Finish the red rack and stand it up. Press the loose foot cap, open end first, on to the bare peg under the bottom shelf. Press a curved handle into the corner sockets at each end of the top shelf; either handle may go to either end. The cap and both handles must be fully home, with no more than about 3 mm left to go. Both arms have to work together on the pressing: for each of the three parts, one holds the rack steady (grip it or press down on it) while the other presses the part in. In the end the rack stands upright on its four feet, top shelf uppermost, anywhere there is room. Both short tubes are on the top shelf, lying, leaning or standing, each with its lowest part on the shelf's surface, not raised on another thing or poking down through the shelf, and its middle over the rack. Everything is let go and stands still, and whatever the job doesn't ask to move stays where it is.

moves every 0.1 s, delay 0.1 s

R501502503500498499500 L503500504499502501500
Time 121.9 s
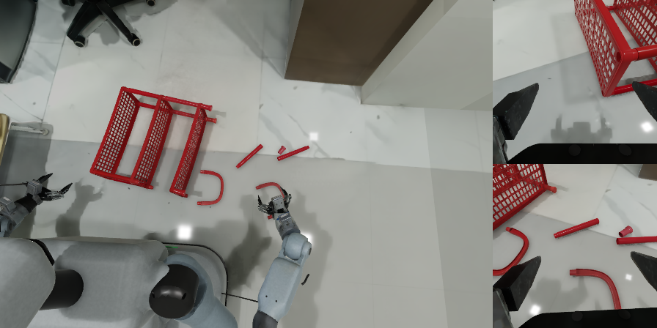C577 R523794289472559575593499536102e504716159 L296793301533559574591500459101e298710168

R501504506499497497500 L506500509498503502500
R503508512498494494500 L514498520496507505490
R503511516498491492500 L520498527494509507490
R504511519498490491495 L524495531494510507477
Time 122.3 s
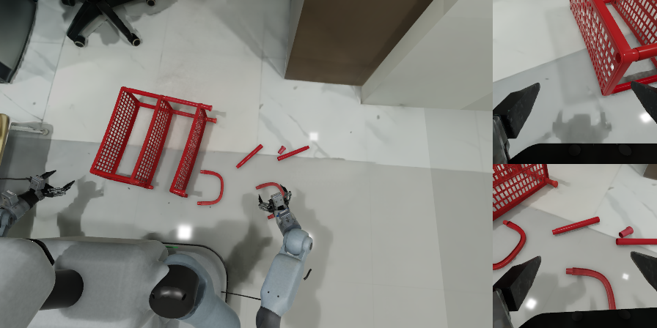C577 R525797293470563572589492544102e509716163 L300793307535566567588502452094e293709175

R504512518497490492495 L526496530493509506482
R504512518498490492486 L527496528493508506475
R504511517498491492489 L528495528494508506484
R503512516497491492478 L529496526494507506481
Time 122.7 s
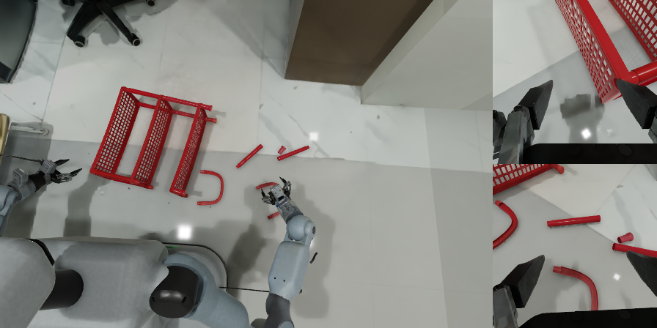C577 R526801300469569565581483556090e517716172 L310793318535576555582503443065e284709189

R503510517498491492483 L529496525494506506488
R503510516498491492472 L533496522495504504492
R503510514498491492480 L534495519496501503500
R503509515498491492475 L536496516496499503500e497504532
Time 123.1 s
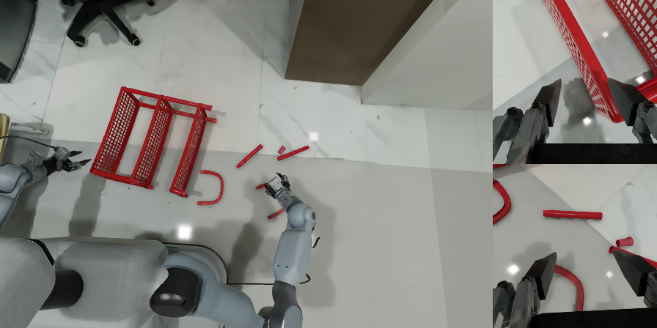C577 R527805306469575559571476567059e523715181 L321792326532583546579503439054e279708205

R503509515497491493484 L537495516496499503500e485484542
R503509514497491493483 L537496512496498502500
R504508514498492492490 L535497510496497502500
R503508513498492492492 L536500507495497502500e488464556
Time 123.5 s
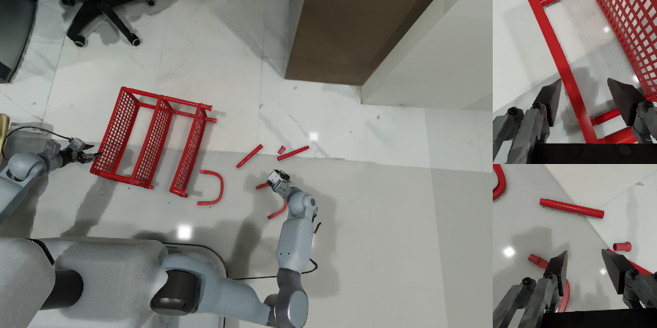C577 R529809311471580553559472576038e527715190 L336790333528586543583501444053e275702222

R502507513498491492500 L534499509496496503500e496475553
R502506512498491492500 L534499511497495502500
R502506512498491493500 L536499510498494501500
R502506511497491493500 L537500512498494501500
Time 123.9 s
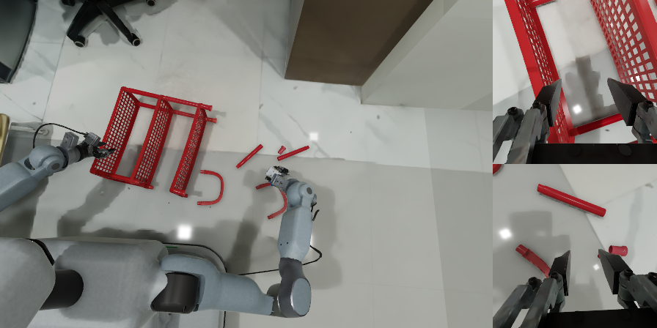C577 R530812316474585547545468583035e530715198 L349790337522588541588500452053e275696241

R503506511497492492500 L538500511498494500500e516508538
R502505511498492492500 L534499514498493500500
R502505510498491493500 L533501514498492500500
R502504510497491492500 L534502515498492500500
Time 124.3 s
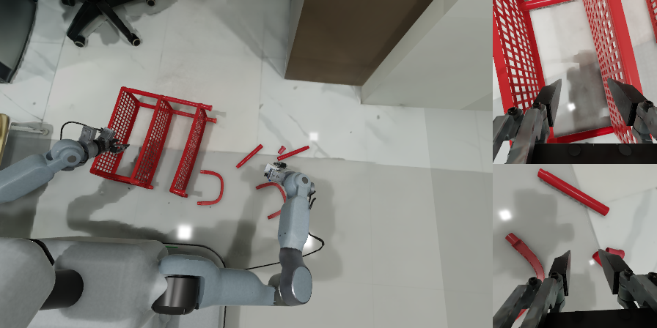C577 R530814320478589541531467589035e531715205 L363791342518590540593498462053e282701254

R503504510497491492500 L534501515498492500500e526512533
R501504511497490491500 L533500516498492499500e526507534
R502504511497489490500 L532501517498492500500
R500503512497488489500 L525502513499493500500
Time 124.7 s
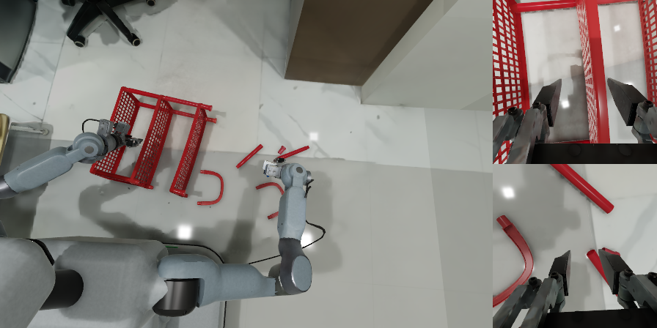C577 R532816324486593534513468594035e531716213 L377791348514591539596496474053e292706266

R500504512496487488500 L519502509499495500500
R498504512496486489500 L507501506e506487517
R499504512496486489500 L503499504e500480515
R500504511496487488500 L496499503
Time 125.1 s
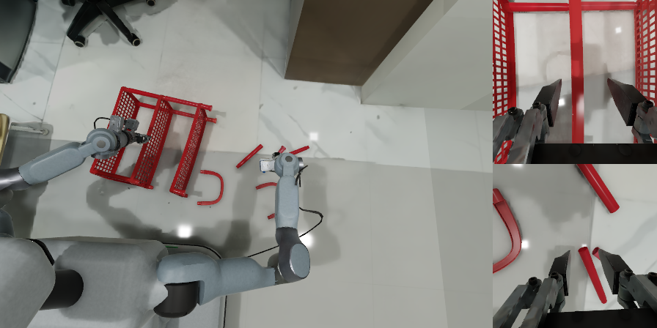C577 R533818328497596527489473596035e530717221 L383791350513591539597496478053e298707272

R499504511496487488500 L496501500
R499505511496486489500 L498501499
R501506511495486489500 Le498485508
R502507511495487489500 Le498482510
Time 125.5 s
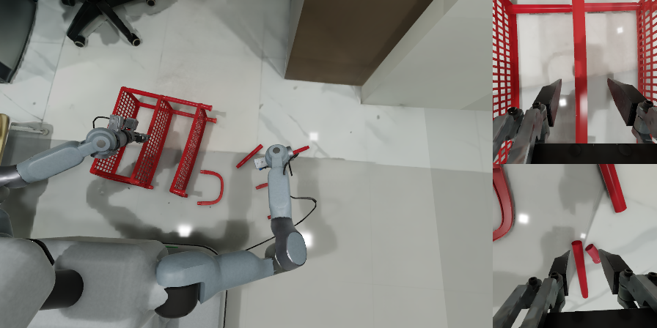C577 R534819332509597522466482593035e528718229 L382792350513592538598495478053e297704274

R501507512496487489500 L498500502
R503509511495487489500 L500501500
R503510511495486489500
R504510512495486488500 Le499484509
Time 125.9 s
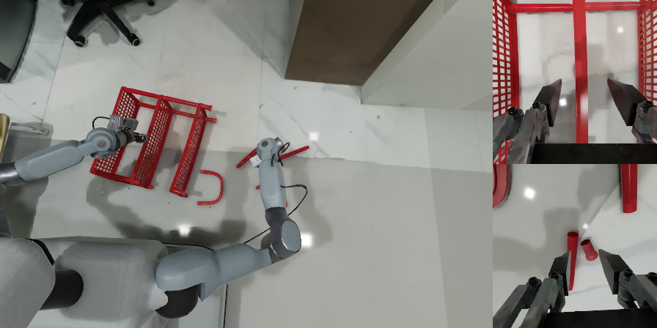C577 R536823337523595519445497583035e524720238 L382792350512592538597496478053e297700276

R505511512495486488500 Le500482510
R504512512495487490500 L497499501
R505511510496490492500
R505509508497492493500
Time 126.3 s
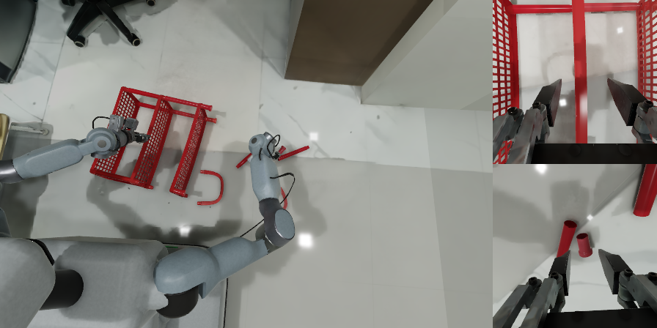C577 R538827342533593518433509573035e521721244 L382791350512591539597496478053e297697278

R504507506497493494500
R502506505497494496500 Le500487507
R502505505498495497500 Le501486508
R503505504498496496500
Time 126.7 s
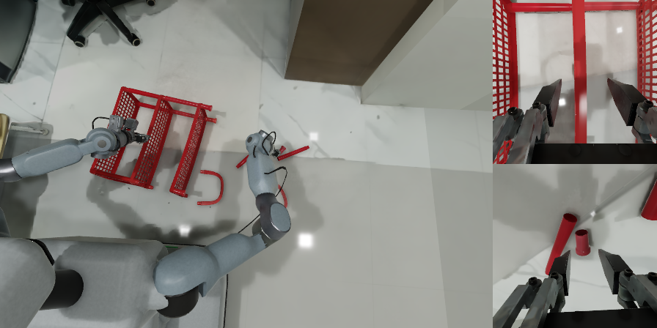C577 R539829344537591518427516567035e518722248 L382791350512591539597496478053e297696279

R502504502498497497500
R500504503499497498500
R502503504499496497500
R501503502499497498500 Le501490506
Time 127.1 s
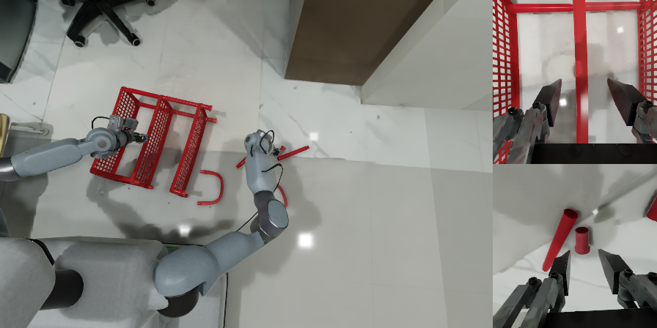C577 R540830345540590518425521563035e517722250 L382792350512592538597496478053e297694279

R499502501e501495505 Le501489506
Re502495504
R503499501
R503499500
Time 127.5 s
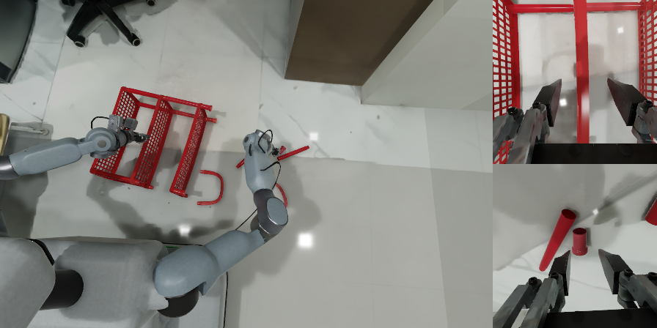C577 R539831346540590519424521562035e517721251 L381791350512591539597496478053e297692280

R502499500
hold
hold
hold
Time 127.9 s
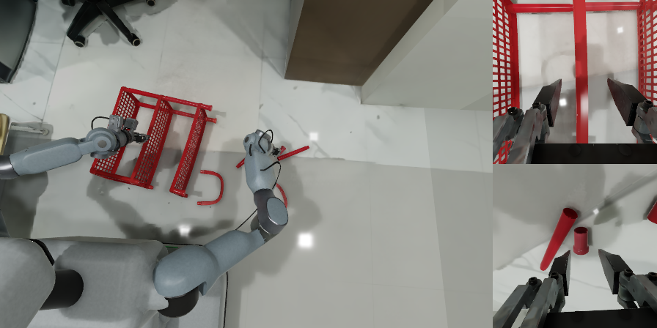C577 R540831346541589519425521562035e517721251 L382792350512592538597496478053e297692281

hold
R503504501 L501506503
R505508502 L502511505
R508517503500501500500 L500523509
R509521504 L500529511
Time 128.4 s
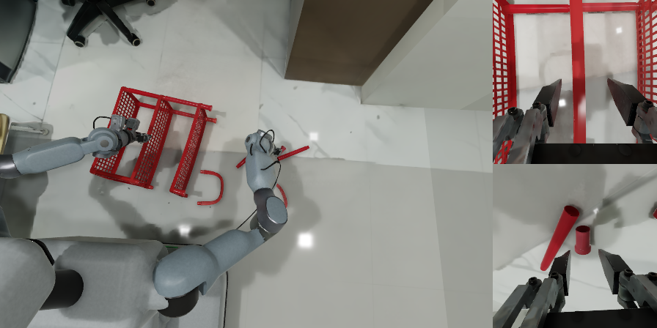C577 R542834347540589519425521562035e516722253 L383795352513591539597496477053e299693282

R508516502 L498523508
R508512501 L497518508500499501495
R505511503 L498517509500499501495
R504511502 L499518506
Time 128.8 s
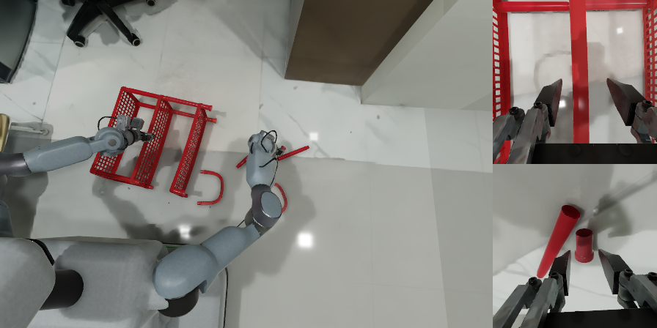C577 R545839348541590519425521563035e511723257 L384803355513592538597496478050e303696284

R503508501500501500500 L498514506
R503507501 L497511505
R501507502 L498509504
R501506501 L498509503
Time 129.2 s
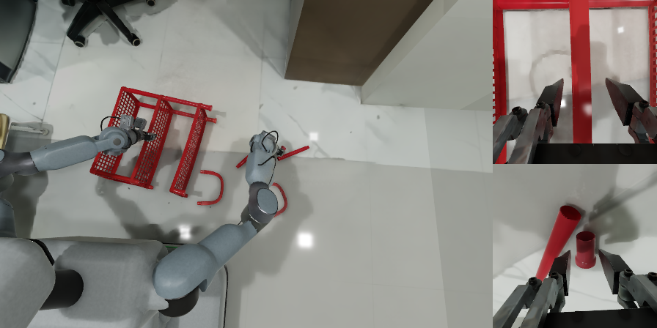C577 R546842348541590518426521564035e509723259 L384808357512592538598496478049e306698285

R501505501 L499508503
R501504501 L498507503e503497504
R500504501 L498506503e503497504
R500505501 L497505503
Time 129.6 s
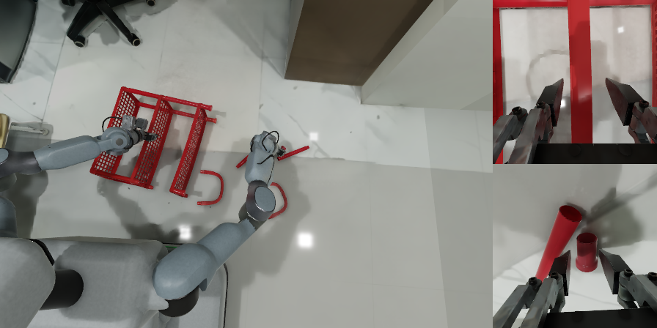C577 R547844349541589518426521564035e507724261 L385810358512592538597496478049e307699286

R499504501499500500466 L498504503501500500460
R499502501499500500466 L498502502501500500460
R498501501500500500477 L497502500500500501463
R498501500500499500477 L498501499500500500482
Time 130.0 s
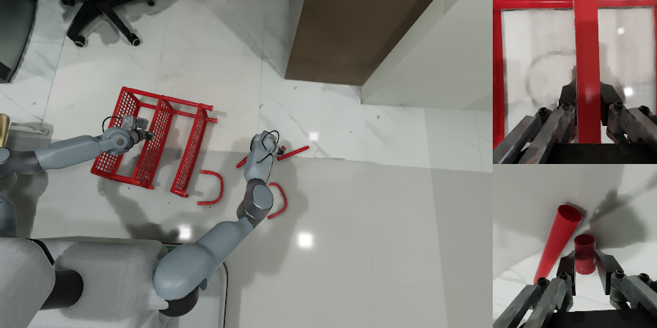C577 R548844349541589518426521564024e505724262 L385811359512591539597496478018e307699286

R498501500500499500477 L498501499500500500483
L498501500500500500483
L498501500500500500483
L498501500
L498501500
L498501500
L498501499
hold
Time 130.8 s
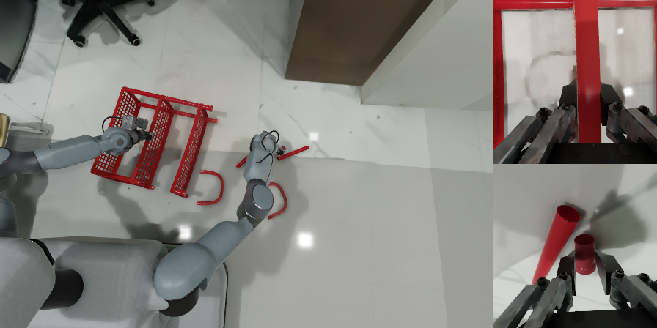C577 R547845349541589518426521563024e506724262 L384811359513591539597496478018e307699286

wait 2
R499496499
R499492500
R499482501
R497474502501501501490
R488468501502503502490
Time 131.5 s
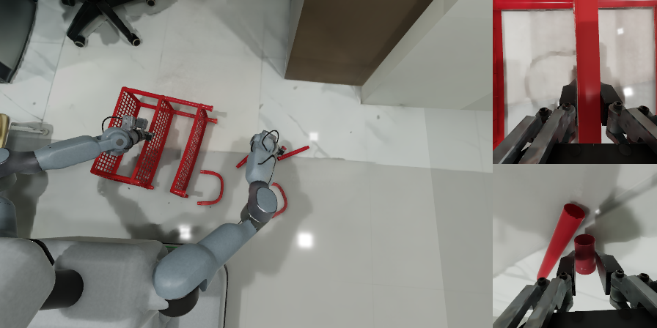C577 R547839348541590517426522563024e511723258 L384811359513591539597496478018e307699286

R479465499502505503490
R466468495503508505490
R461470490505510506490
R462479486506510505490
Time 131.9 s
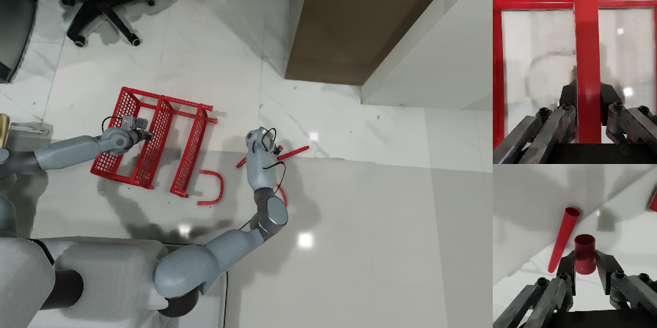C577 R537827343538591515433516573024e518722250 L384811359513591539597496478018e307699286

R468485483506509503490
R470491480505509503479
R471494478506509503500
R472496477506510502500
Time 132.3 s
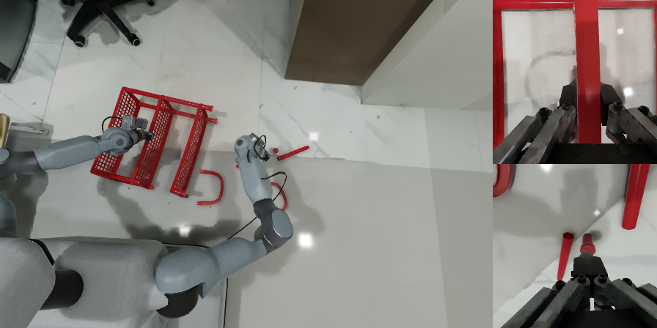C577 R525822335537591517444508582000e521723241 L384811359513591539597496478018e307699286

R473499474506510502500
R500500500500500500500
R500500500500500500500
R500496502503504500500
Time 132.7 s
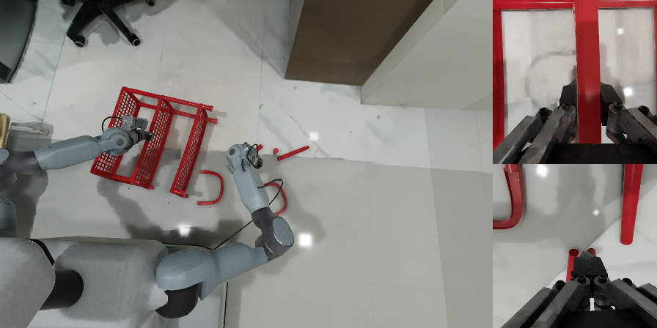C577 R522822331538591518449504586000e521725235 L384811359513591539597496478018e307699286

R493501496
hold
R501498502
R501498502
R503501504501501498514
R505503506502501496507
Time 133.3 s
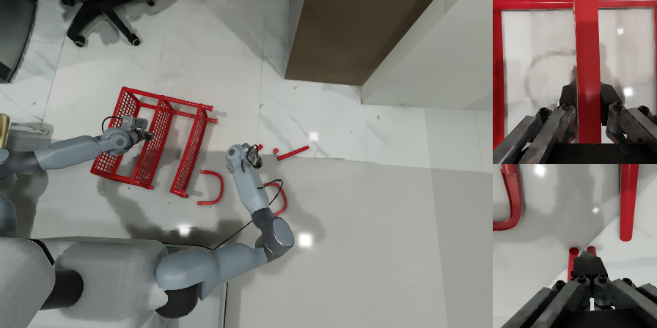C577 R521822330538591519450503586002e521725235 L384811359513591539597496478018e307699286

R507510509504500494511
R510515511506500491506
R512518512507500489519
R510519511506500490516
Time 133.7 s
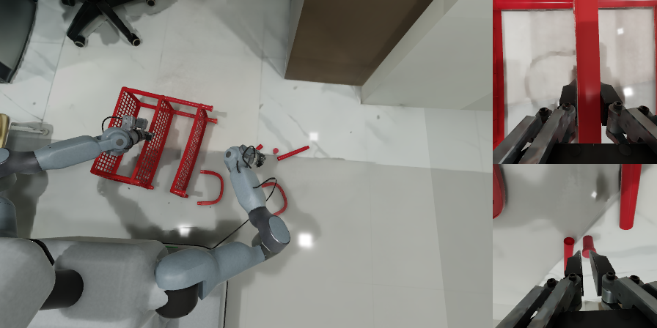C577 R525827336550582528450501587020e517728237 L384811359513591539597496478018e307699286

R510516508504500492510
R507509504502500495500
R506507504502500496510
R505507507503500495510
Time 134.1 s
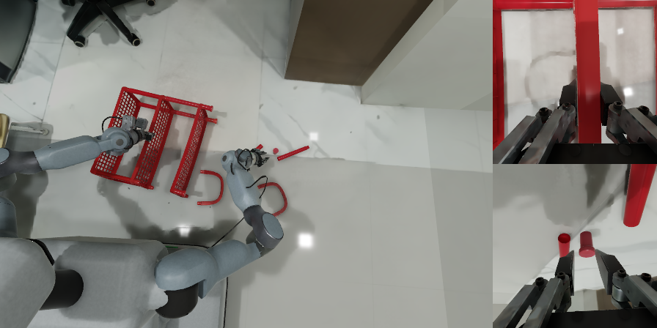C577 R528831339556576532450500587032e513731239 L384811359513591539597496478018e307699286

R504508505502500495508
R504507504502500496500
R505506504502500497500
R503505502
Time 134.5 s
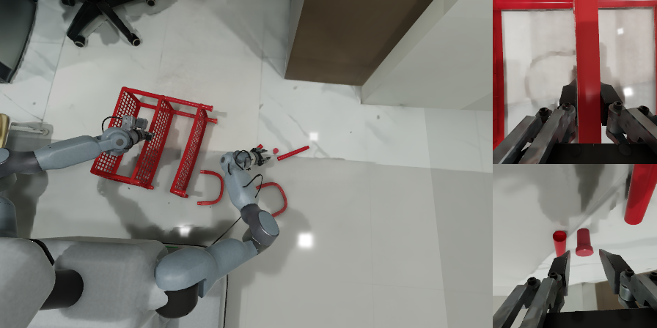C577 R530833341560573534451500587036e510733241 L384811359513591539597496478018e307699286

R502504502501500498500
R503504504502500497500
R502505504501500497500
R501503501
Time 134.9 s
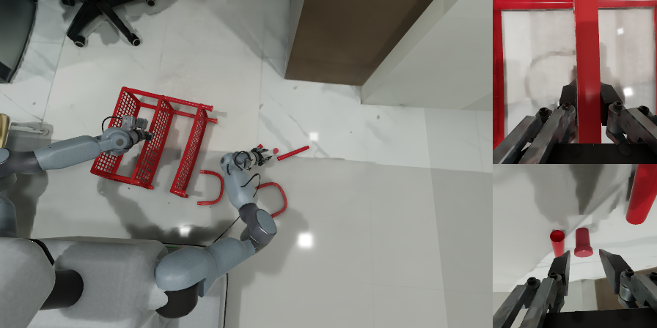C577 R531834342562570535451500587036e509733241 L384811359513591539597496478018e307699286

hold
hold
hold
R502504502
R505507503
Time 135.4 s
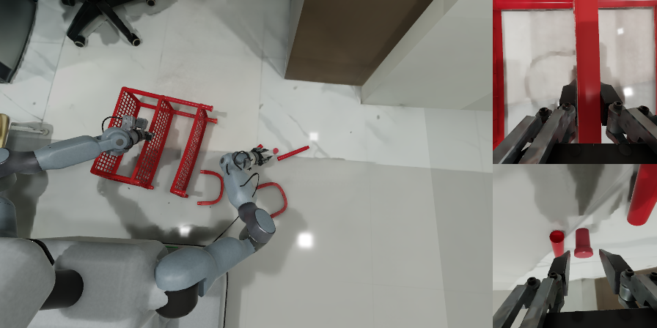C577 R531835342562570535451500587036e507734243 L384811359513591539597496478018e307699286

R509512505
R511514505500499500500
R510511503
R509510502
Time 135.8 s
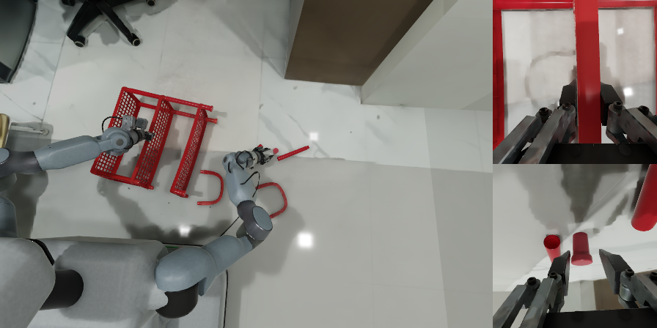C577 R535839345562569536450500586036e505735245 L384811359513591539597496478018e307699286

R506509504
R506508503
R505505501
R504504501
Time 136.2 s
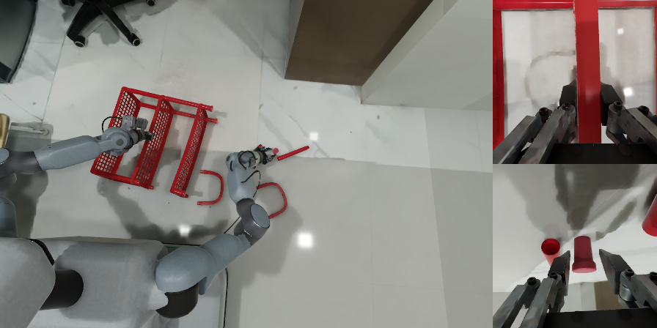C577 R537842346562569536450500587036e503735247 L384811359513591539597496478018e307699286

R503505502
R504506502
R503504501
R502503501
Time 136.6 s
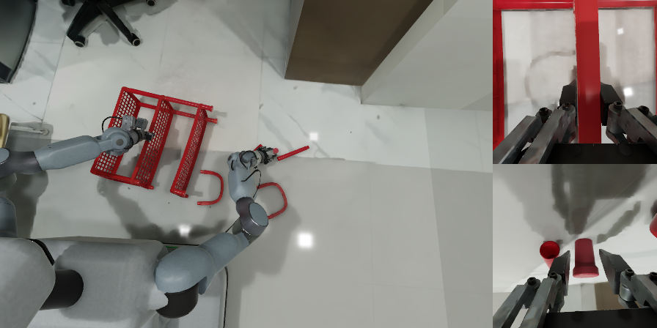C577 R539843347562569536450500586036e502735248 L384811359513591539597496478018e307699286

R502503502
R501503501500500500464
R500501500500500500464
R499500500500500500475
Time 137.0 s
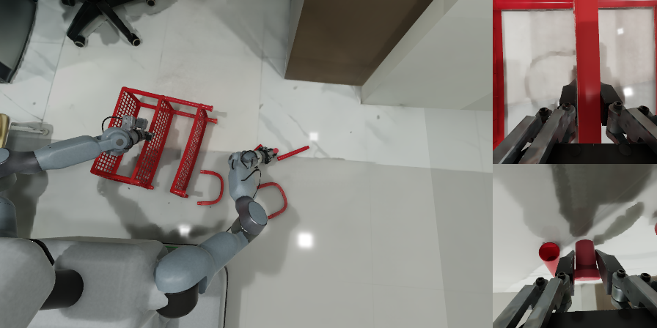C577 R539844347562569536450500586024e501735249 L384811359513591539597496478018e307699286

R499500500500500500477
R499500500500500500477
R499500500500500500477
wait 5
R500496500
R500491500
R500483499500500501490
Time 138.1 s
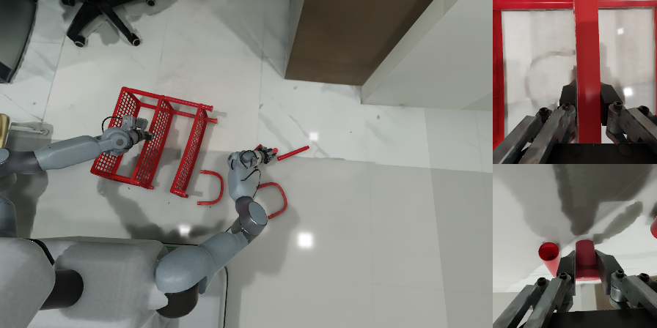C577 R538843347562569536450500587024e503735247 L384811359513591539597496478018e307699286

R498477497500500503490
R489475494501501507490
R481476492502502510490
R473482488502502514490
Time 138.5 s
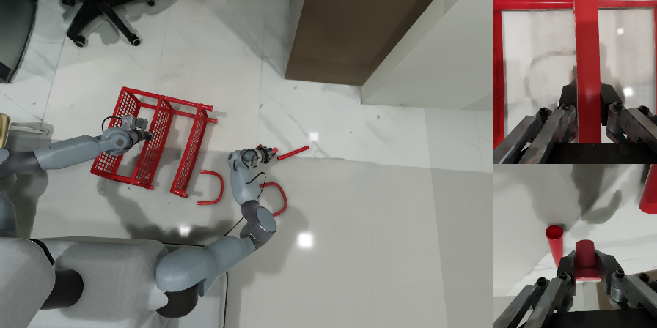C577 R535834344557574535452496588024e510732241 L384811359513591539597496478018e307699286

R470486486502502516490
R470488483502503515490
R469489483502503515490
R469490483502502515490
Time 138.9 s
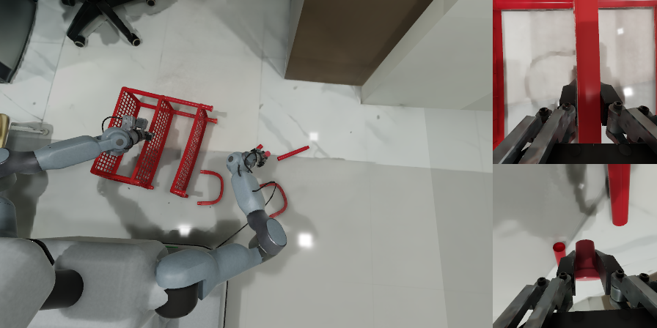C577 R522830337541585534458484589024e517729232 L384811359513591539597496478018e307699286

R472490482502502514490
R471492482501502514490
R470493482501502514490
R472493482502502513490
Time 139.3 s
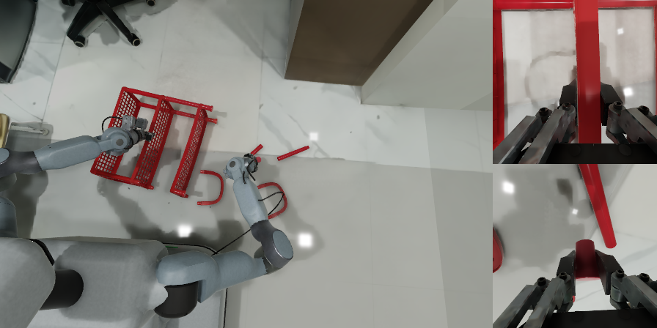C577 R509827329523591534466475591024e521727223 L384811359513591539597496478018e307699286

R472494480502502512490
R472496480501502512490
R471496480501501512490
R473496480501501511490
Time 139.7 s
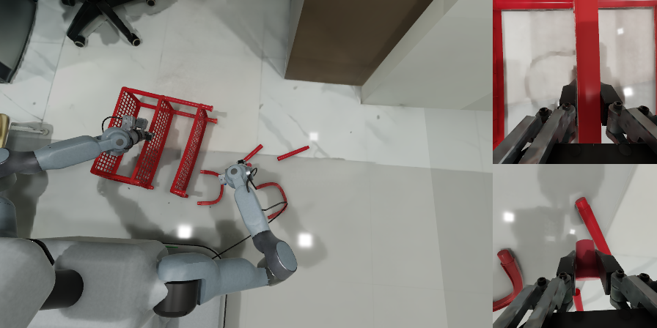C577 R497826321507593535474468591024e523726215 L384811359513591539597496478018e307699286

R472498479500501510490e499500479
R472499480500501510490e497501479
R469499480501501511490
R469500480501501511490
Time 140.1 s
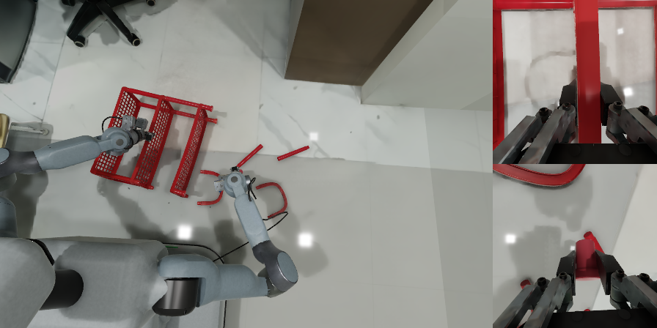C577 R485826313494593536481464591024e523725207 L384811359513591539597496478018e307699286

R470501479500501511490
R470501480500501511490
R470501480500502511490
R469502480500502511490
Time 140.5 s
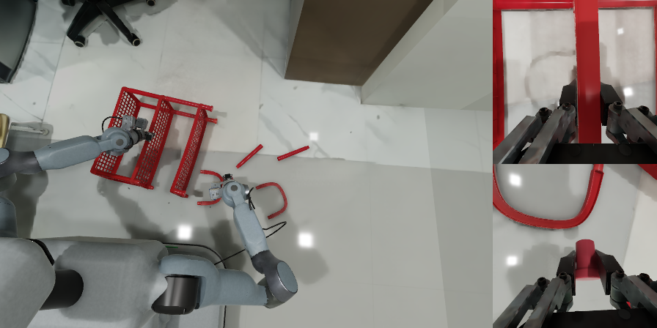C577 R472826304480591536489461592024e522725199 L384811359513591539597496478018e307699286

R469503481500502511490
R469504481500502512490
R469505482500503513490
R470506482500504512490
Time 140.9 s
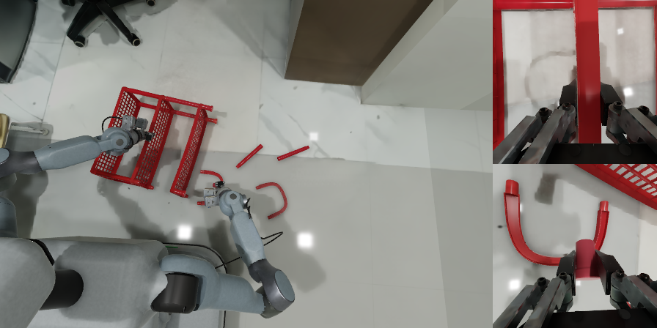C577 R458827297466586537498460592024e519726193 L384811359513591539597496478018e307699286

R471507482499504512490
R470508482499503513490
R471508483499504513490
R471511483499505513490
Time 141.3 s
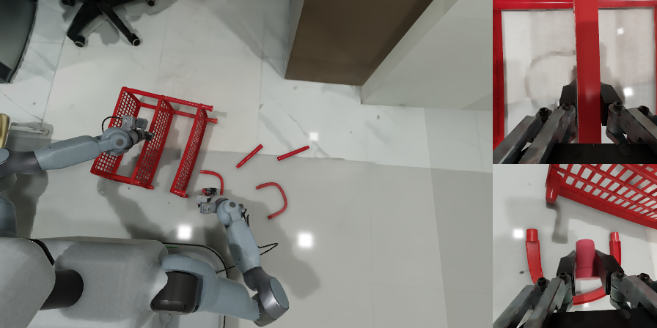C577 R445829290452579538510462592024e514728187 L384811359513591539597496478018e307699286

R471512485499505512490
R484509490499503507490
R486511491499502506490
R486512494499502506490
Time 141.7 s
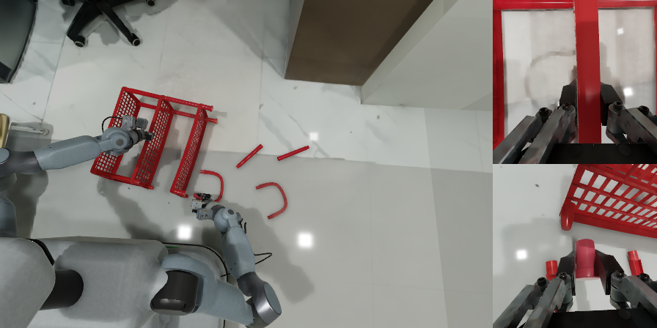C577 R436833286444572541519464591024e509731183 L384811359513591539597496478018e307699286

R485513493499501505490
R490511497500501503490
R494511499500501502490
R495511499
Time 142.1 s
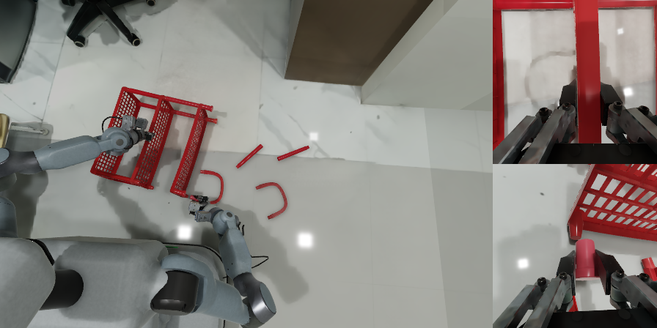C577 R431837284441570541523466591024e506733183 L384811359513591539597496478018e307699286

R496509500500500501490
R497505500
R499505500
R499506501
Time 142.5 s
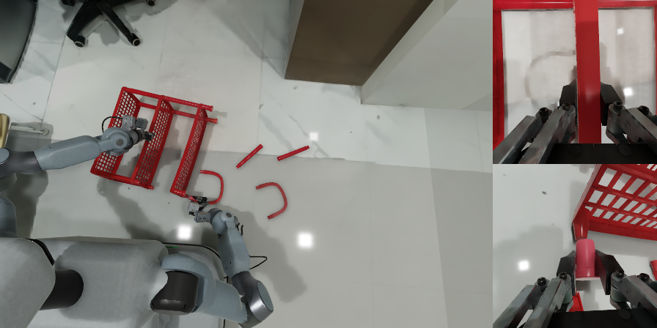C577 R430840284440569541523466591024e504735184 L384811359513591539597496478018e307699286

R498507501
R498506501
R499504500
R499503500
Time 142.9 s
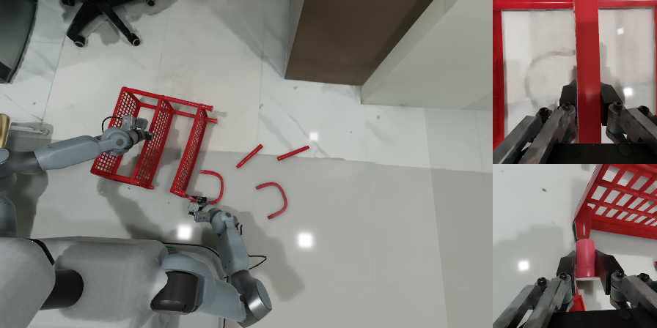C577 R429842284440569541523466591024e503736185 L384811359513591539597496478018e307699286

R500502501
hold
hold
hold
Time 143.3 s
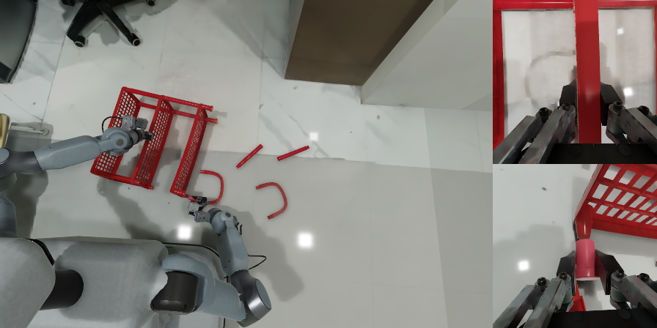C577 R429842284440569541523466591024e502736185 L384811359513591539597496478018e307699286

hold
R499502501
R498503501
R496504502
R495505503
R493503503
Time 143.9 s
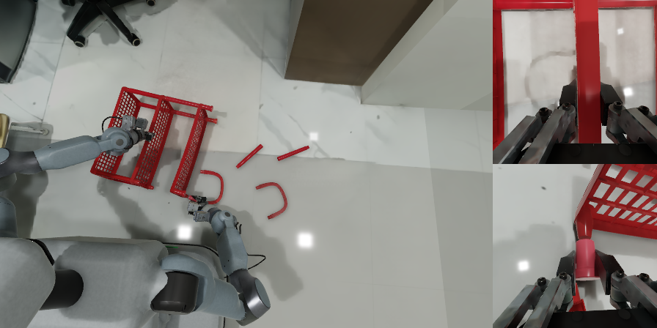C577 R428844285440569541523466591024e501737186 L384811359513591539597496478018e307699286

R492501503
R492501503
R492501503
R495501501
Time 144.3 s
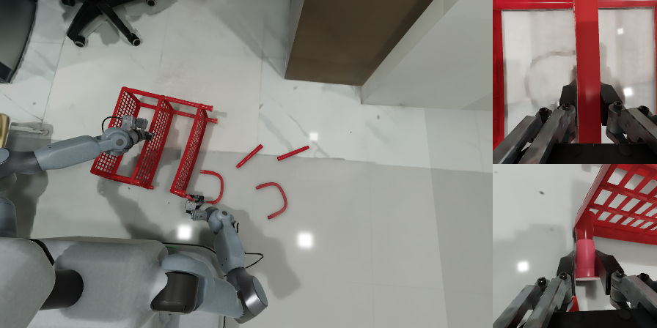C577 R425844286440569541523466591024e500738187 L384811359513591539597496478018e307699286

R495500501
R494500501
R493500502
R493500501
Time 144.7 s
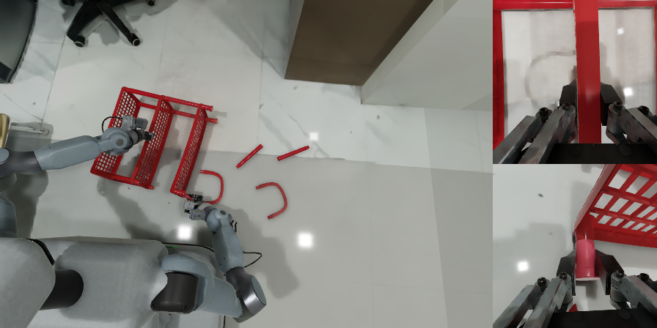C577 R424844286441569541523466591024e499739187 L384811359513591539597496478018e307699286

R492499501
R494499501
R495499501
R498499500
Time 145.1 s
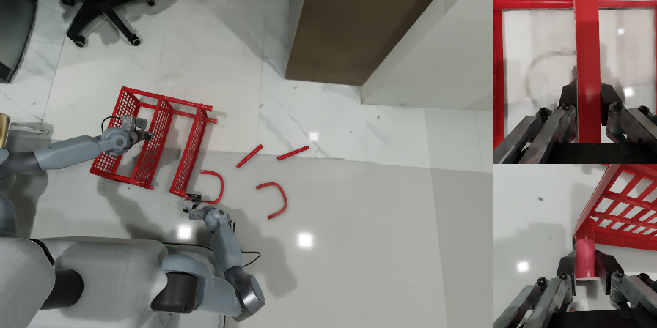C577 R422844287440569541523466591024e498739187 L384811359512591539597496478018e307699286

R498499500
R498499500
R498499500
R498499500
R498499500
R498499500
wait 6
R500499500
L502501500
R504498498500500501514 L502501500
R507496497500501501506 L502501500
R515492493500501500511 L503500499
R526492491499501498505 L503500499
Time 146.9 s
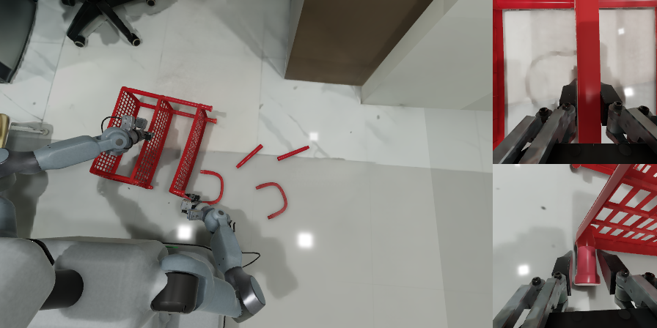C577 R421841285438567541524467591031e500738186 L383811359512591539598496478018e307699286

R529490490500499496506 L503501499
R528488490500497496500 L503501499
R525491492500493494500 L503500499
R522494495501490492500 L503500499
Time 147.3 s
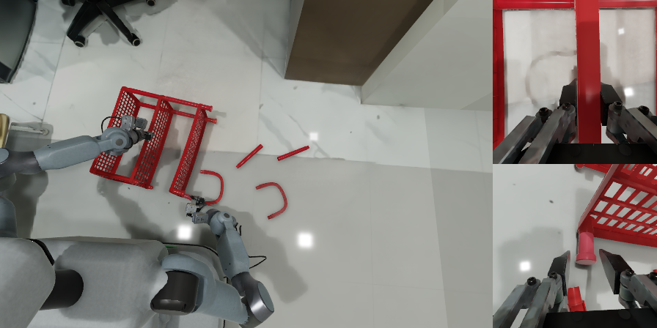C577 R429837280439570537517466593037e506733184 L383811359512591539598496478018e307699286

R517497499502487490500 L503501499
R514499500502485490500 L503501499
R514499502502485490500 L503500499
R516499503502484489500 L503500499
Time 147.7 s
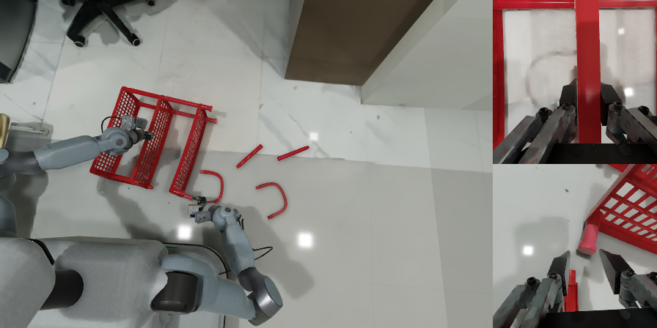C577 R433835279441577526493463593037e512731190 L383811359512591539598496478018e307699286

R516499504502484489500 L503501499
R517498506502485489500 L503501499
R520498507502485489500 L503500499
R521497508502484490500 L503500499
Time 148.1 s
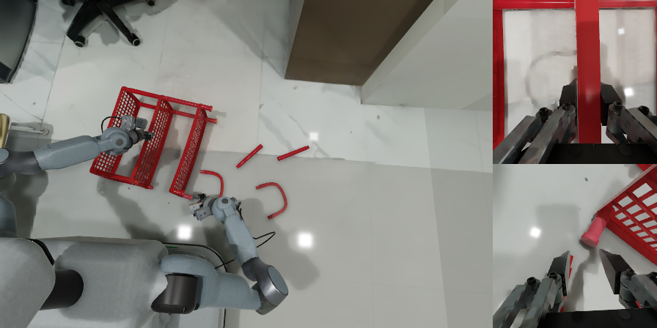C577 R437834280448584515466464587037e517730198 L383811359512591539598496478018e307699286

R525497511502485490500 L503501499
R527497512503485489500 L503501499
R531497514503485489500 L503500499
R532497516503485490500 L503500499
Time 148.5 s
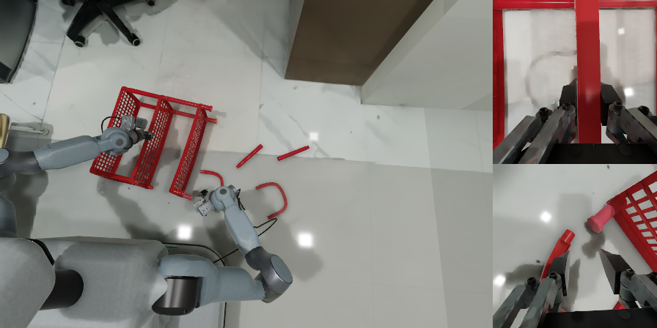C577 R444833283457590506442467575037e520728207 L383811359512591539598496478018e307699286

R535497519503485489500 L503501499
R537497518503485489500 L503501499
R535497518503485490500 L503500499
R532499515502487490500 L503500499
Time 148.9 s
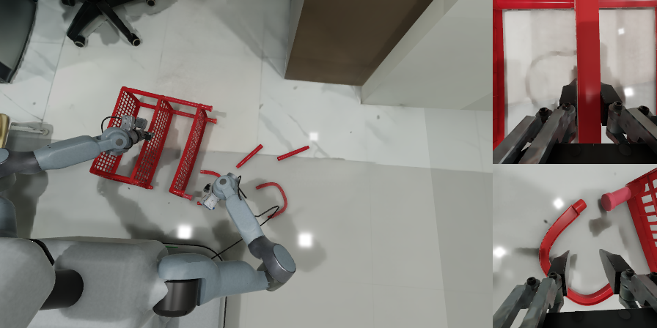C577 R455831289468595501422473557037e523726215 L383811359512591539598496478018e307699286

R523500511502493493500 L503501499
R520500509502493493500 L503501499
R521500507501490492500 L503500499
R519499509501491493500e507491517 L503500499
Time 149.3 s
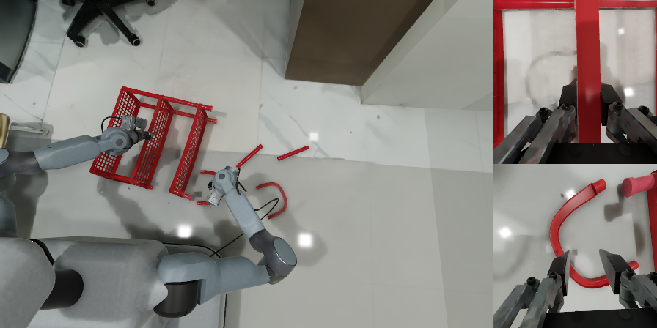C577 R461830292477597499412480544037e524725220 L383811359512591539598496478018e307699286

R516500509501491493500e508490518 L503501499
R517501507501491493500 L503501499
R515501506502491493500 L503500499
R512501504501495495500 L503500499
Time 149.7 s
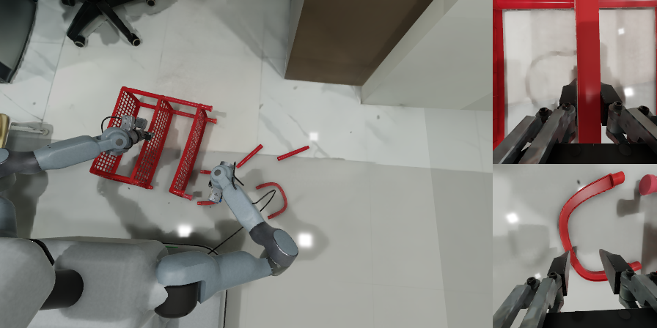C577 R465830294486599499406487530037e525723227 L383811359512591539598496478018e307699286

R509501504501492495500e505491516 L503501499
R510501506501487492500e505489522 L503501499
R513501505502487490500 L503500499
R509501505502489492500 L503500499
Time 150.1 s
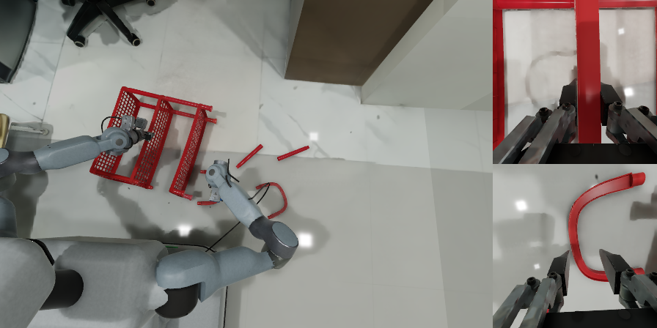C577 R466830295495600499401496514037e525721232 L383811359512591539598496478018e307699286

R505501502501492495500e502492515 L503501499
R505500503501495496500e505488517 L503501499
R508500503500498497500 L503500499
R508500503 L503500499
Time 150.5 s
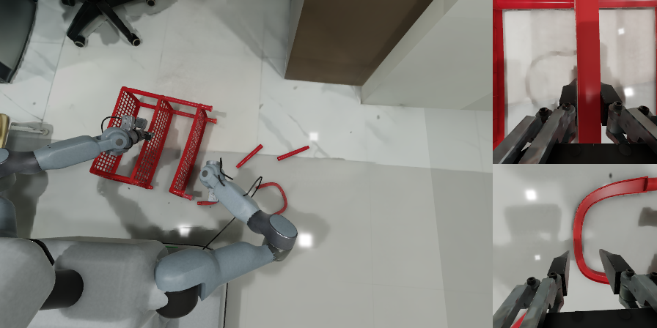C577 R466831295500600499400500505037e525719237 L383811359512591539598496478018e307699286

R508500503 L503501499
R507501502 L503501499
R507501502 L503500499
R506500502 L503500499
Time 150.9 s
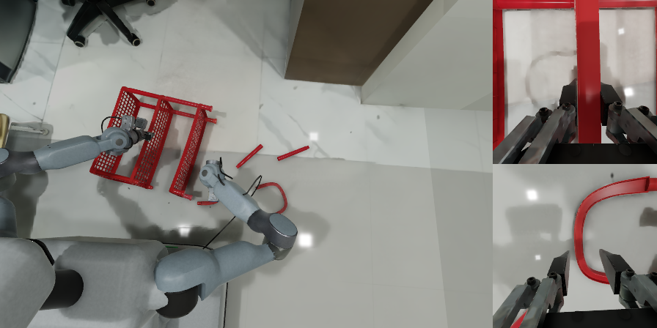C577 R467831295500600499400501505037e525719238 L383811359512591539598496478018e307699286

R505500502 L503501499
R503500502 L503501499
L503500499
L503500499
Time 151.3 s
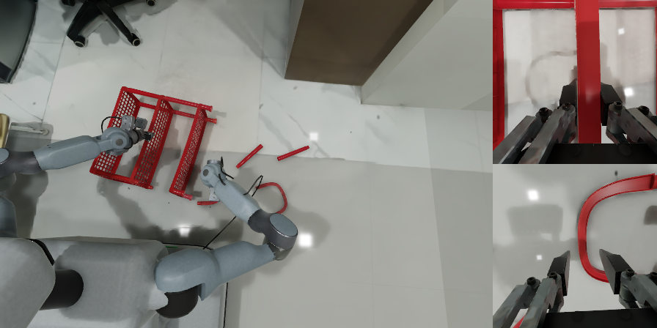C577 R468831296501600499400501506037e526719238 L383811359512591539598496478018e307699286

L503501499
L503501499
L503500499
R500505500 L503500499
R500510500 L503501499
R499519500 L503501499
R497523499e496500512 L503500499
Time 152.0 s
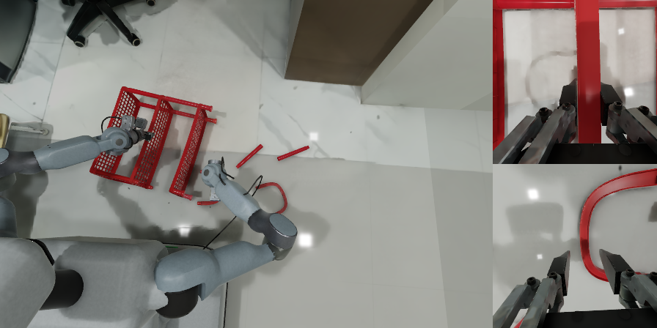C577 R468834297501600500400501506037e525719239 L383811359512591539598496478018e307699286

R498519497e498496514 L503500499
R501515500 L503501499
R499513501 L503501499
R499513499 L503500499
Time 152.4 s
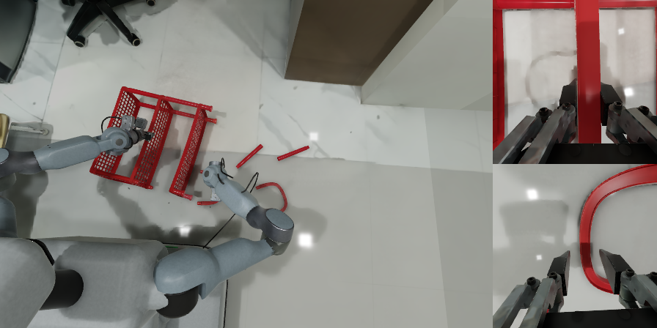C577 R468841297501600499400501506037e523719242 L383811359512591539598496478018e307699286

R498510498e500496509 L503500499
R498508497e501494511 L503501499
R499507499 L503501499
R499507500 L503500499
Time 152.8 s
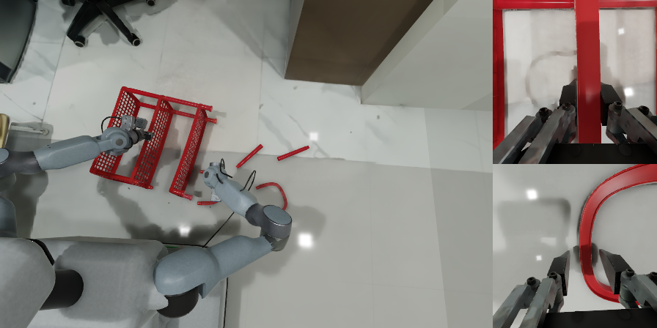C577 R468844297501600499400501506037e523719245 L383811359512591539598496478018e307699286

R498507499 L503500499
R498506499 L503501499
R498506498e500495509 L503501499
R497504497500500500463e501494508 L503500499
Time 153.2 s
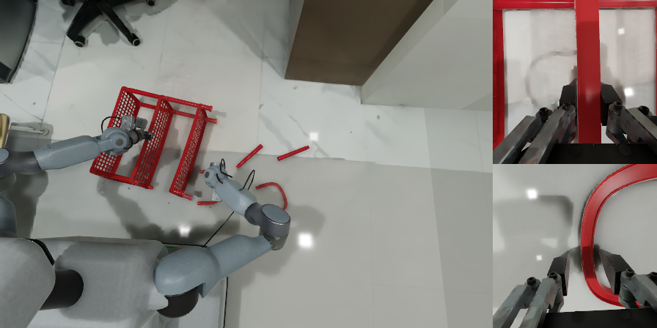C577 R468847297501600499400501507031e522719246 L383811359512591539598496478018e307699286

R499501499501499500463 L503500499
R498500499500499500475 L503501499
R499500498500500500486 L503501499
R498500498500500500486 L503500499
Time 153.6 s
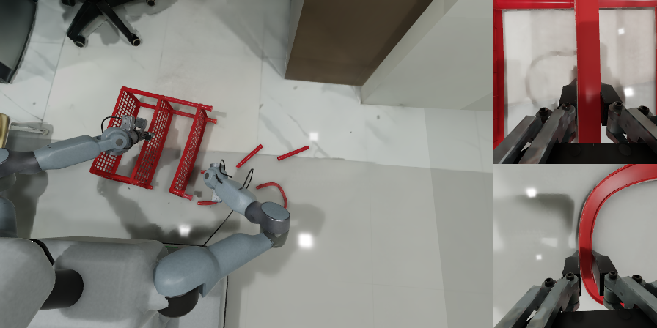C577 R468847297501600500400501506015e522718247 L383811359512591539598496478018e307699286

R498500498499499500486 L503500499
R499500498 L503501499
L503501499
L503500499
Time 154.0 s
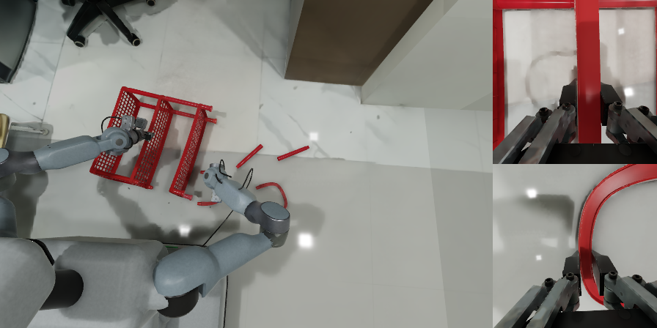C577 R468847297501600499400501506015e522718247 L383811359512591539598496478018e307699286

L503500499
L503501499
L503501499
L503500499
L503500499
L503501499
L503501499
L503500499
L503500499
L503501499
R500496500 L503498499
R500491500 L503496499
R501480502501500500490 L503491499
R503471504503499500490 L503485501
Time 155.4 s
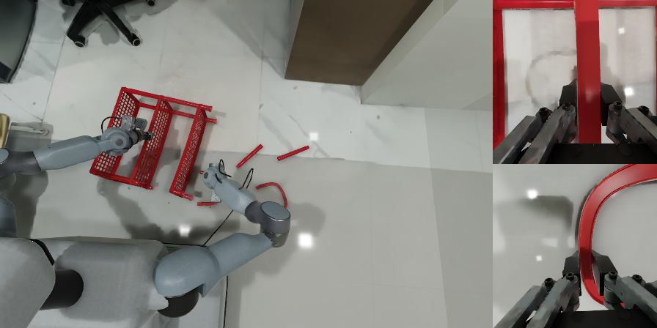C577 R468844296502600499400502506015e524716247 L383811357512592538598497478018e306698285

R506465508505496500490e518477497 L505479506
R509464509506495499490e519474497 L509473510503502499490
R509470507506495498490 L511473512504503499490
R514466510508492497490 L513469514505506499490
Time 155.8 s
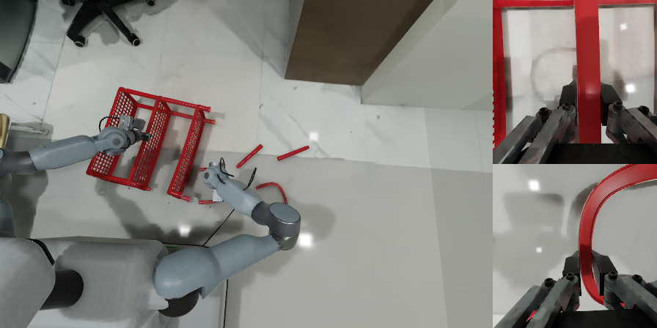C577 R472831299503600506400503500015e530707245 L382806356511592537597498477018e304695285

R520459513511489496490 L513464516506508499490
R522460514512489496490 L514463517507509499490
R516466510510490497490 L515467515507509500490
R515469509508491497490 L515470514506510500490e499479507
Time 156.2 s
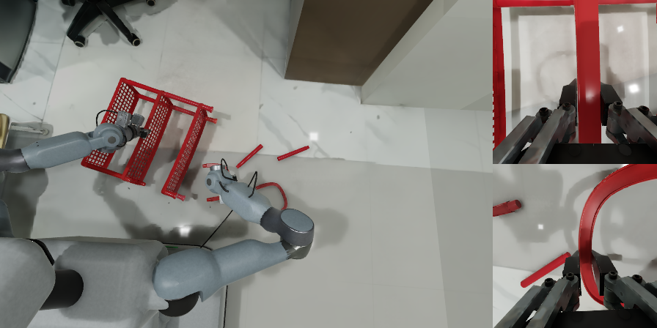C577 R481816305507597522402511486015e537698239 L384797359513590541594502466018e303691286

R517470511509491497490 L515470515507511499490e499477507
R518470511509491497490 L513469517508512500490
R519471509508492497490 L512470515508512501490
R511481506505495499490 L512478511505507500490
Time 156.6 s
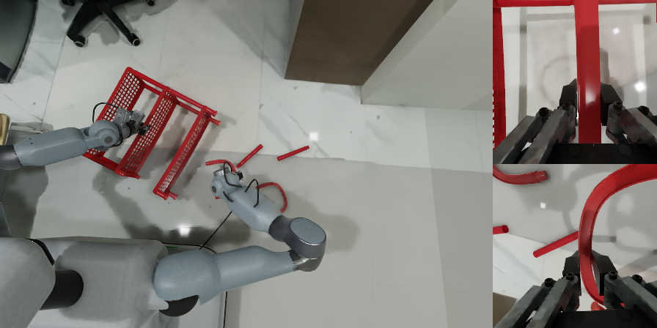C577 R488804310508593536405518475015e542689233 L387790363518587545587507452018e302684287

R511482507505495499490 L512477511505507499490
R515476510508493497490e507477487 L514475511506511500490e501477506
R522471513509492496490e508473482 L514470514508512500490e502472507
R511482506505495498490 L512476512506508500490
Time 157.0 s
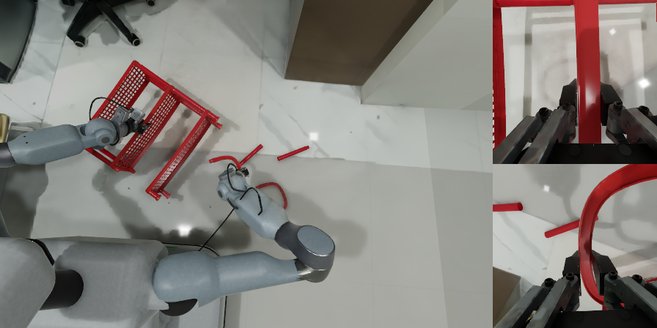C577 R494795314507589545408524468015e545681227 L388785365522585547581511442018e301679288

R512481507505495498490 L513477508505508500490
R514475511508492498490 L514476507506511501490
R522470514509492497490 L515472509507513500490e502476504
R513481507505496498490 L512477509505508500490e504478505
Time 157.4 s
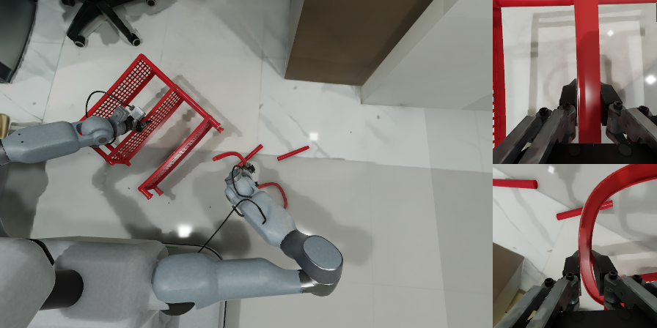C577 R500786319505584554413530462015e546674220 L391780365527584548572515433018e301673289

R512480508506496498490 L511478508505508501490
R514474512508492498490 L515477505506511501490
R522469513509492497490 L515474505507513501490
R515479510506496498490 L512479506505508500490e503481502
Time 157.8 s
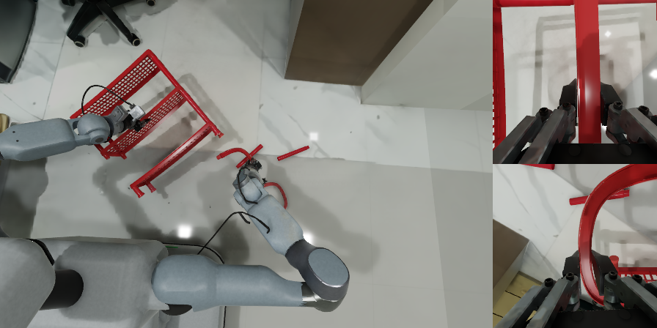C577 R506777322502578562417536457015e547668213 L392776365530582548562521425018e302667289

R515479510506496498490 L512477506506509500490e504479502
R516473513508492497490 L516474504509514502490
R519477511507495497490 L515476504508512501490
R513484507505497498490 L516477502509512501490
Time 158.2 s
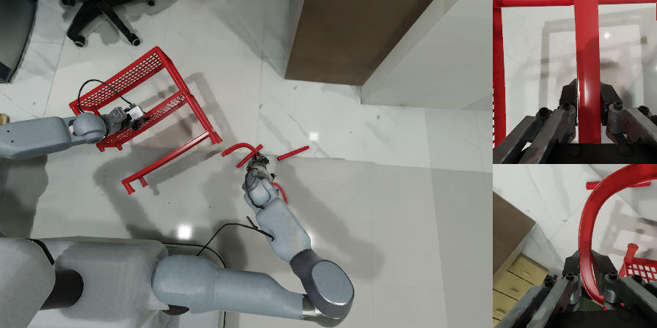C577 R512769327500573569422543455015e547664208 L395771365534580549551528419018e302661289

R508486506504497498490 L516475502511515502490
R507490505503498499490 L519472502513516502490
R503495503 L518473504514515502490
R502498501 L518475503515515501490
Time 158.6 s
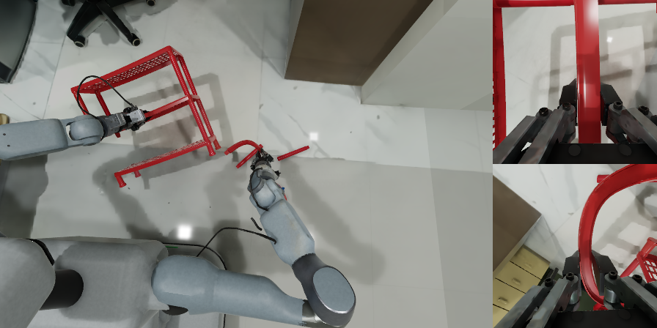C577 R513766328498570571424545454015e546662205 L398765365541574554532543416018e301658289

R501498500 L518475503515515501490
L517476503515514501490
L517476505516514500490
L517477505516514500490
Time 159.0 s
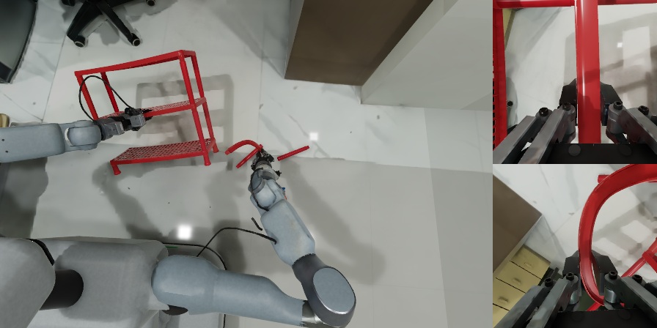C577 R514766328499570571424546454015e546662205 L403760365550564558514561422018e301656288

L516479504516513500490
L517480504517513499490e498505499
L518482503517513499490e498508499
L515485503517512498490
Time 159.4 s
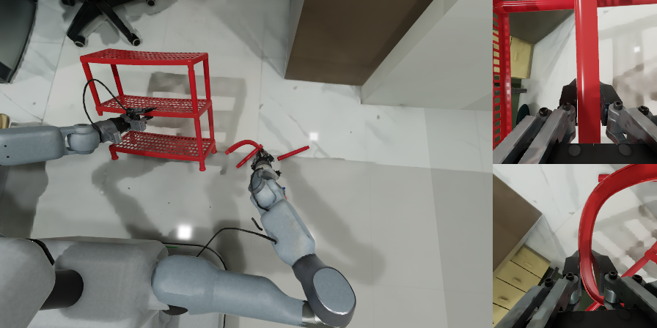C577 R514766328498570572424546454015e546662205 L407756365560552561499576435018e300658288

L515485504517512498490
L513491503516511498490
L515492502517511497490
L514494503518511495490
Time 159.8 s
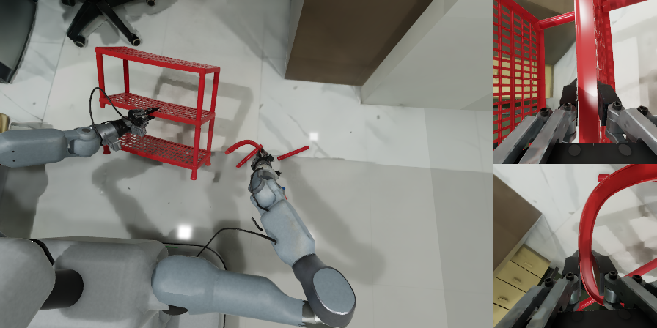C577 R514766328498570572424546454015e546662205 L411755365571536561493589456017e301663289

L513499502517511495490
L510505501517510495490e509531505
L510506501517509494490e511536504
L508501503510505495490
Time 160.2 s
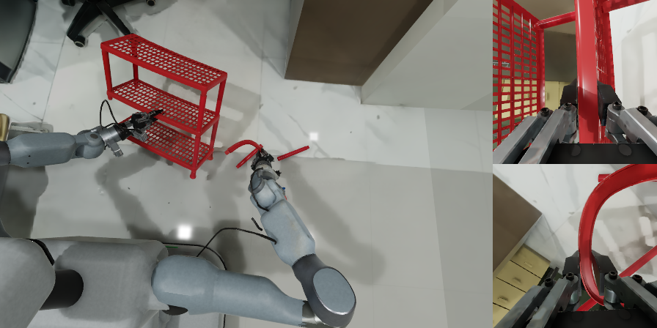C577 R514766328498570572424546454015e546662205 L413759364581518556494597478017e305673291

L509498504508504495490
L510494504510505494490
L510498503509505495490
L507495504506503497490
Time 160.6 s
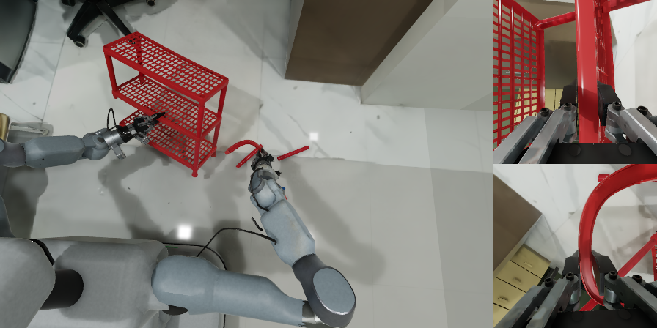C577 R514766328498570572424546454015e546662205 L414763363585509553497599488017e308681292

L507492504505502497490
L509491503506503496490
L510494502506503496490
L509493504506503497490
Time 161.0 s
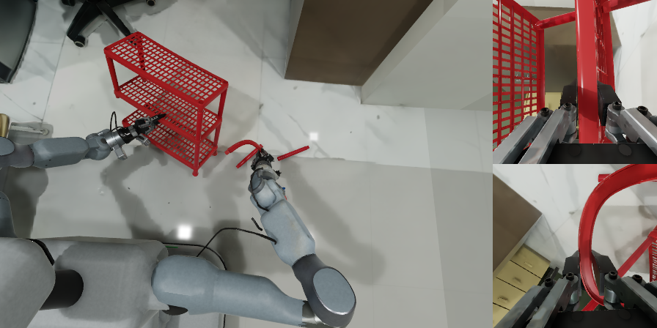C577 R514766328498570572424546454015e546662205 L414765363586504551499600493017e311686293

L508492504505502497490
L508491504505502496490
L508491503504502497490
L508489504502501498490
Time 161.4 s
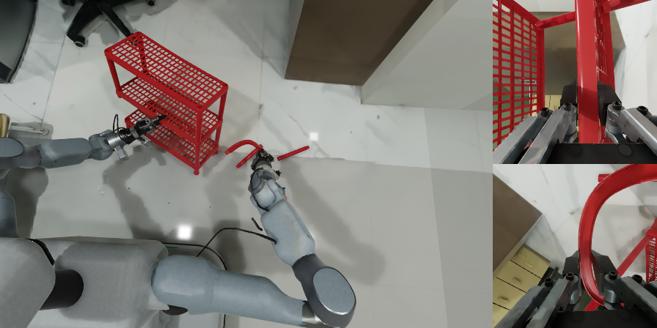C577 R514766328498570572424546454015e546662205 L414767362587500549501600497017e313689293

L508487504
L508486504502501498490
L508486504502501498490
L508486504502501498490
L506489503
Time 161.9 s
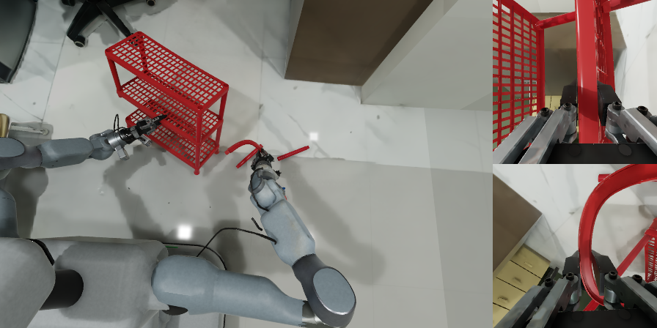C577 R514766328498570572424546454015e546662205 L415765363587499549502600498017e313690293

L504494501
L502497500
L501498500
hold
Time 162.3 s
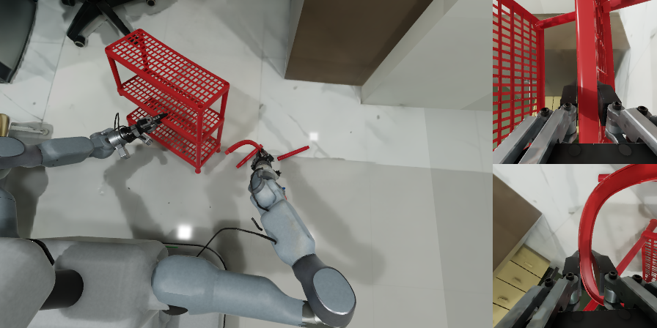C577 R514766328498570572424546454015e546662205 L416764363587498549503600499017e314689293

hold
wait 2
L501502501
L502505502500501500490
L503511504500503500490
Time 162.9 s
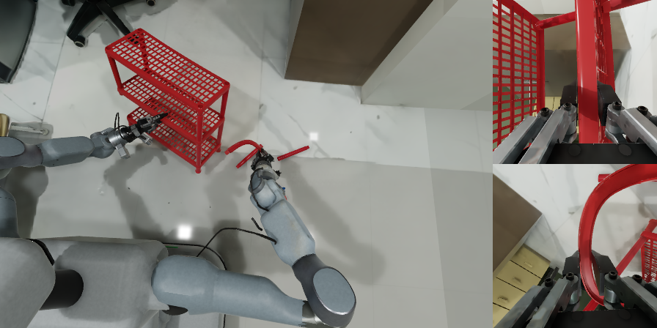C577 R514766328498570572424546454015e546662205 L417764364588498548503600499017e315690294

L503516505500504501490
L502516505501503502490
L500515504
L497514500
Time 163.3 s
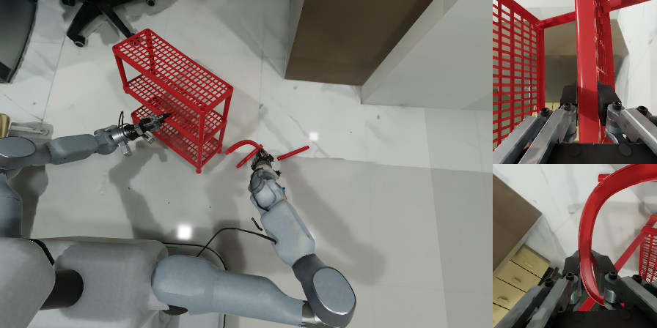C577 R514766328498570572424546454015e546662205 L419768365590498544502600500017e319694295

L495513496499501500490
L491511490
L488512487
L484513483
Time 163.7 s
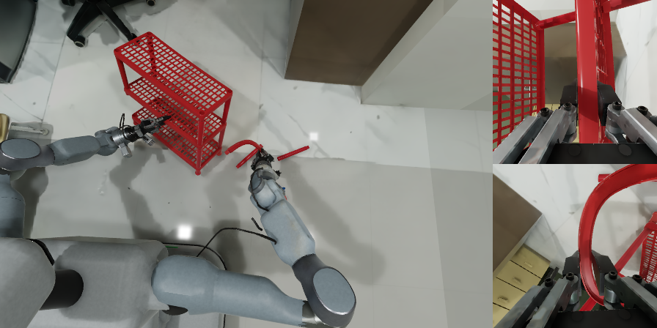C577 R514766328498570572424546454015e546662205 L417771362591497542503600500017e319696294

L483514481499501501490
L483516480
L483519479498501502490e485507489
L483522477498501503490e485509488
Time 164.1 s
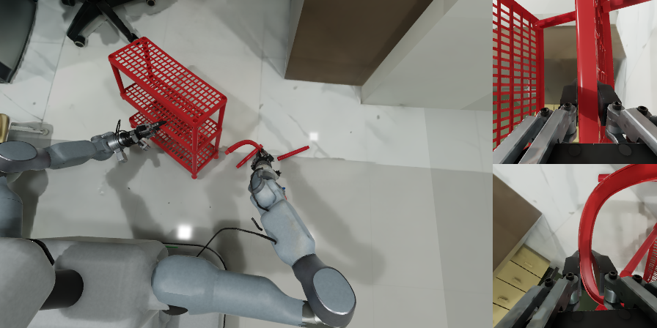C577 R514766328498570572424546454015e546662205 L412773356591496541504600501017e315697292

L483524478497500503490
L485524480497500503490
L486525480497501503490
L488523483497501503490
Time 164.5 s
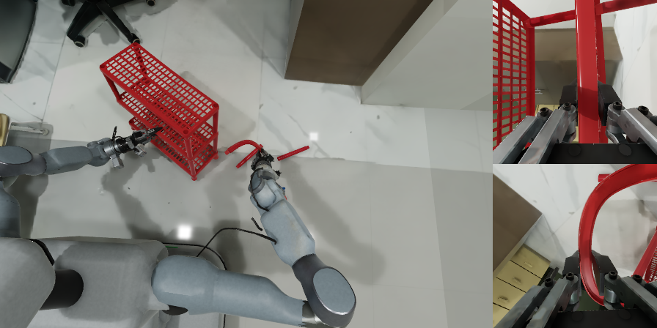C577 R514766328498570572424546454015e546662205 L407776351591495541505600501018e312699289

L489523485498501503490
L490523486498501503490
L491522487497500504490e493508491
L494520489497500504490e492507491
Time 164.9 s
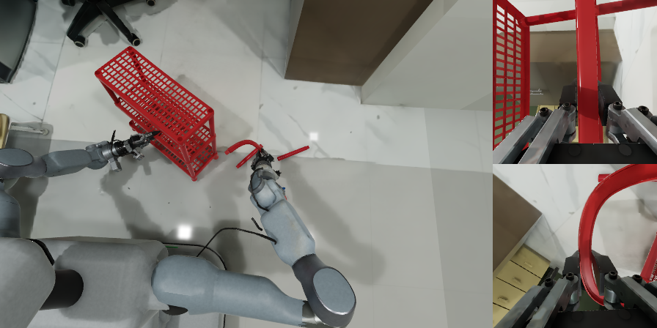C577 R514766328498570572424546454015e546662205 L405778348592495540505600501018e311701287

L494519490497500503490
L494519490498500503490
L494519489498501503490
L494518489497501503490
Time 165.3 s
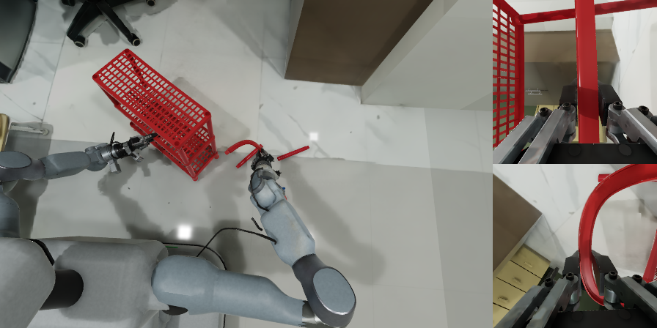C577 R514766328498570572424546454015e546662205 L404780346592495540505600501018e309702285

L494517490497501503490
L495516491498500503490
L496516492498500503490e496505494
L497515493498500503490
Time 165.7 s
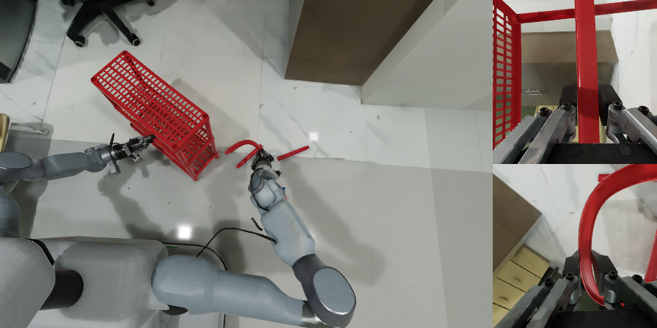C577 R514766328498570572424546454015e546662205 L403781345592495540504600501018e309703285

L497513494498500503490
L497513495498500503490
L497513495498500503490
L497510496
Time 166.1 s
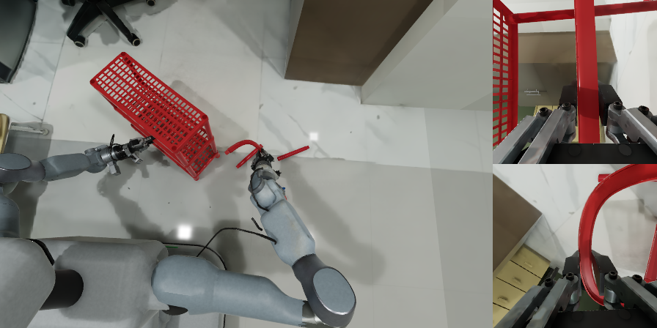C577 R514766328498570572424546454015e546662205 L403782345592496540504600501018e309703284

L497509496
L497507497
L498506498
L498504499
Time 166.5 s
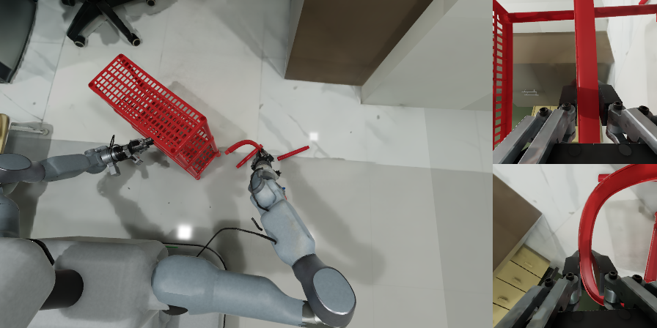C577 R514766328498570572424546454015e546662205 L403783344592498540502600499018e308704284

L499502500
hold
hold
R500496500
R500491500
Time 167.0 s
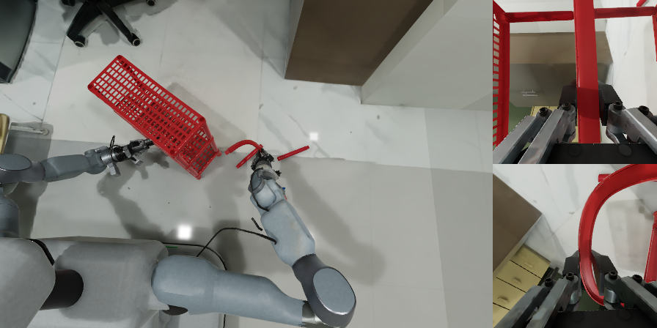C577 R514765328498570571424546453015e546661204 L403784344592498540502600499018e308704284

R500479503 L499501500
R498471505501500500490
R495465511504498501490 L499501499
R492465514505497502490 L498502499
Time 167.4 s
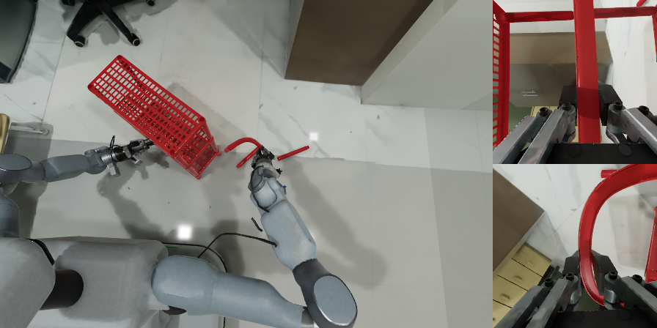C577 R513756329497569572424546453015e546660201 L403784344592498540502600499018e308704284

R494468514505498502490 L498502499
R492469517506497502490 L498502498
R490470519507496503490 L498502498e495504494
R490468521508496503490 L498502498e495504494
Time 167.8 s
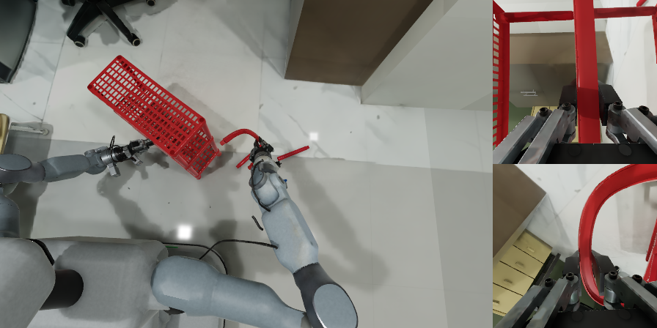C577 R508744335491563577425546453015e545659199 L403784343592498539502600500018e308704283

R496479514505498502490 L499501500
R494479515505498502490 L499501500
R491475518506497502490 L499502500
R488469522508496503490 L499502500
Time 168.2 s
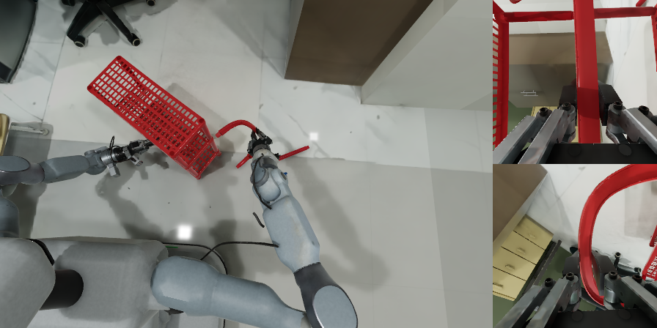C577 R505734341486556581425548454015e545660200 L402784343592498540502600500018e307705282

R492479515505497502490 L499502500
R492480515505497502490 L499502499
R488475519506496502490 L499502499
R486470522507496502490 L499502500
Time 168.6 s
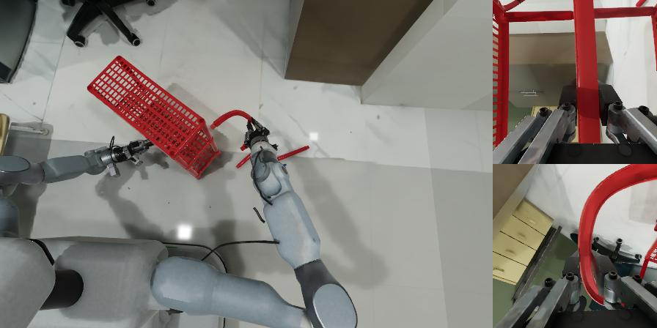C577 R501725348479549585426549454015e546661202 L402784343592498540502600500018e307705282

R490479515505497502490 L499502500e496503495
R489480514504497502490 L499502499e496504495
R486476517505496501490 L499502499
R482470521507495501490 L499502500
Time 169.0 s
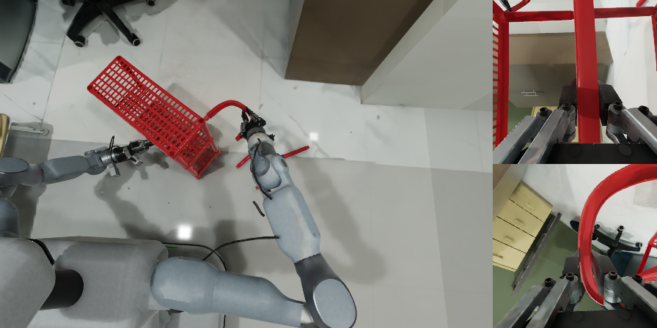C577 R495716354474543586428550453015e546663205 L402784343592498540502600500018e306705281

R488480514505497501490 L499502500
R486482513504497501490 L499502499
R481479515504496501490 L499502499
R477474518505495501490 L499502499
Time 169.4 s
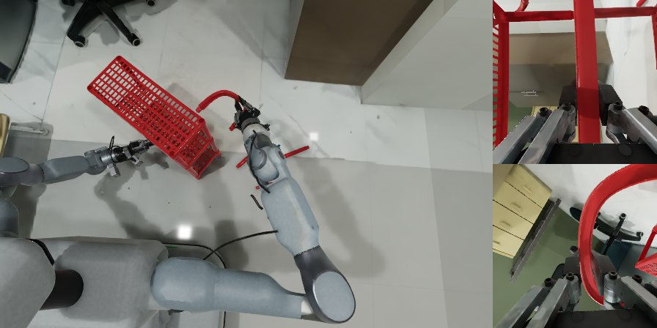C577 R488708359468537587429552452015e547666210 L402784343592498540502600500018e306706281

R486482513503497500490 L499502499
R484483512503497500490 L499502499
R478481514504496499490 L499502499
R472477516504495499490 L499502499
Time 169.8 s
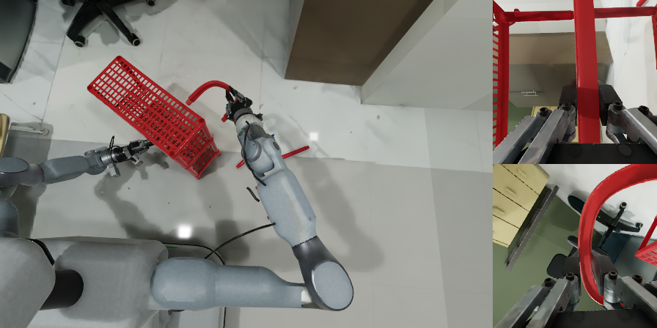C577 R480700364463533587432555451015e547669216 L402784343592498540502600500018e306706281

R483484511502497500490 L499502499
R482485510502497499490e498514516 L499502499
R476486511502497498490e497518521 L499502499
R467484511502496499490 L499502499
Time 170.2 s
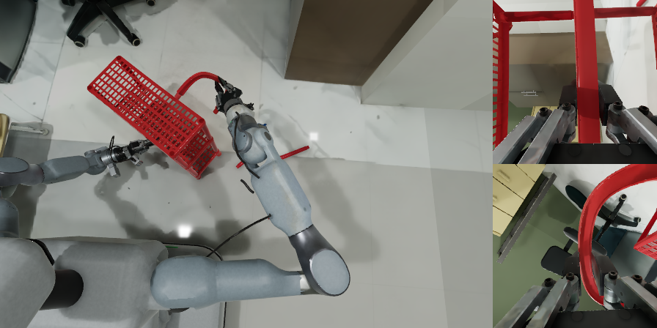C577 R471694368460531586436558449015e546673224 L402784343592498540502600500018e306706281

R467485510502495498490 L499502499e497503495
R466484510502495498490 L499502499e496503495
R467485511502496498490 L499502500
R466487510502496497490 L499502500
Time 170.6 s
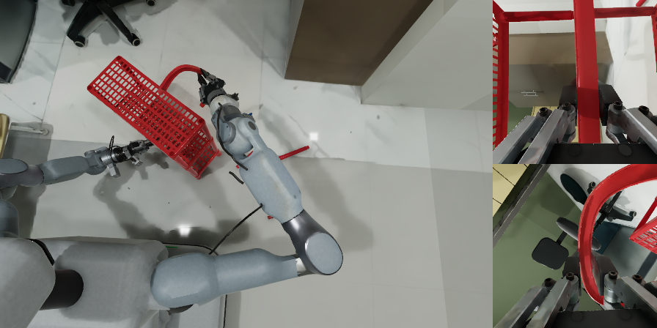C577 R457689372455530584441561447015e544678235 L402784343592498540502600500018e306706280

R465489509502496497490 L499502499
R465492508502495496490 L499502499
R464494508502495496490 L499502499
R465494508502496496490 L499502499
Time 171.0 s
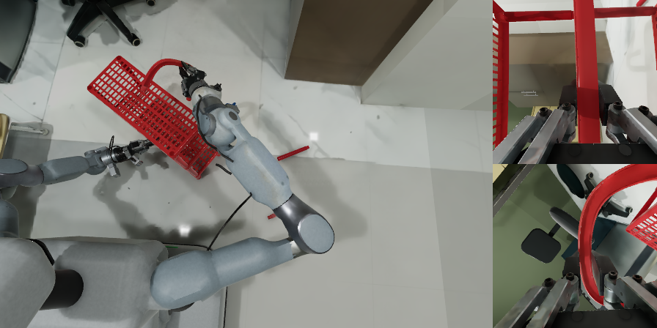C577 R443685375451530582449566445015e540681247 L402784343592498540502600500018e306706280

R464495508502496496490 L499502499
R464497508503495496490 L499502500
R464498508504495496490 L499502499
R464500508505495496490 L499502499
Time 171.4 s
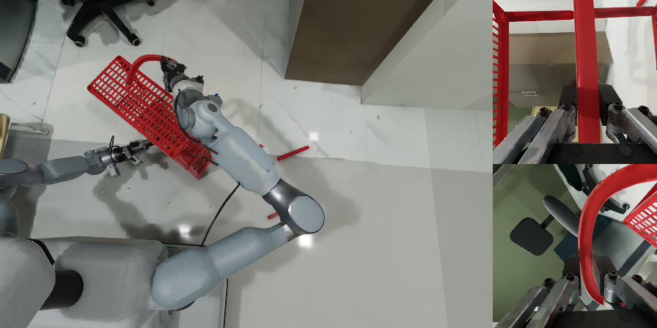C577 R428683377448529580456572446015e534681258 L402784343592498540502600500018e306706280

R464499509505495496490 L499502499
R464501509506495496490e487488524 L499502499
R464501509507495496490e487484523 L499502499
R465505509507495494490 L499502499
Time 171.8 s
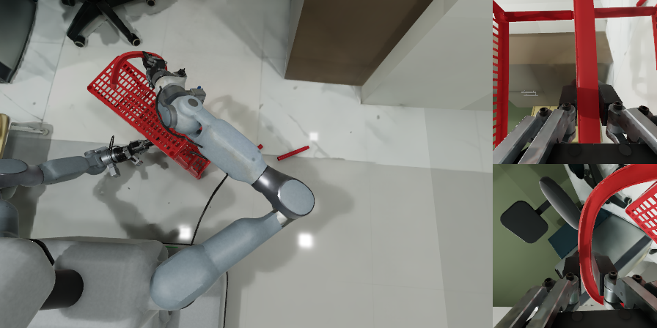C577 R414683380444525579464579450015e528680267 L402784343592498540502600500018e306706280

R464505510508495495490 L499502499
R465505510508494496490 L499502499
R465507510508494496490e484485521 L499502499
R466508511510495495490e483480521 L499502499
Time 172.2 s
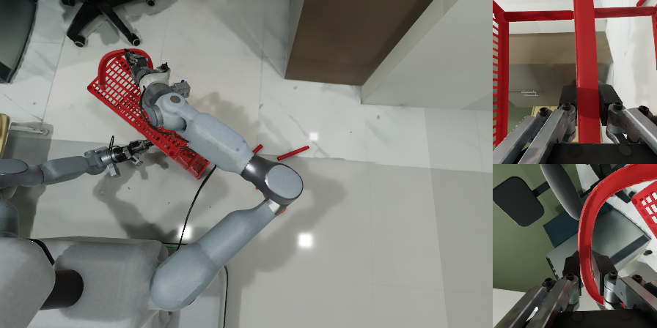C577 R399684383438518577473586458015e521678276 L402784343592498540502600500018e306706280

R466509510511494494490 L499502499
R466511510511494495490 L499502499
R467510512511495496490 L499502499
R466513512511494496490e475481522 L499502499
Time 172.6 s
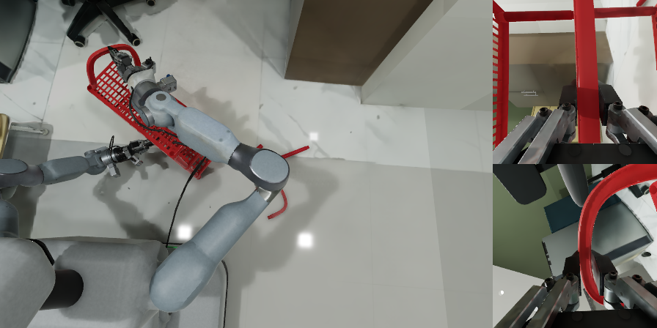C577 R385686387433509574482594472015e513673284 L402784343592498540502600500018e306706280

R467512512511494495490e472470523 L499502499
R470512513512494494490 L499502499
R470512512513494494490 L499502499
R483511510508497496490e474477514 L499502499
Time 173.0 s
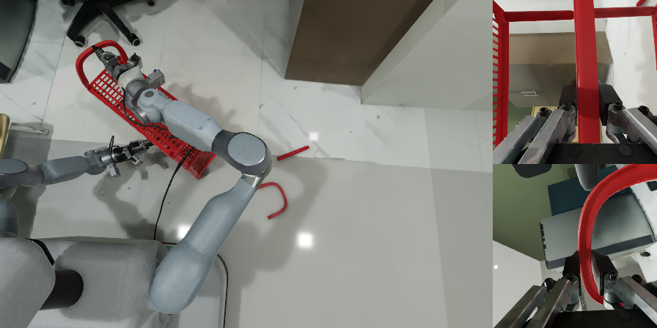C577 R371690390426500567489599487015e502666291 L402784343592498540502600500018e305706280

R486510508506498497490 L499502499
R485509508508497497490 L499502499e497503496
R482511506507497497490e474491511 L499502499e497503495
R491509506504499497490 L499501500
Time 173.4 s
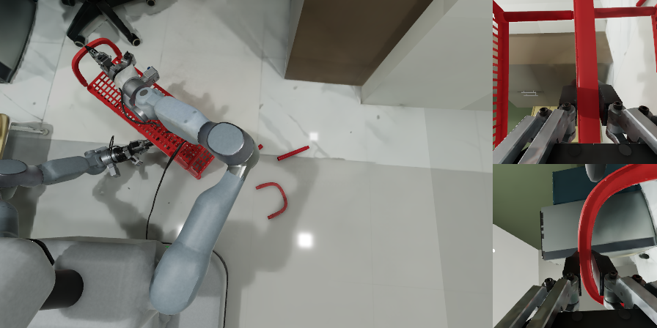C577 R364693392423496564492600496015e493661296 L402784343592498540502600500018e305707280

R494506505503499498490
R494507504503499499490e483489505 L499502499
R493509503503499499490e480486506 L499502499
R494508502503499498490 L499502499
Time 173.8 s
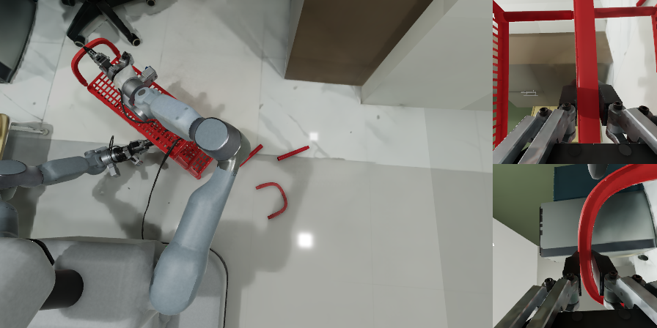C577 R361696393422495563493600500015e487658298 L402784343592498540502600500018e305707279

R497505504 L499502499
R498505502501499499490e486489503 L499502499
R497507501e483485503 L499502499
R499506502 L499502499
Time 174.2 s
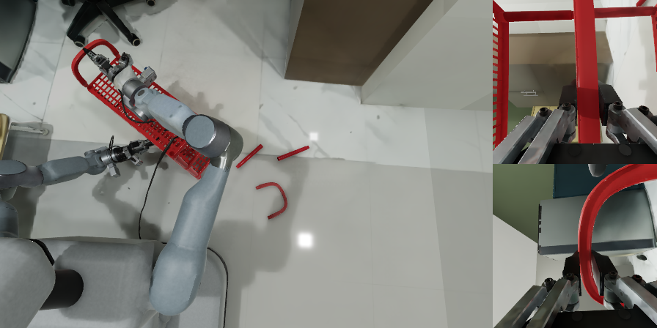C577 R360698393422495562494600501015e482655299 L402784343592498540502600500018e305707279

R500504501 L499502499
Re489489501 L499502499
Re489489501 L499502499
L499502499
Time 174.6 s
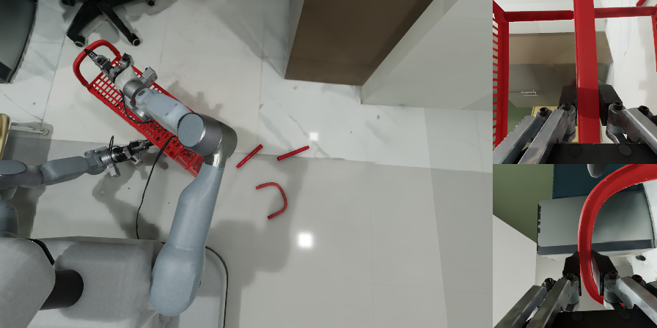C577 R360699394422495562494600501015e479652300 L402784343592498540502600500018e305707279

L499502499
L499502499
L499502499
L499502499
L499502499
L499502499
L499502499
L499502499
L499502499
L499502499
L499502499
R499502499501500500490 L499502499
R497503498502500499490 L499502499
R497507498 L499502499
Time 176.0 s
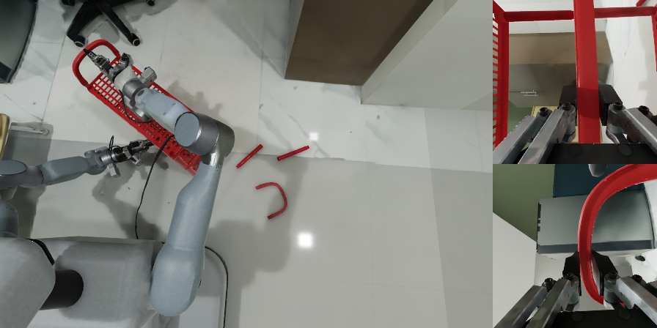C577 R360699393422494562495600503015e477651300 L402784343592498540502600500018e305707279

R497508498501500499490e489495501 L499502499
R499506499e489493501 L499502499
R499506499 L499502499
R501506501 L499502499
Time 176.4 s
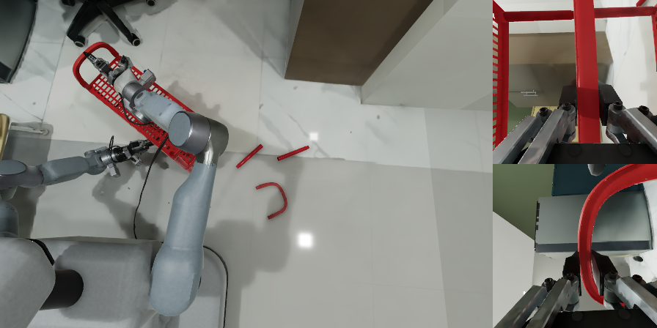C577 R359701393422494562496600504015e474651300 L402784343592498540502600500018e305707279

R500507500 L499502499
R499507499 L499502499
R500506499 L499502499
R500504499 L499502499
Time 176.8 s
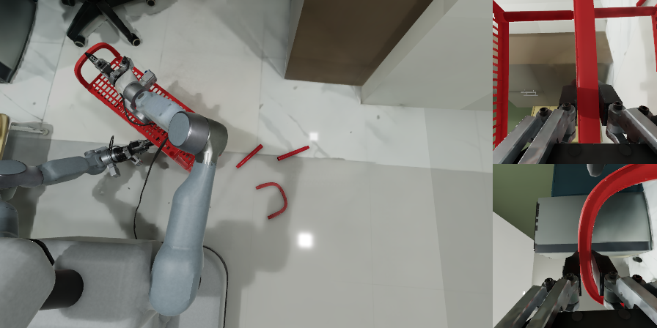C577 R359703393422494562496600504015e473651300 L402784343592498540502600500018e305707279

R500503499e496498500 L499502499
Re496497500 L499502499
L499502499
L499502499
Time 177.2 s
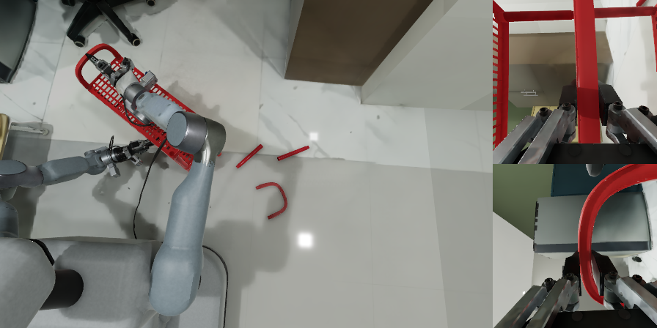C577 R359704393422494562496600504015e473651300 L402784343592498540502600500018e305707279

L499502499
L499502499
L499502499
L499502499
L499502499
L499502499
L499502499
L499502499
R500502500 L499502499
R500503500 L499502499
R500507500 L499502499
R499509501 L499502499
R499508500 L499502499
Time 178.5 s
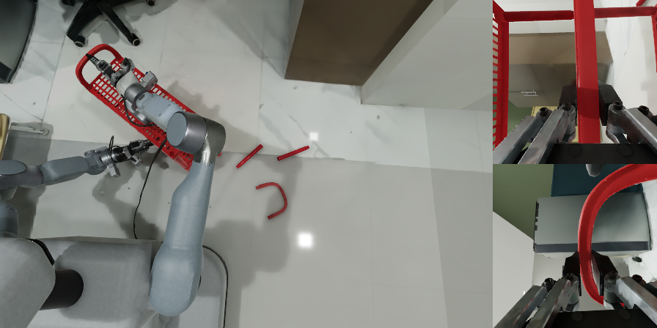C577 R359705393422494562495600504015e472652301 L402784343592498540502600500018e305707279

R500509500 L499502499
R500512499 L499502499
R500513499 L499502499
R499514499 L499502498
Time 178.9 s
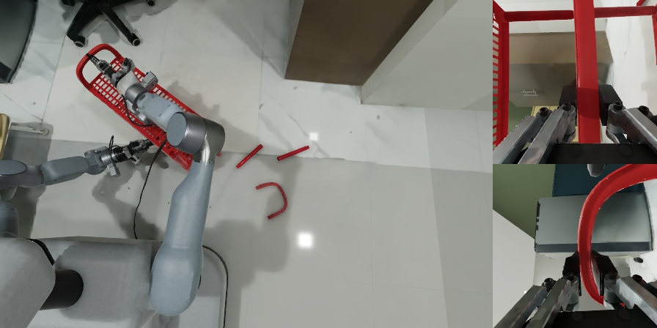C577 R359705394422492562494600505015e472653301 L402784343592498540502600500018e305707279

R499515499 L499502498
R500515498 L499502498
R500514497 L499502498
R500514497 L499502498
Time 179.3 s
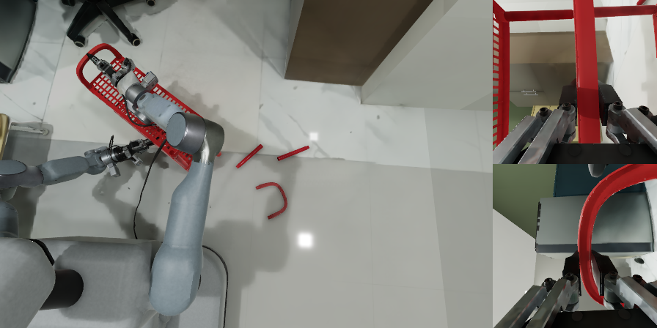C577 R359705394422491562494600506015e471654301 L402784344592498540502600500018e305707279

R500514497 L499502498
R500514497 L499502498
R500514497 L499502498
R500514497 L499502498
R500514497 L499502498
R500514497 L499502498
R500514497 L499502498
R500514497 L499502498
R500514497 L499502498
R500514497 L499502498
R500515497 L499502498
R500515497 L499502498
R500516497 L499502498
R500517497 L499502498
R499516497498500498490 L499502498
R499515497 L499502498
R500513498 L499502498
R500513498 L499502498
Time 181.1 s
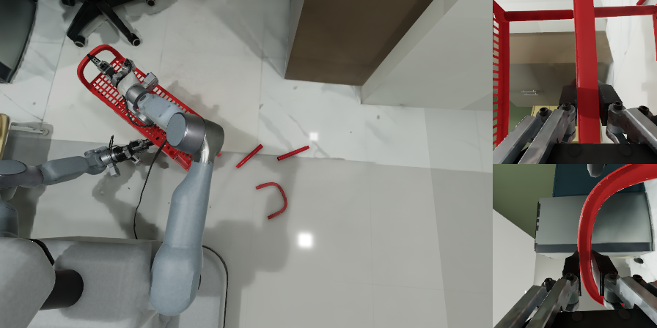C577 R359706394422492562494600506015e471654301 L402784343592498540502600500018e305707279

R500513498 L499502498
R500513498 L499502498
R500513497 L499502498
R500513497 L499502498
R500513497 L499502498
R500513497 L499502498
R500513497 L499502498
R500513497 L499502498
R500513497 L499502498
R500512498 L499502498
R500511498 L499502498
R500509498499500498514 L499502498
R500507498 L499502498
R502505497500500499516 L499502498
R504500497501500501508 L500502499
R512499494500500501511
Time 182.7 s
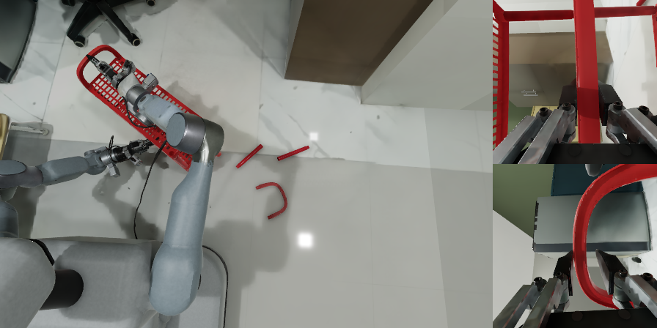C577 R359707393421492561494600506031e472654301 L402784343592498540502600500018e305707279

R518501491500501500509
R526500492498502501507
R530501493495503502500
R535501501492505504500e521489493
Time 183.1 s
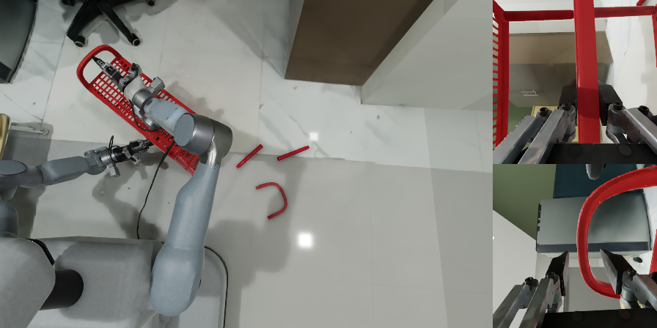C577 R368707390423493564493600503040e478652299 L402784343592498540502600500018e305707279

R535500507490506506500e520491493
R525500506493504504500
R525500510492505504500
R528499513489506505500
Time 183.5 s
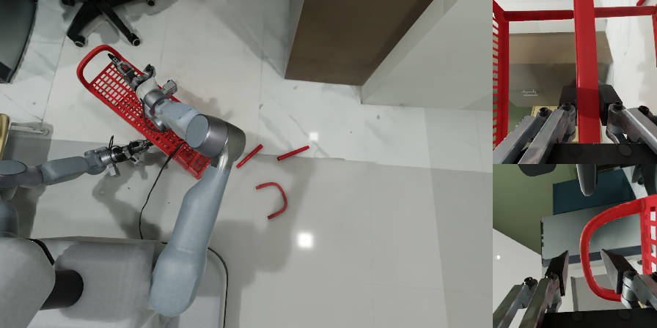C577 R380707394428496570486599491040e486649297 L402784343592498540502600500018e305707279

R528496513491506505500
R527495513491506506500
R529498513489506507500
R527497512491506505500e521502491
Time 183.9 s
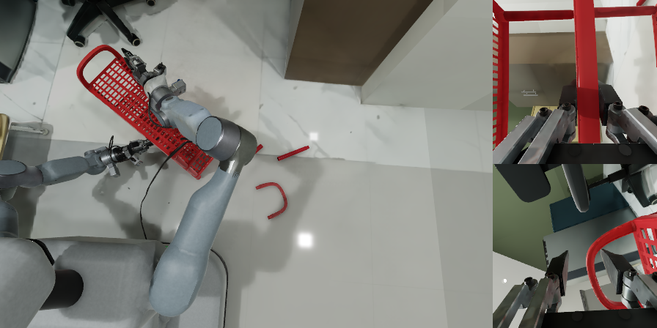C577 R392707400435502576477594477040e493648294 L402784343592498540502600500018e305707279

R527497512491506505500e521503491
R530498513489507507500
R527499511492506506500
R526498511492506506500
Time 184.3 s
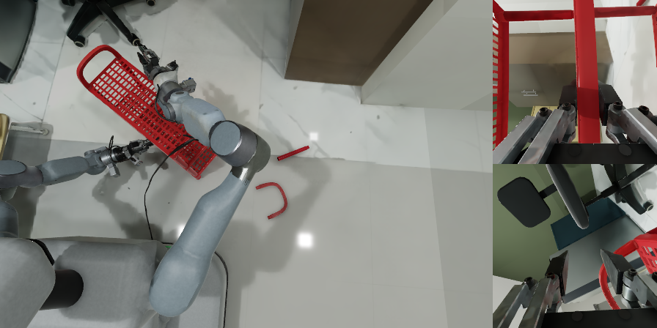C577 R403707405442508581467589468040e500648291 L402784343592498540502600500018e305707279

R530500512489507507500
R527497511492506506500
R527497511492506506500
R532502511489507508500
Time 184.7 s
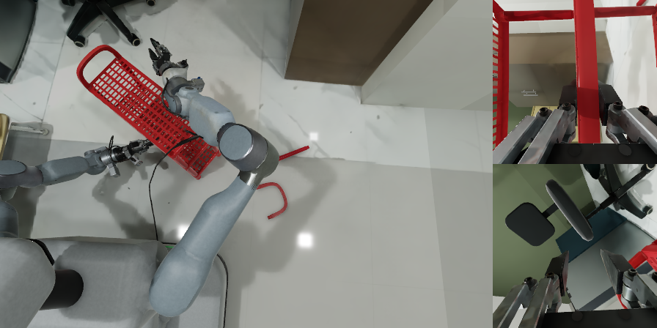C577 R413708409448516584457580458040e505648288 L402784343592498540502600500018e305707279

R528499511493507506500
R528501510493507506500
R530504508490508508500
R528503508493507505500e513508492
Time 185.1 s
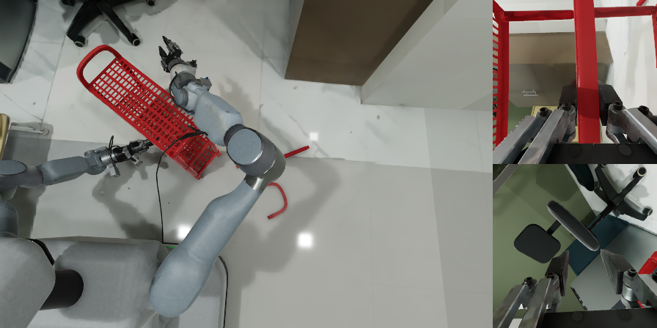C577 R425709413455522586444568453040e509649285 L402784343592498540502600500018e305707279

R526504507493507506500e512509493
R530508506490509509500
R526506505493507506500
R524506504493506507500
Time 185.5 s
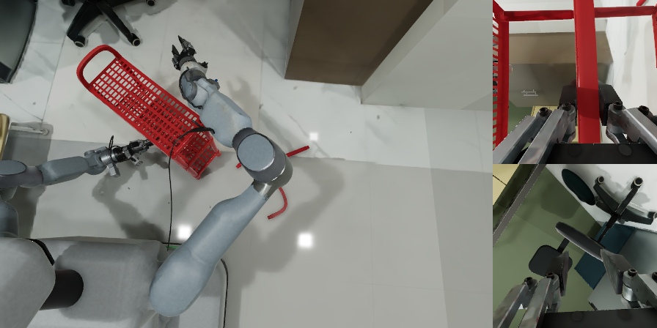C577 R436711415461528588434558453040e514651282 L402784343592498540502600500018e305707279

R529512503490509510500
R526508503494507506500
R523510501494507506500
R527514499491509510500
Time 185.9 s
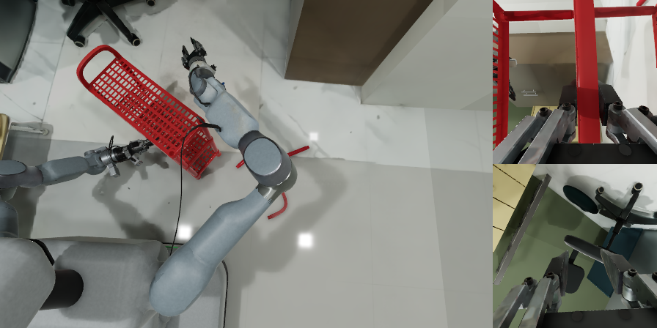C577 R444715416467534588424545454040e517653280 L402784343592498540502600500018e305707279

R522511500494507507500
R522512498495507507500e509512493
R525517495492510510500e511515491
R522515496494508507500
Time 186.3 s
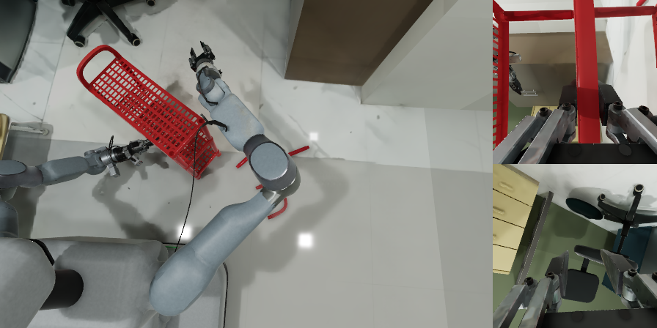C577 R455721415473539588413530460040e520657278 L402784343592498540502600500018e305707279

R516515494495507507500
R521519492493509510500
R519517493495507507500
R518517492496508507500
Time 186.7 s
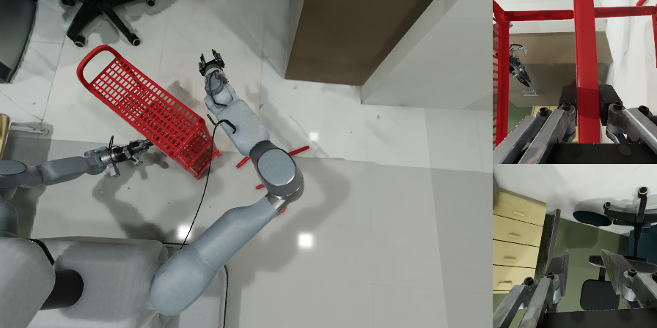C577 R463727413478543588407518468040e523661275 L402784343592498540502600500018e305707279

R519521489494510510500
R517519490495508507500
R516518490496508507500
R517521487495510510500
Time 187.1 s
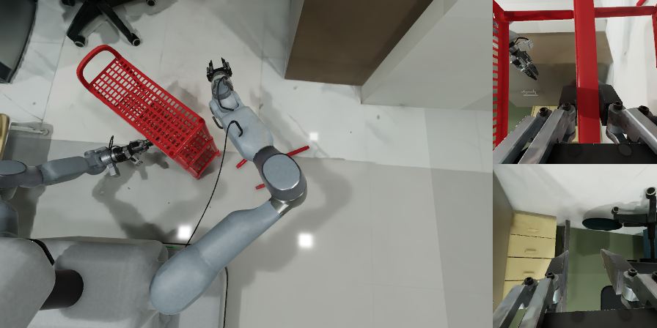C577 R469734410484547587402505479040e526664272 L402784343592498540502600500018e305707279

R516520488496508507500
R515519489497508507500e507514491
R514518489497509508500e507515491
R516520487496508507500
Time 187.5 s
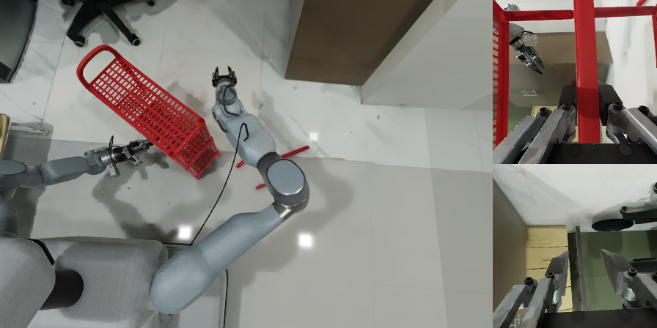C577 R477742406490550586400493493040e528668270 L402784343592498540502600500018e305707279

R507511492498504504500
R507507495498504504500
R507508494498505504500
R509509494499505503500
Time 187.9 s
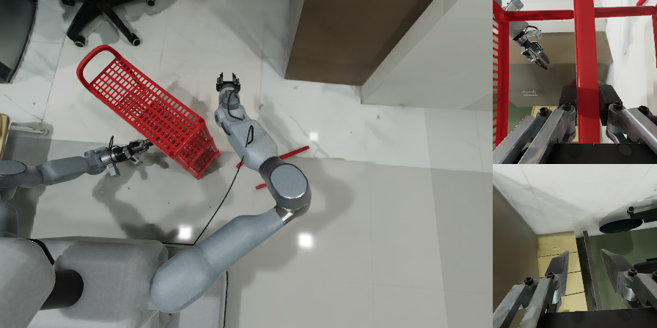C577 R480746403493552585401487500040e529671268 L402784343592498540502600500018e305707279

R506508494499503503500
R505506495499503503500
R505505496499503503500
R504505496499502502500
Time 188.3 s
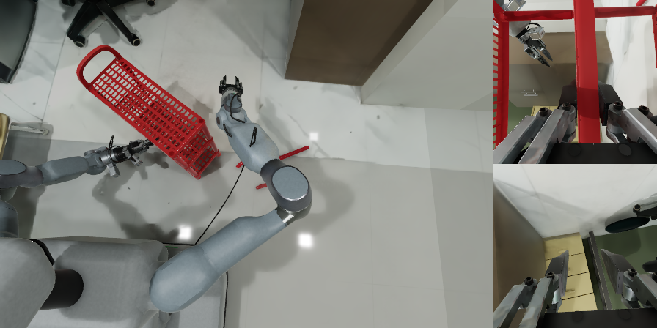C577 R482749401495553585401484504040e530672266 L402784343592498540502600500018e305707279

R505505496499502502500
R505505497499503502500
R503503498
hold
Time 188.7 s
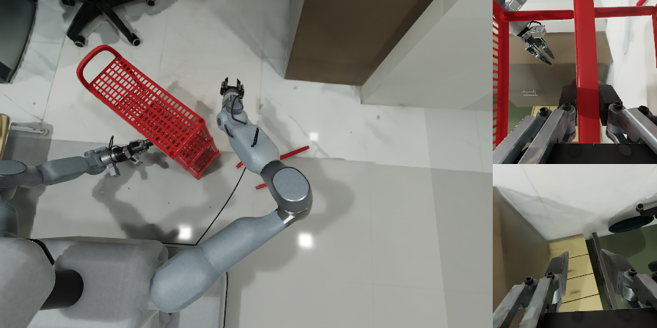C577 R484751400497554584402482508040e531672266 L402784343592498540502600500018e305707279

hold
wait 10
R509510493498505504500
R518520486496511509500
R516519488497509507500
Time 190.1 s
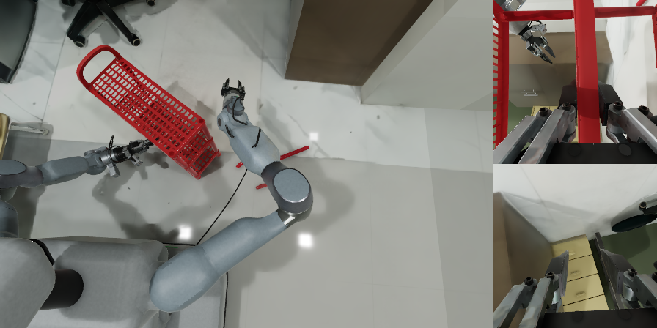C577 R488754398500556583404476516040e531674264 L402784343592498540502600500018e305707279

R515517488498509506500
R518519486497512509500
R515517488497508506500
R515517488497509506500
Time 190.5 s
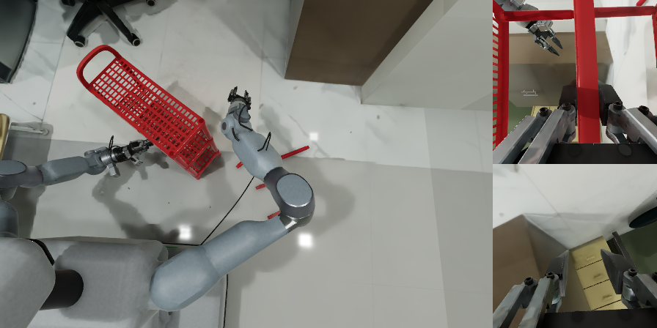C577 R495762392505560580410468530040e533677262 L402784343592498540502600500018e305707279

R519519486497513509500
R515516488498509506500
R515516488498509505500
R519518485497512508500
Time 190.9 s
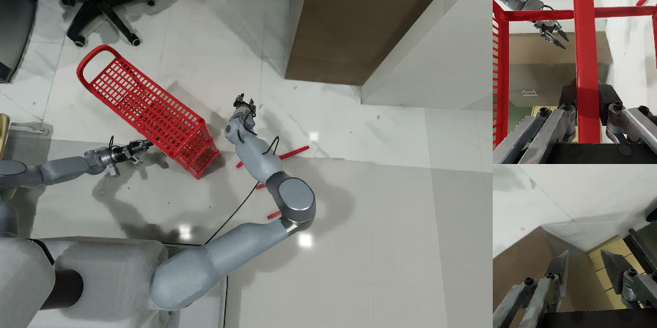C577 R501768388511563577420460544040e534679259 L402784343592498540502600500018e305707279

R515515488498509506500e503510491
R517514488498510505500e503511491
R520518485498513508500
R517515488498510505500
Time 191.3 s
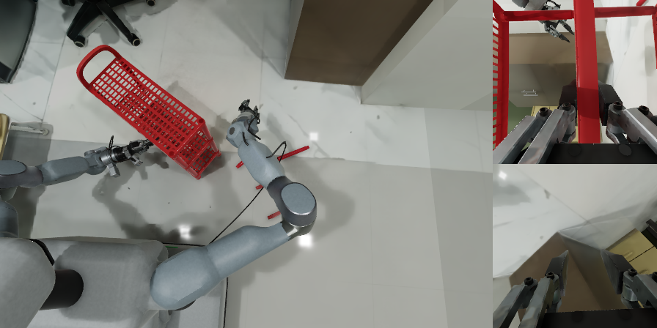C577 R508775382516568572433454558040e535683256 L402784343592498540502600500018e305707279

R518515488498510505500
R518516485498513508500
R516513488498510505500
R516513487498510504500
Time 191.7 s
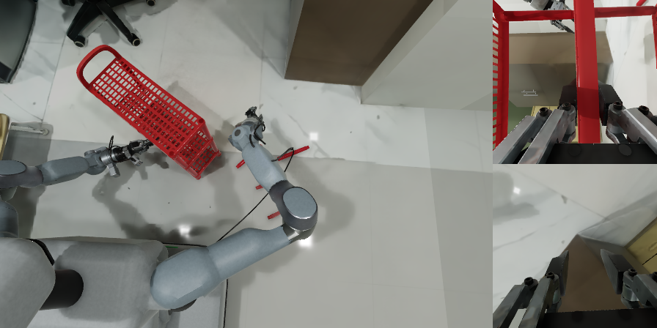C577 R515781376521572567446451569040e536685254 L402784343592498540502600500018e305707279

R518516484498514507500
R515514486498510505500
R516513486498510505500
R518516482498514507500
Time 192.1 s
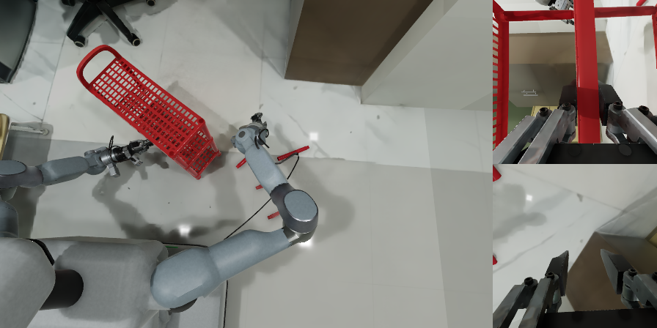C577 R520787370524575561462449578040e536687251 L402784343592498540502600500018e305707279

R515512486498510504500e501509492
R514512485498510505500e501510490
R515516480498514508500
R514513484498510504500
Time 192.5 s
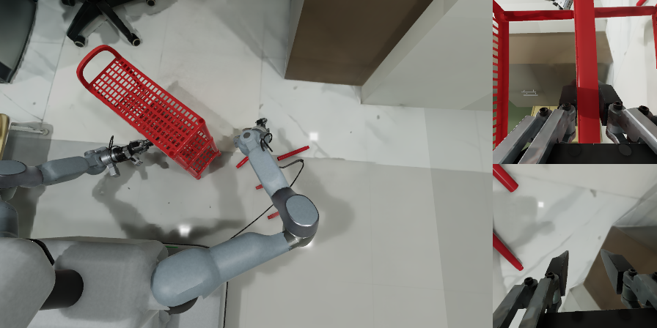C577 R526793362527580553482450585040e537689248 L402784343592498540502600500018e305707279

R513512484498509504500
R514515479498513507500
R513512484498510504500
R512512483498510504500
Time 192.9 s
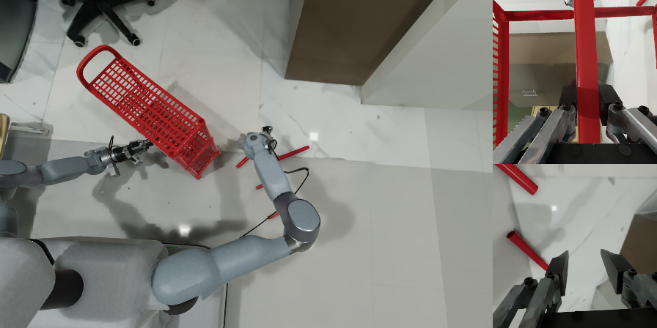C577 R531798355529584546498452588040e538691245 L402784343592498540502600500018e305707279

R511514478498514507500
R511512482498510505500
R512511482498510505500e501508489
R511514477497513507500e501509487
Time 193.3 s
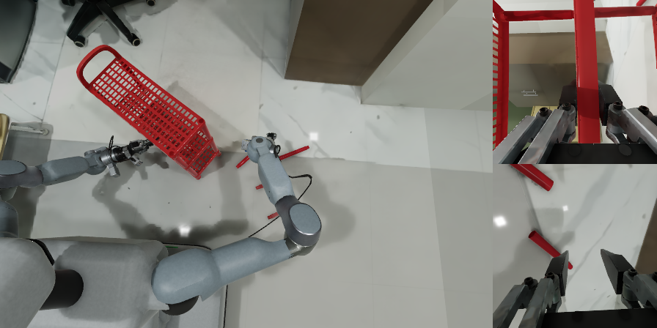C577 R534803348528587540516455588040e538692242 L402784343592498540502600500018e305707279

R511512479497510504500
R510511480498510504500
R509514475497514507500
R510512480498510504500
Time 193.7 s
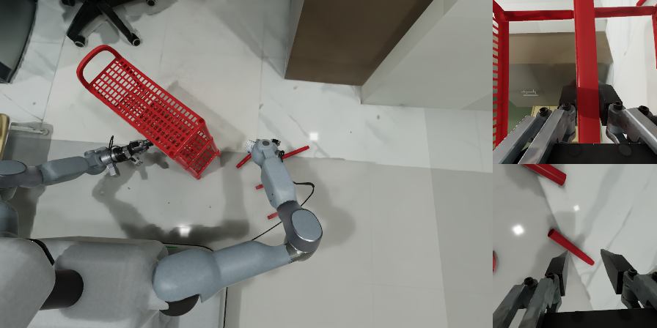C577 R537809337526592530535462585040e539694239 L402784343592498540502600500018e305707279

R510511480498510504500
R508514473497513507500
R510511478498510504500
R510511478498510504500
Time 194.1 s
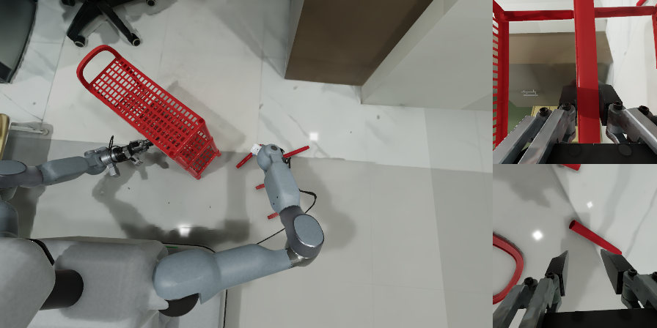C577 R541814328523594524550468580040e540695235 L402784343592498540502600500018e305707279

R507513473497513507500
R510511477497510504500
R510511477497510504500
R507514472497513506500
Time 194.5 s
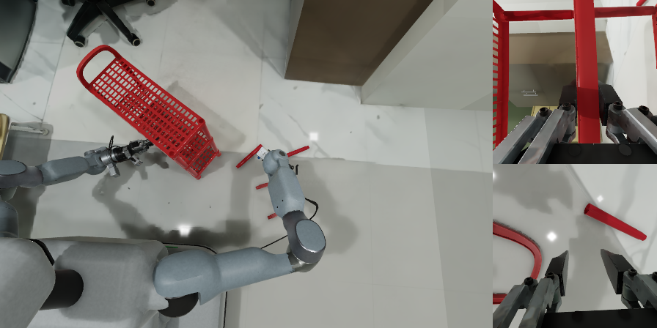C577 R541818319517597517565476572040e541694232 L402784343592498540502600500018e305707279

R510511476497510503500
R509511476497510504500
R507513472497513506500
R510511475497510504500
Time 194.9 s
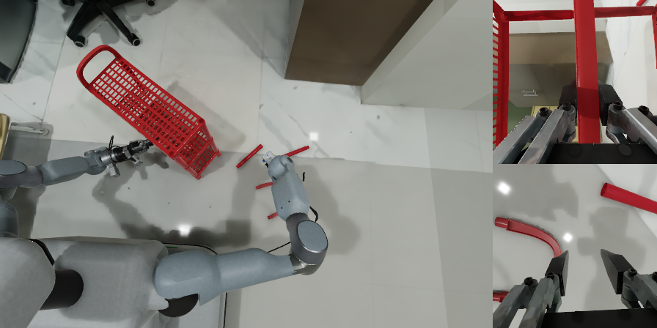C577 R544823308511599510578485560040e542692230 L402784343592498540502600500018e305707279

R508510477497509504500
R505510477498510505500
R508511475497510504500
R506507486498506502500
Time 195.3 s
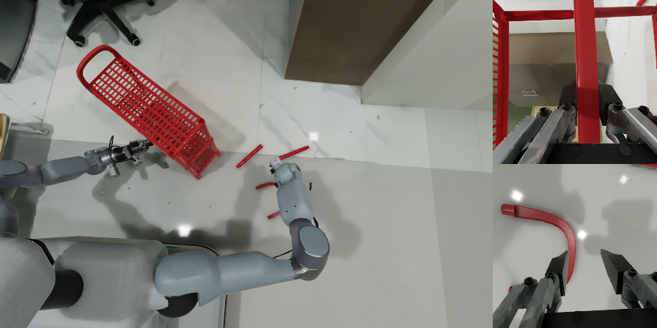C577 R545827298505600504586493550040e542692227 L402784343592498540502600500018e305707279

R504505490499505502500
R503505489499505503500
R506506488499505502500
R505505491499504501500
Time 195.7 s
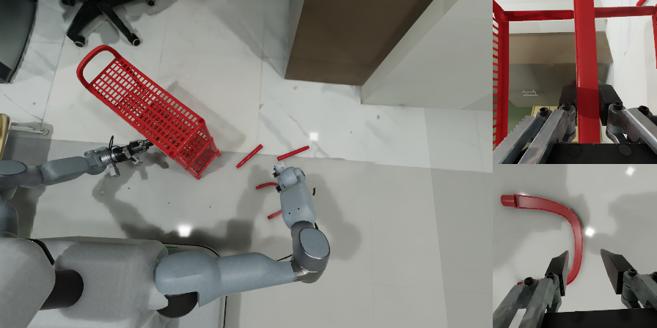C577 R546829294502600502590497544040e542691226 L402784343592498540502600500018e305707279

R504504493499503501500e501494503
R503502495e501493504
R505502494500502500500
R503503494500503501500
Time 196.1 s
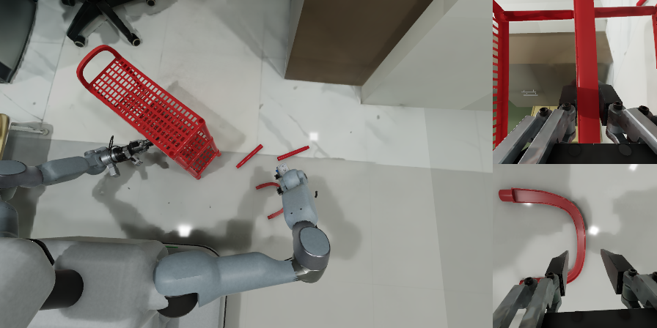C577 R546830292500600502592499540040e543690227 L402784343592498540502600500018e305707279

R503504492499503501500
R504503494
R503501497
R502500499
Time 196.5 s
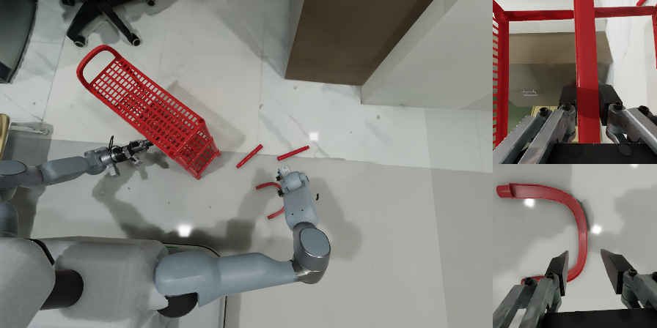C577 R547831290499600501593501538040e543690226 L402784343592498540502600500018e305707279

hold
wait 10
R500505500
R501510499
R499519498499500500500
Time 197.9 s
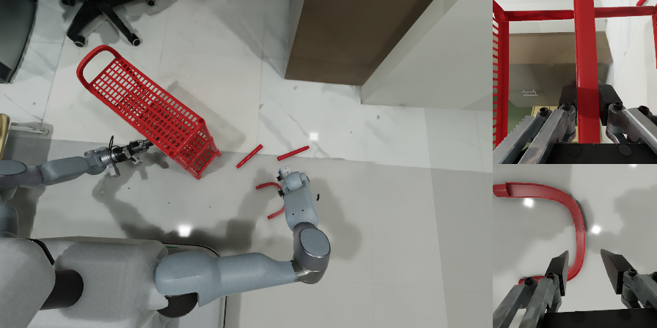C577 R548833290499600501593500537040e542691227 L402784343592498540502600500018e305707279

R499523498
R499518498
R501515498499500501500
R501514499e496506511
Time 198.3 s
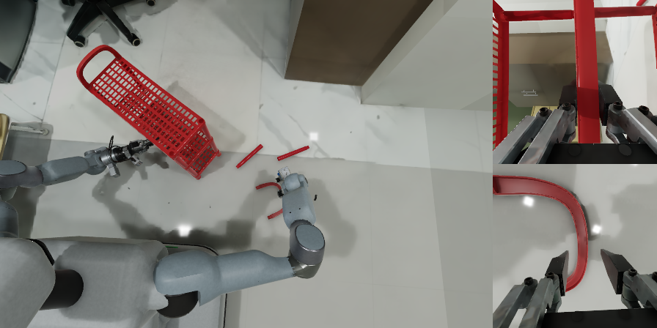C577 R548840289499600500593501537040e540696230 L402784343592498540502600500018e305707279

R499513499e496505511
R500508500
R500506501
R499506502
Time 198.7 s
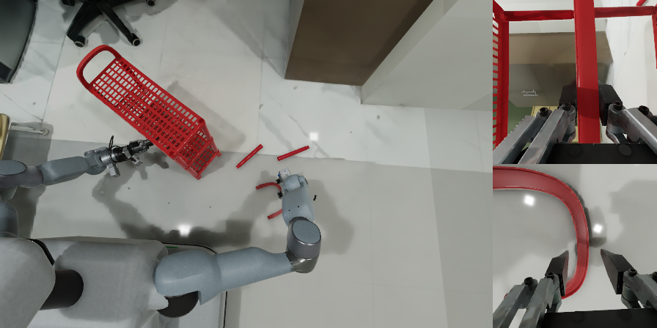C577 R548844289499600500593501537040e539698232 L402784343592498540502600500018e305707279

R498507501
R497507500
R497506500
R498506500
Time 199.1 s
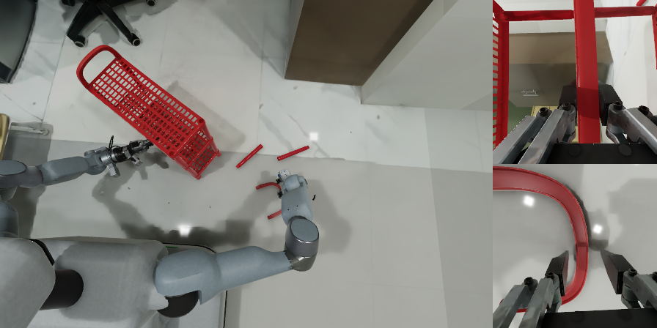C577 R548846289499600500593501537040e538699233 L402784343592498540502600500018e305707279

R498504500499500500460e498500507
R498502499499500500460e499498506
R498500502500499500472
R498500502500499500486
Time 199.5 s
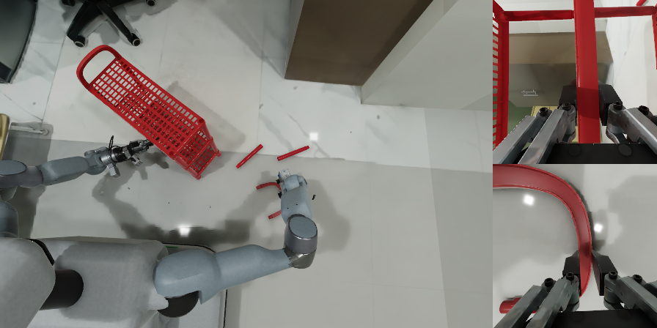C577 R549847288499600499593501537015e538699235 L402784343592498540502600500018e305707279

R498500502500500500486
R497501502500500500486
R498501501
R498500501
R498500501
R498500501
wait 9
R500496500
R500491500
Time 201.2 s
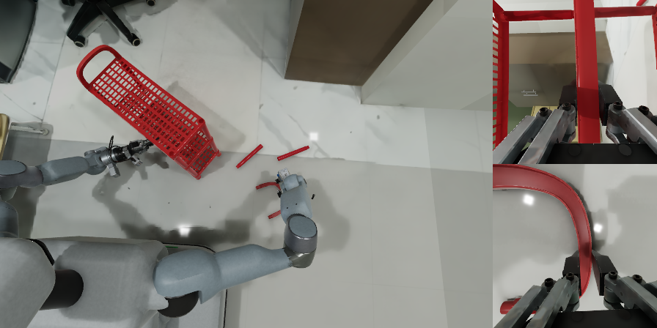C577 R547847289499600499593502537015e539698234 L402784343592498540502600500018e305707279

R502480502501499500490
R504471504
R498463510504496500490
R491458516506492500490
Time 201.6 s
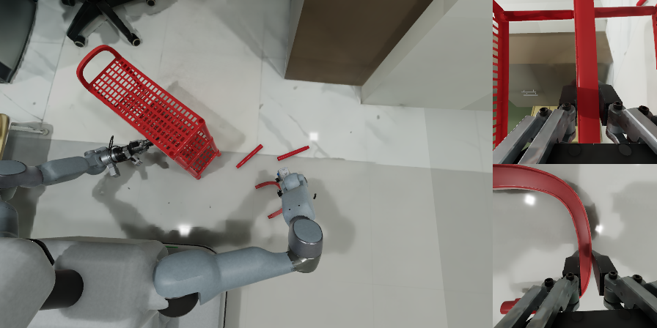C577 R546837290498600501592501540015e541692231 L402784343592498540502600500018e305707279

R484455523509488501490
R480455528510486501490
R478455529511485501490
R477454531511485501490
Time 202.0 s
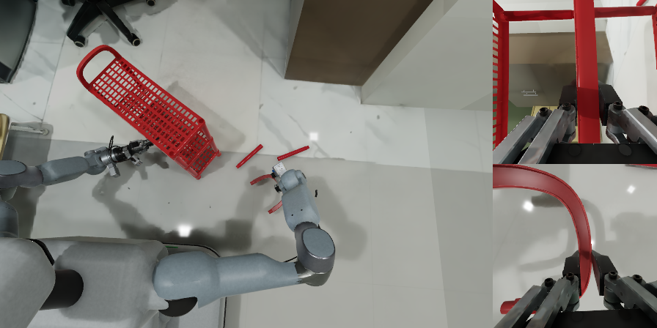C577 R539820300496599514582495557015e545682225 L402784343592498540502600500018e305707279

R477454529511485501490
R477453530512485502490
R477454528512485501490
R478454527512485500490
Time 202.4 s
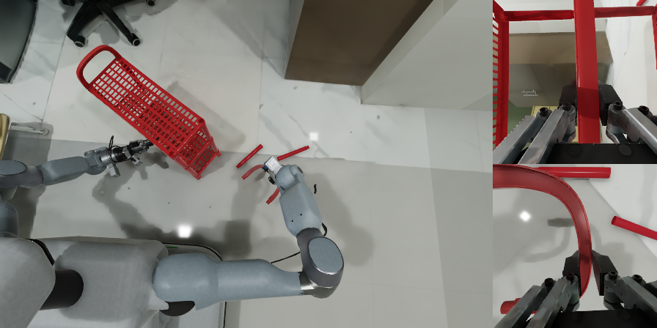C577 R529802312490595528568486572015e546675219 L402784343592498540502600500018e305707279

R476453526512485501490
R477453525512486501490
R477453524512486500490
R475453522513486500490
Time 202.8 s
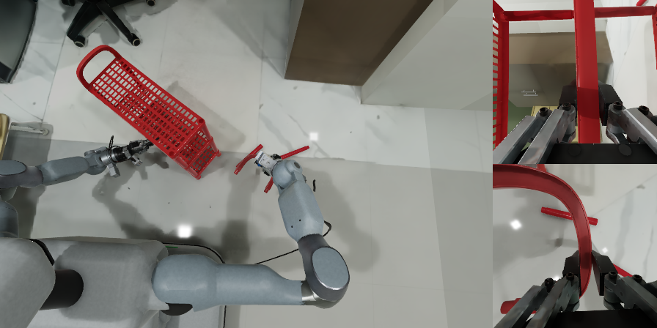C577 R518784322481590540551474582015e547670215 L402784343592498540502600500018e305707279

R474452521514487501490
R475452519513487500490
R474452517514487500490
R472451516514487500490
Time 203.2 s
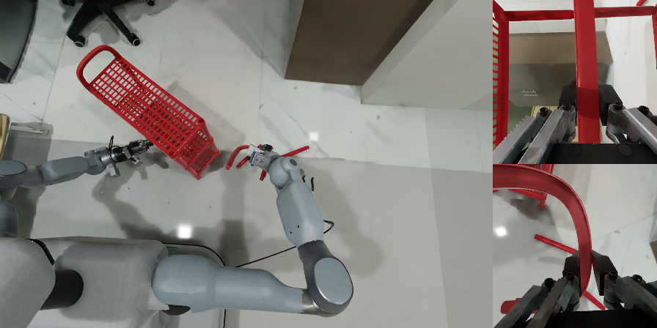C577 R506765330470580552535458584015e547666210 L402784343592498540502600500018e305707279

R472453513514488500490
R471451513515488500490
R471452509515489500490
R470452508515489500490
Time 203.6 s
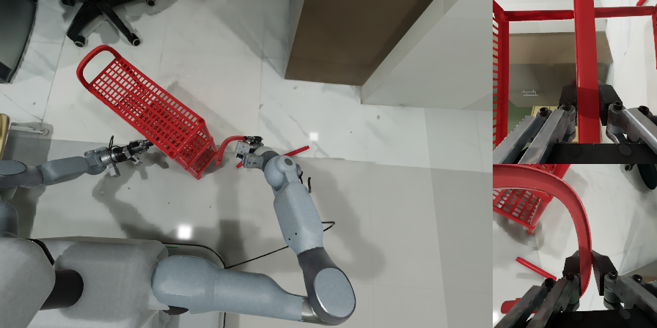C577 R493746335460568561521442579015e546663207 L402784343592498540502600500018e305707279

R468453505516489500490
R468452504516490500490
R467453501515490500490e498487492
R467453500516490500490e498487494
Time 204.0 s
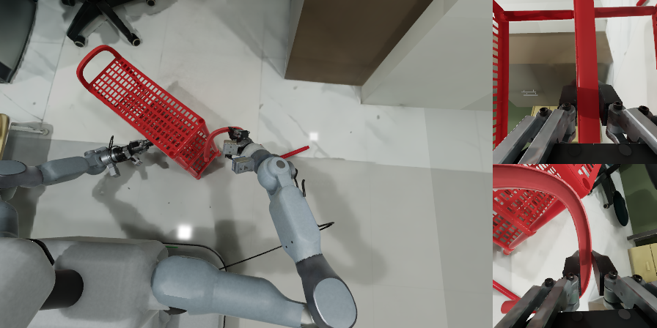C577 R479726337449553568510425565015e546661203 L402784343592498540502600500018e305707279

R467457497516491500490
R466458496516491501490
R465458496516490501490
R467459497516491500490
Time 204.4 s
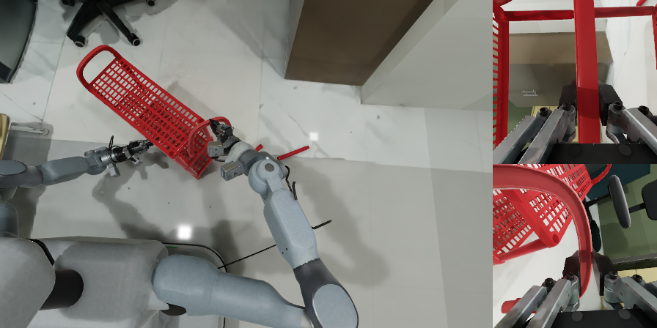C577 R464709336439536570503412547015e546659202 L402784343592498540502600500018e305707279

R468462497516491500490
R466464495516490501490
R470472495516490501490
R473480495516491500490
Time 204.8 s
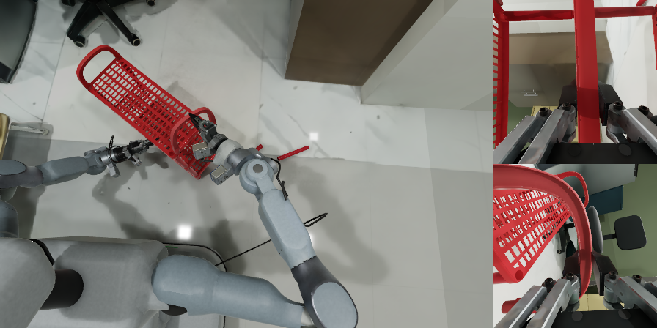C577 R450694334428518567499403524015e546661204 L402784343592498540502600500018e305707279

R481495495513492500490
R487505495509494500490
R496509499505497500490
R499509500
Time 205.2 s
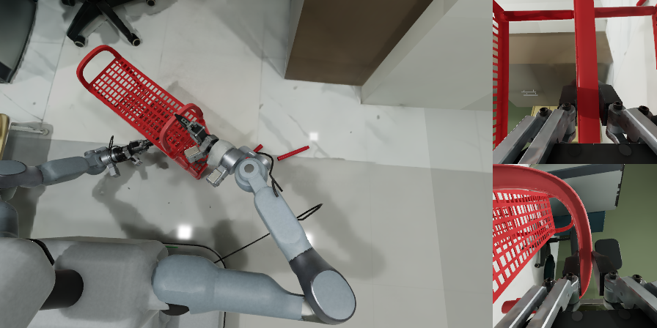C577 R443692332422508562497400509015e547664208 L402784343592498540502600500018e305707279

R501510500501500500490
R501510500501500500490
R502510501501499499490
R503507502
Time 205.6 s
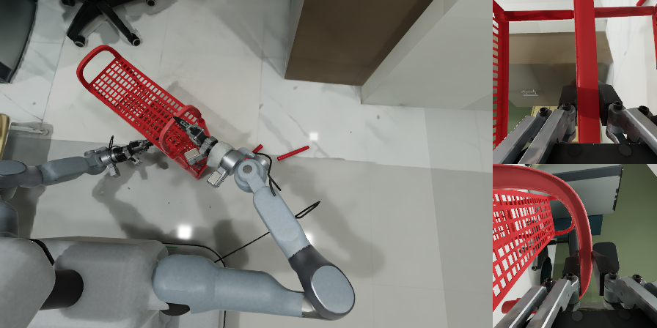C577 R442695331421506561497400506015e547665210 L402784343592498540502600500018e305707279

R503507502
R503508501
R503507501
R504504501
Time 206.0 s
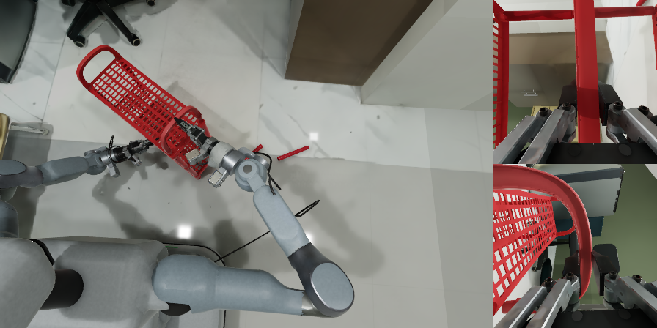C577 R442697332421506561497400506015e547666211 L402784343592498540502600500018e305707279

R503502501
R503502501
R503502501
R503502501
R503502501
R503502501
R502501501
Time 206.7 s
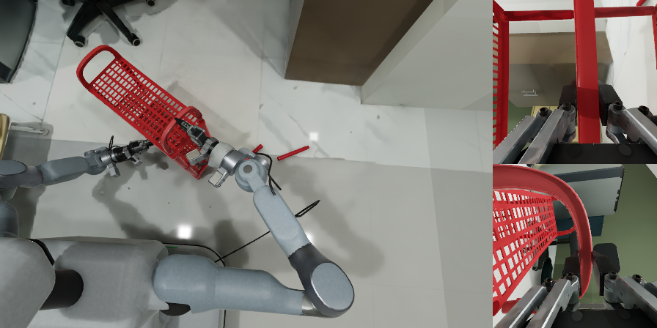C577 R443697332421507561496400507015e547666211 L402784343592498540502600500018e305707279

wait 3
R500501499
R500502498501501501490
R499505497
R497508496
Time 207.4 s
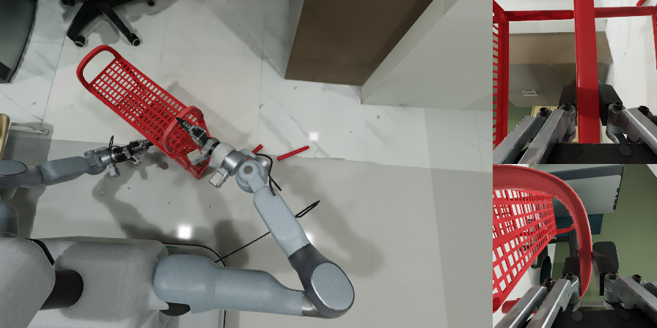C577 R444698332422506562497400506015e547666210 L402784343592498540502600500018e305707279

R498505498
R498504499
R498505499
R498505499
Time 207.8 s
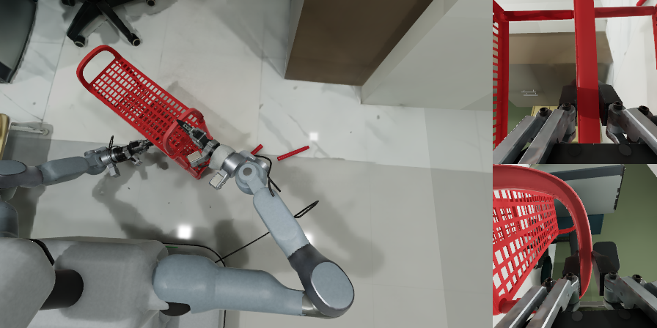C577 R443700331422506562497400506015e547666211 L402784343592498540502600500018e305707279

R498504499
R499504500
R499503500
R499502500
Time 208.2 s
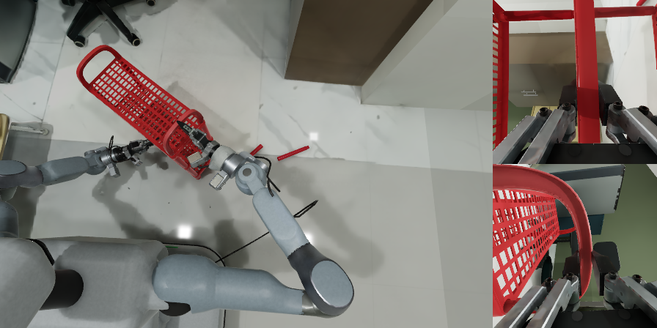C577 R443702331422506562497400506015e547666211 L402784343592498540502600500018e305707279

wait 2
R499503500
R500504500
R500507500
R500509500
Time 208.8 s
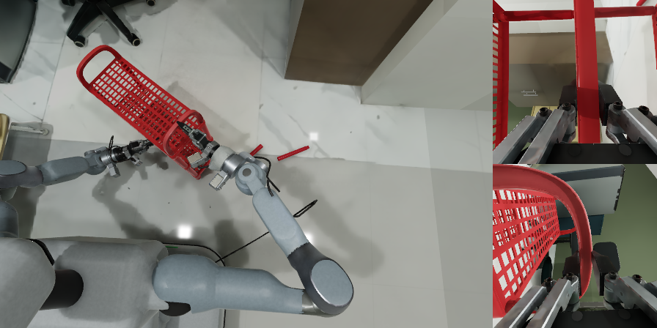C577 R443702331421505562498400505015e547667211 L402784343592498540502600500018e305707279

R501508501
R501508500
R501510500
R501511500
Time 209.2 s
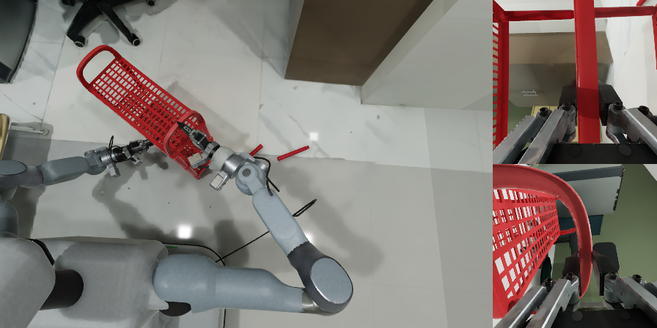C577 R443703331421504562498400504015e547667212 L402784343592498540502600500018e305707279

R501513500
R501514499
R501513499
R501510499
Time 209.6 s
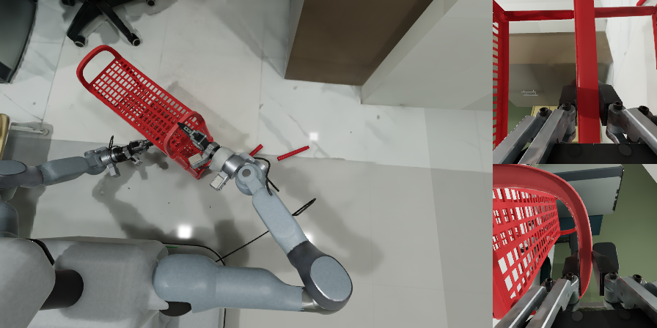C577 R443704331421504562499400504015e547668213 L402784343592498540502600500018e305707279

R501510499
R501510499
R501510499
R501510500
R501510500
R501510499
R501510499
R501510499
R501510499
R501510499
R501510499
R501509499
R501508499
R501507499499501499514 L500501500499500500514
R501505499
R503504497499500500516 L499501499500500500518
R504498496500500501508 L500497500500500499509
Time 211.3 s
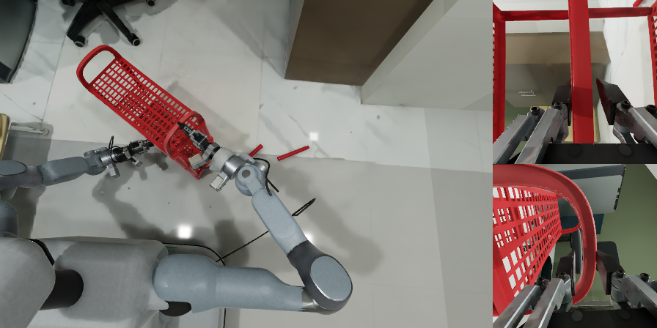C577 R443706331422504562498400505028e547667212 L402786342592500540501600498032e304707279

R509497492500500501511 L495495499501500499515
R514498488500500501509 L489495497501500499512
R518505486499502503506 L479497492500500499511
R521512487498504504500 L474498488500501499505
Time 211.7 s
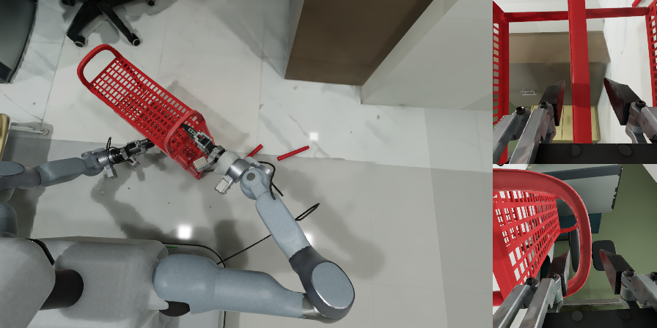C577 R449705327423502564501400504039e547664209 L397785341592499540501600499048e302706277

R522522492496507507500 L469499486
R522527499495509509500 L468500486e481499483
R520533502494510511500 L471500488e482500482
R518533504494511512500 L475498492
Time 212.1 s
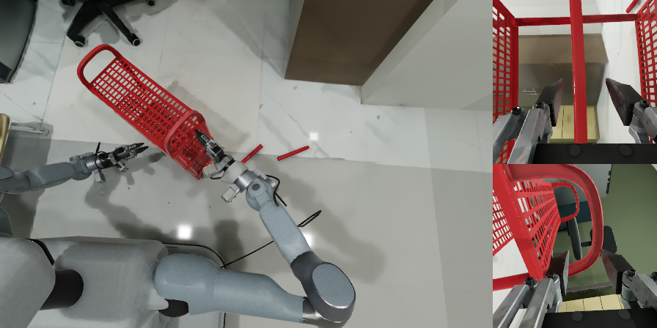C577 R458714327431496573514401508039e547663209 L384786334592500539501600499050e296705272

R517535503494511512500 L483496495
R517534503494511512500 L487497497
R517535504494511511500 L493498498
R516534504494511511500 L496499498e495503493
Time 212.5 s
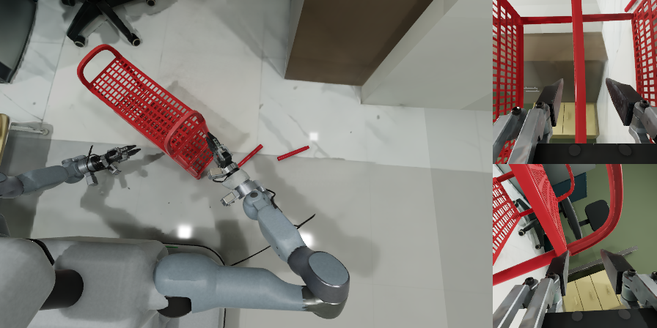C577 R466727329445492583533406512039e547671214 L378786333592499539501600499050e293705269

R515535503494511512500 L499498499e496503492
R515535503495511512500 L500498502
R514536503495512512500 L502497502
R514536503494512512500 L502498501
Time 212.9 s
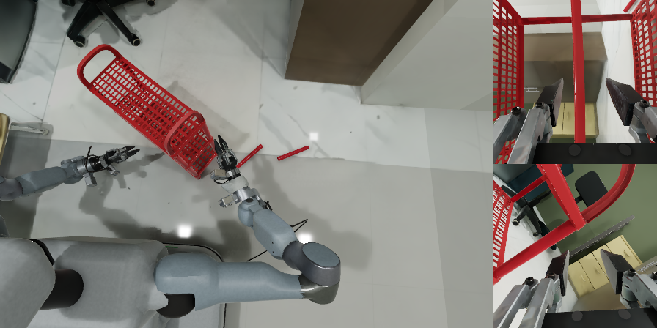C577 R473740331462490592550414511039e545681218 L377786332592499539501600499050e292705267

R512536502494511512500e493532502 L502497501
R512535502494511511500e491533499 L502498501
R512534502495512512500 L501498501
R511534502495513512500 Le497503494
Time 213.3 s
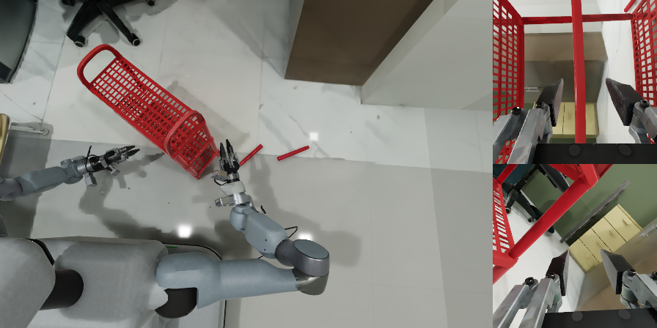C577 R479755332480493598566425508039e542694220 L378786332592499539502600499050e292705267

R509535502495512512500 Le497503493
R508534502495512511500 L498500501
R508535502495513511500 L499501499
R506535501495513512500
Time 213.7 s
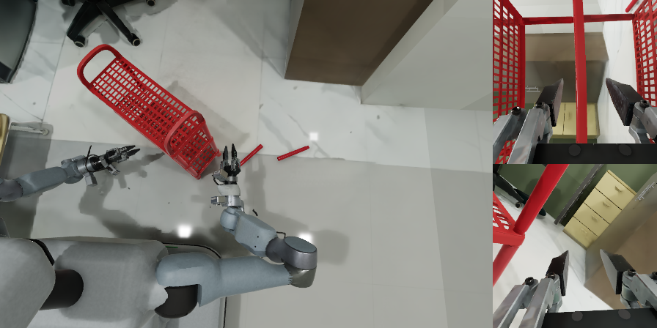C577 R483770332499500600578437500039e537706221 L378785333592499539502600499050e292706266

R505535500495512512500e482532494
R504534500495512511500e480531491
R505535500494513511500
R504535500494514512500
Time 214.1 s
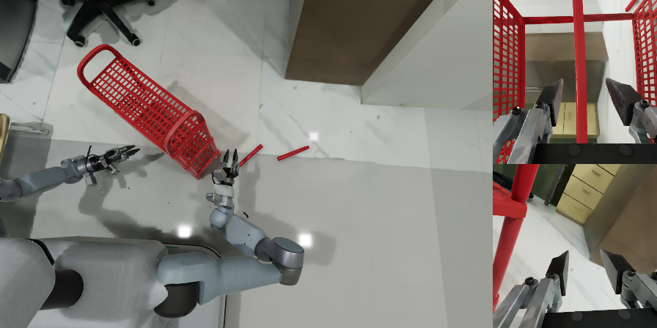C577 R484785332516510598586450491039e529719220 L378785333592499539502600499050e292706266

R504534501495514512500
R503534500495514512500e475528492 Le497503494
R505533500494514512500e475526490 Le497504493
R506533500494514513500
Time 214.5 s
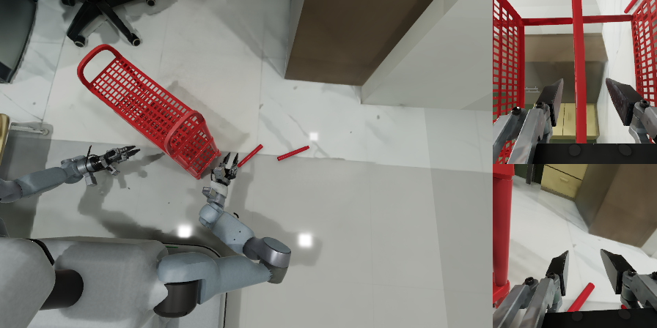C577 R486800331533523592590464477039e520729219 L378785333592499539502600499050e291707265

R506529502495514512500
R505528502495514512500
R506526502495513513500
R508523504495513513500e480514497
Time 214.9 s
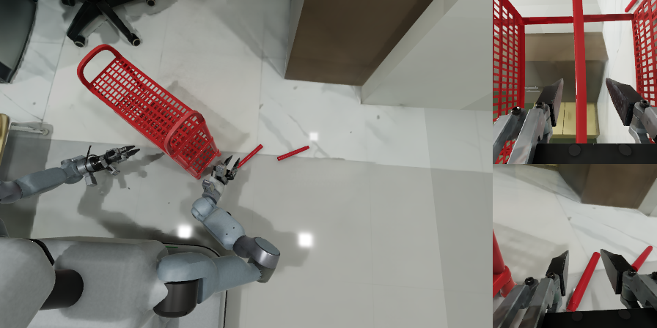C577 R488813330544538581590478462039e511736218 L378785333592498539502600499050e291707264

R508521505495514512500e479514497
R508522503494515513500
R509521503494514513500
R509517506495513513500
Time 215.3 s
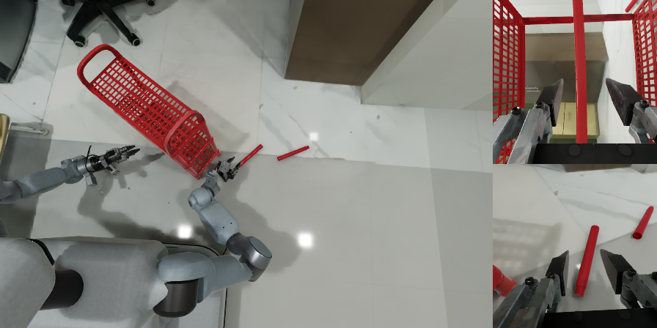C577 R490823331550554567584489446039e505741219 L378785333592499539502600499050e291707264

R506509505498508507500 Le498503494
R506507505498507506500 Le498503494
R505511503497508508500
R506508506498508508500
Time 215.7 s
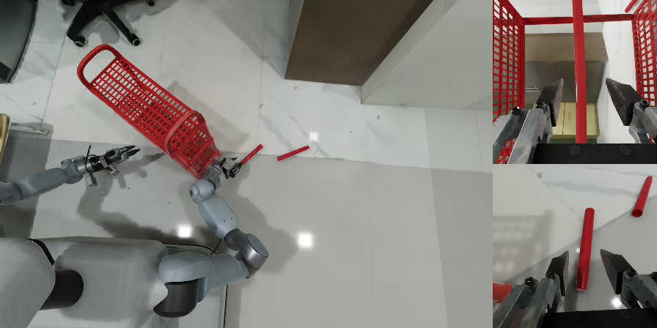C577 R492829331551564558578495437039e501743220 L378785332592499539502600499050e291708263

R504504504499505505500e492504501
R503503503499504504500e492504500
R502506501498505505500
R503506502498505505500
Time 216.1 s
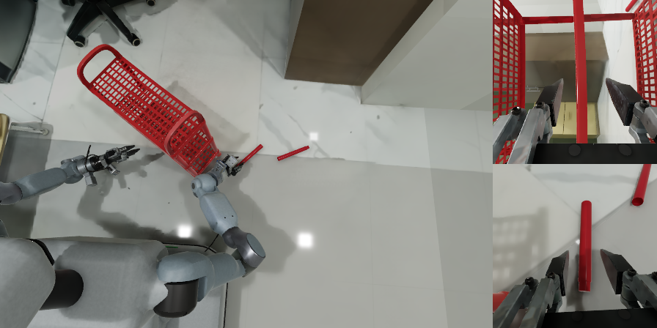C577 R494832332550570552573499431039e499744221 L378785333592498539502600499050e291708263

R503504504499505504500
R502502504499503503500
R502503503499503503500
R503503502499504504500
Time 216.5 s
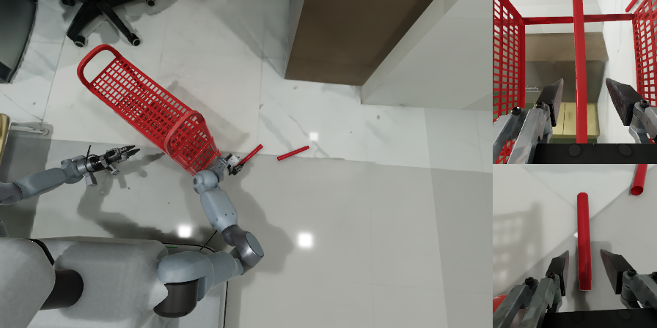C577 R494834332549572548570500429039e497744222 L378785333592499539502600499050e290708262

R502502503500503503500
R501499503 Le498503495
R500499502 Le498503495
R500498502
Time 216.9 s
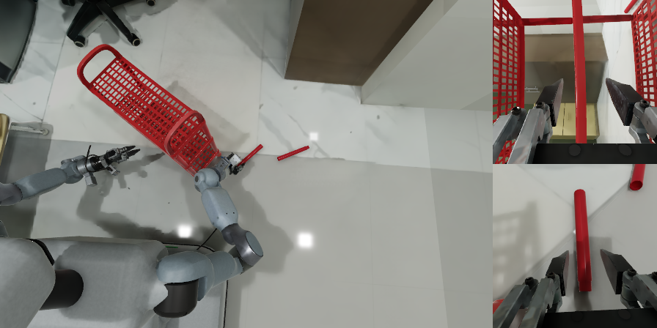C577 R495834332549574547568501427039e497745223 L378785332592499539502600499050e290708262

R500498502
R500499502
R499499502
hold
hold
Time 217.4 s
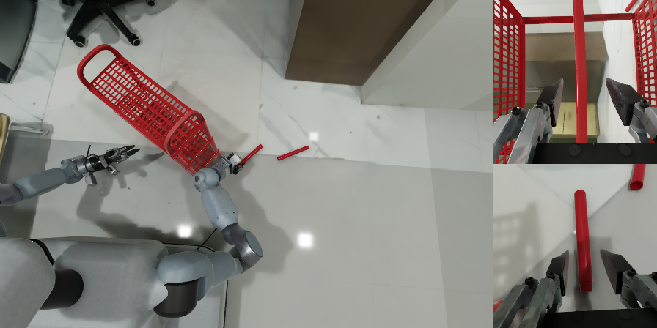C577 R495834333549574547568502427039e497745223 L378785333592498539502600499050e290709261

hold
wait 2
R503503502
R506506504
R512513508499500499500
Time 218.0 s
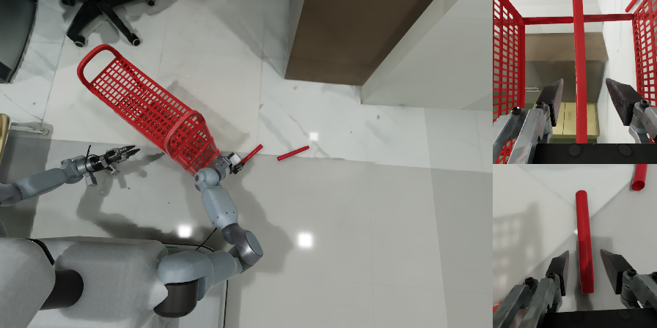C577 R495835334548574547568502427039e497745224 L378785333592499539502600499050e290709261

R514516510
R512513507
R510511504
R509510504
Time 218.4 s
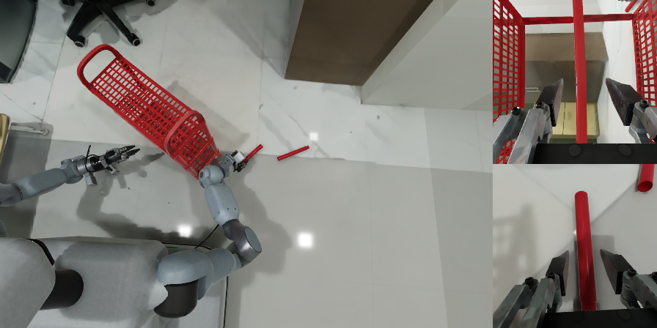C577 R500840337549574547568501427039e495745227 L378785333592499539502600499050e290709261

R509509504
R507507503
R504506503
R504506503
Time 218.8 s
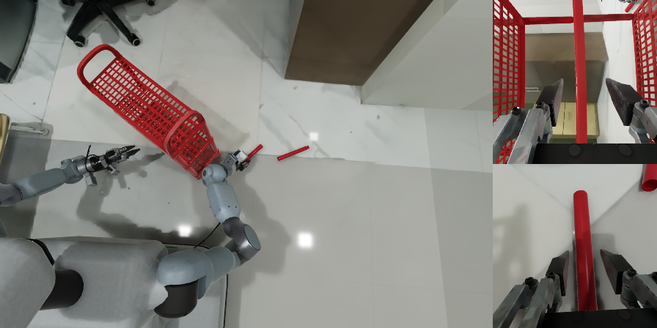C577 R502843339549574547568501427039e495745229 L378785333592499539502600499050e290709261

R504506502
R504505501
R503505501
R503504502
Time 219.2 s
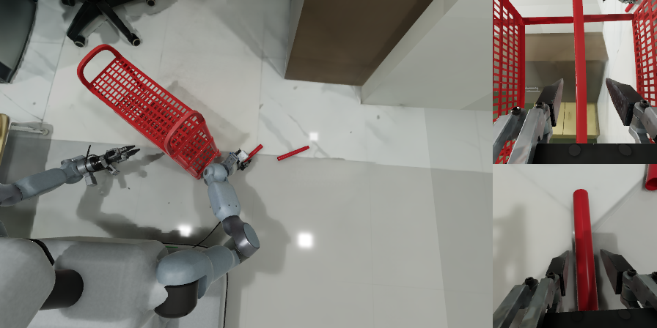C577 R503845340549574547568501427039e494745231 L378785333592499539502600499050e290709261

R502503501499500499461
R501501500499500499461
R500501500500500500472
R500501499500500500480
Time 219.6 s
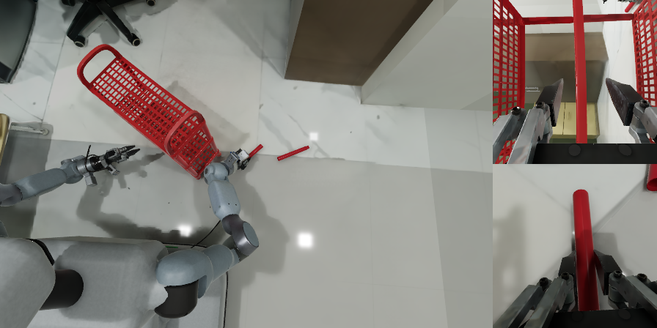C577 R504845341549574546568501427021e493745232 L378785333592499539502600499050e290709261

R500501498500500500480
R501501498499500500480
hold
hold
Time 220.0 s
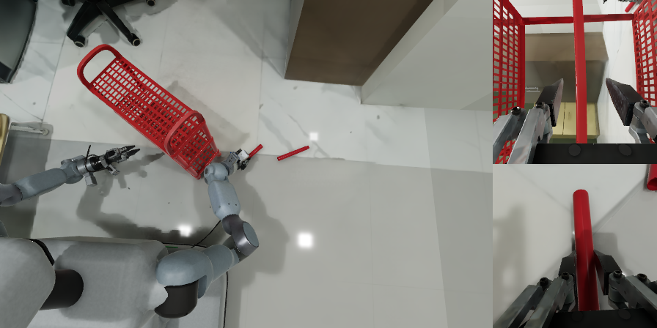C577 R504845340549574546568501427021e493745231 L378785333592499539502600499050e290709261

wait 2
R500496499
R500491499
R500480503501499500490
R499471506
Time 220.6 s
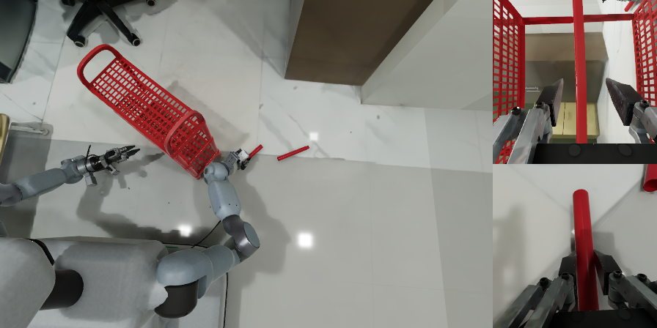C577 R504842340549574546568500427021e496744230 L378785333592499539502600499050e290709261

R496461513502496502490
R491455519503494503490
R491450527504492503490
R487449532503490505490
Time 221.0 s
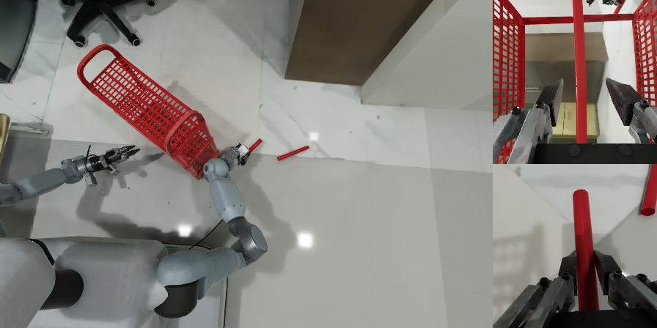C577 R501827345543575550573503432021e502741229 L378785333592499539502600499050e290709261

R488446536504489505490e512492504
R488445538505489505490e509493505
R486447535504490505490
R488446535504490505490
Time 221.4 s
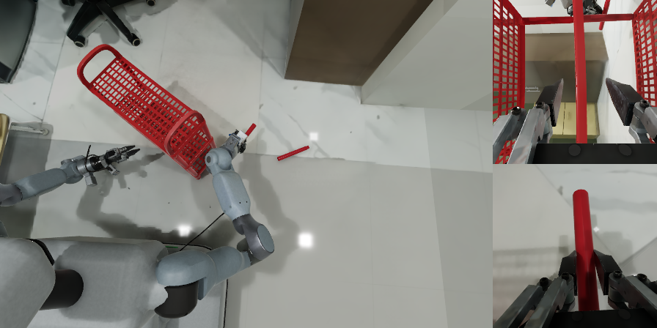C577 R495808358528577558583511445021e507737232 L378785333592499539502600499050e290709261

R486445535504490506490
R486445533504490505490
R484444532504490505490
R483445530504490506490
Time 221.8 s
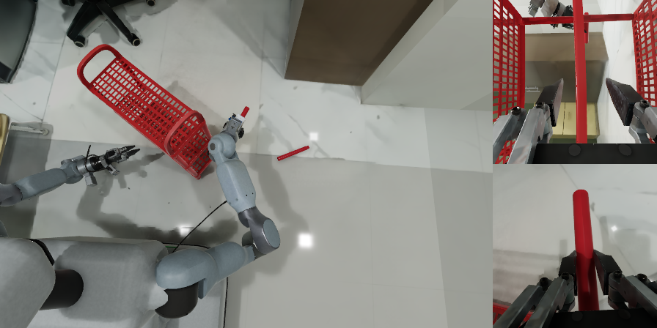C577 R488788369512577563589520458021e512732238 L378785333592499539502600499050e290709261

R483444529503491506490e516477524
R482445527503491506490e517473527
R480444525503491505490
R477447522502491505490
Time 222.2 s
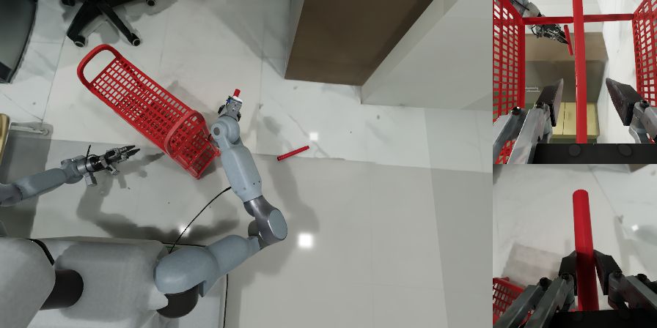C577 R479768379496576565591530471021e516724248 L378785333592499539502600499050e290709261

R474446520501492506490e506477527
R473445519501493507490e507473528
R474448515501493505490
R471451511500493506490
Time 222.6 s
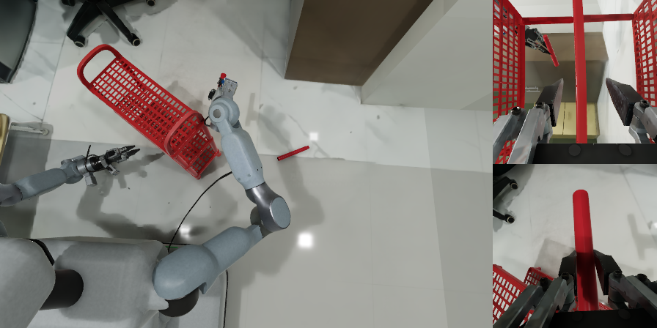C577 R468747385481575564590538481021e518715258 L378785333592499539502600499050e290709261

R466452508499493506490e507465525
R467453506499494504490e506465525
R465457502500494503490
R459460499501493503490
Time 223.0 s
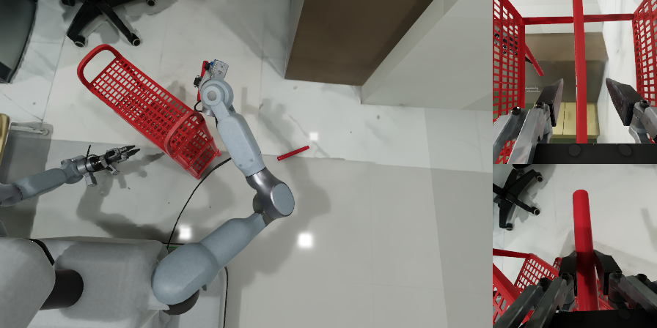C577 R453729386469574559588546489021e518704267 L378785333592499539502600499050e290709261

R459470496501493501490
R464477495501494499490e499476515
R467483494502495498490e503473512
R470484494503495497490
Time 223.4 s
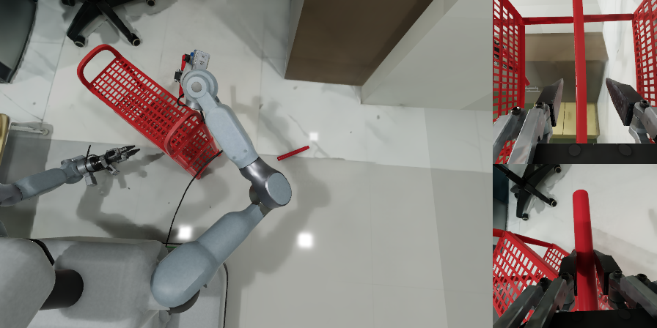C577 R438719383464573557589546497021e516698274 L378785333592499539502600499050e290709261

R466488491502494497490
R463489490502494497490e494483514
R463492489503494496490e495480513
R466495488504494494490
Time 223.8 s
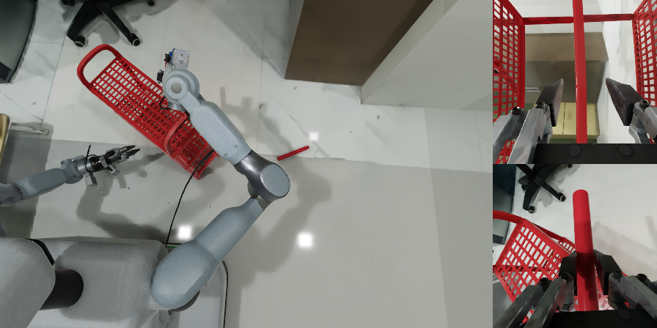C577 R425716379462573556590543505021e514692279 L378785333592499539502600499050e290709261

R464499486504494493490
R463499486504495493490e489485514
R463501486504495493490e490481514
R465502485505494493490
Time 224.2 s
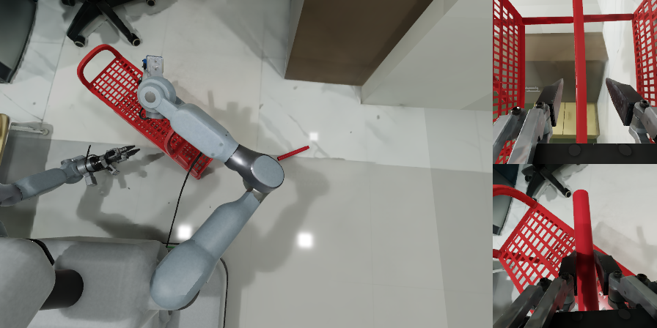C577 R411716374466574558593533513021e509688284 L378785333592499539502600499050e290709261

R467507485505494493490
R467511485504494493490
R479507490502497496490e492484509
R485511493502498497490e496483507
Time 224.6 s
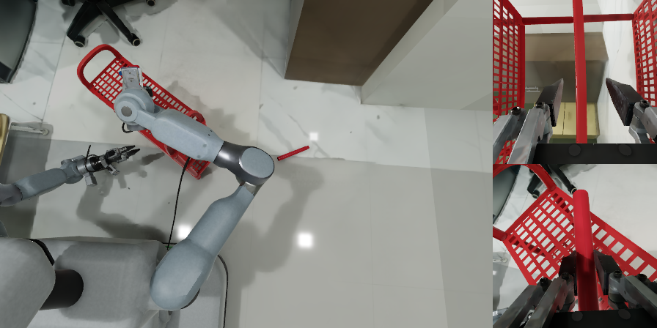C577 R399720368467574558594525521021e504685288 L378785333592499539502600499050e290709261

R490512497503498495490
R489514494501498497490
R492512496
R496513499501499499490e500496501
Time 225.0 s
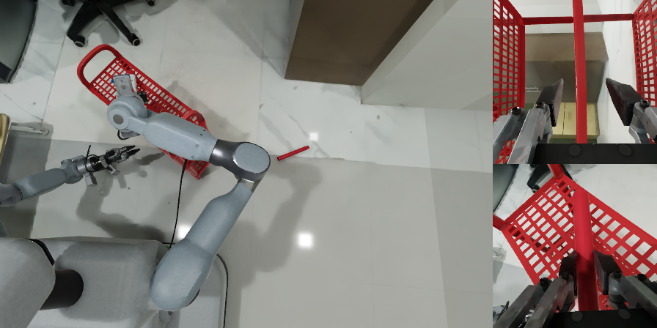C577 R397724367469574560595521523021e502682290 L378785333592499539502600499050e290709261

R495514498e500494501
R498507500
R500506500
R499506501
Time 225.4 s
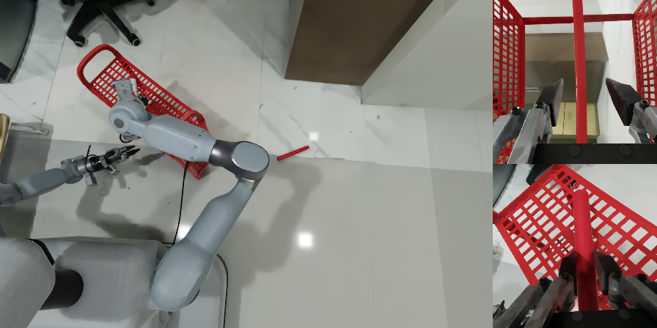C577 R395728367469574560595520524021e502682290 L378785333592499539502600499050e290709261

R500508500
R500507500
R500506501e501495500
R501506501e501494501
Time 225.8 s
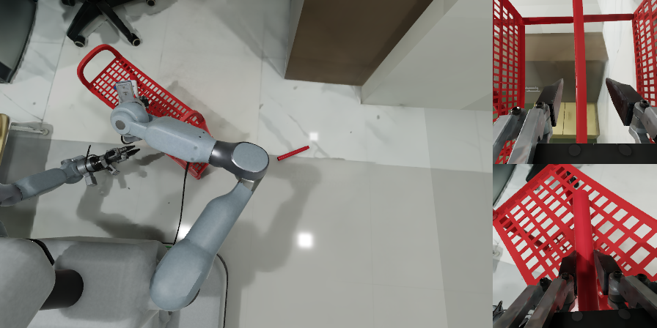C577 R395731366469574560595520524021e502683290 L378785333592499539502600499050e290709261

R502504501
R502504500
R502504500
R502504500
R502504500
R502504500
R502504500
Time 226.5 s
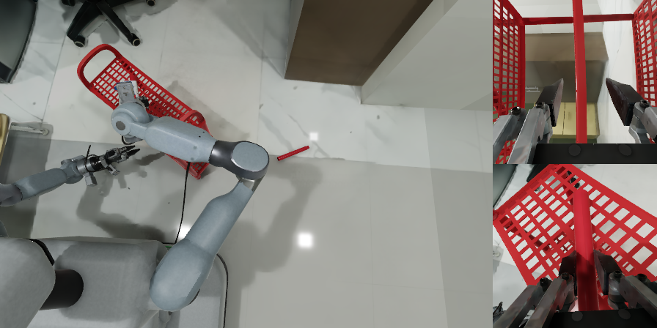C577 R395731367469573560595520524021e503681290 L378785333592499539502600499050e290709261

R502504500
R502504500
R502504499
R502504499
R502504499
R502504500
R502504500
R502504499
R502504499
R502504500
R502503500499500499509
R502503499
R502499498500501500514
R503494496500501500512
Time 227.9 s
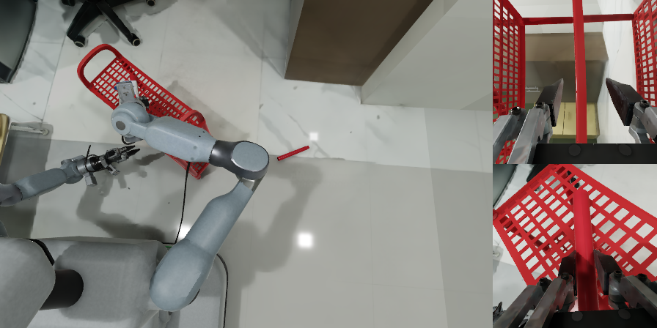C577 R396732366470574560595520524025e503680290 L378785333592499539502600499050e290709261

R503481492500500500513e506487499
R503470491501499501507e507483498
R511464496501501501500
R519465498500503501500
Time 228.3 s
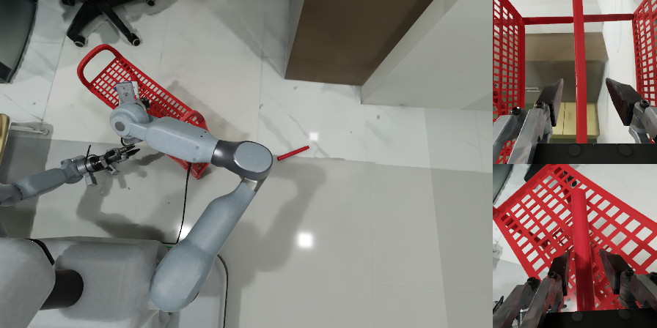C577 R399726362471576559596520522038e506677288 L378785333592499539502600499050e290709261

R525470507500504502500
R528478512500505502500
R531484515499507501500
R532485516498507501500
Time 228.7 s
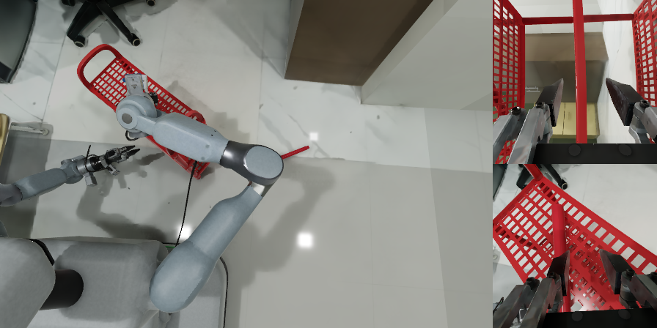C577 R411719365475577559597521514038e512673285 L378785333592499539502600499050e290709261

R532487517498506502500e512486491
R533488518499507502500e512486491
R534492516499507501500
R533495514498507501500
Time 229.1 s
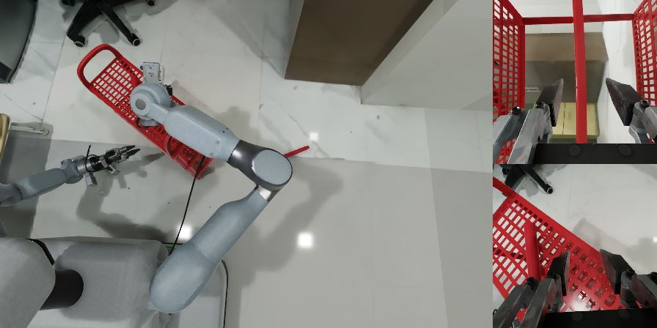C577 R425718371479579558597522504038e517670281 L378785333592499539502600499050e290709261

R534497513498508501505
R533497513498508501505
R533499513498508501500
R534500513498508501500
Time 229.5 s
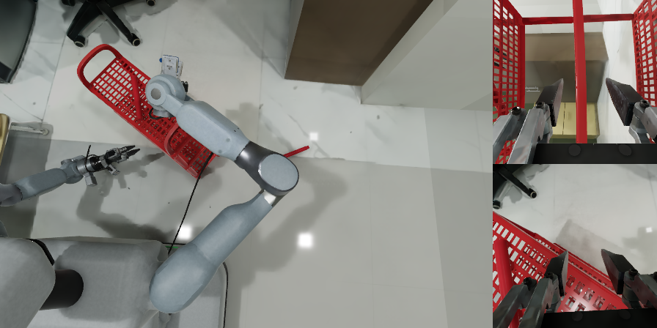C577 R439720376485582556597523492042e520669278 L378785333592499539502600499050e290709261

R533504510498508501500
R533507509498508501500
R532510507498508501500
R532510507498508501500
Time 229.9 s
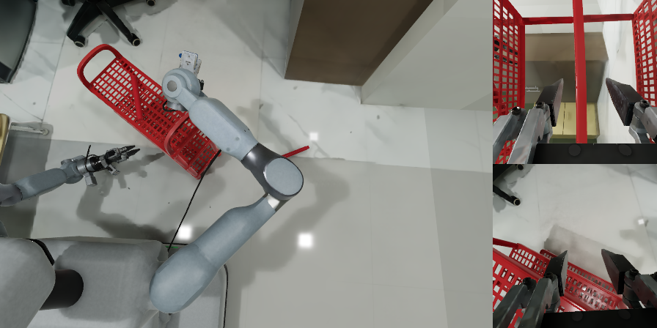C577 R453724379491584554595522480042e523670275 L378785333592499539502600499050e290709261

R531512506498508501500
R531513505498508502500
R530515504499508502500
R529516503499509501500
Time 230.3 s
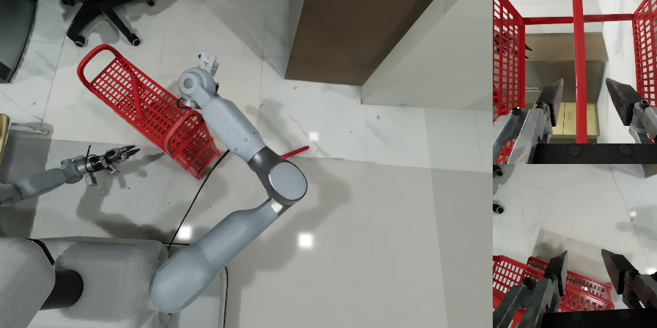C577 R466731380496586551592523469042e525672272 L378785333592499539502600499050e290709261

R528518501498508500500
R528518501498508500500
R528519501499508501500
R526519500500507501500
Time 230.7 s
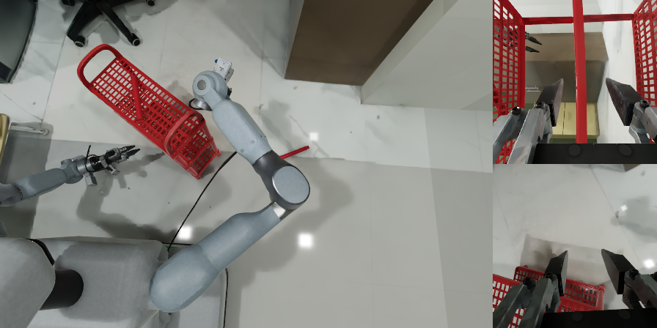C577 R477740380502588548588521458042e527674270 L378785333592499539502600499050e290709261

R527520498499507500500
R526521497499507500500
R525521497500507500500
R525522496500507500500
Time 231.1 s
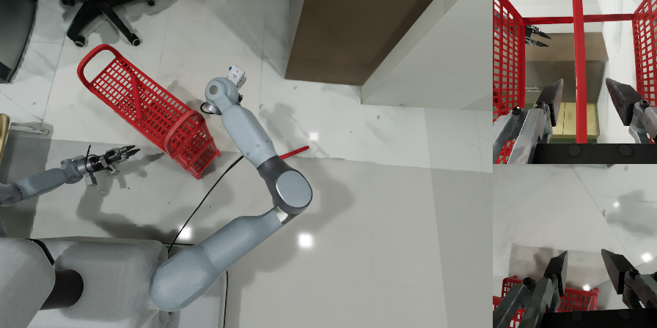C577 R488750378507588546584520449042e530677266 L378785333592499539502600499050e290709261

R523522495500507500500
R523522495500507500500
R523522494500507500500
R524522494500507500500e503513491
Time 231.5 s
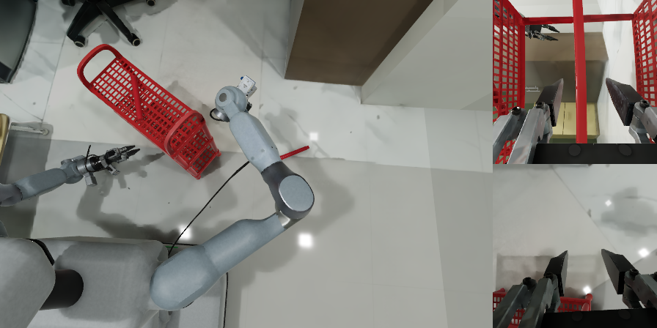C577 R498760375512589544578519440042e531680263 L378785333592499539502600499050e290709261

R523522493500506500500e503514491
R521522493500506500500
R521521493501506500500
R521521493501506500500
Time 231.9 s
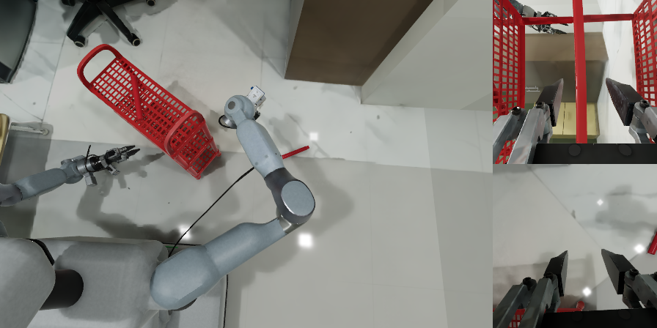C577 R508771371516589542573518434042e533685260 L378785333592499539502600499050e290709261

R523523491500507499500
R522523492501506499500
R521523491501506499500
R522524489500506499500
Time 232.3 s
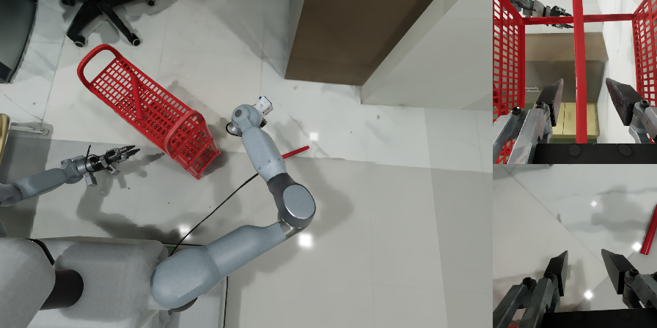C577 R517782366522589540567516427042e534688256 L378785333592499539502600499050e290709261

R520524490501505499500e500514492
R521524490501506499500e500514491
R520524490501506500500
R520522492501506499500
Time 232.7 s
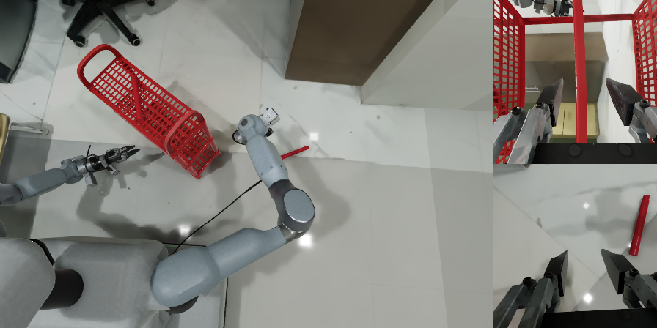C577 R525793360526589538562515423042e534692253 L378785333592499539502600499050e290709261

R521522491501506499500
R519524490501505499500
R518524489501505499500
R519524489501505499500
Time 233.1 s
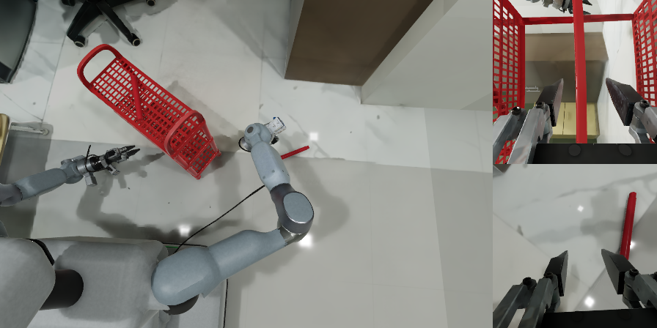C577 R534803355531588536555514418042e534695251 L378785333592499539502600499050e290709261

R518525490501505499500e496515495
R517525490501506499500e495517495
R516524491502506499500
R518523491502505499500
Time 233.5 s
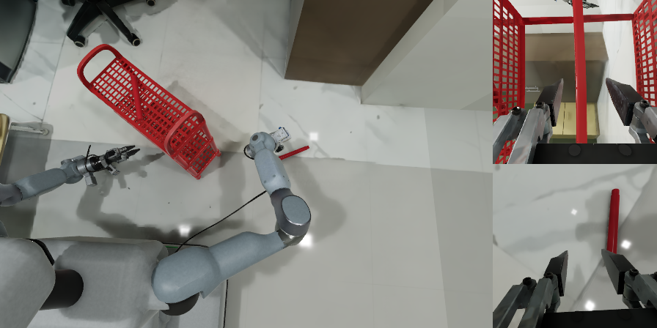C577 R542815349535587533549513414042e532700249 L378785333592499539502600499050e290709261

R518524490501505499500
R517522491501505499500
R509514496501504499500
R508511497501503499500
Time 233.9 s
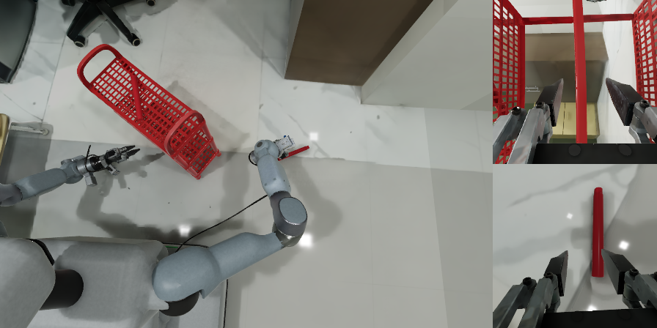C577 R550824344539587531544512411042e531704249 L378785333592499539502600499050e290709261

R506511499501502500500
R507511498501503500500
R506508500
R503505502
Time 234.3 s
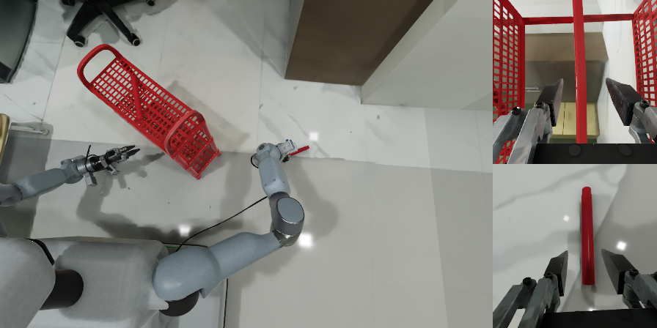C577 R553829341541586530541512410042e530706249 L378785333592499539502600499050e290709261

R502503502502501500500
R501503502
R500504503501501500500
R501503503
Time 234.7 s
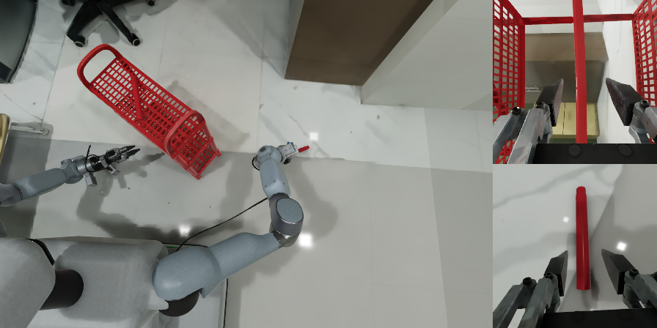C577 R555831340542586530540512409042e529707248 L378785333592499539502600499050e290709261

R501503504501502501500
R501501504e497506498
R498499505e498505498
R496498506
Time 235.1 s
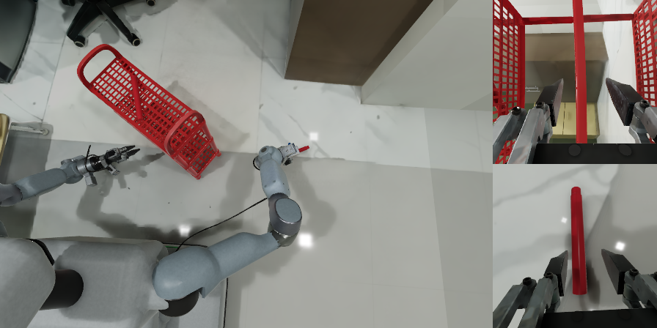C577 R556832339542586529539511409042e528709248 L378785333592499539502600499050e290709261

R497497507
R497497507
R497497507
R497498506
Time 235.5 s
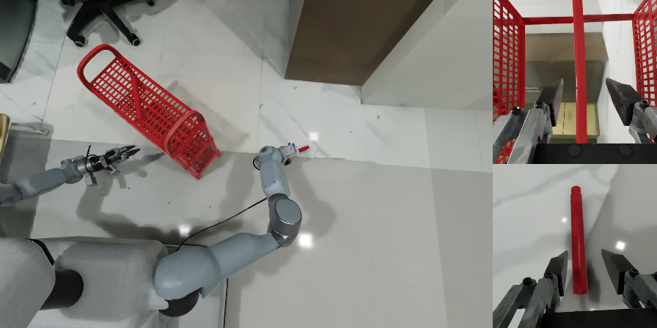C577 R556832340542586529539512409042e528709248 L378785333592499539502600499050e290709261

R498498504
R499499502
hold
hold
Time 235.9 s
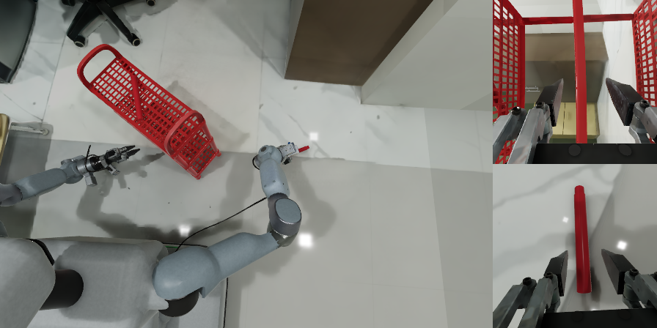C577 R555832340541586529539513409042e527710249 L378785333592499539502600499050e290709261

R502503502
R505508503
R509516504
R512520505500501499500
R511515502
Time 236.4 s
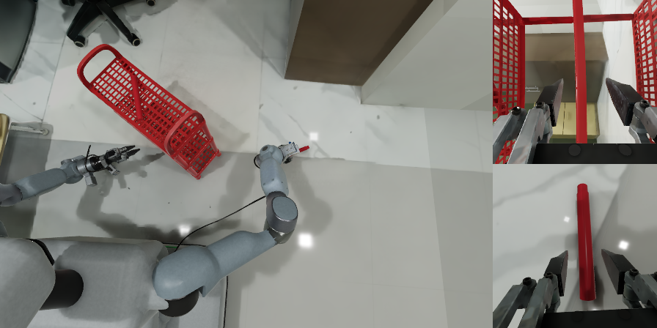C577 R557837343541586530539514409042e524712251 L378785333592499539502600499050e290709261

R510513500
R510512501
R507512501
R506508500
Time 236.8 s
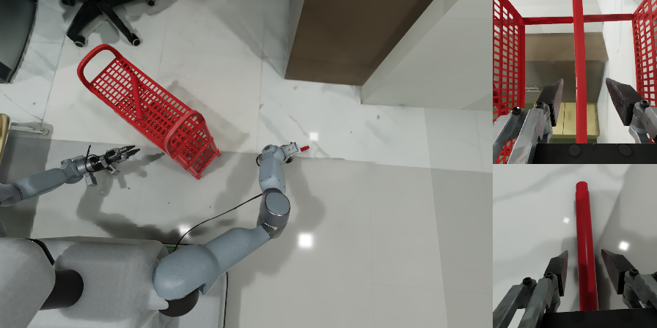C577 R560842344541586530538514409042e520716255 L378785333592499539502600499050e290709261

R506506499
R505506500
R504507501
R504506500
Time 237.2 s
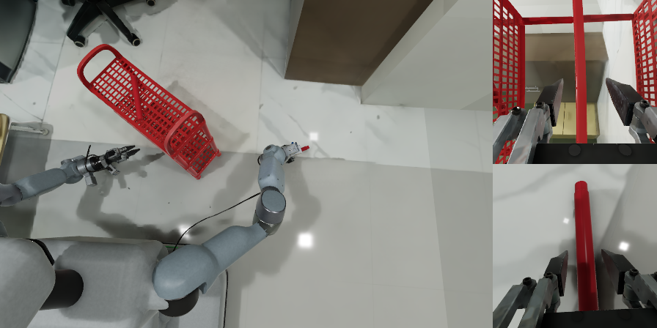C577 R561844345542586530538514409042e516718257 L378785333592499539502600499050e290709261

R505505500
R505504500
R502503500500500499460
R501501499500500499460
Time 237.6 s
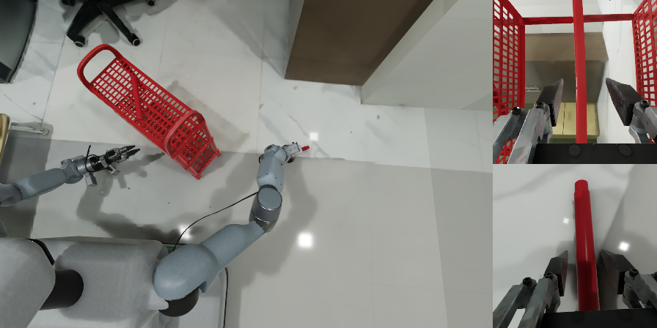C577 R562846346542586530538514408031e514719258 L378785333592499539502600499050e290709261

R501501498499500499470
R500501498499500500480
R500501498499500500480
R500501498500500500480
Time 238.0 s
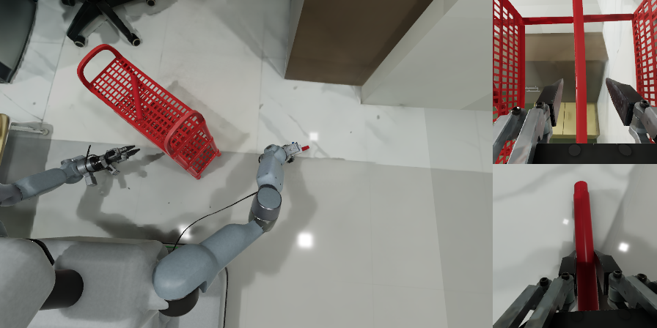C577 R562846346542586530538513408021e514719259 L378785333592499539502600499050e290709261

hold
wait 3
R500496499
R500492499
R499480502500499500490
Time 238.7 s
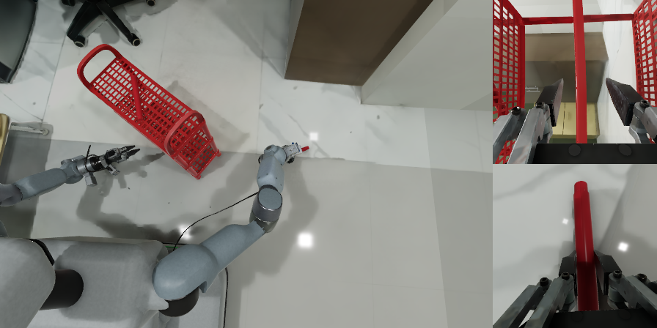C577 R562845344542586529538513408021e517717257 L378785333592499539502600499050e290709261

R496471505
R488461511502496500490
R479456515502494501490
R471453518503491501490
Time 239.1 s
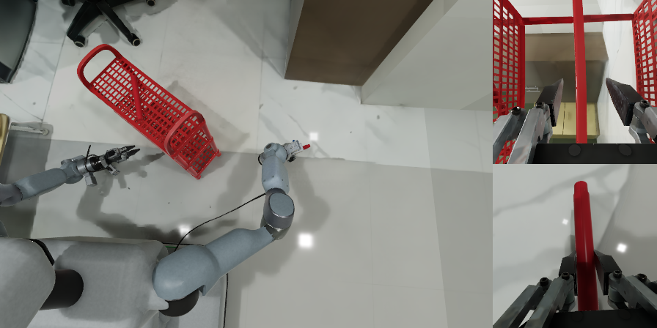C577 R560832345541586530541512410021e525710252 L378785333592499539502600499050e290709261

R466451521503489501490e519481483
R462452520503489501490e515484485
R461451522504489502490
R463451521503489501490
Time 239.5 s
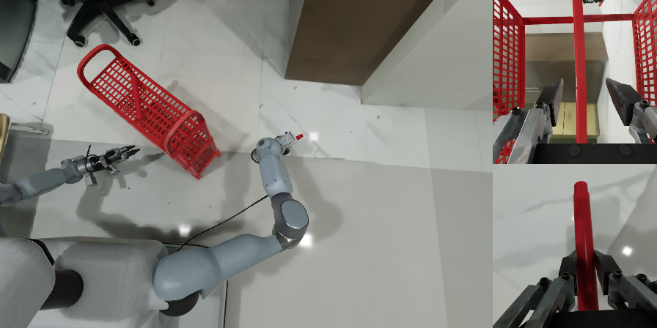C577 R546814351535585538554515417021e533702246 L378785333592499539502600499050e290709261

R465449521503489501490
R463448522504489501490
R465448521504489500490e506491494
R464449521503489500490e504494496
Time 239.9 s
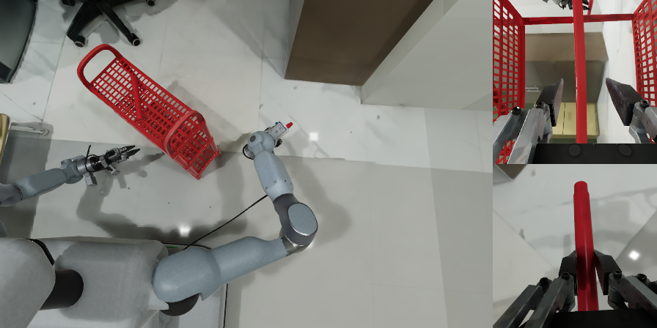C577 R532795357529584545566517427021e536696244 L378785333592499539502600499050e290709261

R463450519503490501490
R464449519504490501490
R465448520504490501490
R465448519504490501490
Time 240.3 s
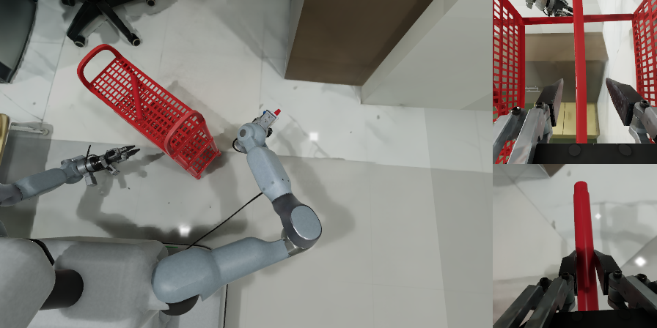C577 R518778363521584551576519437021e537693244 L378785333592499539502600499050e290709261

R465448519504491501490
R465449518504491500490e497500509
R462449519504491500490e495503511
R460450519504491501490
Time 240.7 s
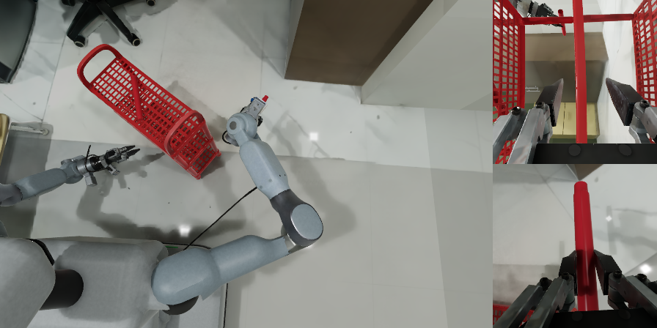C577 R502757369513582556584521450021e536691248 L378785333592499539502600499050e290709261

R461450518504491501490
R461449518505492501490
R460450517505492501490
R459451516504492500490
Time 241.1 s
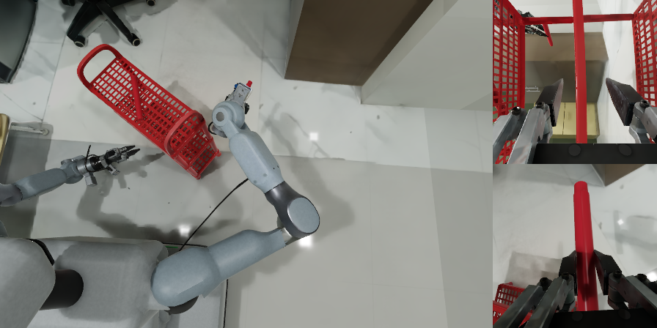C577 R488742373506580560588524459021e534690255 L378785333592499539502600499050e290709261

R459451515504493500490
R457452514504493500490
R457454512504493500490
R454457509504492501490
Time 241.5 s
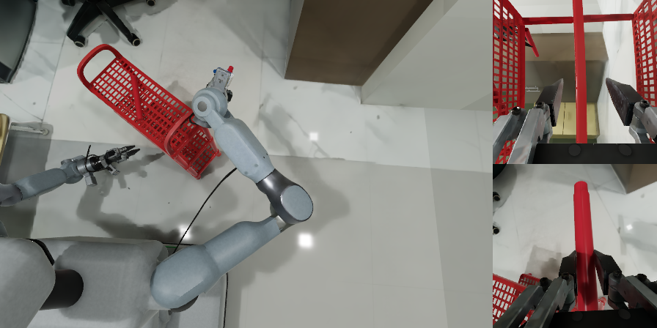C577 R472726377501578562592524469021e529687264 L378785333592499539502600499050e290709261

R452460505503491501490e488480523
R457468501502491500490e492477519
R464476498502492499490
R466484494500492499490
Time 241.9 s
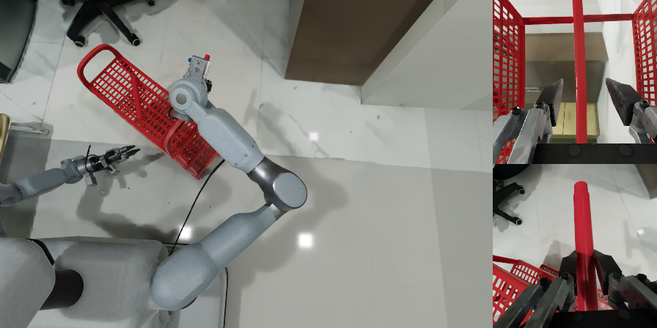C577 R455714377492577564595525481021e524681272 L378785333592499539502600499050e290709261

R465486492499491499490e493481512
R465488491499491499490e495476511
R467489490499491498490
R466495486498490499490
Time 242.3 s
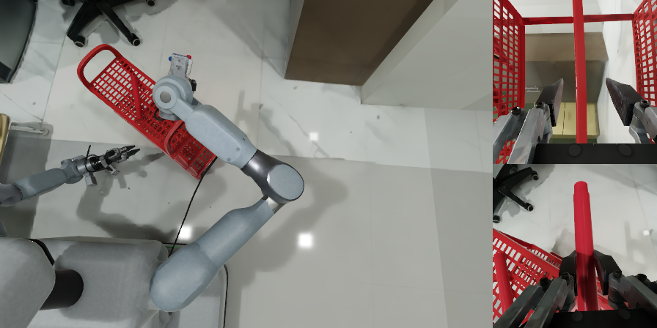C577 R441711373486579560597524492021e522676276 L378785333592499539502600499050e290709261

R467498484498490499490
R469501482498490498490e496480506
R468502481497489498490e496476506
R472503482497490498490
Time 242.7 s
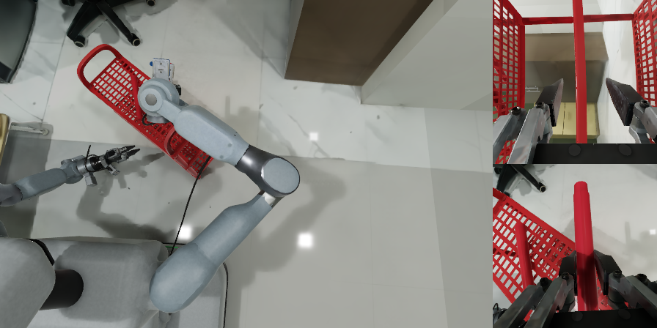C577 R428713365479582553597522505021e519672279 L378785333592499539502600499050e290709261

R472506481497490499490
R472510480497490499490
R473514480496490499490e493487506
R483509488498494499490e497482503
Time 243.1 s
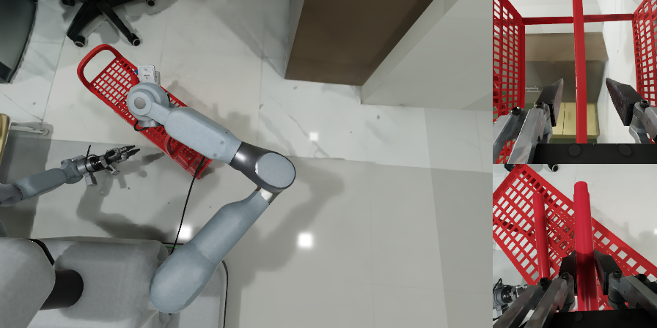C577 R417718356473585544596522518021e517669281 L378785333592499539502600499050e290709261

R492510494500496498490
R490513494499496499490
R490514493499497500490
R494512497500498500490
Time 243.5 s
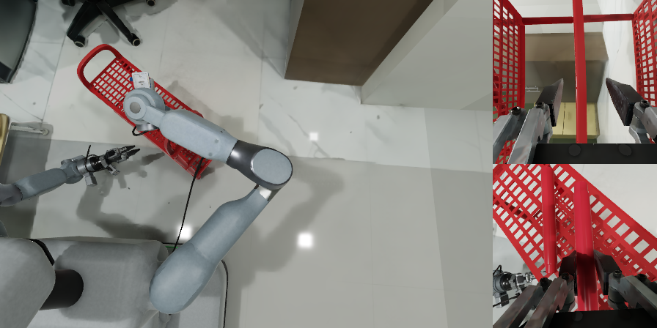C577 R414723353472586542595520522021e515666282 L378785333592499539502600499050e290709261

R497511498e500495500
R498511499e500493500
R500506501
R501504501
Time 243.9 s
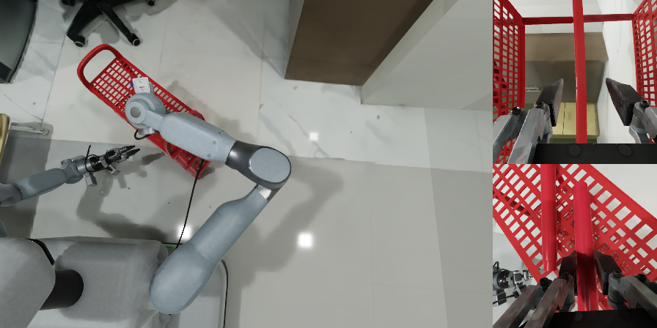C577 R413728352472587541595520523021e515667283 L378785333592499539502600499050e290709261

R500504501
R500506501
R500505501e500494500
R500503501e500492500
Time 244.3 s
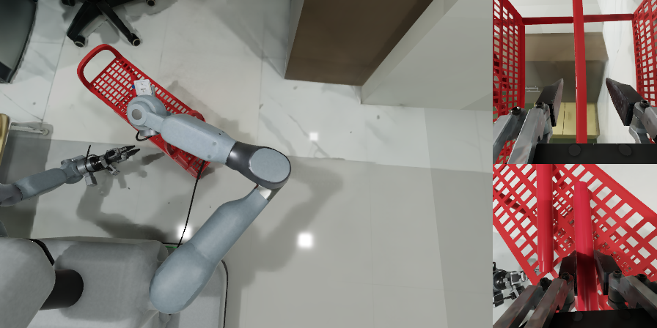C577 R412731352471587541595520523021e515667283 L378785333592499539502600499050e290709261

R501502502
R501502502
R501502501
R501502500
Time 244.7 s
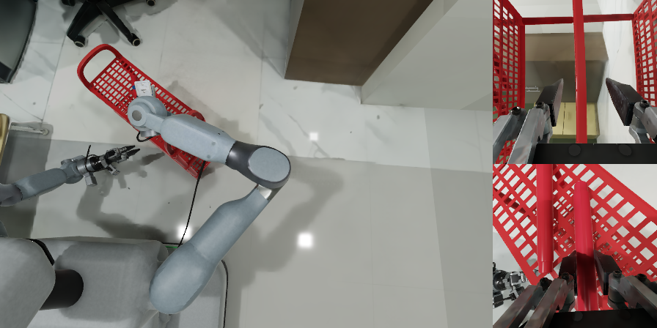C577 R412731353471586542595520523021e515665282 L378785333592499539502600499050e290709261

R501502500e500495500
R501502500e500495500
R502502500
R502502500
R502502499
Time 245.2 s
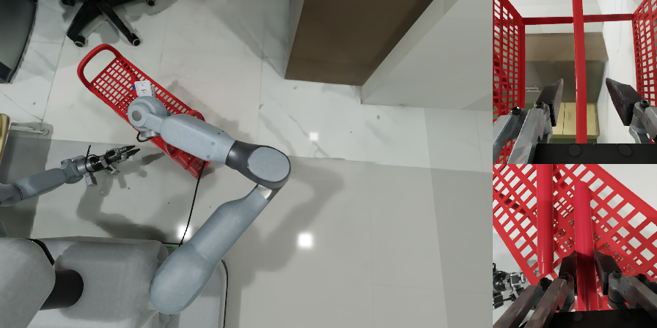C577 R412731353471586542595520523021e515664283 L378785333592499539502600499050e290709261

R501502499
R502502500
R502502500
R502502499
R502502500
R502502500
R502502500
R501502500
R501502500
R502501500499500499508
hold
R502497499500500499514
R503493498500500500511e502488498
R502482495500500501514e504484496
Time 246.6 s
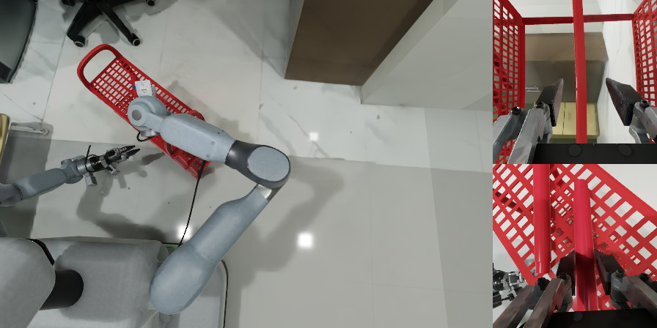C577 R413731352472587540595520523031e516663282 L378785333592499539502600499050e290709261

R503470496501500500508
R502466495502499500505
R502464495
R501471497
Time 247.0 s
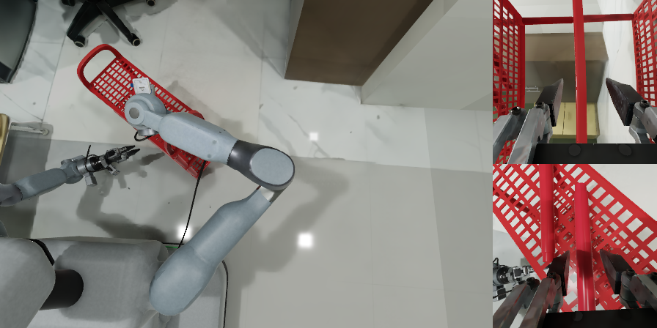C577 R416722349473587540595519523038e517658280 L378785333592499539502600499050e290709261

R500478499
R499487499
R498491500
R497493501
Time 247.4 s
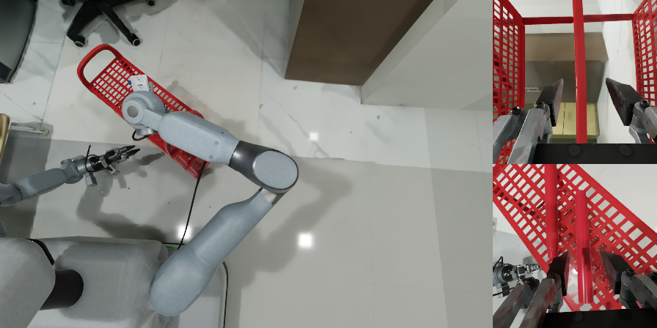C577 R416718348473587541595519523038e518655279 L378785333592499539502600499050e290709261

R497493501
R497493501
R497493501
R498495501
R499497500
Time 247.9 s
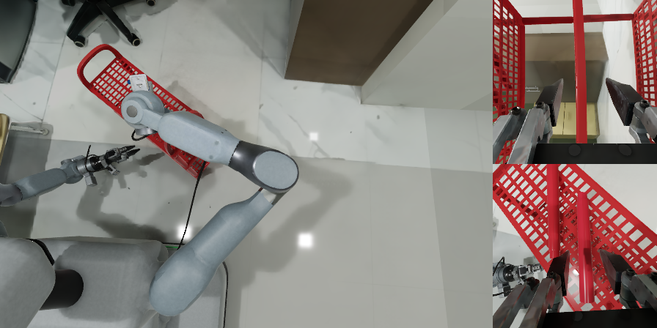C577 R416717349472587541595519523038e518655279 L378785333592499539502600499050e290709261

R499498500
hold
hold
hold
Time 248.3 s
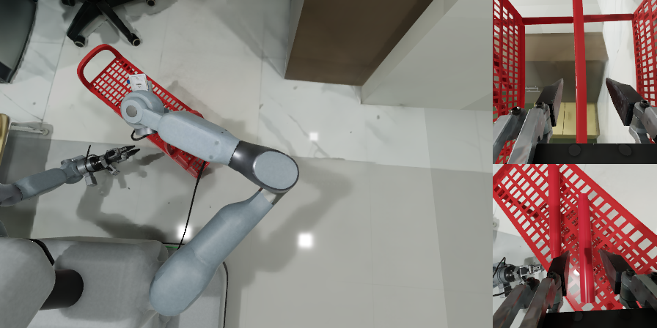C577 R416716349472586542595520524038e518655279 L378785333592499539502600499050e290709261

hold
hold
hold
hold
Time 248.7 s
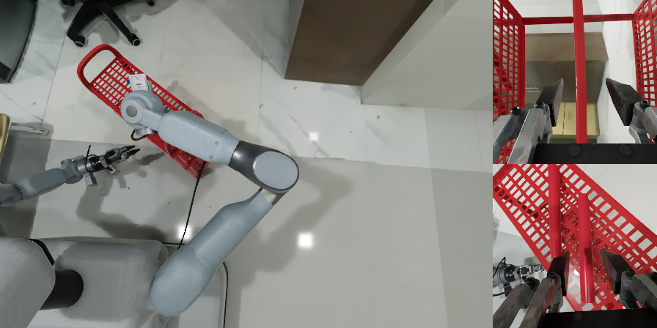C577 R415716349472586542595520524038e518655279 L378785333592499539502600499050e290709261

hold
hold
hold
hold
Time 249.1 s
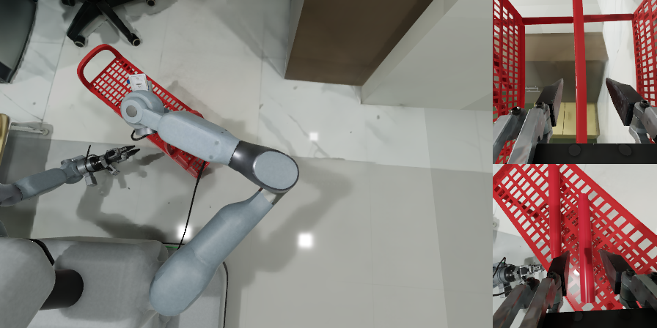C577 R415716349472586542595520524038e518655279 L378785333592499539502600499050e290709261

hold
hold
hold
hold
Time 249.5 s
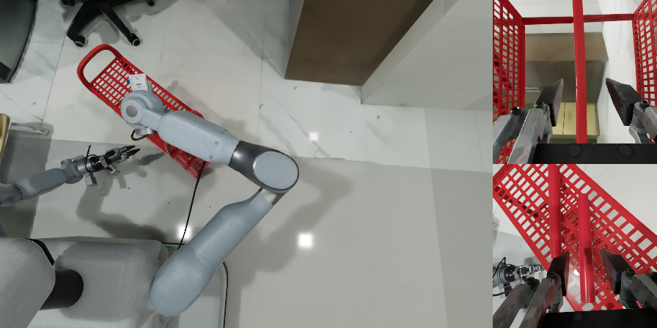C577 R415716349472586542595520524038e518655279 L378785333592499539502600499050e290709261

done
